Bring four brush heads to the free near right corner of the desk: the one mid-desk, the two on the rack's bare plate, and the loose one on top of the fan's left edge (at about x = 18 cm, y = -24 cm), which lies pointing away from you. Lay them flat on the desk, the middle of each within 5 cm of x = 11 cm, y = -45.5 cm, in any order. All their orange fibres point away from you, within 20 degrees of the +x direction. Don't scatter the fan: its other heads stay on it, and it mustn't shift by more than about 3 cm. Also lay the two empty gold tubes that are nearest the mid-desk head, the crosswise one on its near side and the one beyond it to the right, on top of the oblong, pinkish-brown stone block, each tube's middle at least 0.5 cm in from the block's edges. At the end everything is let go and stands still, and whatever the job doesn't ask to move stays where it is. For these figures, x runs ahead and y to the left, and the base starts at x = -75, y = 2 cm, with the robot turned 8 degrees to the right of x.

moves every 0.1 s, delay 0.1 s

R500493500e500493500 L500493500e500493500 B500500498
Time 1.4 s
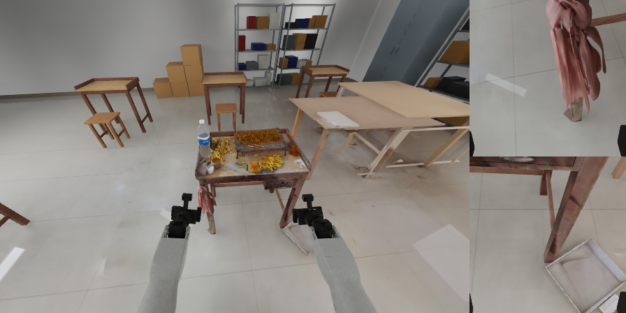C540 R589685362507562578599488500089e579655211 L443683365493560580599514498089e452654212 E500540

R499484502e501486501 L503484502e500486501
R499478502e501480501 L503477502e500480502
R500476501e500478501 L503475502e500478501
R500476501e500477501 L503475501e500477501
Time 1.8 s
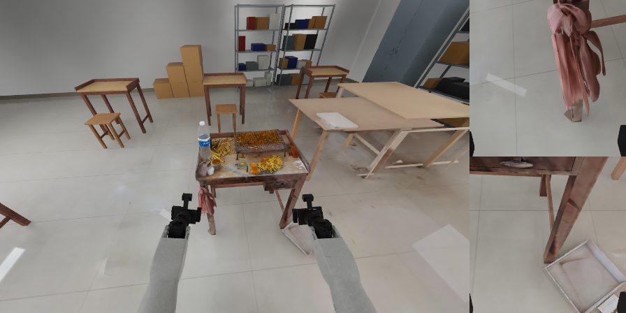C540 R587684364508562578599488500089e578654213 L442682367493560580599514498089e450654215 E500540

R499476501e500477501 L502475501e500477501
R499475502e500477501 L502475501e501477501
R500475502e500477501 L503475502e500477501
R500475502e500477501 L503475502e500477501
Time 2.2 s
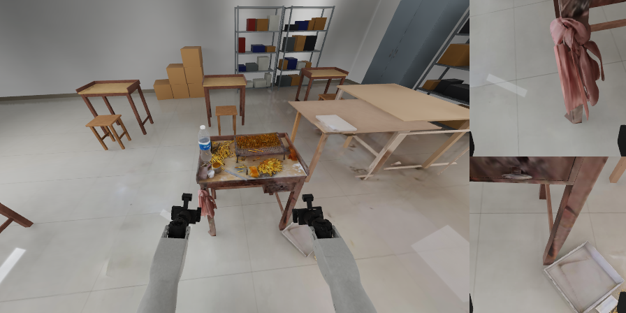C540 R586684365508562578599488500089e576653214 L440682368493560580599514498089e448653216 E500540

R499475501e500477501 L503475501e500477501
R499475501e501477501 L502475501e500477501
R499476501e501477501 L503475501e500477501
R500476501e500477501 L503475502e500477501
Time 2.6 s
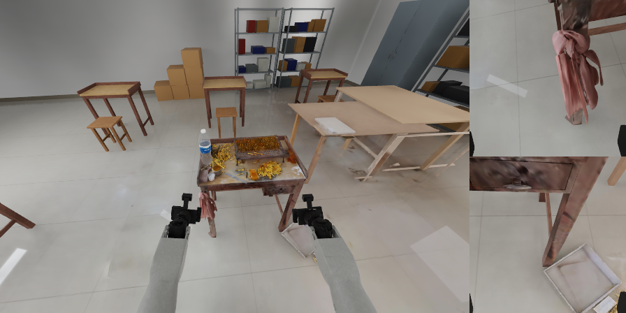C540 R584686361508562578599488499089e574655210 L439684365493560580599514498089e446655212 E500540

R500476502e500477501 L503475502e500477501
R499475502e500477501 L502476501e500477501
R499475501e500477501 L502475501e500477501
R499475501e500477501 L503475501e500477501
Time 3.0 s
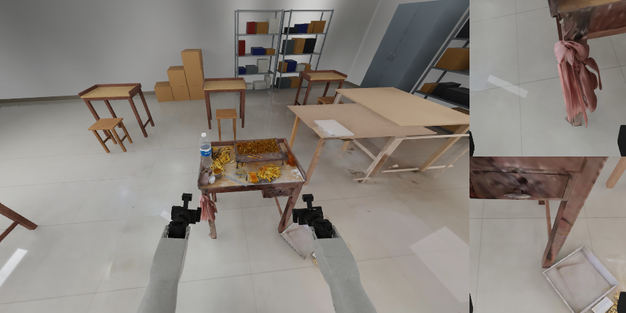C540 R582689362508562578599488499089e572658211 L436687365493560580599514498089e444658213 E500540

R499476501e500477501 L503475502e500477501
R499476502e500477501 L503475502e500477501
R500475502e501477501 L503475501e500477501
R500475501e501477501 L502475501e500477501
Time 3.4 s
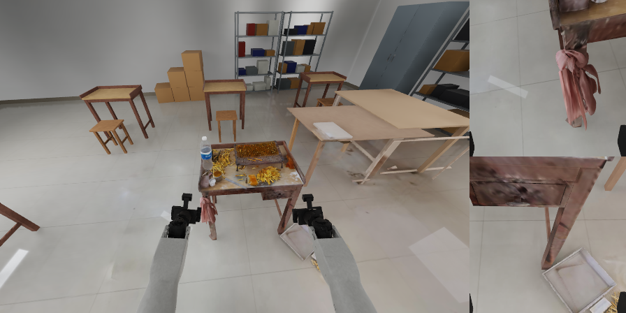C541 R584688366507562578599488500089e575658215 L439686368493560580599514498089e447658216 E500540

R499475501e500477501 L502475501e500477501
R499476501e500477501 L503475502e500477501
R499476502e500477501 L503475501e500477501
R500475502e500477501 L503476501e500477501
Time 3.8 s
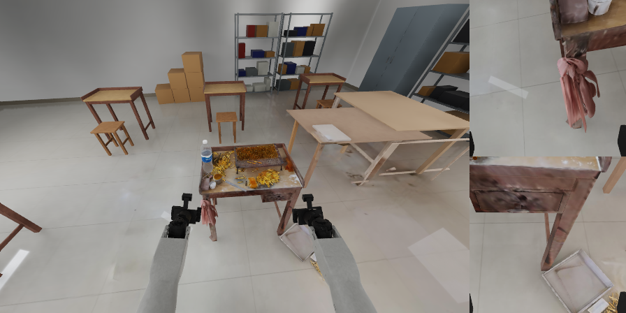C541 R588684363507562578599488500089e579653212 L442682365492560580599514499089e451653213 E500540

R500475501e500477501 L503476501e500477501
R499476501e501477501 L502475502e500477501
R499476501e500477501 L502474502e500477501
R500475502e500477501 L503475502e501477501
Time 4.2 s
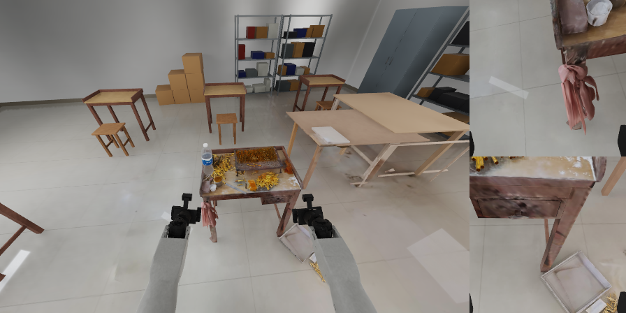C541 R588681362507562578599488500089e578651211 L442679364493560580599514498089e451651212 E500540

R499475501e500477501 L503475501e500477501
R499475501e501477501 L503475501e500477501
R500476501e501477501 L503475501e500477501
R500476502e500477502 L503475502e500477501
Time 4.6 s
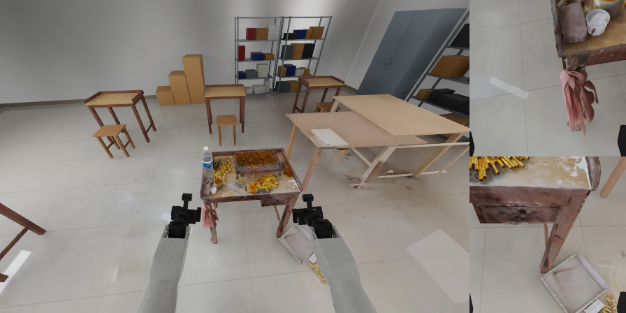C540 R586689365508562578599488499089e576658214 L440687368493560580599514498089e448658216 E500540

R499476502e500477501 L503476502e500477501
R499475502e500477501 L502476501e500477501
R500475501e500477501 L501476501e500477500
R500476501e500477501 L501475501e500477501
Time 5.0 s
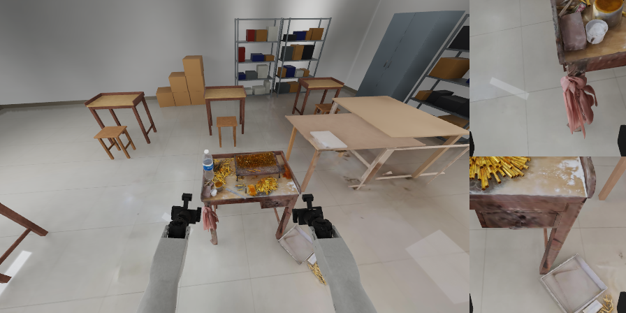C540 R586685365507562578599488501089e578655213 L440683366492560580599514499089e451654213 E500540

R499482501e500483501 L502481501e500483501
R499488501e500490501 L502489501e500490500
R499494502e500496501 L502495501e500496501
R499497502e500497501 L502497501e500497500
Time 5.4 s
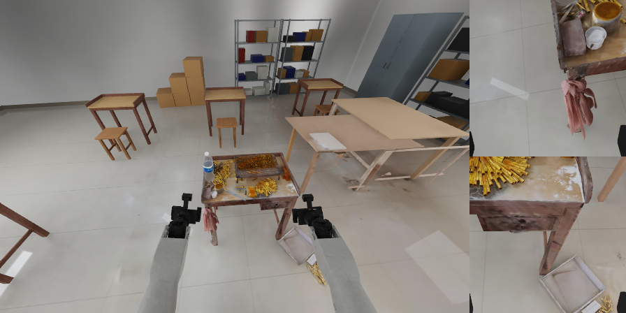C539 R581682367506562578599488501089e574652215 L436680367491560580599514500089e446652215 E500540

R499497501e500498501 L501497501e500498500
R499497501e500498501 L501497501e500498500
R500498501 L501498500
R500498501 L501498500
R500498500
L500498500
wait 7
R491498496499497500495 L504500492499504500494
R483498492497493500495 L507502484497507500494
R475497488494485500484 L510505472493516501481
R477497486492479499487 L511510464491522502485
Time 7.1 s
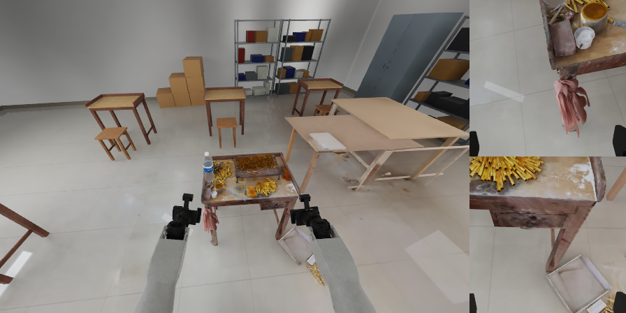C539 R575682365499565576599490509081e577651215 L439679364498561579599513492079e442651212 E500540

R483496487491475496476 L510509460489528503474e427479482
R485495487490472495484 L509508458488531504483e418472489
R481494487489468494475e577473528 L511508455487535506472e413465496
R476491487488465493484e578466538 L515509450485539507483e410458503
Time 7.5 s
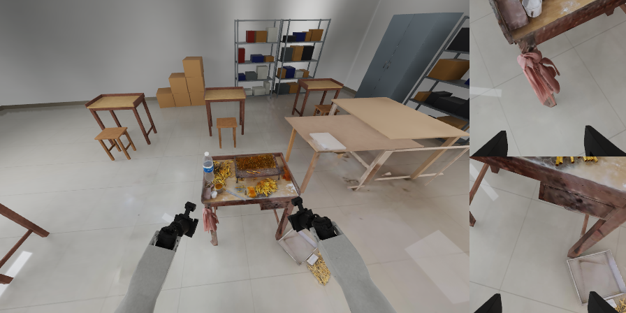C539 R566684359479574564591491540050e595648217 L444683352519570569592512463044e423646207 E500540

R475493484487462491475e578460547 L515509446485542508482e409452511
R475493483486459489485e574454556 L514510442484546510493e410447518
R477494482486458487492e567450563 L514510439484548512500e414444525
R480494483487457485500e557449568 L513510436484550514500e420442532
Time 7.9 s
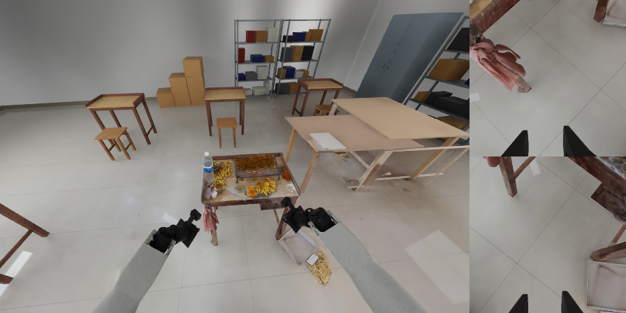C539 R554682353463581544570494571020e613640228 L451686341536578551575509434022e404637208 E500540

R481494483489457483500e545449569 L512510434484551516500e429443536
R479494482489455482500e533451571 L509510433485552518500e439446539
R477494481490453480500e522454572 L506509438487549518500e451453538
R475494480490451479500e511456573 L502507446489543517500e464462536
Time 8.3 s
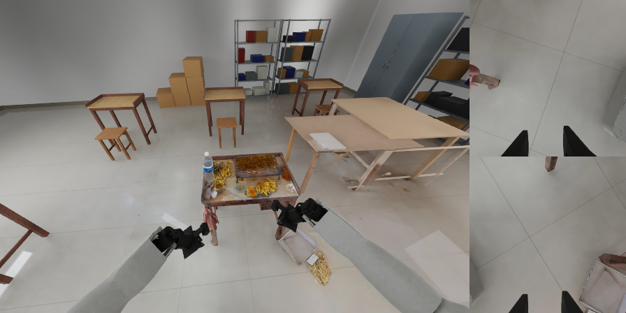C539 R545682348461590520536495593020e624629245 L460690321543589516530503405022e387625217 E500540

R474493480492452478500e503461570 L497501466494530513500e478474525
R473493480493454478500e495465566 L498497485499516508500e489486514
R475492483495461481500e492472555 L499495499502505503500
R478492487497469484500e490479545 L501497500
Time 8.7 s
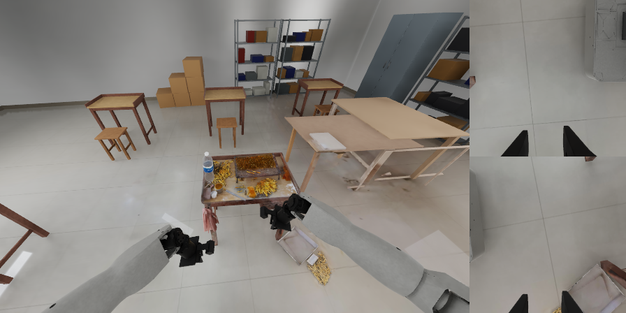C539 R537682342468595504505498600020e624623257 L460690312534594501502500400022e380618224 E500540

R486491494499480489500e492485531 L500500498
R491491501501491495500e495491517
R498492506
R502498502
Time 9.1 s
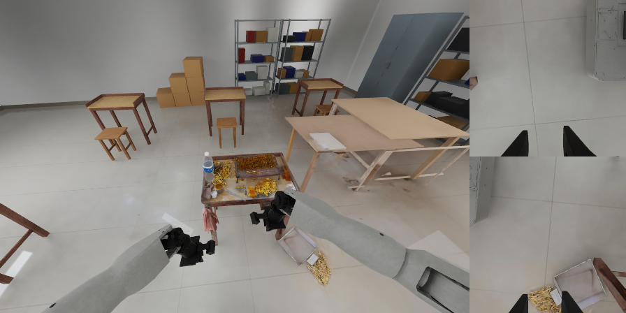C539 R532679340479598496482500598020e622619267 L460690312534594501502501400022e380618225 E500540

R502500500
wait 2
B505499501
B510499501
B515499501
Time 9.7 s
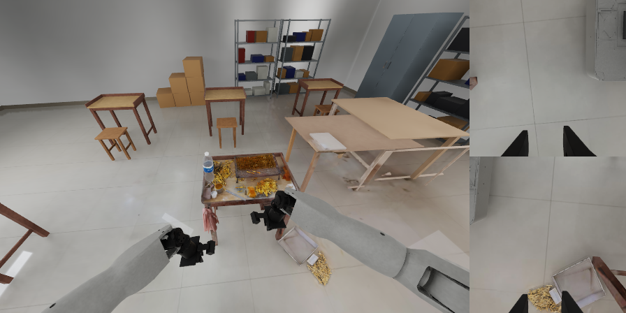C539 R532679340479598496483500598020e622619268 L460690312534594501502500400022e380618225 E500540

B518498502
R501498501 B519498502
R501498501 B519498501
R500498501 B519498502
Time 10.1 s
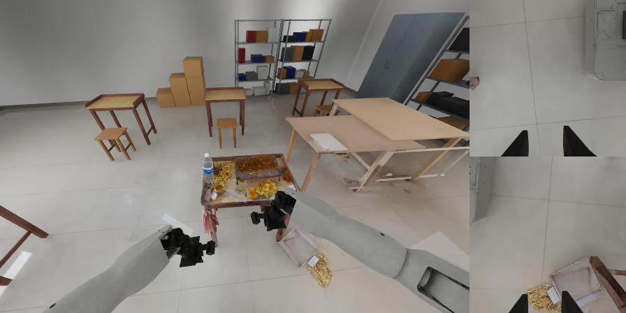C540 R539680340479598497483500599020e628620267 L466691312534594501501500400022e386619225 E500540

B519498502
B519497502
B520497502
B520497502
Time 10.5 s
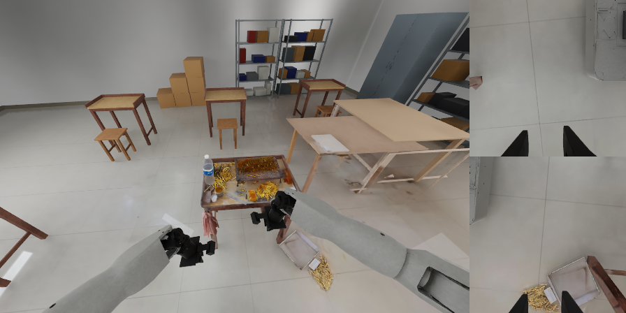C540 R537681337479598497484500599020e625621263 L464692311534594500500500400022e382619225 E500540

B520497502
B520498502
B519498502
B519498502
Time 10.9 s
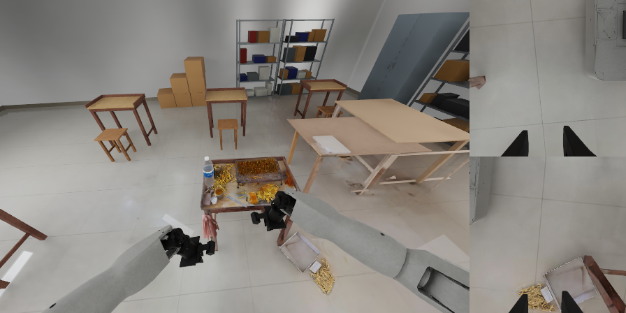C540 R534683336479598497484500599020e623623263 L462694309534594500500500400022e381622223 E500540

B519497502
B519497502
B520497502
B520497502
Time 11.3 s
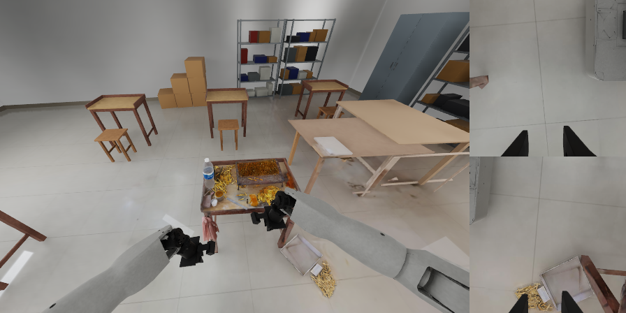C540 R537679338479598496482500598020e627618265 L465690309534594501502500400022e385617222 E500540

B520497502
B519498502
B519498502
B519498502
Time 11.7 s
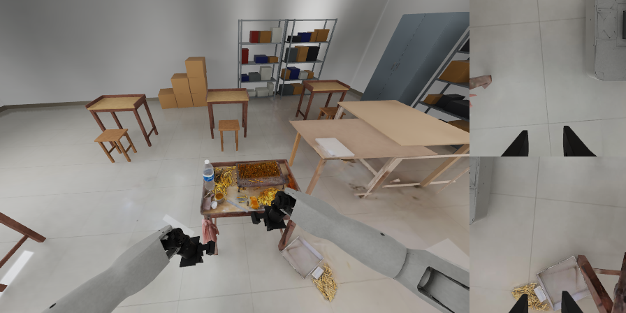C540 R536685340479598497483500599020e625624267 L463696313534594501501500400022e382623226 E500540

B519497502
B520497502
B520497502
B520497502
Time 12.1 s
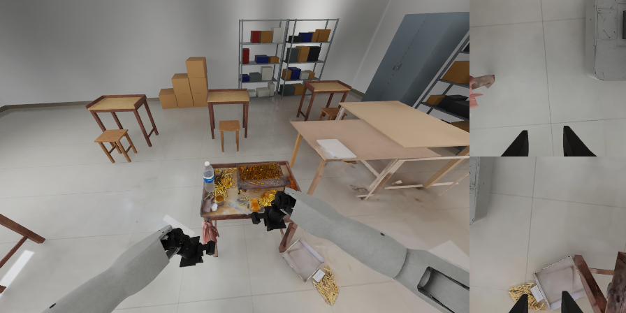C540 R537683337479598497483500599020e626622264 L464694310534594501501500400022e383621223 E500540

B519498502
B519498502
B519498502
B519497502
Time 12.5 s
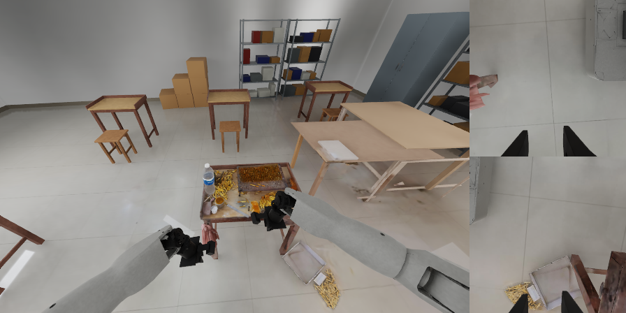C539 R533679340479598497483500599020e622618267 L460690312534594501501500400022e379617226 E500540

B520497502
B520497502
B520497502
B520498502
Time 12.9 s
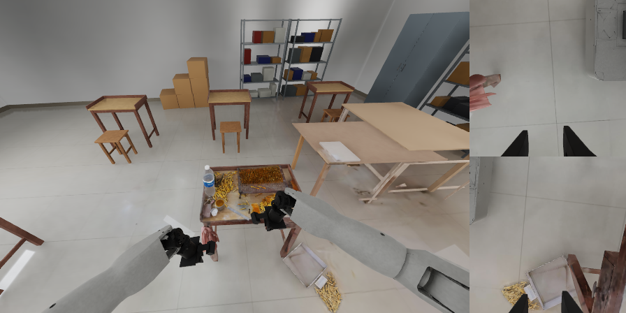C539 R536680339479598496482500598020e626619267 L463691311534594501502500400022e383618223 E500540

B519498502
B519498503
B519497503
B519497502
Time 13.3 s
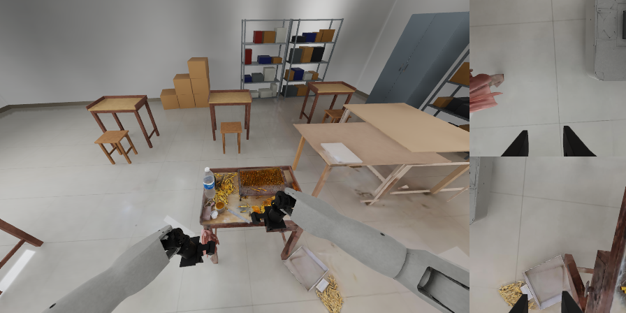C541 R536685336479598497484500599020e625624263 L464696309534594500500500400022e382623223 E500540

B519497502
B520497502
B520498502
B520498502
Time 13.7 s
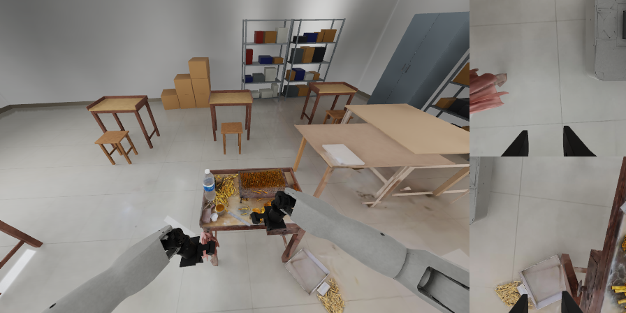C540 R538684341479598497483500599020e627623268 L465695313534594501501500400022e385622226 E500540

B519498502
B519497502
B519497502
B519497502
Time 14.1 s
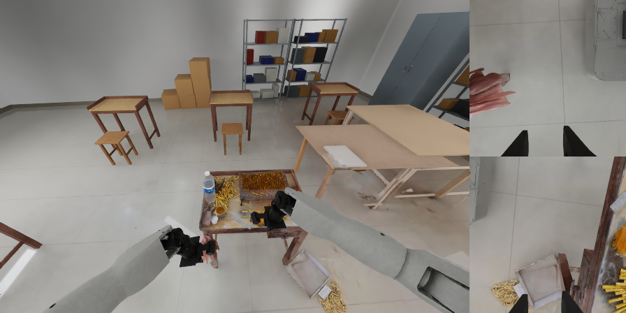C540 R533678337479598497483500599020e623617264 L461689310534594501501500400022e380616223 E500540

B520497502
B520498502
B520498502
B520498502
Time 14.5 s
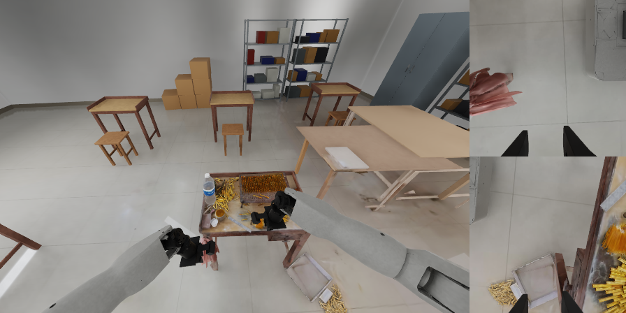C540 R536683337479598497483500599020e625622264 L463693309534594501501500400022e383621223 E500540

B519498502
B519497502
B519497502
B519497502
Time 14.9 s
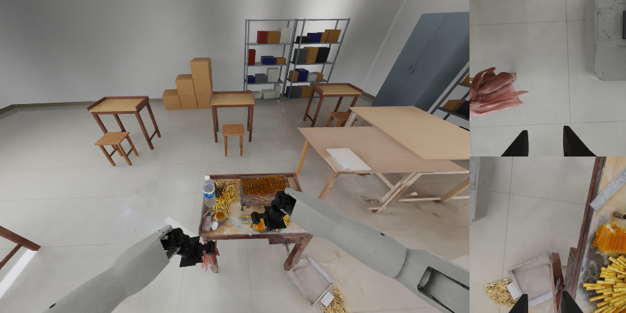C540 R535683338479598497483500599020e624623265 L462694310534594501501500400022e382621223 E500540

B519497502
B520498502
B520498502
B520498502
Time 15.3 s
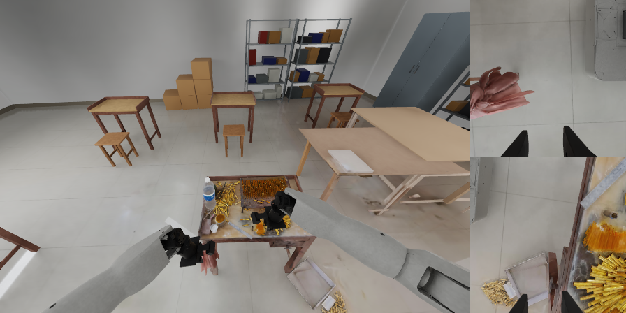C541 R536683337479598497483500599020e625622264 L464694310534594501501500400022e383621223 E500540

B519498502
B519498502
B519498502
B519498502
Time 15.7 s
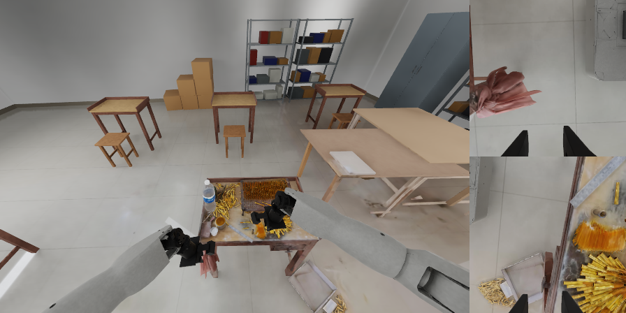C540 R534682334479598497484500599020e623622261 L461693307534594500500500400022e380621220 E500540

B520498502
B520498502
B520498502
B520498502
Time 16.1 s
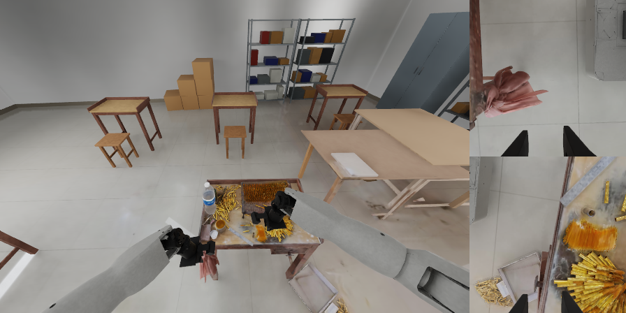C540 R541679337479598497483500599020e630618264 L468690309534594501501500400022e388617222 E500540

B519498502
B519498502
B519498502
B519498502
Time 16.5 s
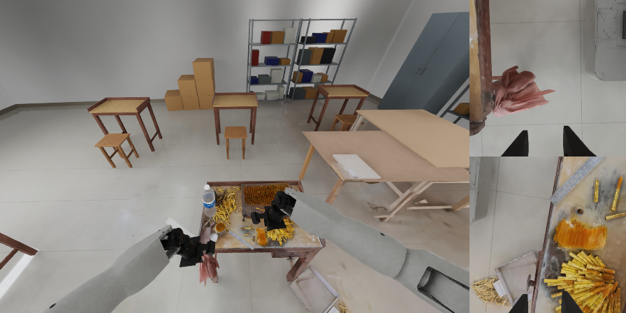C540 R536681336479598497483500599020e625620263 L463691308534594501501500400022e383619221 E500540

B519498502
B519498502
B520498502
B520498502
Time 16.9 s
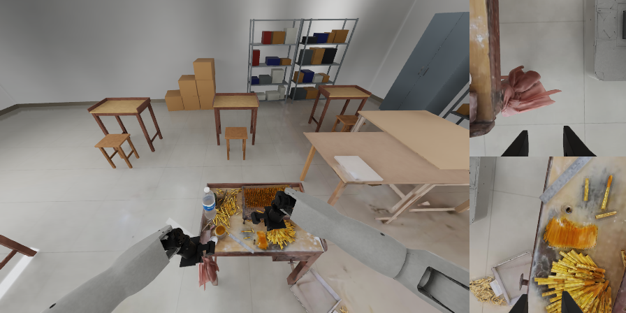C540 R534681339479598497483500599020e623620266 L461692311534594501501500400022e380619224 E500540

B520498502
B520498502
B519498502
B519498502
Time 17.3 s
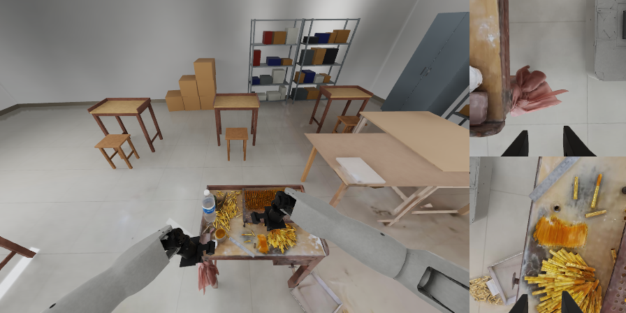C540 R535682339479598497483500599020e624621266 L462692311534594501501500400022e382620224 E500540

B519498503
B519498503
B519498502
B519498502
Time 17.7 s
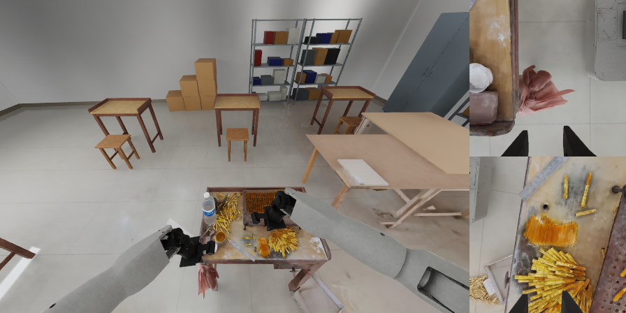C539 R535680337479598497483500599020e624620265 L462691310534594501501500400022e382619223 E500540

B520498502
B520499502
B520499502
B520499502
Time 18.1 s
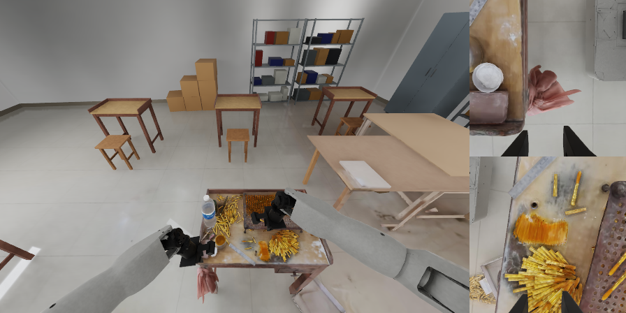C540 R536682337479598497483500599020e625621263 L463693309534594501501500400022e383620223 E500540

B519499502
B519499502
B519499502
B519499502
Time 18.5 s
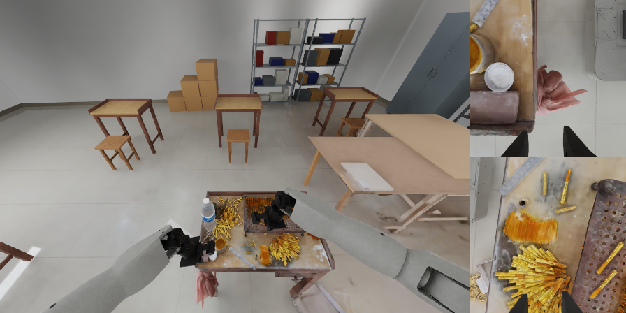C540 R538682337479598497483500599020e627621264 L465693310534594501501500400022e384620223 E500540

B515500501
B510500501
B505501500
hold
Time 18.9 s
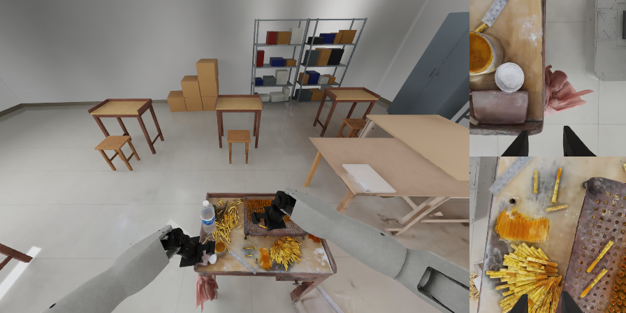C540 R535682337479598497483500599020e624622264 L462693310534594501501500400022e382620223 E500540

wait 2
R501506506500504500500
R502513511500509499500
R505526521499516498507
R502535525499520499507
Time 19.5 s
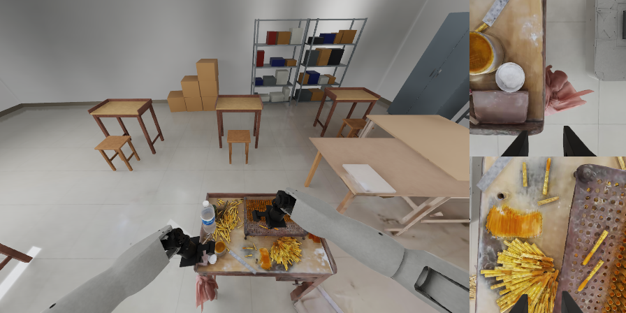C540 R537686341481598499492499600022e622623264 L462693310534594501501500400022e382620223 E500540

R501544531499522499506
R501548530498522499500
R500546527497522499500
R497542522497521499500e452522498
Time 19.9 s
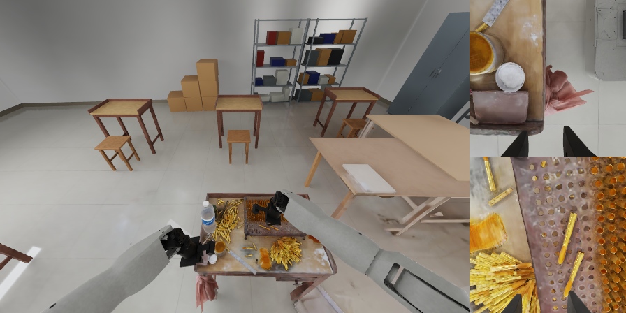C540 R541703355484599505523499597028e610630265 L462693310534594501501500400022e382620223 E500540

R495536513498515500500e458518496
R493535505499511500500
R492528496498505500500
R496520495
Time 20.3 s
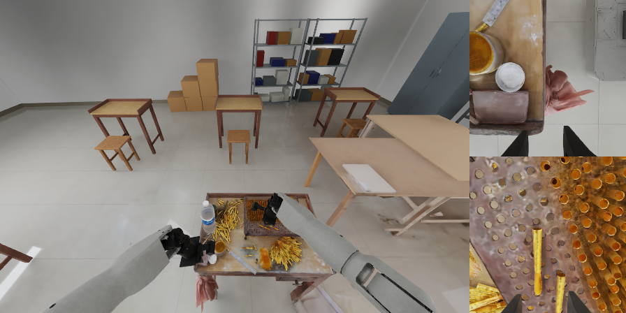C540 R541717361487599507542499591028e596636264 L462693310534594501501500400022e382620223 E500540

R497508498
hold
R499497502
R499497501
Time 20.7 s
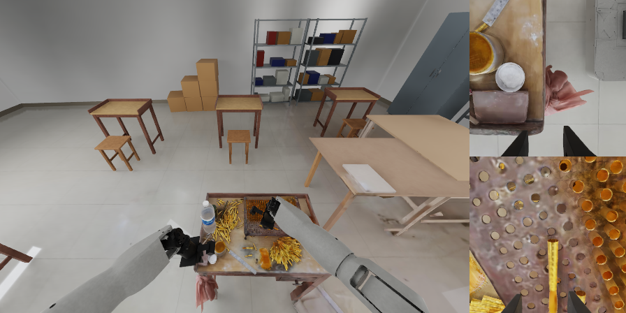C540 R539721360487599506542501591028e593638263 L462693310534594501501500400022e382620223 E500540

R499497501
R500498501
R499498501
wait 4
R501501501500500500505
R501504502500499500505
R500504502
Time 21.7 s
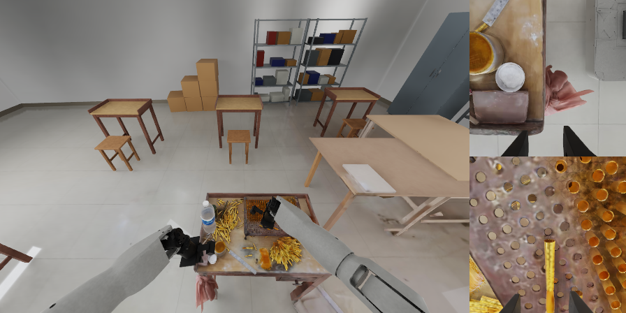C540 R540722360487599506542500591032e593638264 L462693310534594501501500400022e382620223 E500540

R499504502
R497503501
R497504500
R498505499
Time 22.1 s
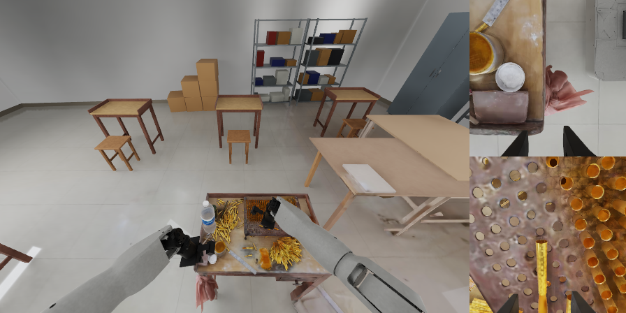C540 R541724361487599506542500591032e592638264 L462693310534594501501500400022e382620223 E500540

R498506499e490503497
R498506499e489503497
R497506498
R496507495
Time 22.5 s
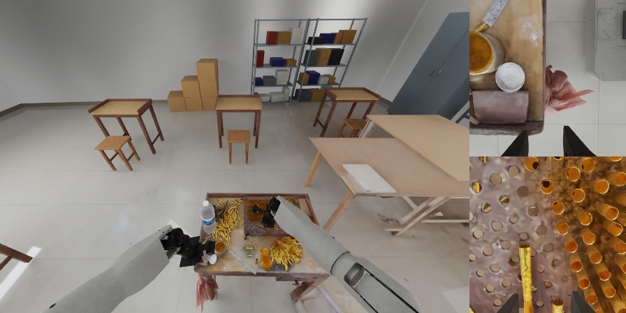C540 R541725363487599507543499590032e589638264 L462693310534594501501500400022e382620223 E500540

R498507496
R499506497
R499506498
R499506498
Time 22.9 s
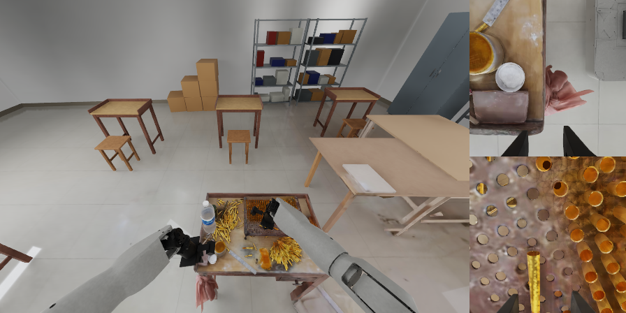C540 R541728362487599506542500591032e588639264 L462693310534594501501500400022e382620223 E500540

R498507498
R498506498e490502498
R498506498e490502497
R496508496
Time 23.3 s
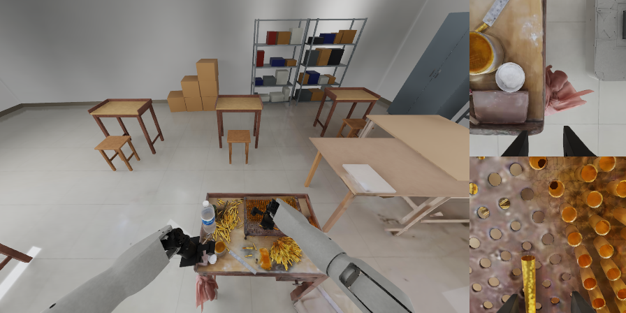C540 R541729363486599507543500590032e586639264 L462693310534594501501500400022e382620223 E500540

R500500500500500500500
hold
hold
hold
R500501499500500500467
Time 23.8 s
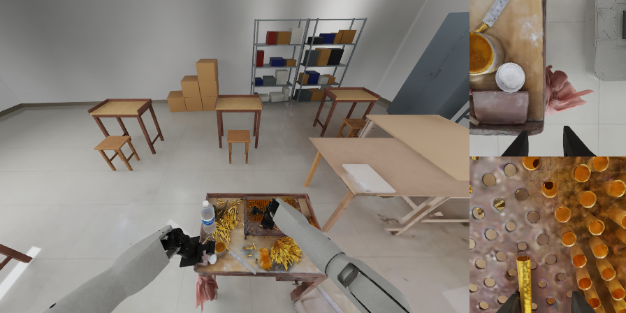C540 R541729363486599506543500590032e585639264 L462693310534594501501500400022e382620223 E500540

R500501499500500500467
R501501499500500499480
R501501500501500499495
R502496500501500499495
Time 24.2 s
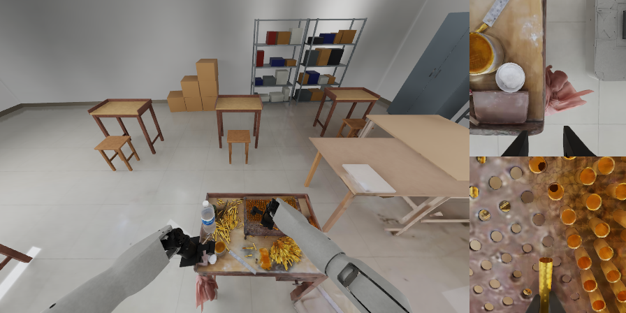C540 R540729363485599506543501590005e585639264 L462693310534594501501500400022e382620223 E500540

R502491500500500499495
R501477499
R500464500e514500495
R500473501e510500495
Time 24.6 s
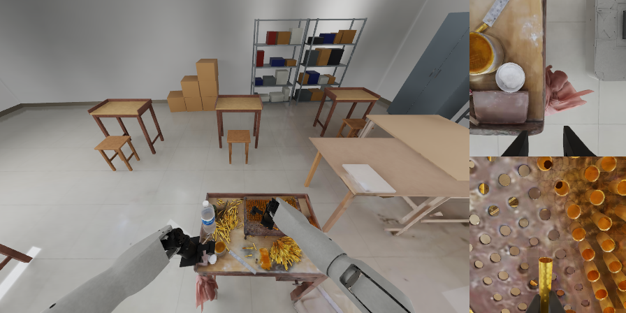C540 R540725362487599505543501590005e587639264 L462693310534594501501500400022e382620223 E500540

R499489501
R498499497
R498499497
R498499497
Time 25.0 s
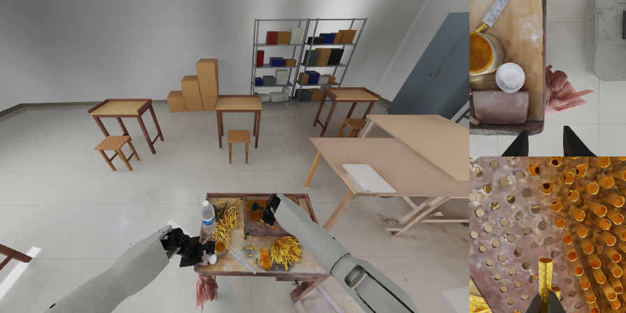C540 R541719364487599507543499590005e589639263 L462693310534594501501500400022e382620223 E500540

R498498498
R499498499
hold
R507496496500496500495
R514491492500493500495
R529494487501487500495
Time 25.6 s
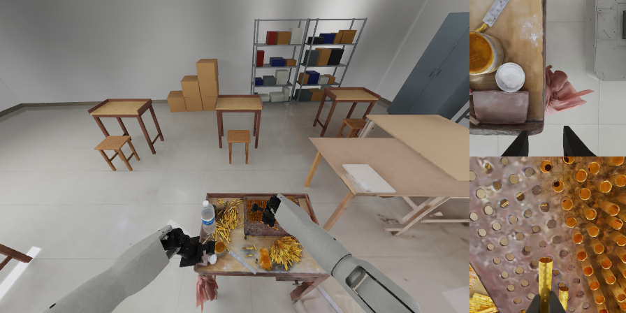C540 R541719362486599505540501592005e591639262 L462693310534594501501500400022e382620223 E500540

R540499484501481499495
R547504481500475498495
R546505480500471498495
R545504482501470499495
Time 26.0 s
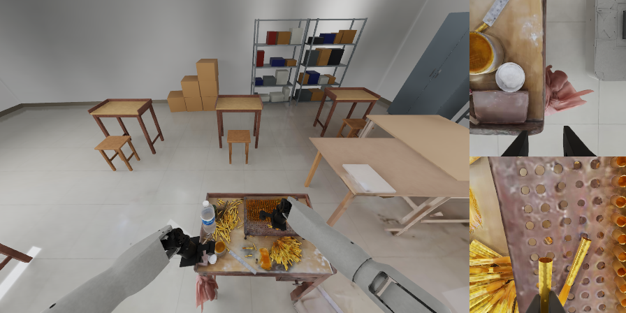C540 R555721353484599500505501600005e606636259 L462693310534594501501500400022e382620223 E500540

R543502483501470499495
R543502483501470499495
R542502483501469499495
R543501484501469499495
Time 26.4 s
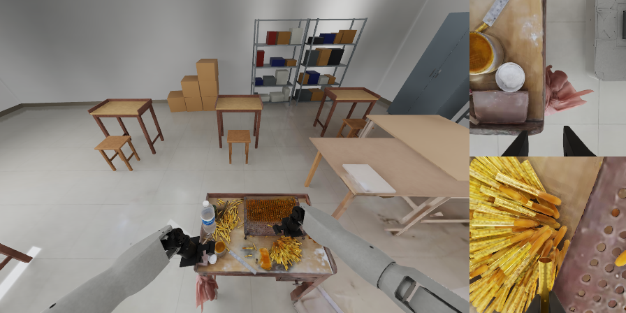C540 R568723345484599494467500594005e618631256 L462693310534594501501500400022e382620223 E500540

R543501484501469498495
R542501485501470499495
R541501484501469499495
R541501484501469499495
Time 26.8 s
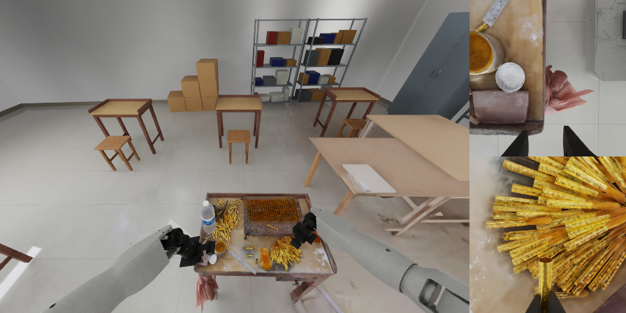C540 R584726337488599488429500571005e628625254 L462693310534594501501500400022e382620223 E500540

R541501484501469499495
R541501484501470500495
R541501483501470500495
R542501483500473499495
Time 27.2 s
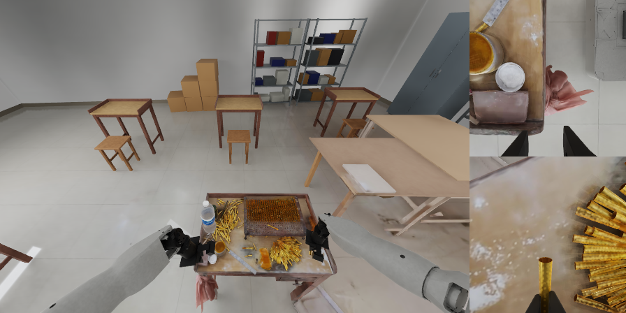C540 R598728330494599486406499533005e637619251 L462693310534594501501500400022e382620223 E500540

R541502483500476499495
R536506486501482499495e518477502
R533509486500488499495e515477505
R522508498501494499495
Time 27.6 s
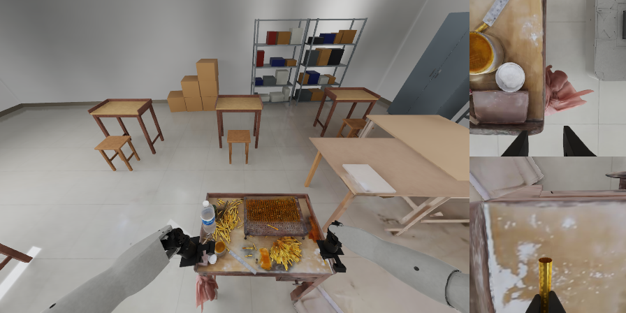C540 R612732320498599484400498502005e644613249 L462693310534594501501500400022e382620223 E500540

R514507509502498498495
R502504508
R494502503e498497507
R496499501e501495505
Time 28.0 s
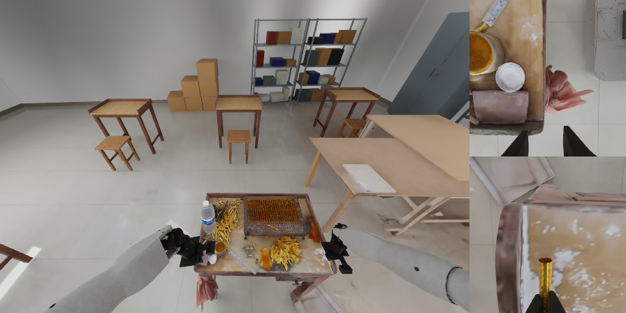C540 R618735321501599485400501499005e644611251 L462693310534594501501500400022e382620223 E500540

R498497503
R499495507
R499496505
hold
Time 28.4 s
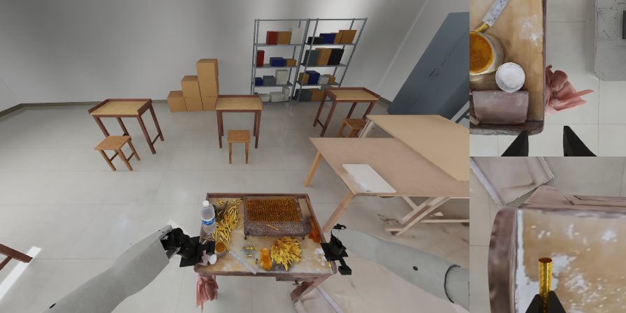C540 R617735322501599485400500499005e644610252 L462693310534594501501500400022e382620223 E500540

hold
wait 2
R499503501500501501507
R498507502
R496514502
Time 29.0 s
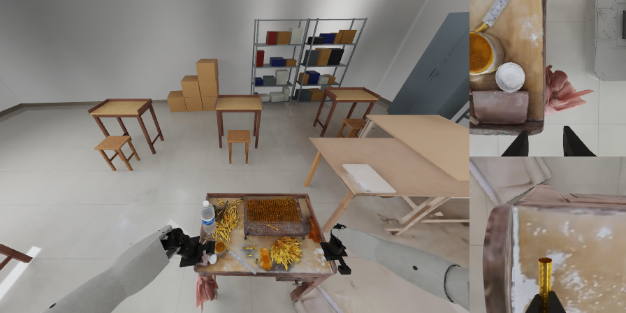C540 R616736322499599485400499500005e643611253 L462693310534594501501500400022e382620223 E500540

R497518502e489502515
R496519502e489500517
R497513507
R497505513
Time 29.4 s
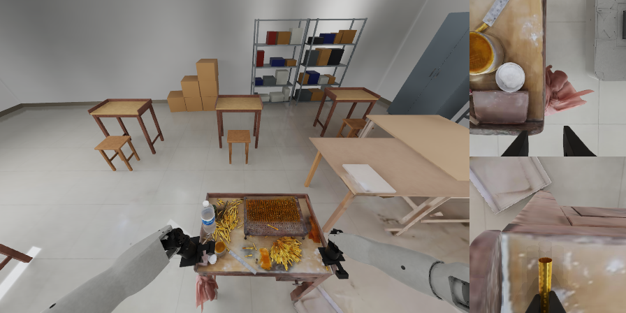C540 R616744321499599484400499499005e640612256 L462693310534594501501500400022e382620223 E500540

R499504506
R500503501
Re500496505
Re501495504
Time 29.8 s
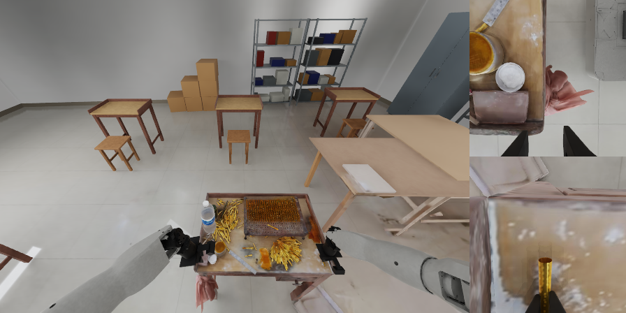C540 R615745323499599485400499499005e638613258 L462693310534594501501500400022e382620223 E500540

hold
hold
hold
hold
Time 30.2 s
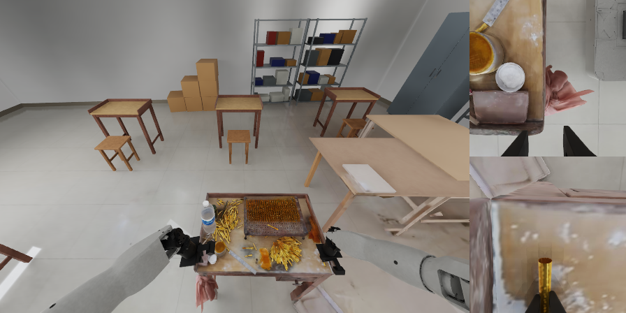C540 R615745324499599485400499499005e638612259 L462693310534594501501500400022e382620223 E500540

hold
R501499499500500500514
R501499499500500500511
R500498500500500500506
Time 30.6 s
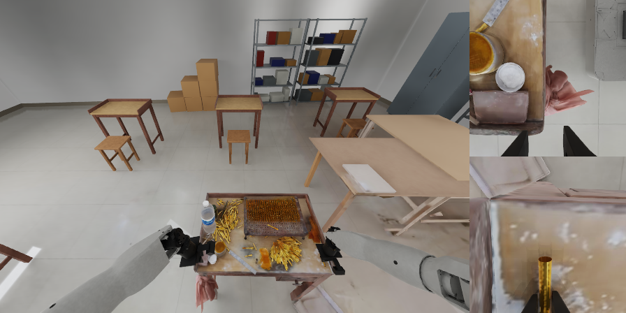C540 R615745324499599485400499499012e638612259 L462693310534594501501500400022e382620223 E500540

hold
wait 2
R501489500
R500480500
R496472503500504500500
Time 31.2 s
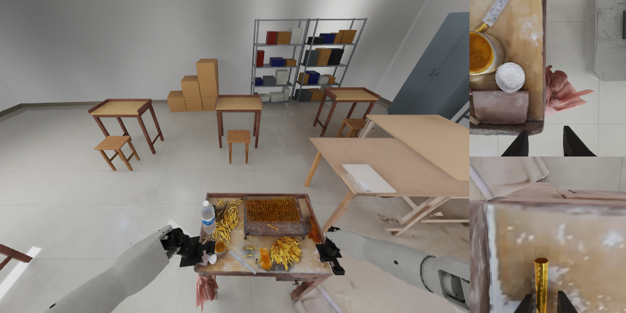C540 R614744323499599485400499499015e639612259 L462693310534594501501500400022e382620223 E500540

R496467507500509499500
R486469513501515500500
R478475514501519501500e503490506
R475483515500524500506e498495509
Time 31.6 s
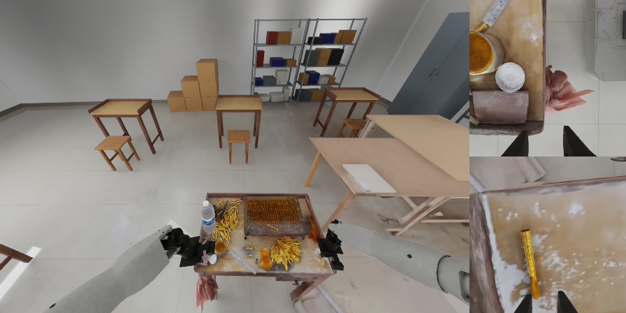C540 R612733326497599485401500517015e643608257 L462693310534594501501500400022e382620223 E500540

R471485517500526500506
R467486523501528501507
R466491516500528501500
R468493514499528500506
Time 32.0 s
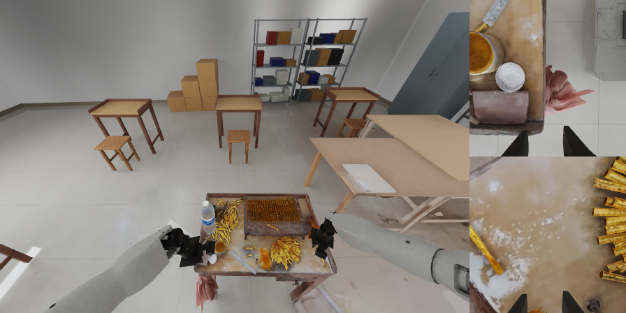C540 R602727334492599489416499554022e641608260 L462693310534594501501500400022e382620223 E500540

R468494512499528501500
R468493514499528501505
R468492516500528501500
R468492516500528500500
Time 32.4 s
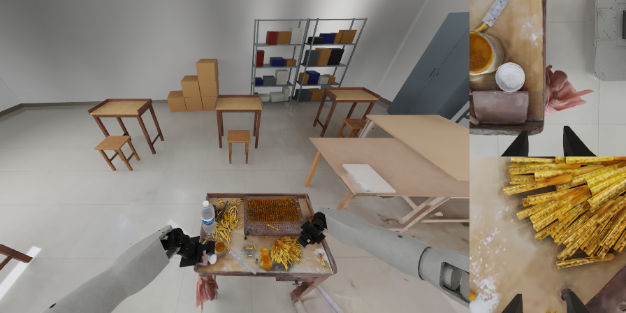C540 R589724342487599493450499586028e636613262 L462693310534594501501500400022e382620223 E500540

R467492514499528500500
R466492513499528501500
R466492514500528501500
R467492514500528501500
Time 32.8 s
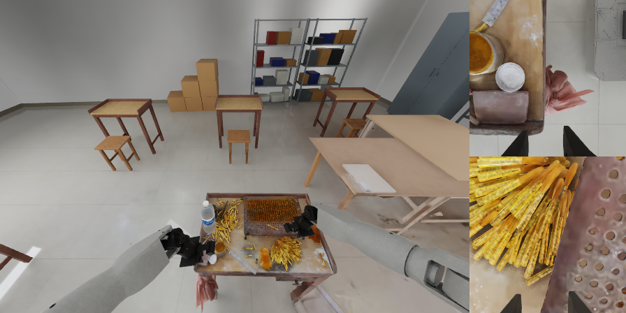C540 R579721348486599498485500599028e631617263 L462693310534594501501500400022e382620223 E500540

R466493514500528501500e478519499
R466493514500527501500e475520499
R464495512499526502500
R463497511499521502500
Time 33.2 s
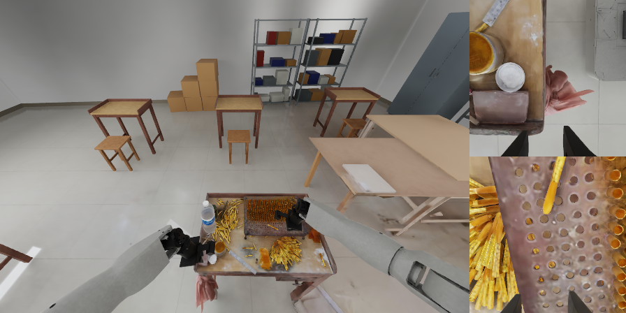C540 R569717355486599505526499597028e623623263 L462693310534594501501500400022e382620223 E500540

R464498514500517501500
R471507513500510500500
R476514511499506501500
R487517506
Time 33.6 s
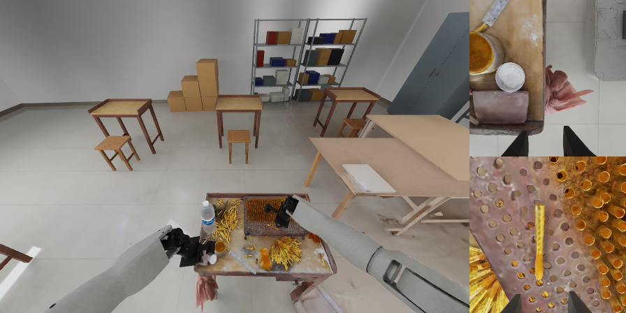C540 R556718360486599507545500589028e613629265 L462693310534594501501500400022e382620223 E500540

R494516501
R498508500
R502503500
R502499501
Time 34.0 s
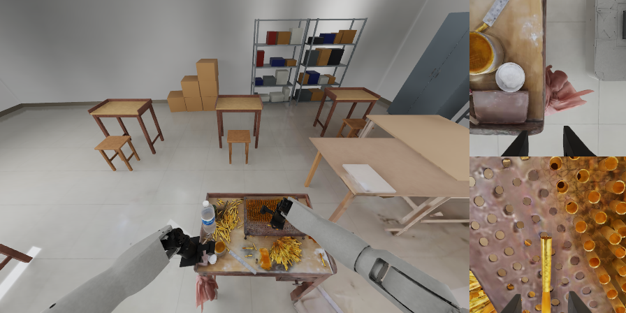C540 R553723360485599507546501589028e607631267 L462693310534594501501500400022e382620223 E500540

R501498502
R501499501
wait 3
R500501500501500499505
R499505500501500499505
R499504500
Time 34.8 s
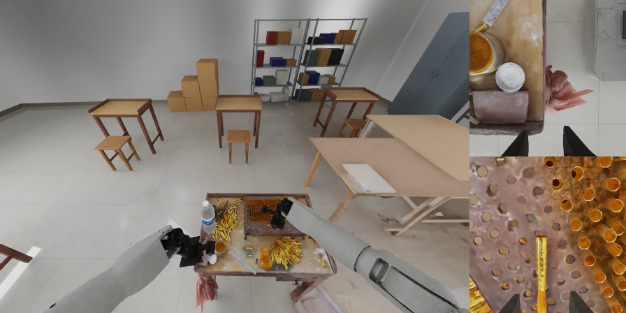C540 R554724361486599508547499589032e606631266 L462693310534594501501500400022e382620223 E500540

R500506499
R497506499500501500500
R497504499
R498504498
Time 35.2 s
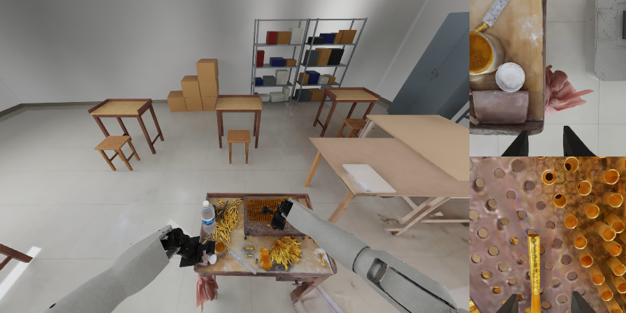C540 R554726361487599508547499588032e605632266 L462693310534594501501500400022e382620223 E500540

R499505498
R500505499
R498505499
R498505499
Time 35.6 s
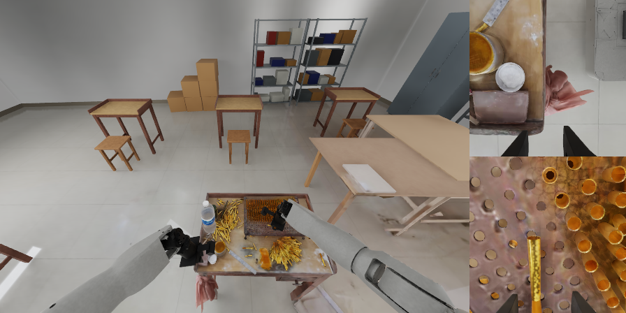C540 R554728361487599508548499588032e604632266 L462693310534594501501500400022e382620223 E500540

R498505499
R498505499
R499506498
R500500500
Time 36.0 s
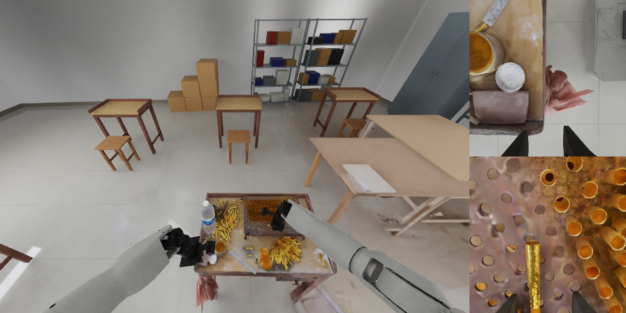C540 R554729362486599508548500588033e603632267 L462693310534594501501500400022e382620223 E500540

R500500500500500500500
R500500499
R500500499
R501500499500500500466
R501500499500500500466
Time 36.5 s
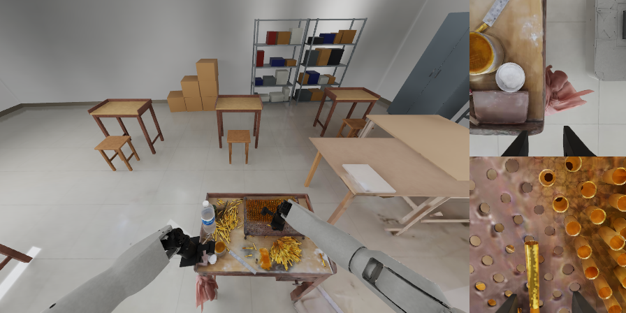C540 R554729362486599507548500588027e603632267 L462693310534594501501500400022e382620223 E500540

R501500500500500499480
R501499500
R501495499
R501490499
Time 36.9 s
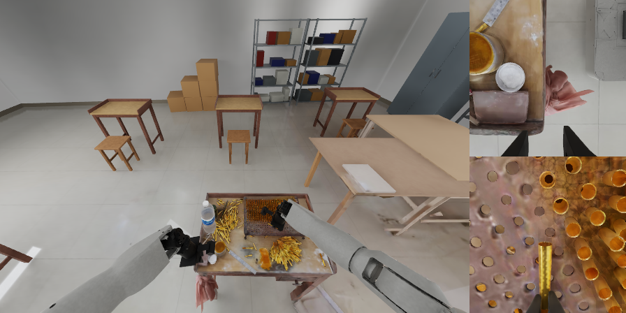C540 R554729362486599507549500587004e604632267 L462693310534594501501500400022e382620223 E500540

R499476499
R499464500
R500473501
R502487502
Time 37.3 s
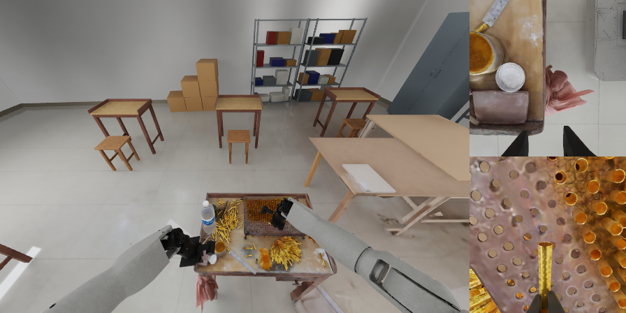C540 R554721361486599507548500588004e607631266 L462693310534594501501500400022e382620223 E500540

R501496501
R499497500
R498497500
R498497500
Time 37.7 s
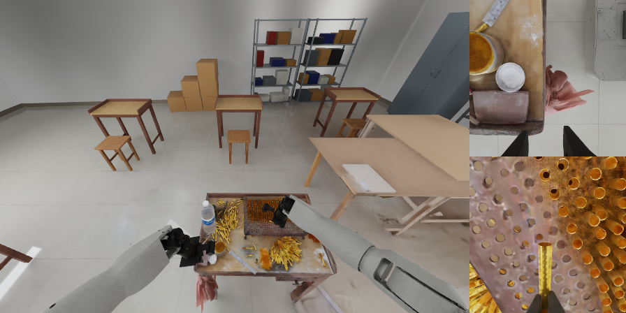C540 R555719362487599508548499588004e609630266 L462693310534594501501500400022e382620223 E500540

R498497499
R499498500
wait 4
R505496496500497500496
R511493492500494500496
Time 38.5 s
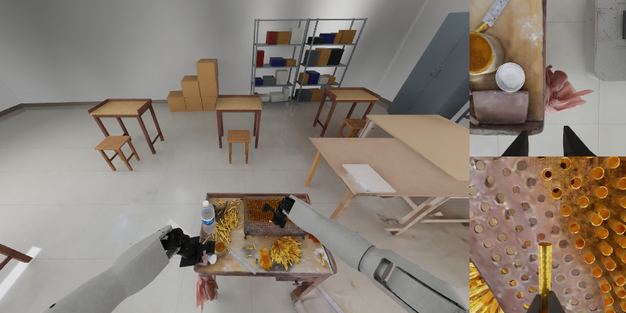C540 R554719361486599507548500588004e610630266 L462693310534594501501500400022e382620223 E500540

R521496488501488500496
R532501488501484499496
R536504486500478499496
R534503487501474499496
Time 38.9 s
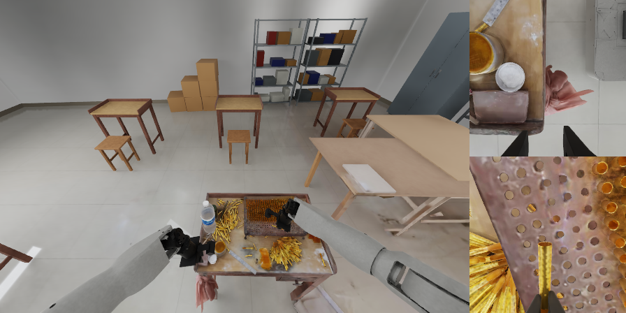C540 R561721354483599503525502597004e618626264 L462693310534594501501500400022e382620223 E500540

R533501489502473499496
R532502490502472499496
R530503488501471499496
R530503488500471499496
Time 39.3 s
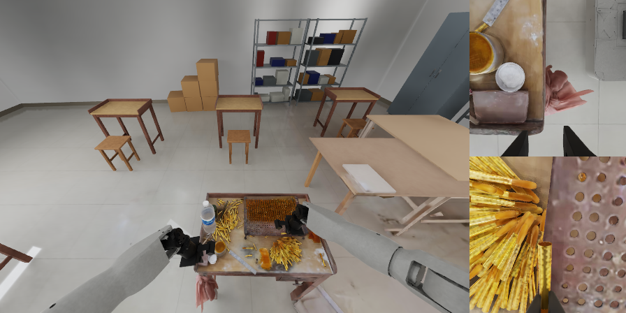C540 R572723348483599497484500599004e626620264 L462693310534594501501500400022e382620223 E500540

R530502488500472499496
R530502488501472499496
R532503488501472499496
R532504487501472499496
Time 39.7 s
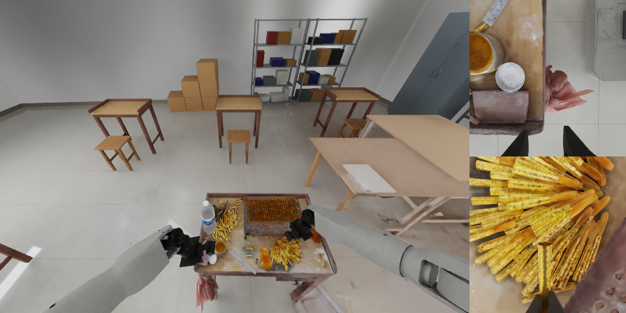C540 R580725342485599491449500586004e631616264 L462693310534594501501500400022e382620223 E500540

R530504488501472500496
R529503488501472500496e511492494
R530503488501472500496e510492494
R529504486500472500496
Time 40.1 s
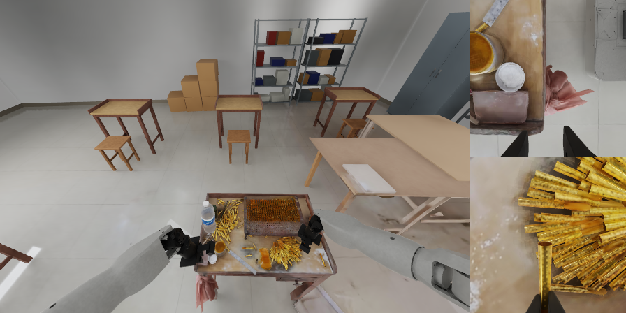C540 R590727337490599488418499557004e635613262 L462693310534594501501500400022e382620223 E500540

R529507483499472499496
R529506486500472499496
R528508487500476500507
R528508489501479500500
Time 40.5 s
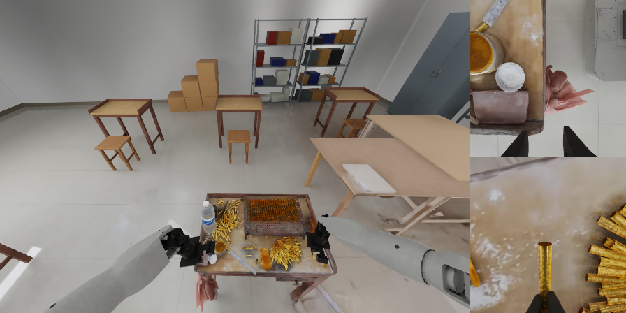C540 R600732329495599484402499520004e639610261 L462693310534594501501500400022e382620223 E500540

R525514490501485499500
R521519490500490499500e498497505
R513523495499496499500e491503508
R505523501
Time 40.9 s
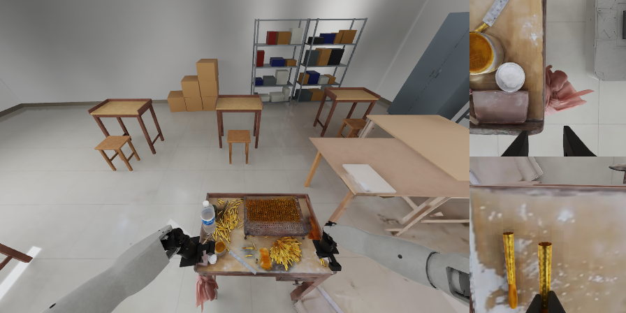C540 R610739324500599484400500500004e640609261 L462693310534594501501500400022e382620223 E500540

R495516507
R495512502
R499506500
R502503498
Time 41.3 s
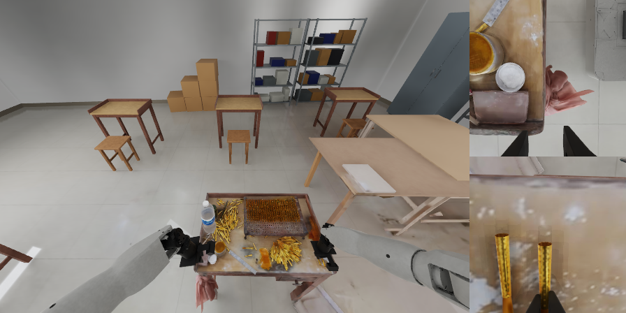C540 R609744327499599485400499500004e635612263 L462693310534594501501500400022e382620223 E500540

R502501498
R502499500
R502499500
R502499500
R502499499
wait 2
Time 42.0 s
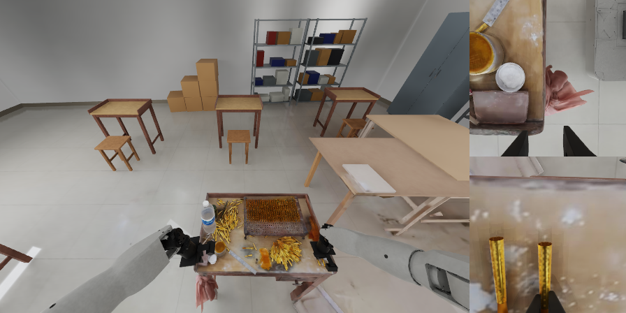C540 R609745327499599485400499500004e635613263 L462693310534594501501500400022e382620223 E500540

hold
hold
R499499500500499501514
R500499500500499501511
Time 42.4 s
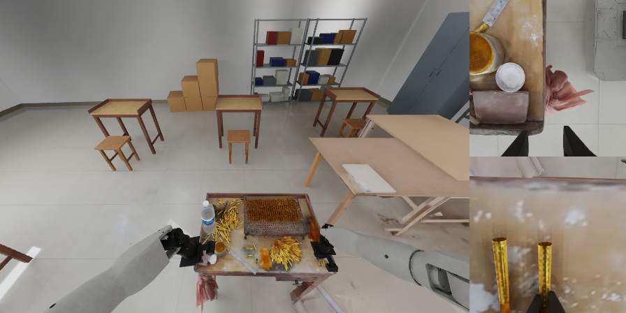C540 R609745326499599485400499499008e635613263 L462693310534594501501500400022e382620223 E500540

R501499500500500500507
R501498501
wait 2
R500489501
R499480500
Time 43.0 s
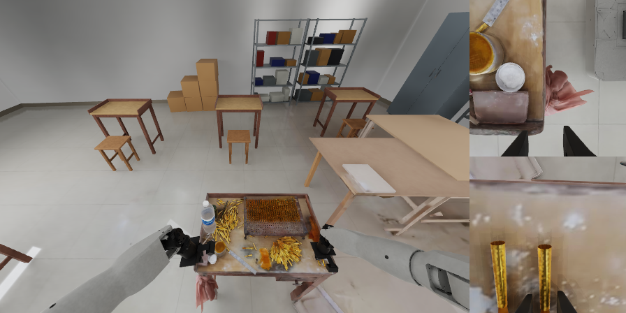C540 R609745326499599484400499499015e636612263 L462693310534594501501500400022e382620223 E500540

R489469502502501500500
R477462508504501500500
R452469514506502502500
R438480516507502502500
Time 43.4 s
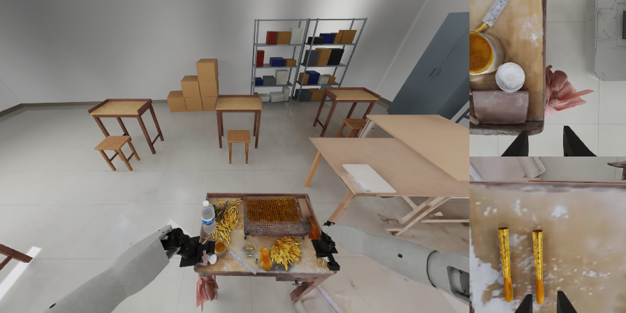C540 R606735327501599487400501502015e640609261 L462693310534594501501500400022e382620223 E500540

R423490515507501502500
R418494513507500502500
R422496512507501502500
R426497511506501502500
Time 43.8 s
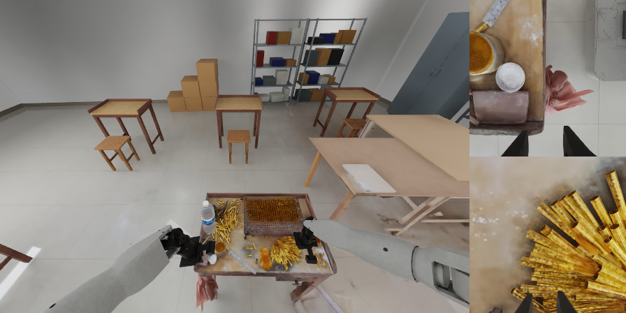C540 R581730335501600499400501505015e634612265 L462693310534594501501500400022e382620223 E500540

R437499511506501501500
R443501510506501501500
R458510506504501501500
R470518503503500500500
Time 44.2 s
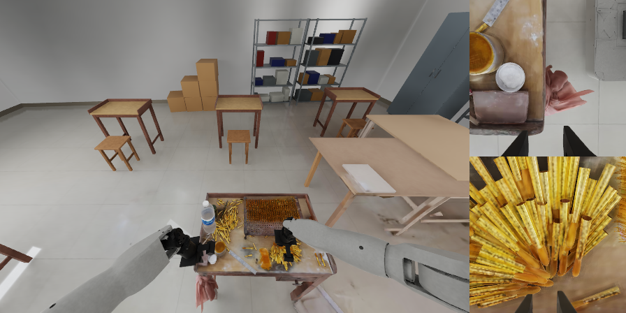C540 R558730339499600507400499507015e624618270 L462693310534594501501500400022e382620223 E500540

R487520501
R495517499
R499510499
R500503500
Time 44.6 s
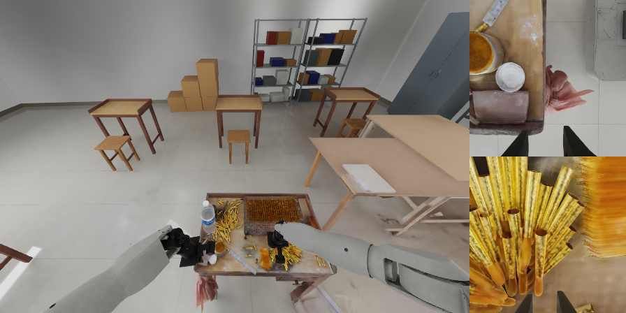C540 R552737340500600509400499507015e617622271 L462693310534594501501500400022e382620223 E500540

R498499500
R498499500
R497498500
R498498500
hold
R498500500500502501500
R498501500499504500500
R498503498499505500500
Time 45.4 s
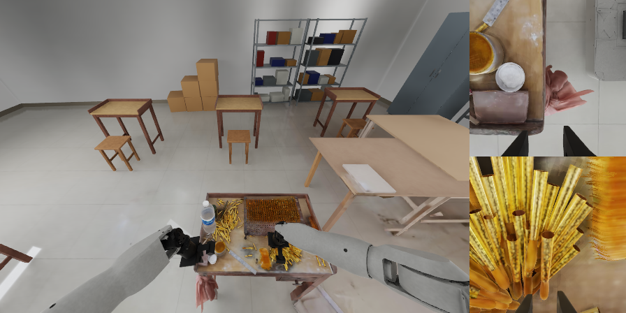C540 R553738340500600509400499509015e616623271 L462693310534594501501500400022e382620223 E500540

R498504499499504500500
R497505498
R499505498
R499503499
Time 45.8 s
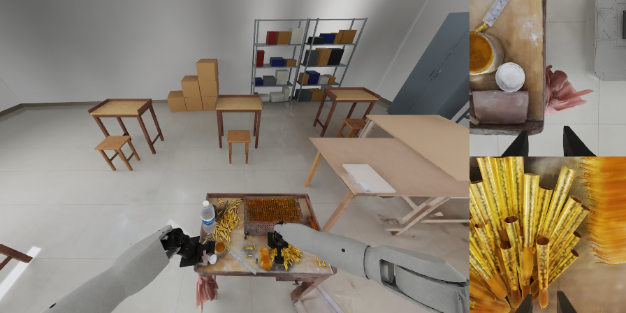C540 R553739340501600508401499513015e615624270 L462693310534594501501500400022e382620223 E500540

R499502499
hold
hold
hold
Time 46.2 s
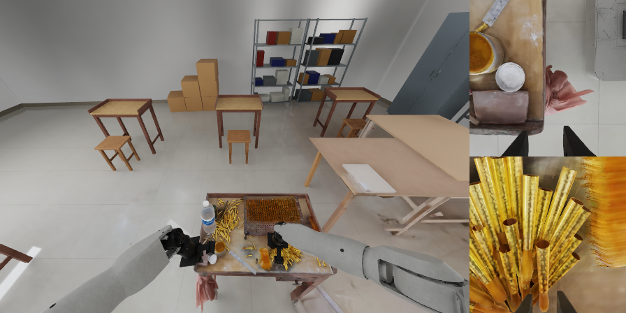C540 R553740340501600508401499513015e614624270 L462693310534594501501500400022e382620223 E500540

hold
R499500499
R499501498
R499502499
R500502499
R500502500
R500503500
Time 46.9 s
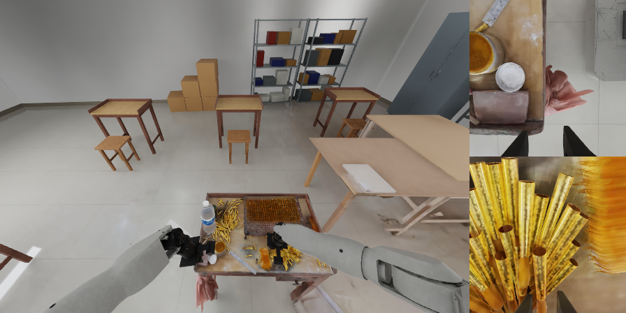C540 R552741340500600508401499513015e613625270 L462693310534594501501500400022e382620223 E500540

R500503500
R500503499
R500503499
R501503499
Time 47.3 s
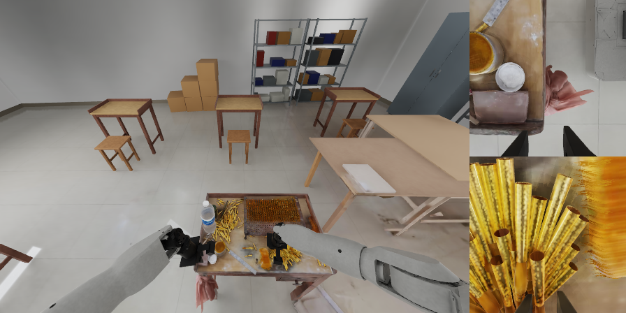C540 R552742340500600508401499513015e613625270 L462693310534594501501500400022e382620223 E500540

R501503500
R501503500
R501503500
R500503499
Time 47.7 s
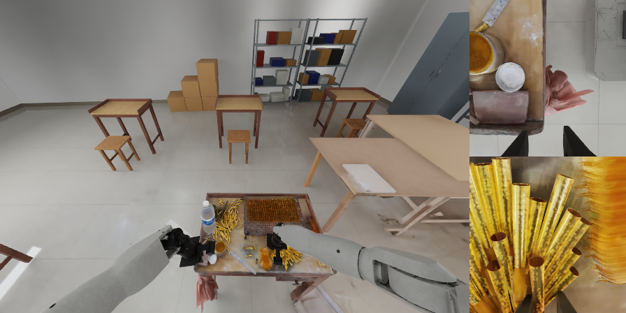C540 R552744340500600508401499513015e612625270 L462693310534594501501500400022e382620223 E500540

R500500500
hold
hold
hold
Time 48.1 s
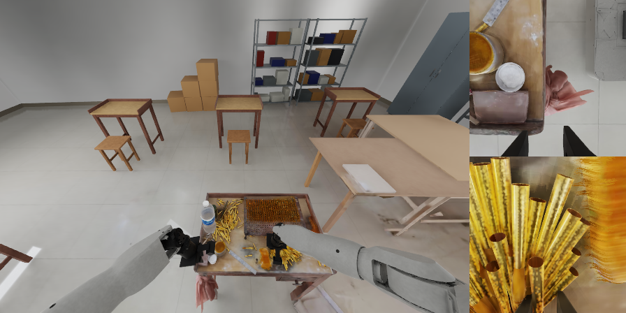C540 R552744340500600508401499513015e611626271 L462693310534594501501500400022e382620223 E500540

R500500499500500500484
R501500500500500500484
R500500499500500500495
R500500499500500500495
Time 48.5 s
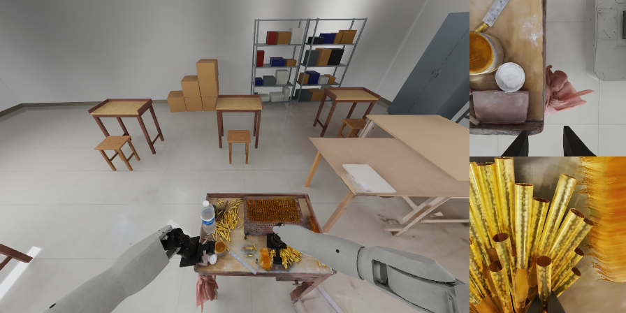C540 R552744340500600508401499513004e612625271 L462693310534594501501500400022e382620223 E500540

R500500499500500500495
hold
R501490497
R501480495
R511466491501499500495
R525458490501498500495
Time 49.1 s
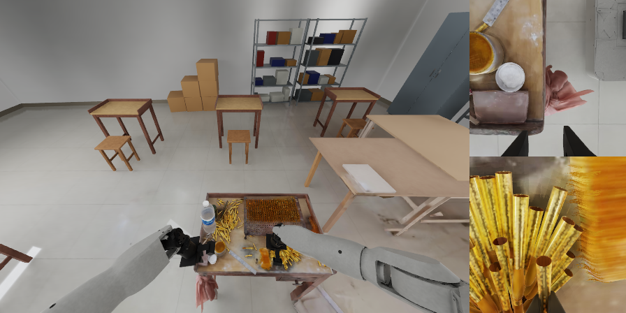C540 R551739337499600508401499511004e617623269 L462693310534594501501500400022e382620223 E500540

R551470489502498499495
R544484496
R555493493503499498495
R560495488503496499495
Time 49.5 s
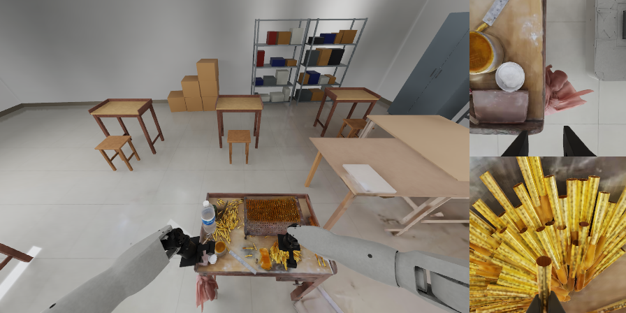C540 R566731334500599511401499510004e630616264 L462693310534594501501500400022e382620223 E500540

R569497483502495500495
R580502484502497498507
R578503487503498497500
R559510489503497499500
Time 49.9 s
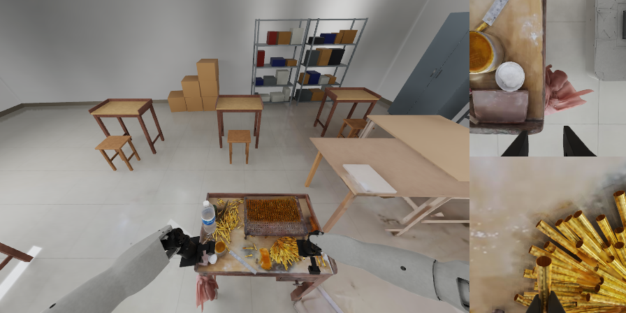C540 R594732328499599515400499503005e643609255 L462693310534594501501500400022e382620223 E500540

R545518491502497499500e509499483
R523524494e496510491
R508527494
R498522497
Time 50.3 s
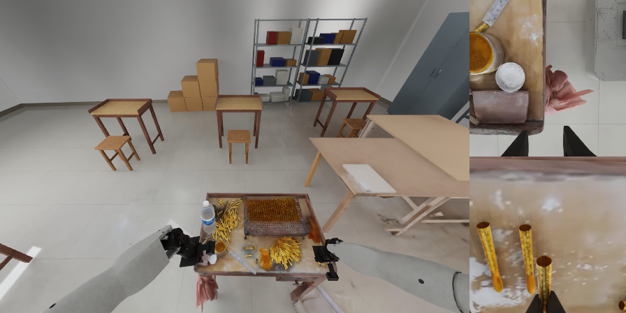C540 R607740325500599517400500501005e646608250 L462693310534594501501500400022e382620223 E500540

R494513503
R497504503
R499499504
R499497506
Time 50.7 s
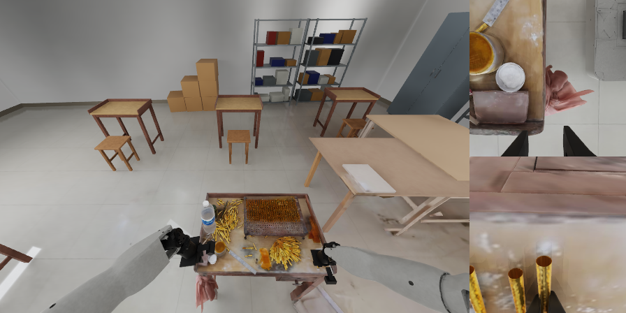C540 R606745324499599515400499500005e643612251 L462693310534594501501500400022e382620223 E500540

R499497506
R499498506
R500498505
R499498505
R499498505
R499498506502500500514
R500497506502500500508
R498497506502500500505
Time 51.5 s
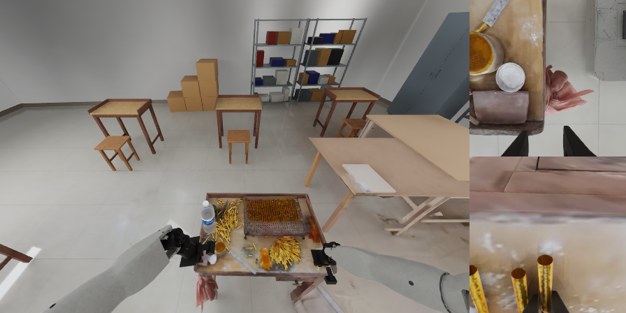C540 R607745324500599515400500500013e644612251 L462693310534594501501500400022e382620223 E500540

R496497506
R496497505
R496497506
R496487506
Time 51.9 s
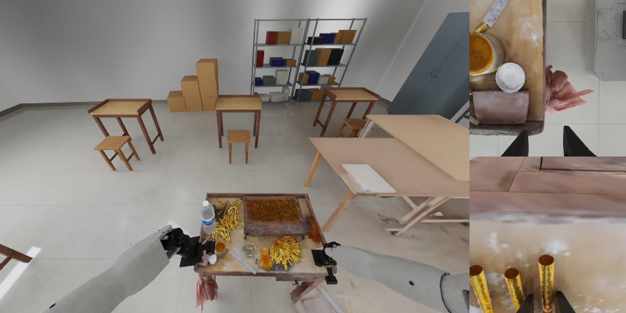C540 R607745324500599515400500500013e644611251 L462693310534594501501500400022e382620223 E500540

R496477506502501501500
R484466505500507501500
R477458509498512500500
R458466513496519501506
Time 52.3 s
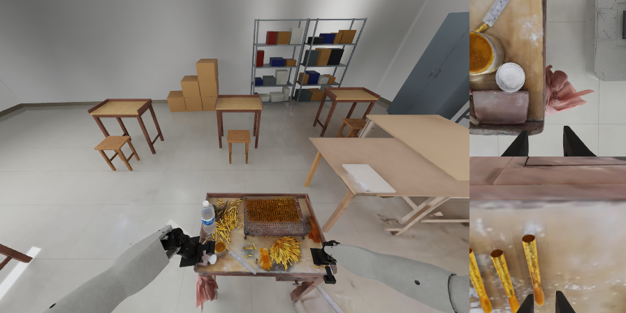C540 R603738324501599515400500507013e645610251 L462693310534594501501500400022e382620223 E500540

R444480512495524502506
R430490511495527504509
R425494507494528505506
R430496505493528505508
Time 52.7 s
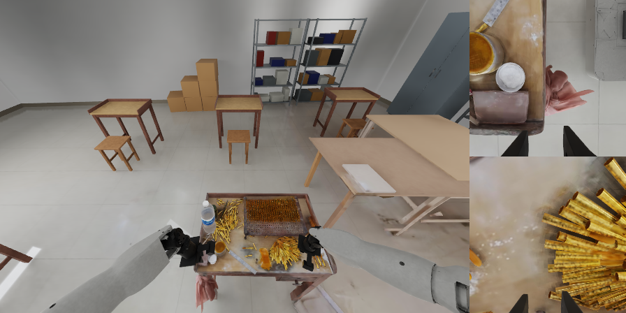C540 R584730330504600508409500542021e638615255 L462693310534594501501500400022e382620223 E500540

R433496507493528506505e459530509
R437494510495529506500e459528506
R437496507495530506500
R436497503494529506500
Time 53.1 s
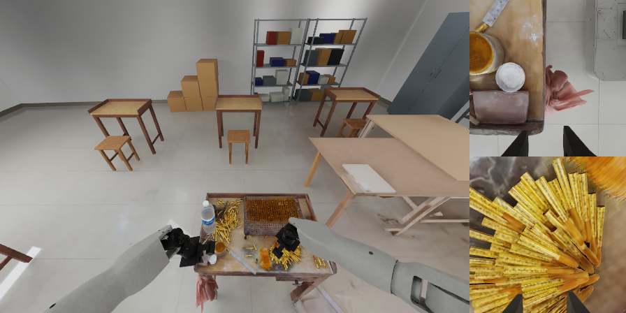C540 R559728334497600500435498576027e623626259 L462693310534594501501500400022e382620223 E500540

R435496506495529507500
R434494508497529508500
R435494509497529508500
R441503506498526508500
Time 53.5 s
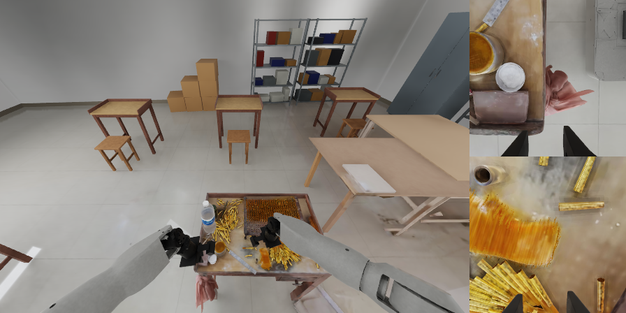C540 R536727337488599497472499596027e607635260 L462693310534594501501500400022e382620223 E500540

R445512504498523507500
R464523500498516505500
R479529497498509503500
R491524497499504502500
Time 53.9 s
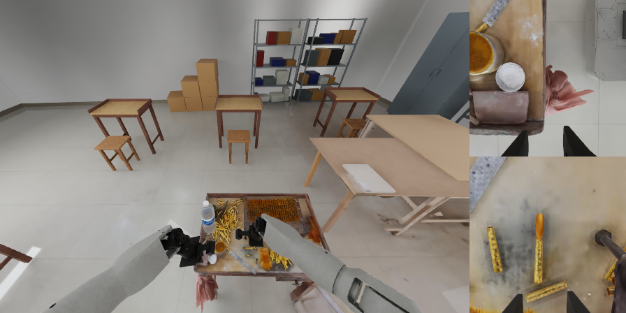C540 R518733339479598500500499600027e591641258 L462693310534594501501500400022e382620223 E500540

R501518500
R502507502
R500499503
R499495504
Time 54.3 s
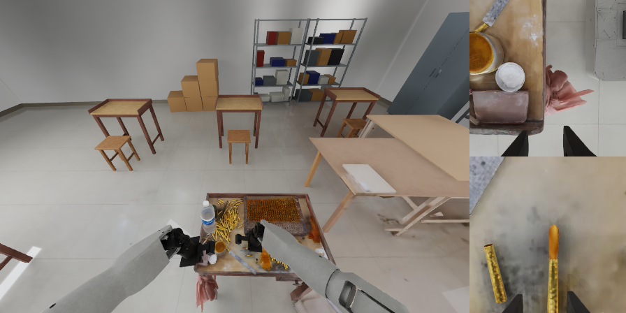C540 R519742337480598499503501600027e587643257 L462693310534594501501500400022e382620223 E500540

R498495503
R498495503
R499496503
R499496502
R500497501
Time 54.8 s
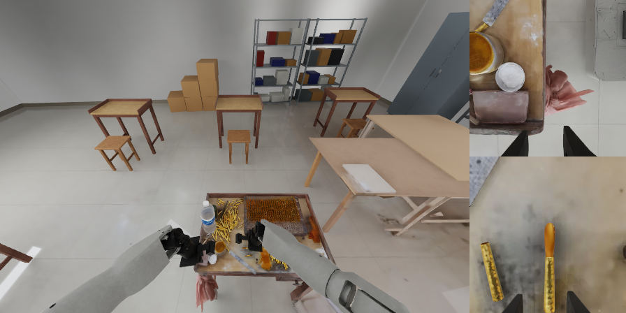C540 R519741338479598500503501600027e586643257 L462693310534594501501500400022e382620223 E500540

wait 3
R499502500
R498505501
R498504501
R499504500500499499500
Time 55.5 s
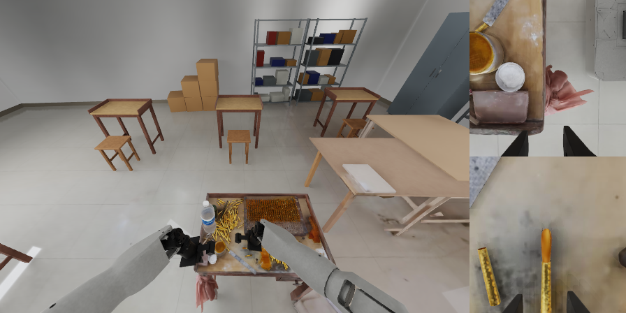C540 R518741338479598500503501600027e586643257 L462693310534594501501500400022e382620223 E500540

R500506500
R501506501
R500506500
R500506499
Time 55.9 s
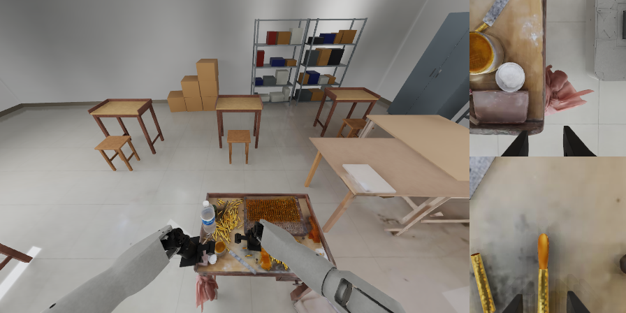C540 R518743339479598500503501600027e584643258 L462693310534594501501500400022e382620223 E500540

R501506500
R501506500
R501506500
R500505500
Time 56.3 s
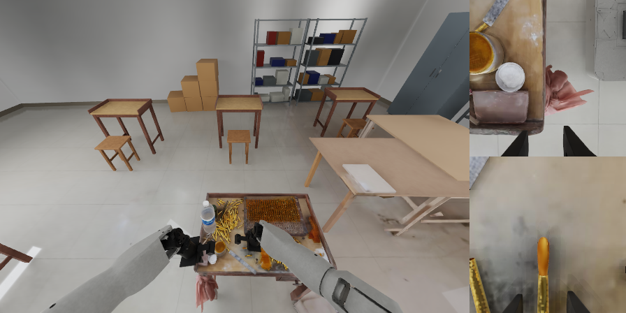C540 R518745339479598500502501600027e583643258 L462693310534594501501500400022e382620223 E500540

R500500500
R500500500500500500500
hold
R501501498
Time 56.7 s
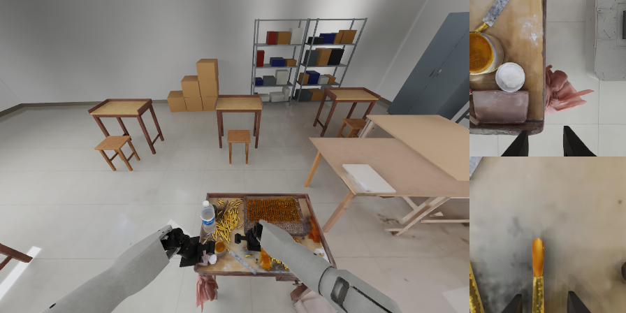C540 R518745340479598500502501600028e582643259 L462693310534594501501500400022e382620223 E500540

R501500499500500500472
R501500499500500500472
R501500499500500500485
R501499499500500500495
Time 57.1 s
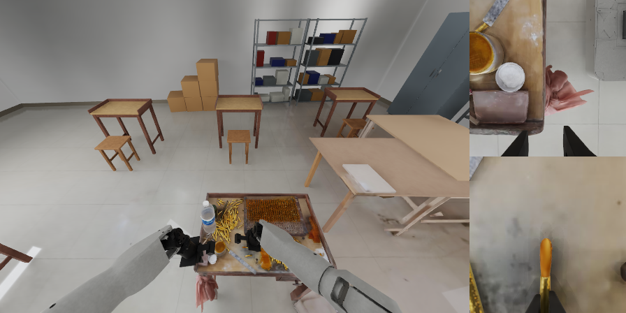C540 R517745340479598500502501600005e582643259 L462693310534594501501500400022e382620223 E500540

R500494500500500500495
R500490500500500500495
R499476500
R501466500
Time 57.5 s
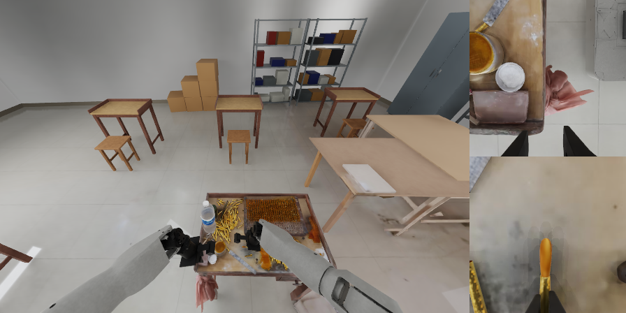C540 R517743339479598500502501600005e583643258 L462693310534594501501500400022e382620223 E500540

R503475501
R504491501
R504500500
hold
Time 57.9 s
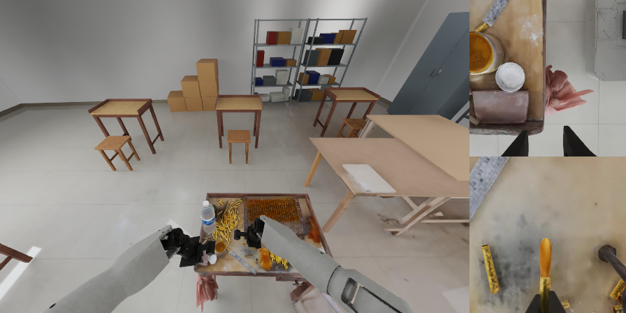C540 R517735340478598500502500600005e588642258 L462693310534594501501500400022e382620223 E500540

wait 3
R501489500500504500495
R502478500500508500495
R520474496500516500495
R540476493500524500495
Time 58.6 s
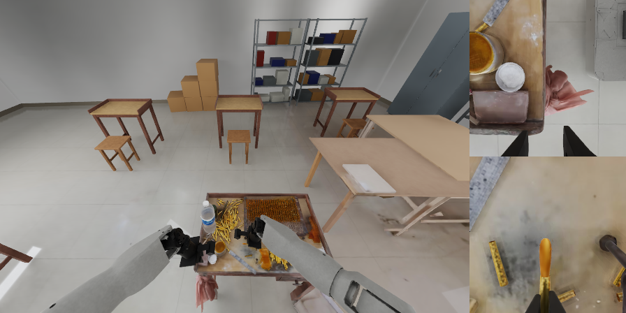C540 R518729339479598502514501599005e592643253 L462693310534594501501500400022e382620222 E500540

R565491486500529499495
R576506478499530499495
R579512473499531499495e519511436
R579511472499532499495e509512434
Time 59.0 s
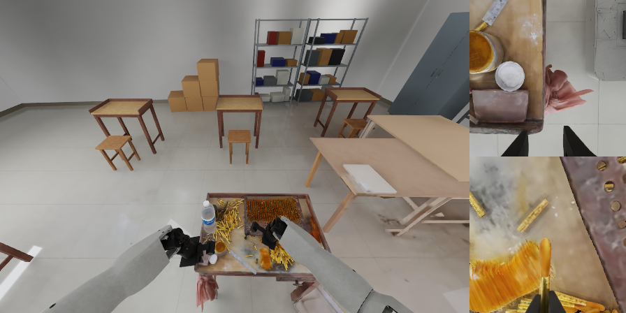C540 R541726338482598510547500588005e601645241 L462693310534594501501500400022e382620223 E500540

R582508474500536500495e479519425
R587508473500539501495e449524423
R594510471500542500495e424525428
R600512465499546501495e409521440
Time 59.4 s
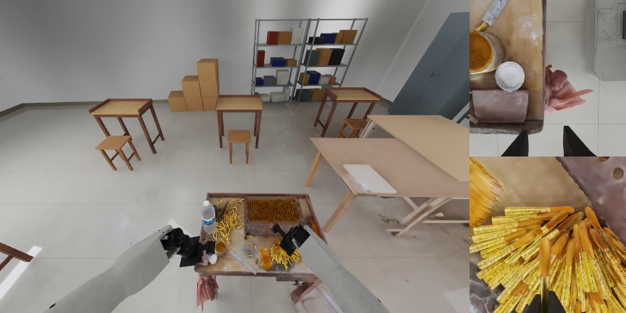C540 R564728334487598516572498569005e598650224 L462693310534594501501500400022e382620223 E500540

R600517461498549501495e398516457
R601521458497552501495e391511476
R591530458496549501495e399506491
R581539457496546501495e409502502
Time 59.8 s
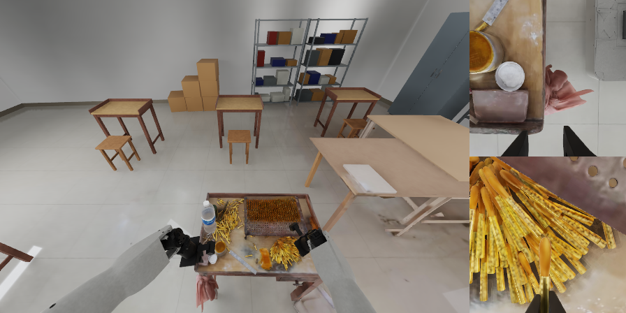C540 R585728333493597522592498540005e578654216 L462693310534594501501500400022e382620223 E500540

R561544458496537501495e424499507
R541547462496527501495e440497510
R519537470496517502495e457497508
R500522483497508502495e475497506
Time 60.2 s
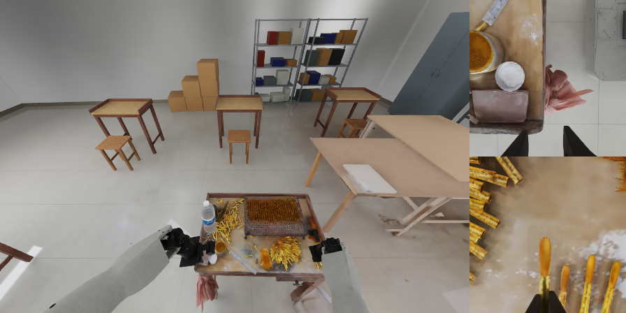C540 R602736325499598522599498513005e564655217 L462693310534594501501500400022e382620223 E500540

R491505498
R494497506
R502494506
R503495504
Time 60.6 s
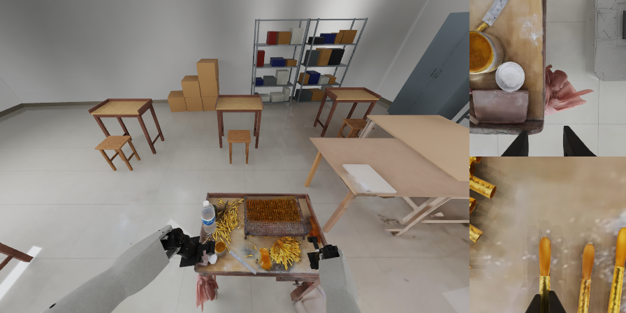C540 R599742321498598518600500509005e558654217 L462693310534594501501500400022e382620223 E500540

R503496503
R502497503
R501497502
R500498501
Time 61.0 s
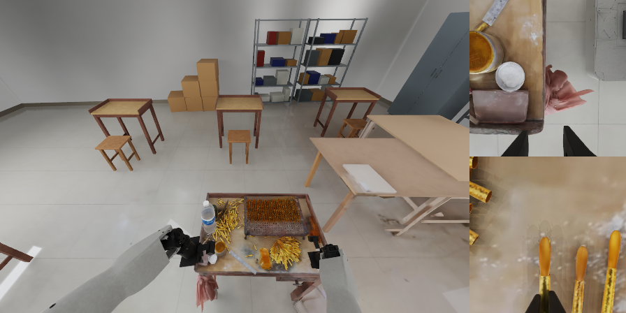C540 R600741322499598519600500509005e558654218 L462693310534594501501500400022e382620223 E500540

hold
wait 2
R499503500500501501507
R499506501
R500508502
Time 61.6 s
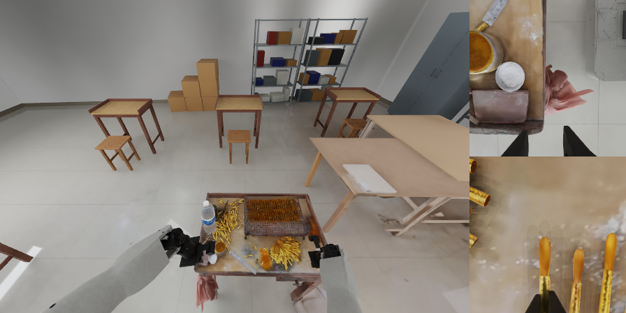C540 R600741322498598520600500508005e558654218 L462693310534594501501500400022e382620223 E500540

R499510500
R498508499
R499505499
R498502500
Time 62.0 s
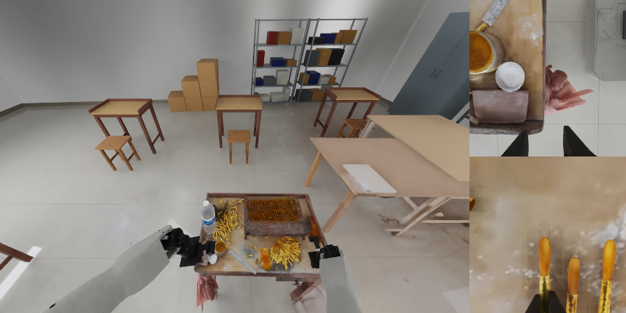C540 R601744323499598520600500508005e558654220 L462693310534594501501500400022e382620223 E500540

R498501500
hold
hold
hold
R499500499500500500514 L508503504500504501500
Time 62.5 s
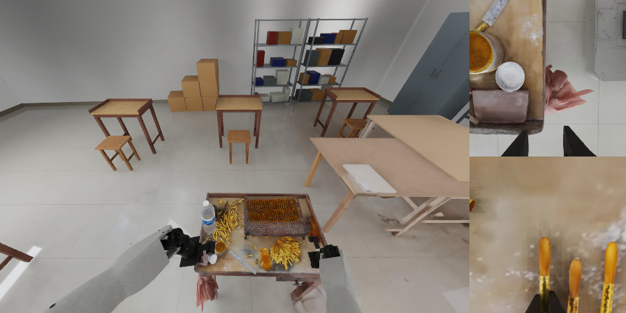C540 R601745323498598520600500508005e558654220 L462693310534594501501500400022e382621223 E500540

R499500500500500500511 L516507507500508503500
R499490500500500500506 L528511513500513505500
R500490500 L527504518502511503500
R501483500 L533505521503514504500
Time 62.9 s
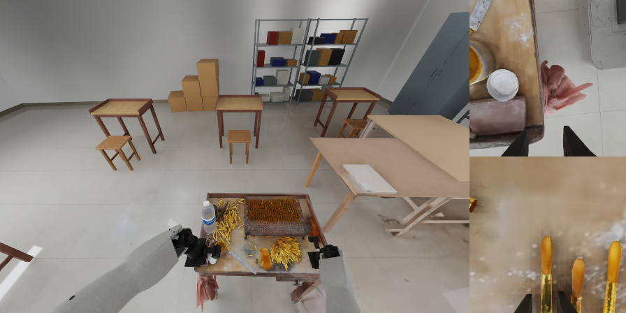C540 R600743323498598520600500508015e558654219 L469699311528596495486499401022e387624230 E500540

R501487500 L524504517502511504500
R505474499501491500500 L532512518502514506506
R506479499501491500500 L530505519502511503506
R516469497501488498500e523501484 L540511521502515504500
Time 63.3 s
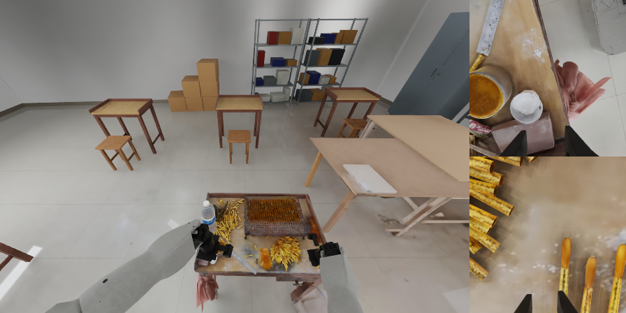C540 R597736324493597521599504516015e561655216 L478704316518598493469499405026e396629241 E500540

R516479496501493497500e510499493 L532506518503512503500
R514474499502487499500 L537513521504515506500
R510485499501490499500 L532505517503512503500
R516479496500485499500 L538514518503515505500
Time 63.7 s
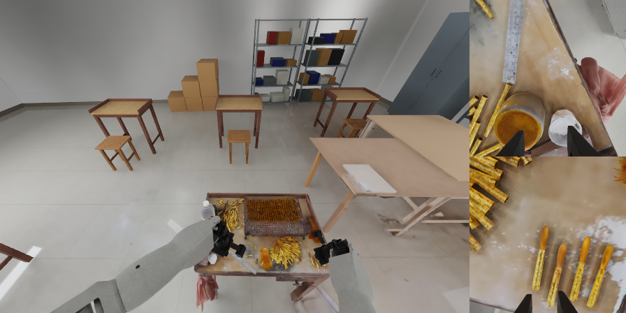C540 R601729324491597522596502528015e567655213 L489709322512599494454500411027e406632250 E500540

R520483497501491498500e513499497 L533506517503512503500
R520482499501489498500e511498499 L538513521504515505500
R507491500501494499500 L533506516503512502500
R498487501501489502500 L538512519505515504500
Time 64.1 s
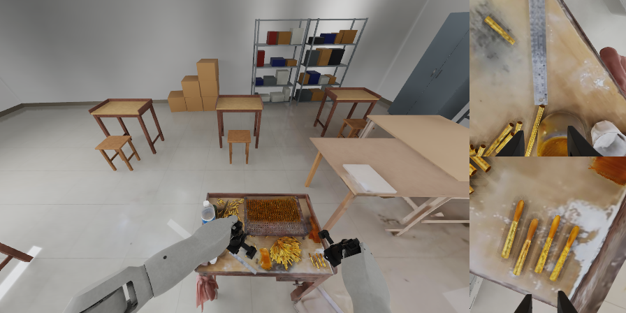C540 R609724322491597521591500541015e574655211 L500715327504600496438499421027e419634259 E500540

R505490500501493500500 L532506515504512503500
R507492501500497499500e499499503 L537514518505516505500
R506497500e490500505 L531507514504512502500
R497499500 L537512519506515503500
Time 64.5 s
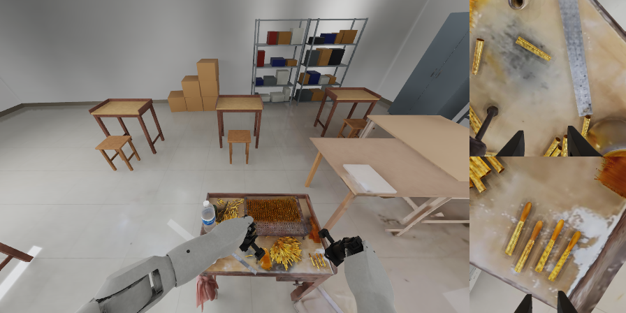C540 R611721322489597521588499548015e577655211 L511720333498600501424499435027e431635266 E500540

R491498502 L530506513504512502500
R498497501 L528517513505515504500
L533523514507519503500
Re491499503 L521532511506516504500
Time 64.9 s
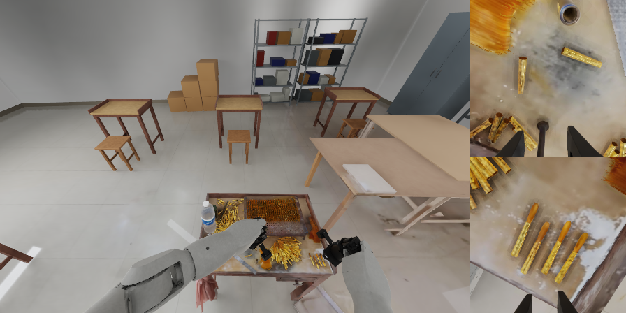C540 R609722322488597520588501548015e574655212 L522727338495599509412500452027e443635271 E500540

Re490499504 L516528505503509501500
R499499501 L508522501501504500500
R496499501 L501518500
L501508500
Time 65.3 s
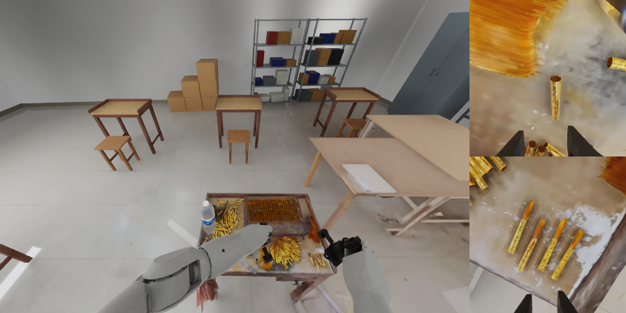C540 R609721322488597520588501548015e573655212 L526738342494599515407501462027e453635273 E500540

R502499499 L502503498
L504499497
L504499498
L503499498
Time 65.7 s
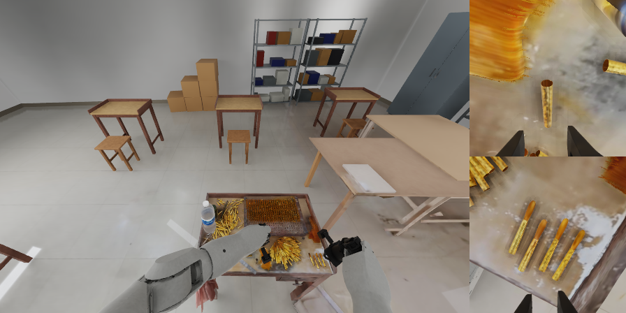C540 R609722322488597520588501548015e572655212 L526739341494599515407500462027e454635273 E500540

L501499499
hold
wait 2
L499502499
L499504498501499500500
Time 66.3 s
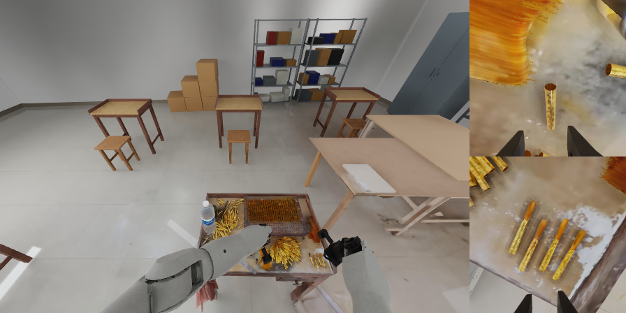C540 R609721322488597520588501548015e572655212 L527739341494599515407500463027e454635273 E500540

L499504497
L499505497
L499506499500498501500
L499503500
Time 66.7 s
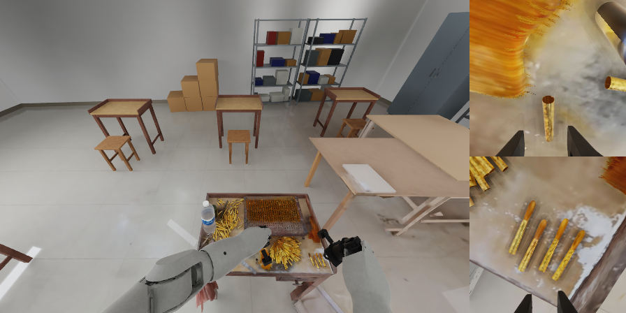C540 R609721322488597520588501548015e572655212 L526741340494599515407500462027e455636272 E500540

L501502500
L501503500
L501504501
L500504500
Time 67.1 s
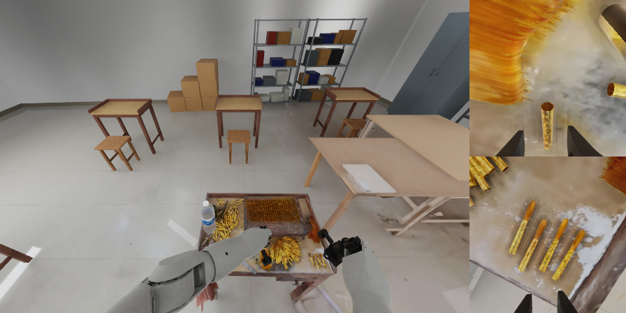C540 R609721322488597520588501548015e572655212 L526743340493599515408500461027e456636272 E500540

L500504500
L501504500
L501504500
L501504500
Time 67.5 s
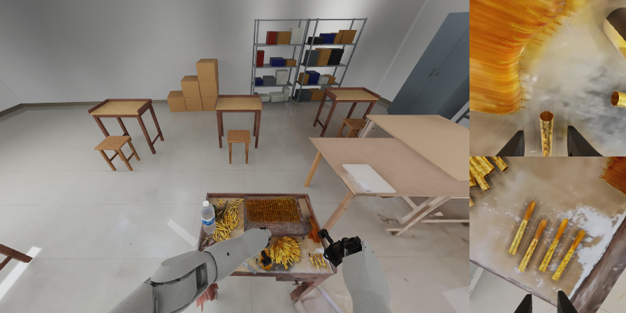C540 R609721322488597520588501548015e572655212 L526745340493599516408500461027e458636271 E500540

L500505500
L500500500
L500500500500500500500
hold
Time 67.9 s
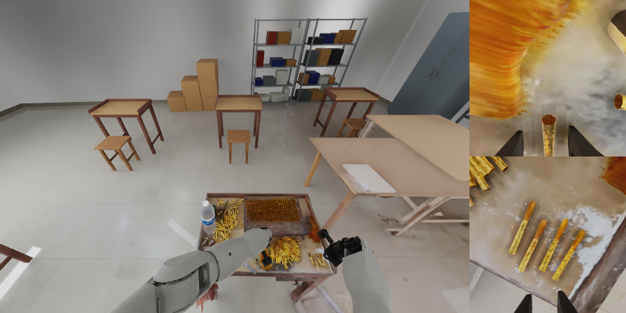C540 R609721322488597520588501548015e572655212 L526745340492599515408499461028e459636272 E500540

hold
L500500500500500500472
L500500500500500500472
L501500501500500499485
L503500501
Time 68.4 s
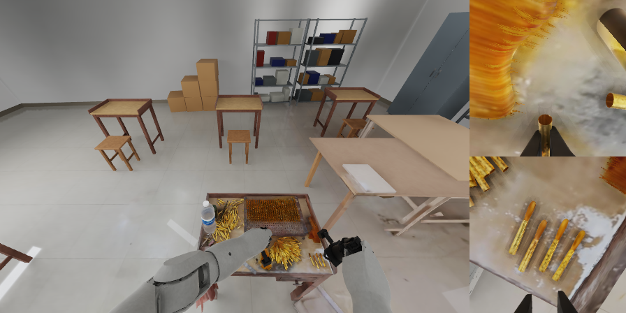C540 R609721322488597520588501548015e572655212 L525745340490598514408497461005e459636272 E500540

L503495501
L502490501
L501476501
L496465502
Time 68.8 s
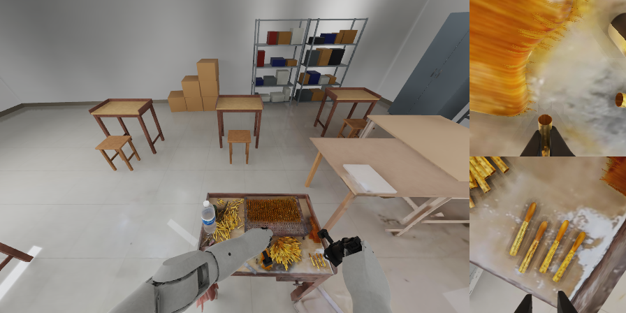C540 R609721322488597520588501548015e572655212 L528743339493599515407499463005e458636272 E500540

L494475503
L493489505
L494497504
L497497503
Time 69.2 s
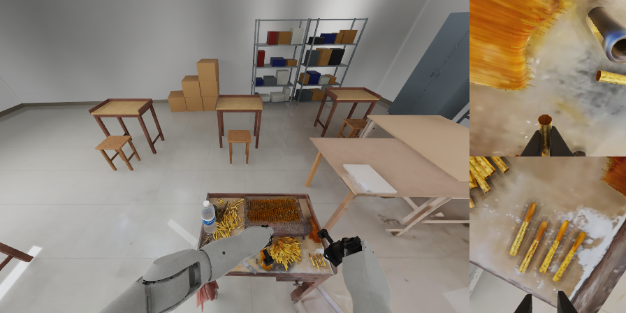C540 R609721322488597520588501548015e572655212 L527737339493599515407499463005e453635272 E500540

L497497503
L498498502
L498498501
L498499500
L499499500
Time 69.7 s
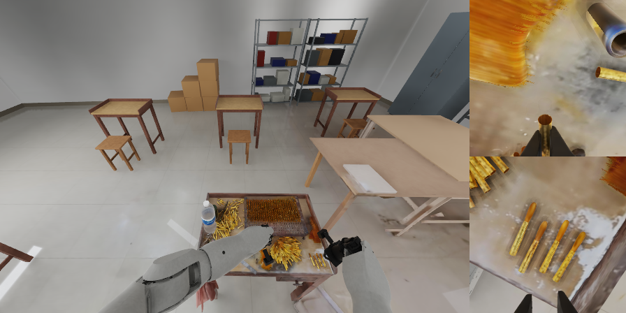C540 R609721322488597520588501548015e572655212 L527737339492599515407499462005e452635272 E500540

hold
L500489500500497500496
L499480500500494500496
L486473498501488499496
L472471495501483499496
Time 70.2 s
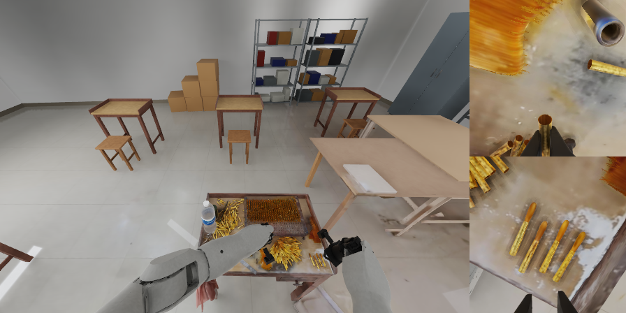C540 R609721322488597520588501548015e572655212 L526732339491599514410498456005e449635272 E500540

L447480492500480500496
L431491488500479500496
L423499484499479501496
L422500482499478501496
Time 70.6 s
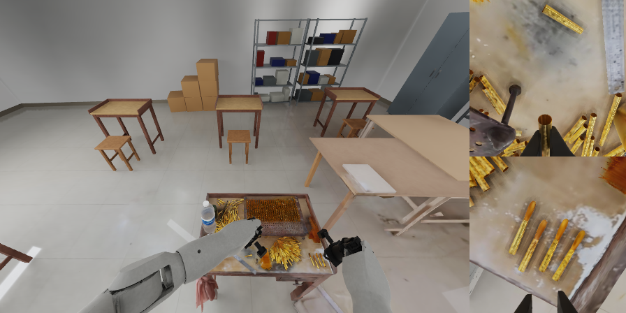C540 R609721322488597520588501548015e572655212 L508722338489598514426501433005e433634268 E500540

L426498484499478500496
L428496486500479500496
L431497486500479501496
L433498485500479501496
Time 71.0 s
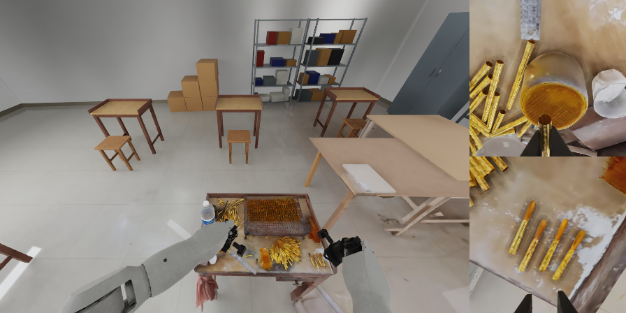C540 R609721322488597520588501548015e572655212 L480721334486599509451501413005e414633257 E500540

L443504485499480500496
L450509487499480500496
L469519490500484500496
L484526492500489500496
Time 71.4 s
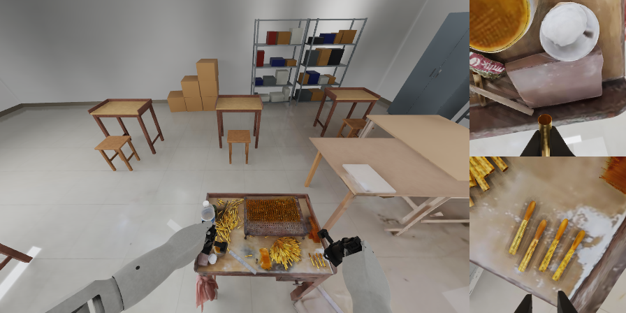C540 R609721322488597520588501548015e572655212 L457722331483598505478501402005e403631249 E500540

L497525494499495500496
L506520495
L508509498
L506503499
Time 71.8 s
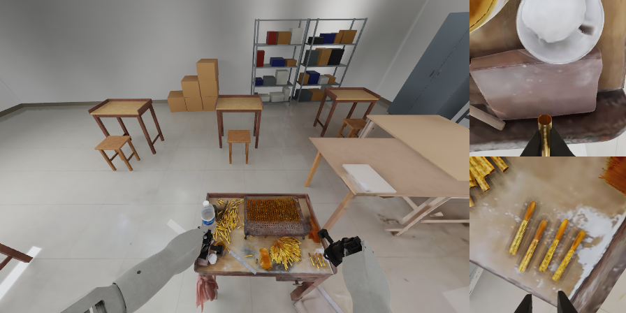C540 R609721322488597520588501548015e572655212 L454732328482598502486500401005e405633246 E500540

L504500500
L504499500
L504499500
L504499500
L503499500
L503499500
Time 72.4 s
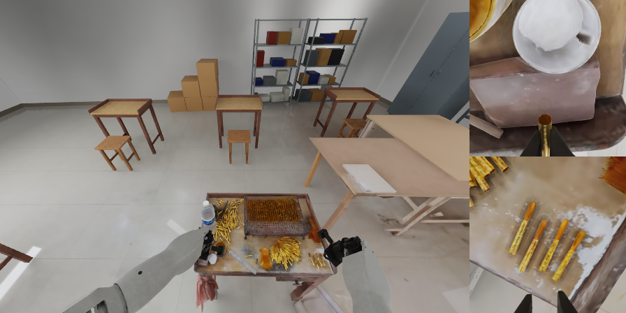C540 R609721322488597520588501548015e572655212 L454732327483598502486500401005e406634246 E500540

hold
hold
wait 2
L500501502500500500507
L501504504
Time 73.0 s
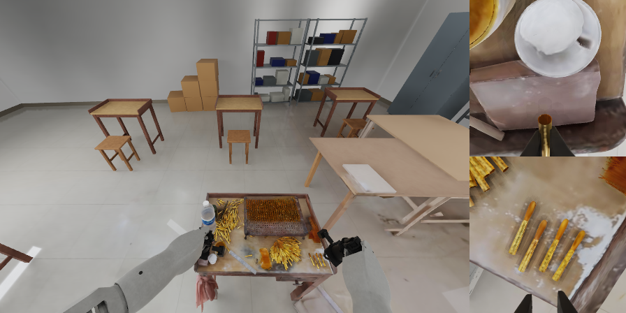C540 R609721322488597520588501548015e572655212 L455732328483598503485500401005e406634246 E500540

L502508505
L502510506
L502510504
L502509502
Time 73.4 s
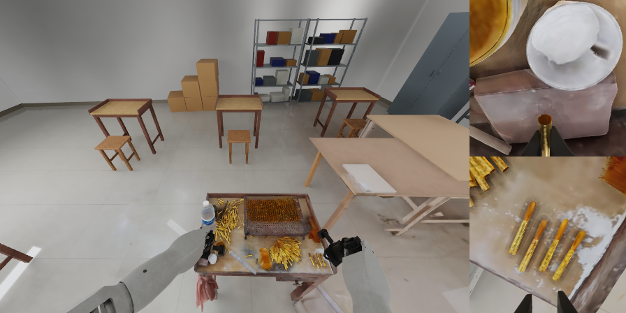C540 R609721322488597520588501548015e572655212 L455736329483598503485500401005e409635247 E500540

L501506501
L500504500
hold
hold
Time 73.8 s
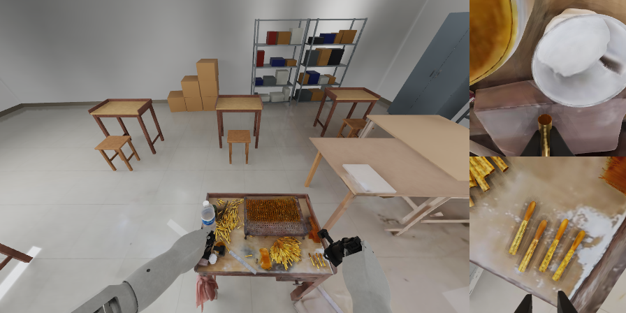C540 R609721322488597520588501548015e572655212 L456738330483599503485500401005e411636247 E500540

hold
hold
L500499500499501500514
L500499500500501500511
L500499501500500500507
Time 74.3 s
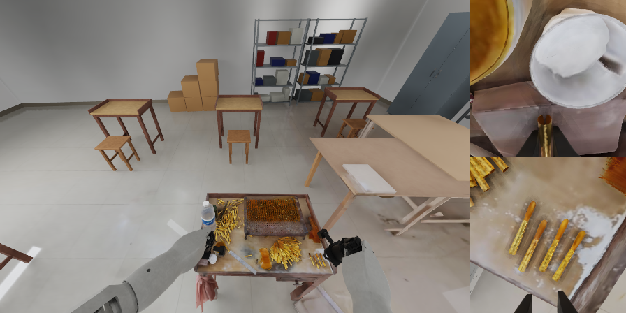C540 R609721322488597520588501548015e572655212 L456738330483599503485500401012e411636248 E500540

hold
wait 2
L500488500
L500478500
L512465501500498498505
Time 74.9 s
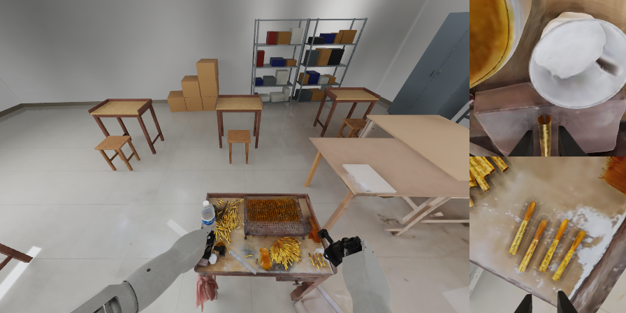C540 R609721322488597520588501548015e572655212 L457736329484599502484499401016e411636248 E500540

L519459503500495497505
L545471502500493494511
L564485503501493492509
L580497499500493490511
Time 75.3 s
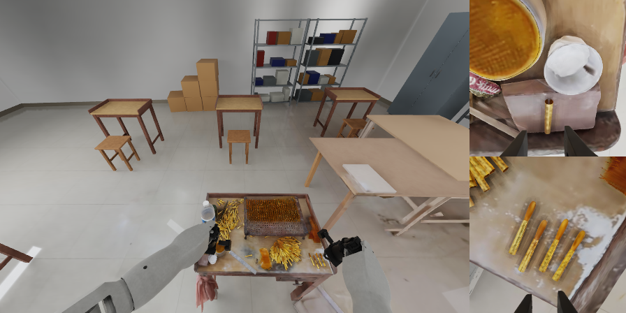C540 R609721322488597520588501548015e572655212 L467724331488599501492500400025e411635249 E500540

L585500498500493490507
L580504496499492491500e556523496
L575504497499492491500e558521492
L566512497500491491500
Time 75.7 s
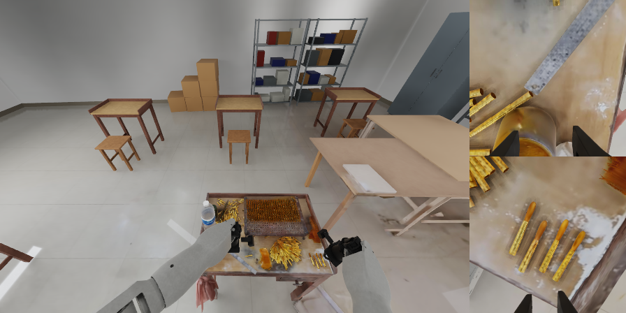C540 R609721322488597520588501548015e572655212 L500724332502600501504501400033e431643250 E500540

L561520494500492491500
L539528492499495493500
L518531494499496496500
L502527498e522505490
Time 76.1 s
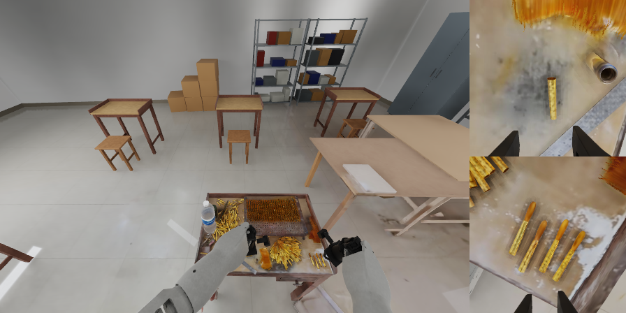C540 R609721322488597520588501548015e572655212 L517732330511599502512501401033e446648247 E500540

L497521498e517503492
L502510497
L504503497
L502499500
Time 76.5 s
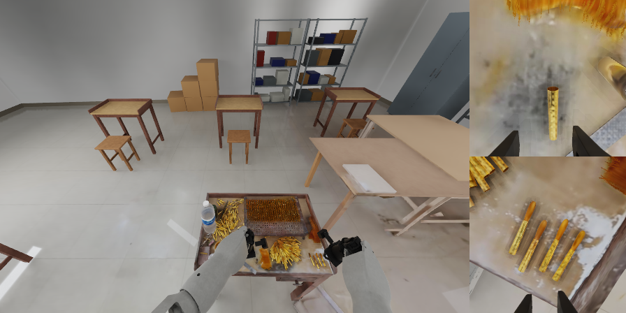C540 R609721322488597520588501548015e572655212 L515740330511599502514500401033e451649245 E500540

hold
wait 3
L499502499
L499504499
L499504499
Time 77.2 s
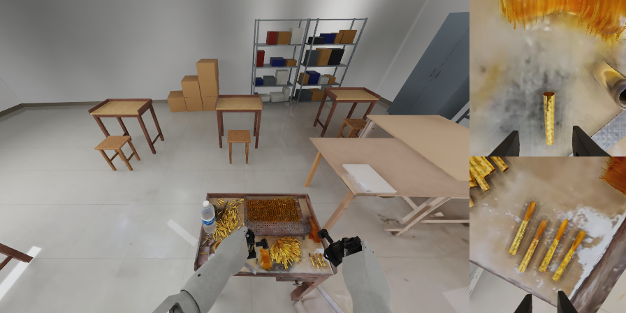C540 R609721322488597520588501548015e572655212 L516740330511599502514500401033e452649244 E500540

L500504499500499499500
L500505499
L500504498
L500504498e509501495
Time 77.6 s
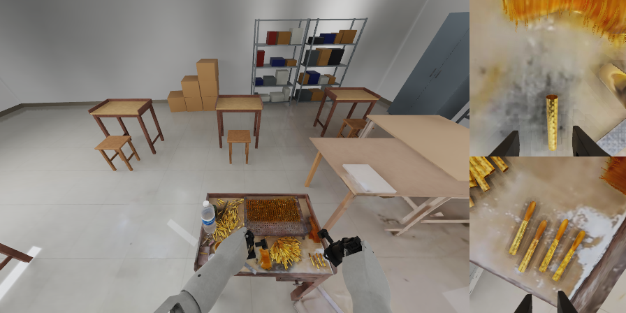C540 R609721322488597520588501548015e572655212 L515742330512599502514501401033e453650244 E500540

L501504499e510501495
L502506498
L503506496
L501505498
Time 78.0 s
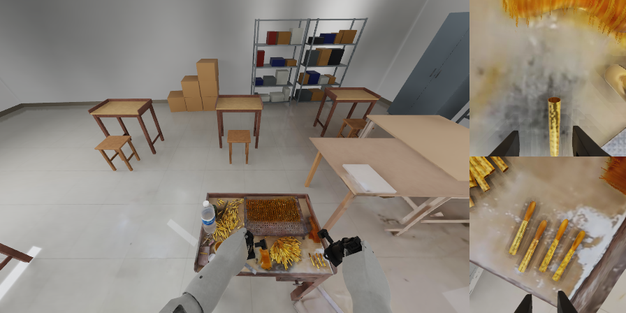C540 R609721322488597520588501548015e572655212 L515744330512599502515501401033e455650243 E500540

L500505499
L501505499
L501505500
L500500500
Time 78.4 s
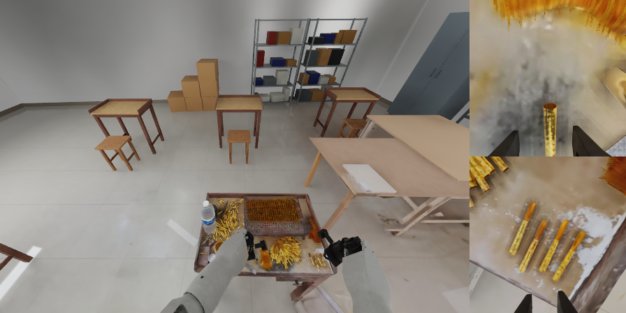C540 R609721322488597520588501548015e572655212 L515745330512599501515500401033e456650243 E500540

L500500500500500500500
L499500499
hold
L499500499500500500467
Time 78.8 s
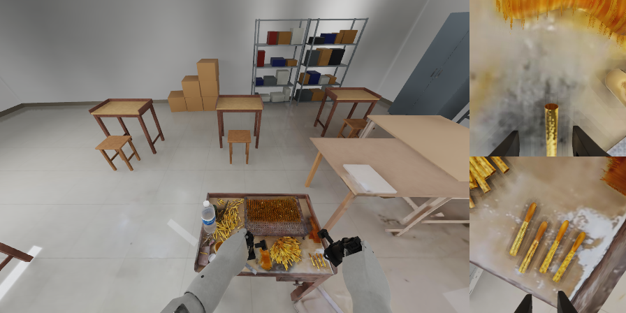C540 R609721322488597520588501548015e572655212 L516745330512599501515499401033e457650243 E500540

L499500499500500500467
L499499499500500500481
L499499498
L500495499
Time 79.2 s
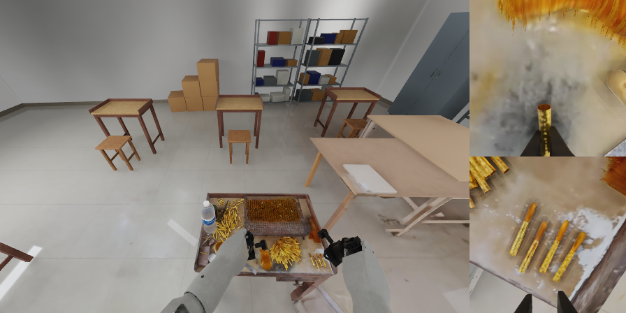C540 R609721322488597520588501548015e572655212 L516745330512599502515500401005e456650243 E500540

L500490498
L498477500
L496465503
L495475504e492501496
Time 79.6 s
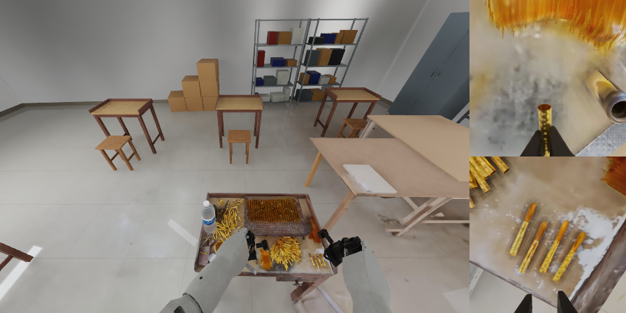C540 R609721322488597520588501548015e572655212 L517740328514599500515498401005e455650242 E500540

L495490504e499501496
hold
L502500497
L502499499
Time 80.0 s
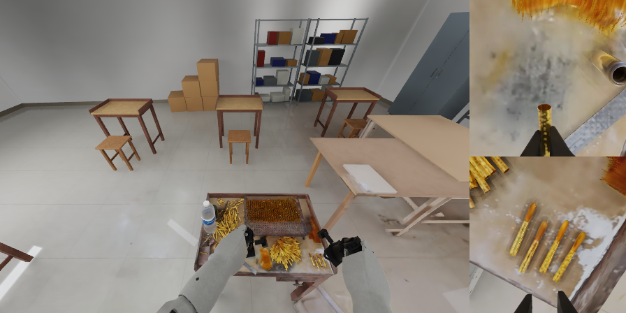C540 R609721322488597520588501548015e572655212 L515736330512599502515500401005e452650241 E500540

L500498502
L501498502
hold
hold
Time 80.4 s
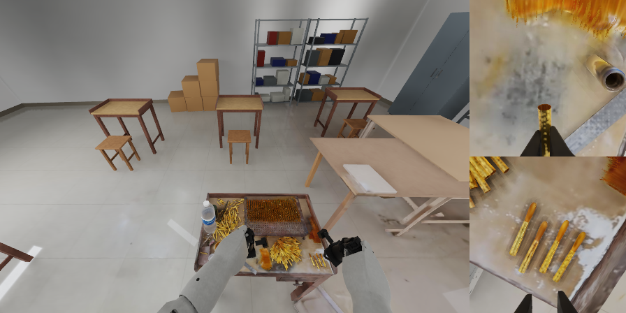C540 R609721322488597520588501548015e572655212 L516736329512599501515499401005e452650241 E500540

hold
hold
L499489500500502500496
L498478500500503500496
L478472501501505501496
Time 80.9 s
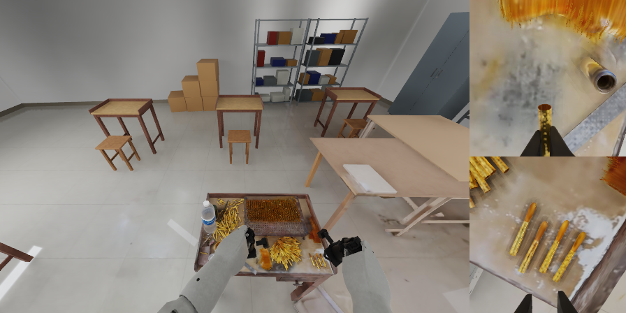C540 R609721322488597520588501548015e572655212 L517734328513599500513498401005e451650241 E500540

L455472501501506501496
L429483500501507502496
L416492499501507502496e443491484
L413497497501508502496e444488483
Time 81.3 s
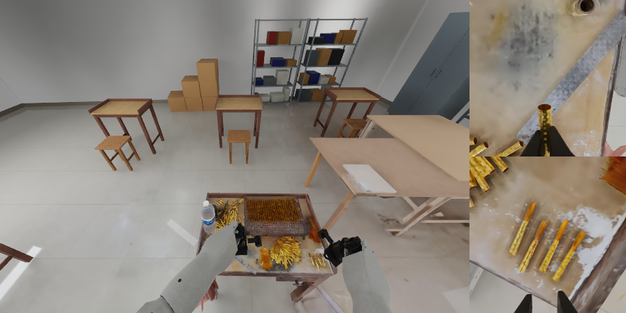C540 R609721322488597520588501548015e572655212 L498723330514599501502501400005e434648239 E500540

L417501489499508502496
L422502489499508502507
L425500494500507502500
L437510496501506502500
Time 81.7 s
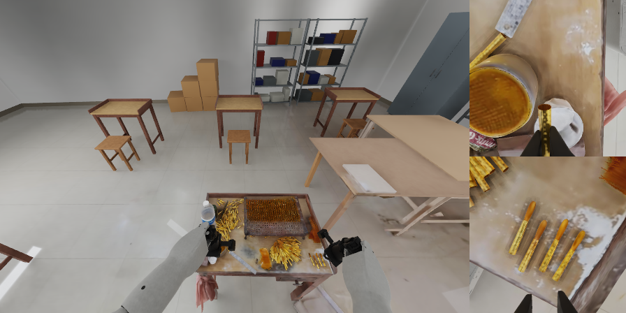C540 R609721322488597520588501548015e572655212 L472724326513599498491499400005e417644234 E500540

L449519497501506501500
L472527497499503501500
L488530495
L500523497
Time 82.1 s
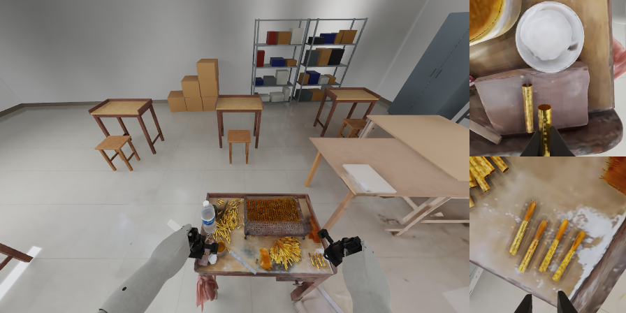C540 R609721322488597520588501548015e572655212 L453734325511599498486499401005e410641232 E500540

L505515499
L503506500
hold
L499498502
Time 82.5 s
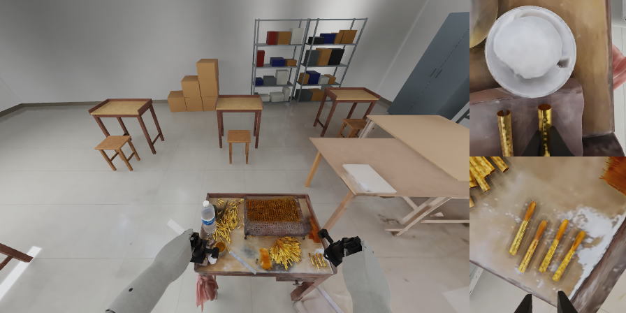C540 R609721322488597520588501548015e572655212 L455738324512599497485499401005e413642232 E500540

L499498502
L499498502
hold
hold
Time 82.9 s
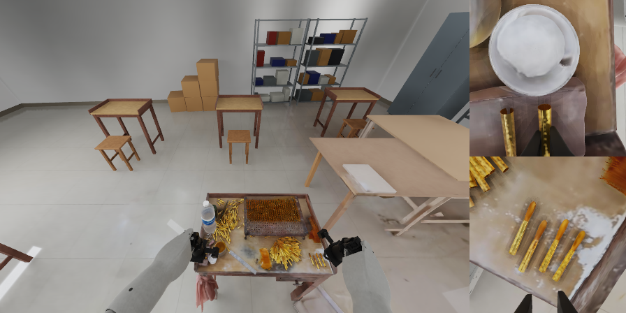C540 R609721322488597520588501548015e572655212 L455738324512599497485499401005e413642232 E500540

hold
L500499500500501500514
L500499499500501500511
L500499500500500500507
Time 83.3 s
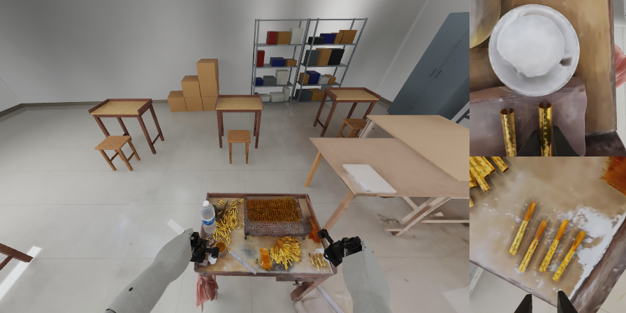C540 R609721322488597520588501548015e572655212 L455738324512599497485499401012e413642232 E500540

hold
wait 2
L499491500
L500483500
L500470499
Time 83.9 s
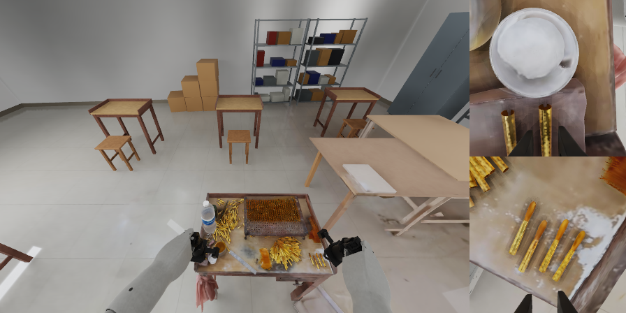C540 R609721322488597520588501548015e572655212 L456737324512599497484499401016e412641232 E500540

L498462499501500499500
L498461498
L498465494
L500473492499500499500
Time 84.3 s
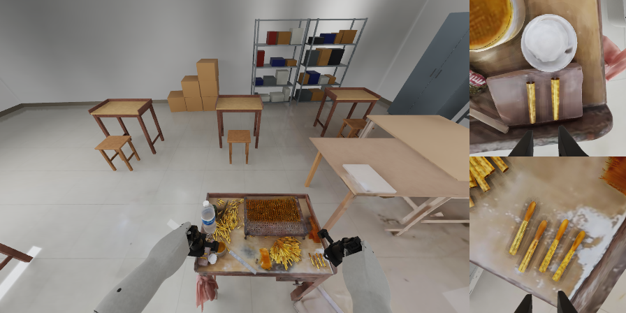C540 R609721322488597520588501548015e572655212 L456722326513599499484501401016e406639231 E500540

L501478493
L500488496
L497495498
L498499499
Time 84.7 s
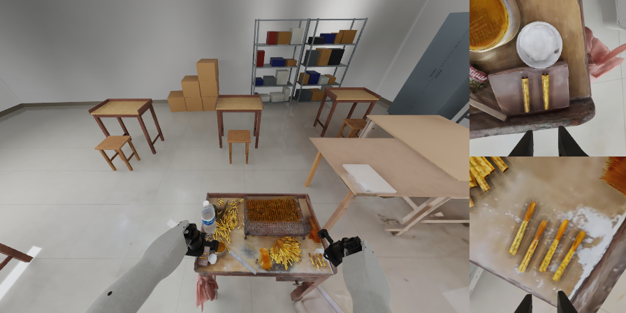C540 R609721322488597520588501548015e572655212 L457715324514599499484501401016e403637229 E500540

L499499498
hold
hold
hold
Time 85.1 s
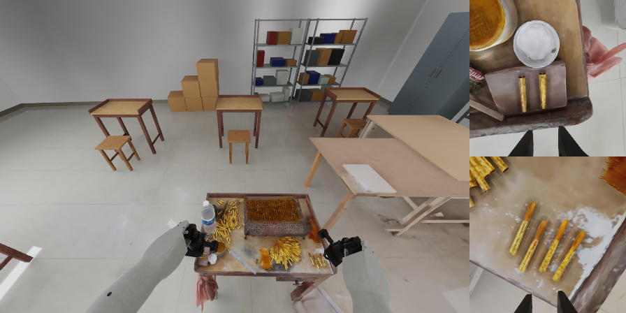C540 R609721322488597520588501548015e572655212 L456716323513599498484500401016e403637229 E500540

hold
hold
hold
hold
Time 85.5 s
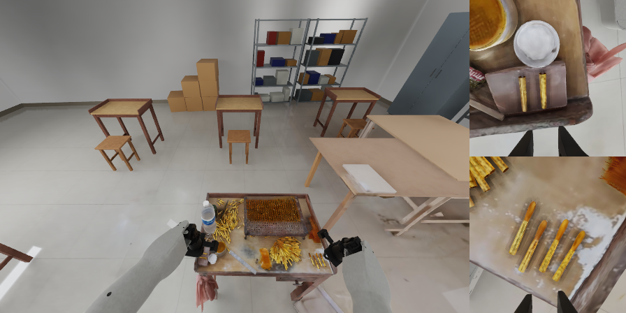C540 R609721322488597520588501548015e572655212 L456715323514599498484500401016e403637229 E500540

hold
hold
hold
hold
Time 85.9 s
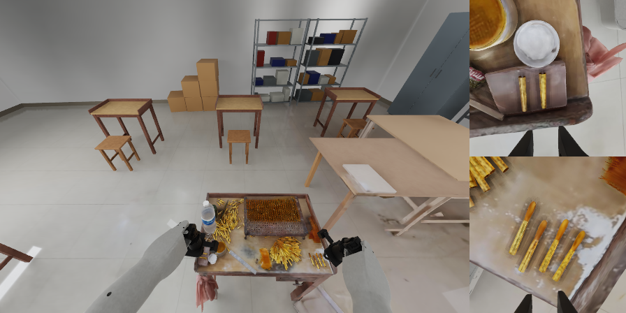C540 R609721322488597520588501548015e572655212 L456715323514599498484500401016e403637229 E500540

hold
hold
hold
hold
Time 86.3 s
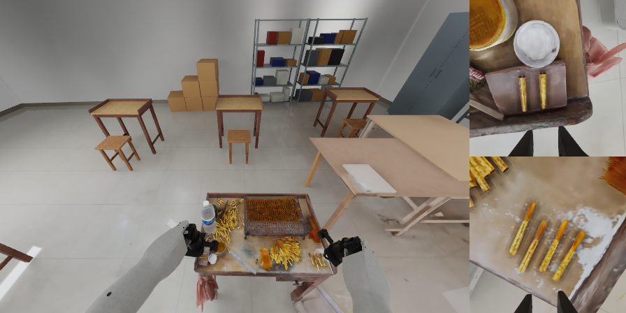C540 R609721322488597520588501548015e572655212 L456715323514599498484500401016e403637229 E500540

done
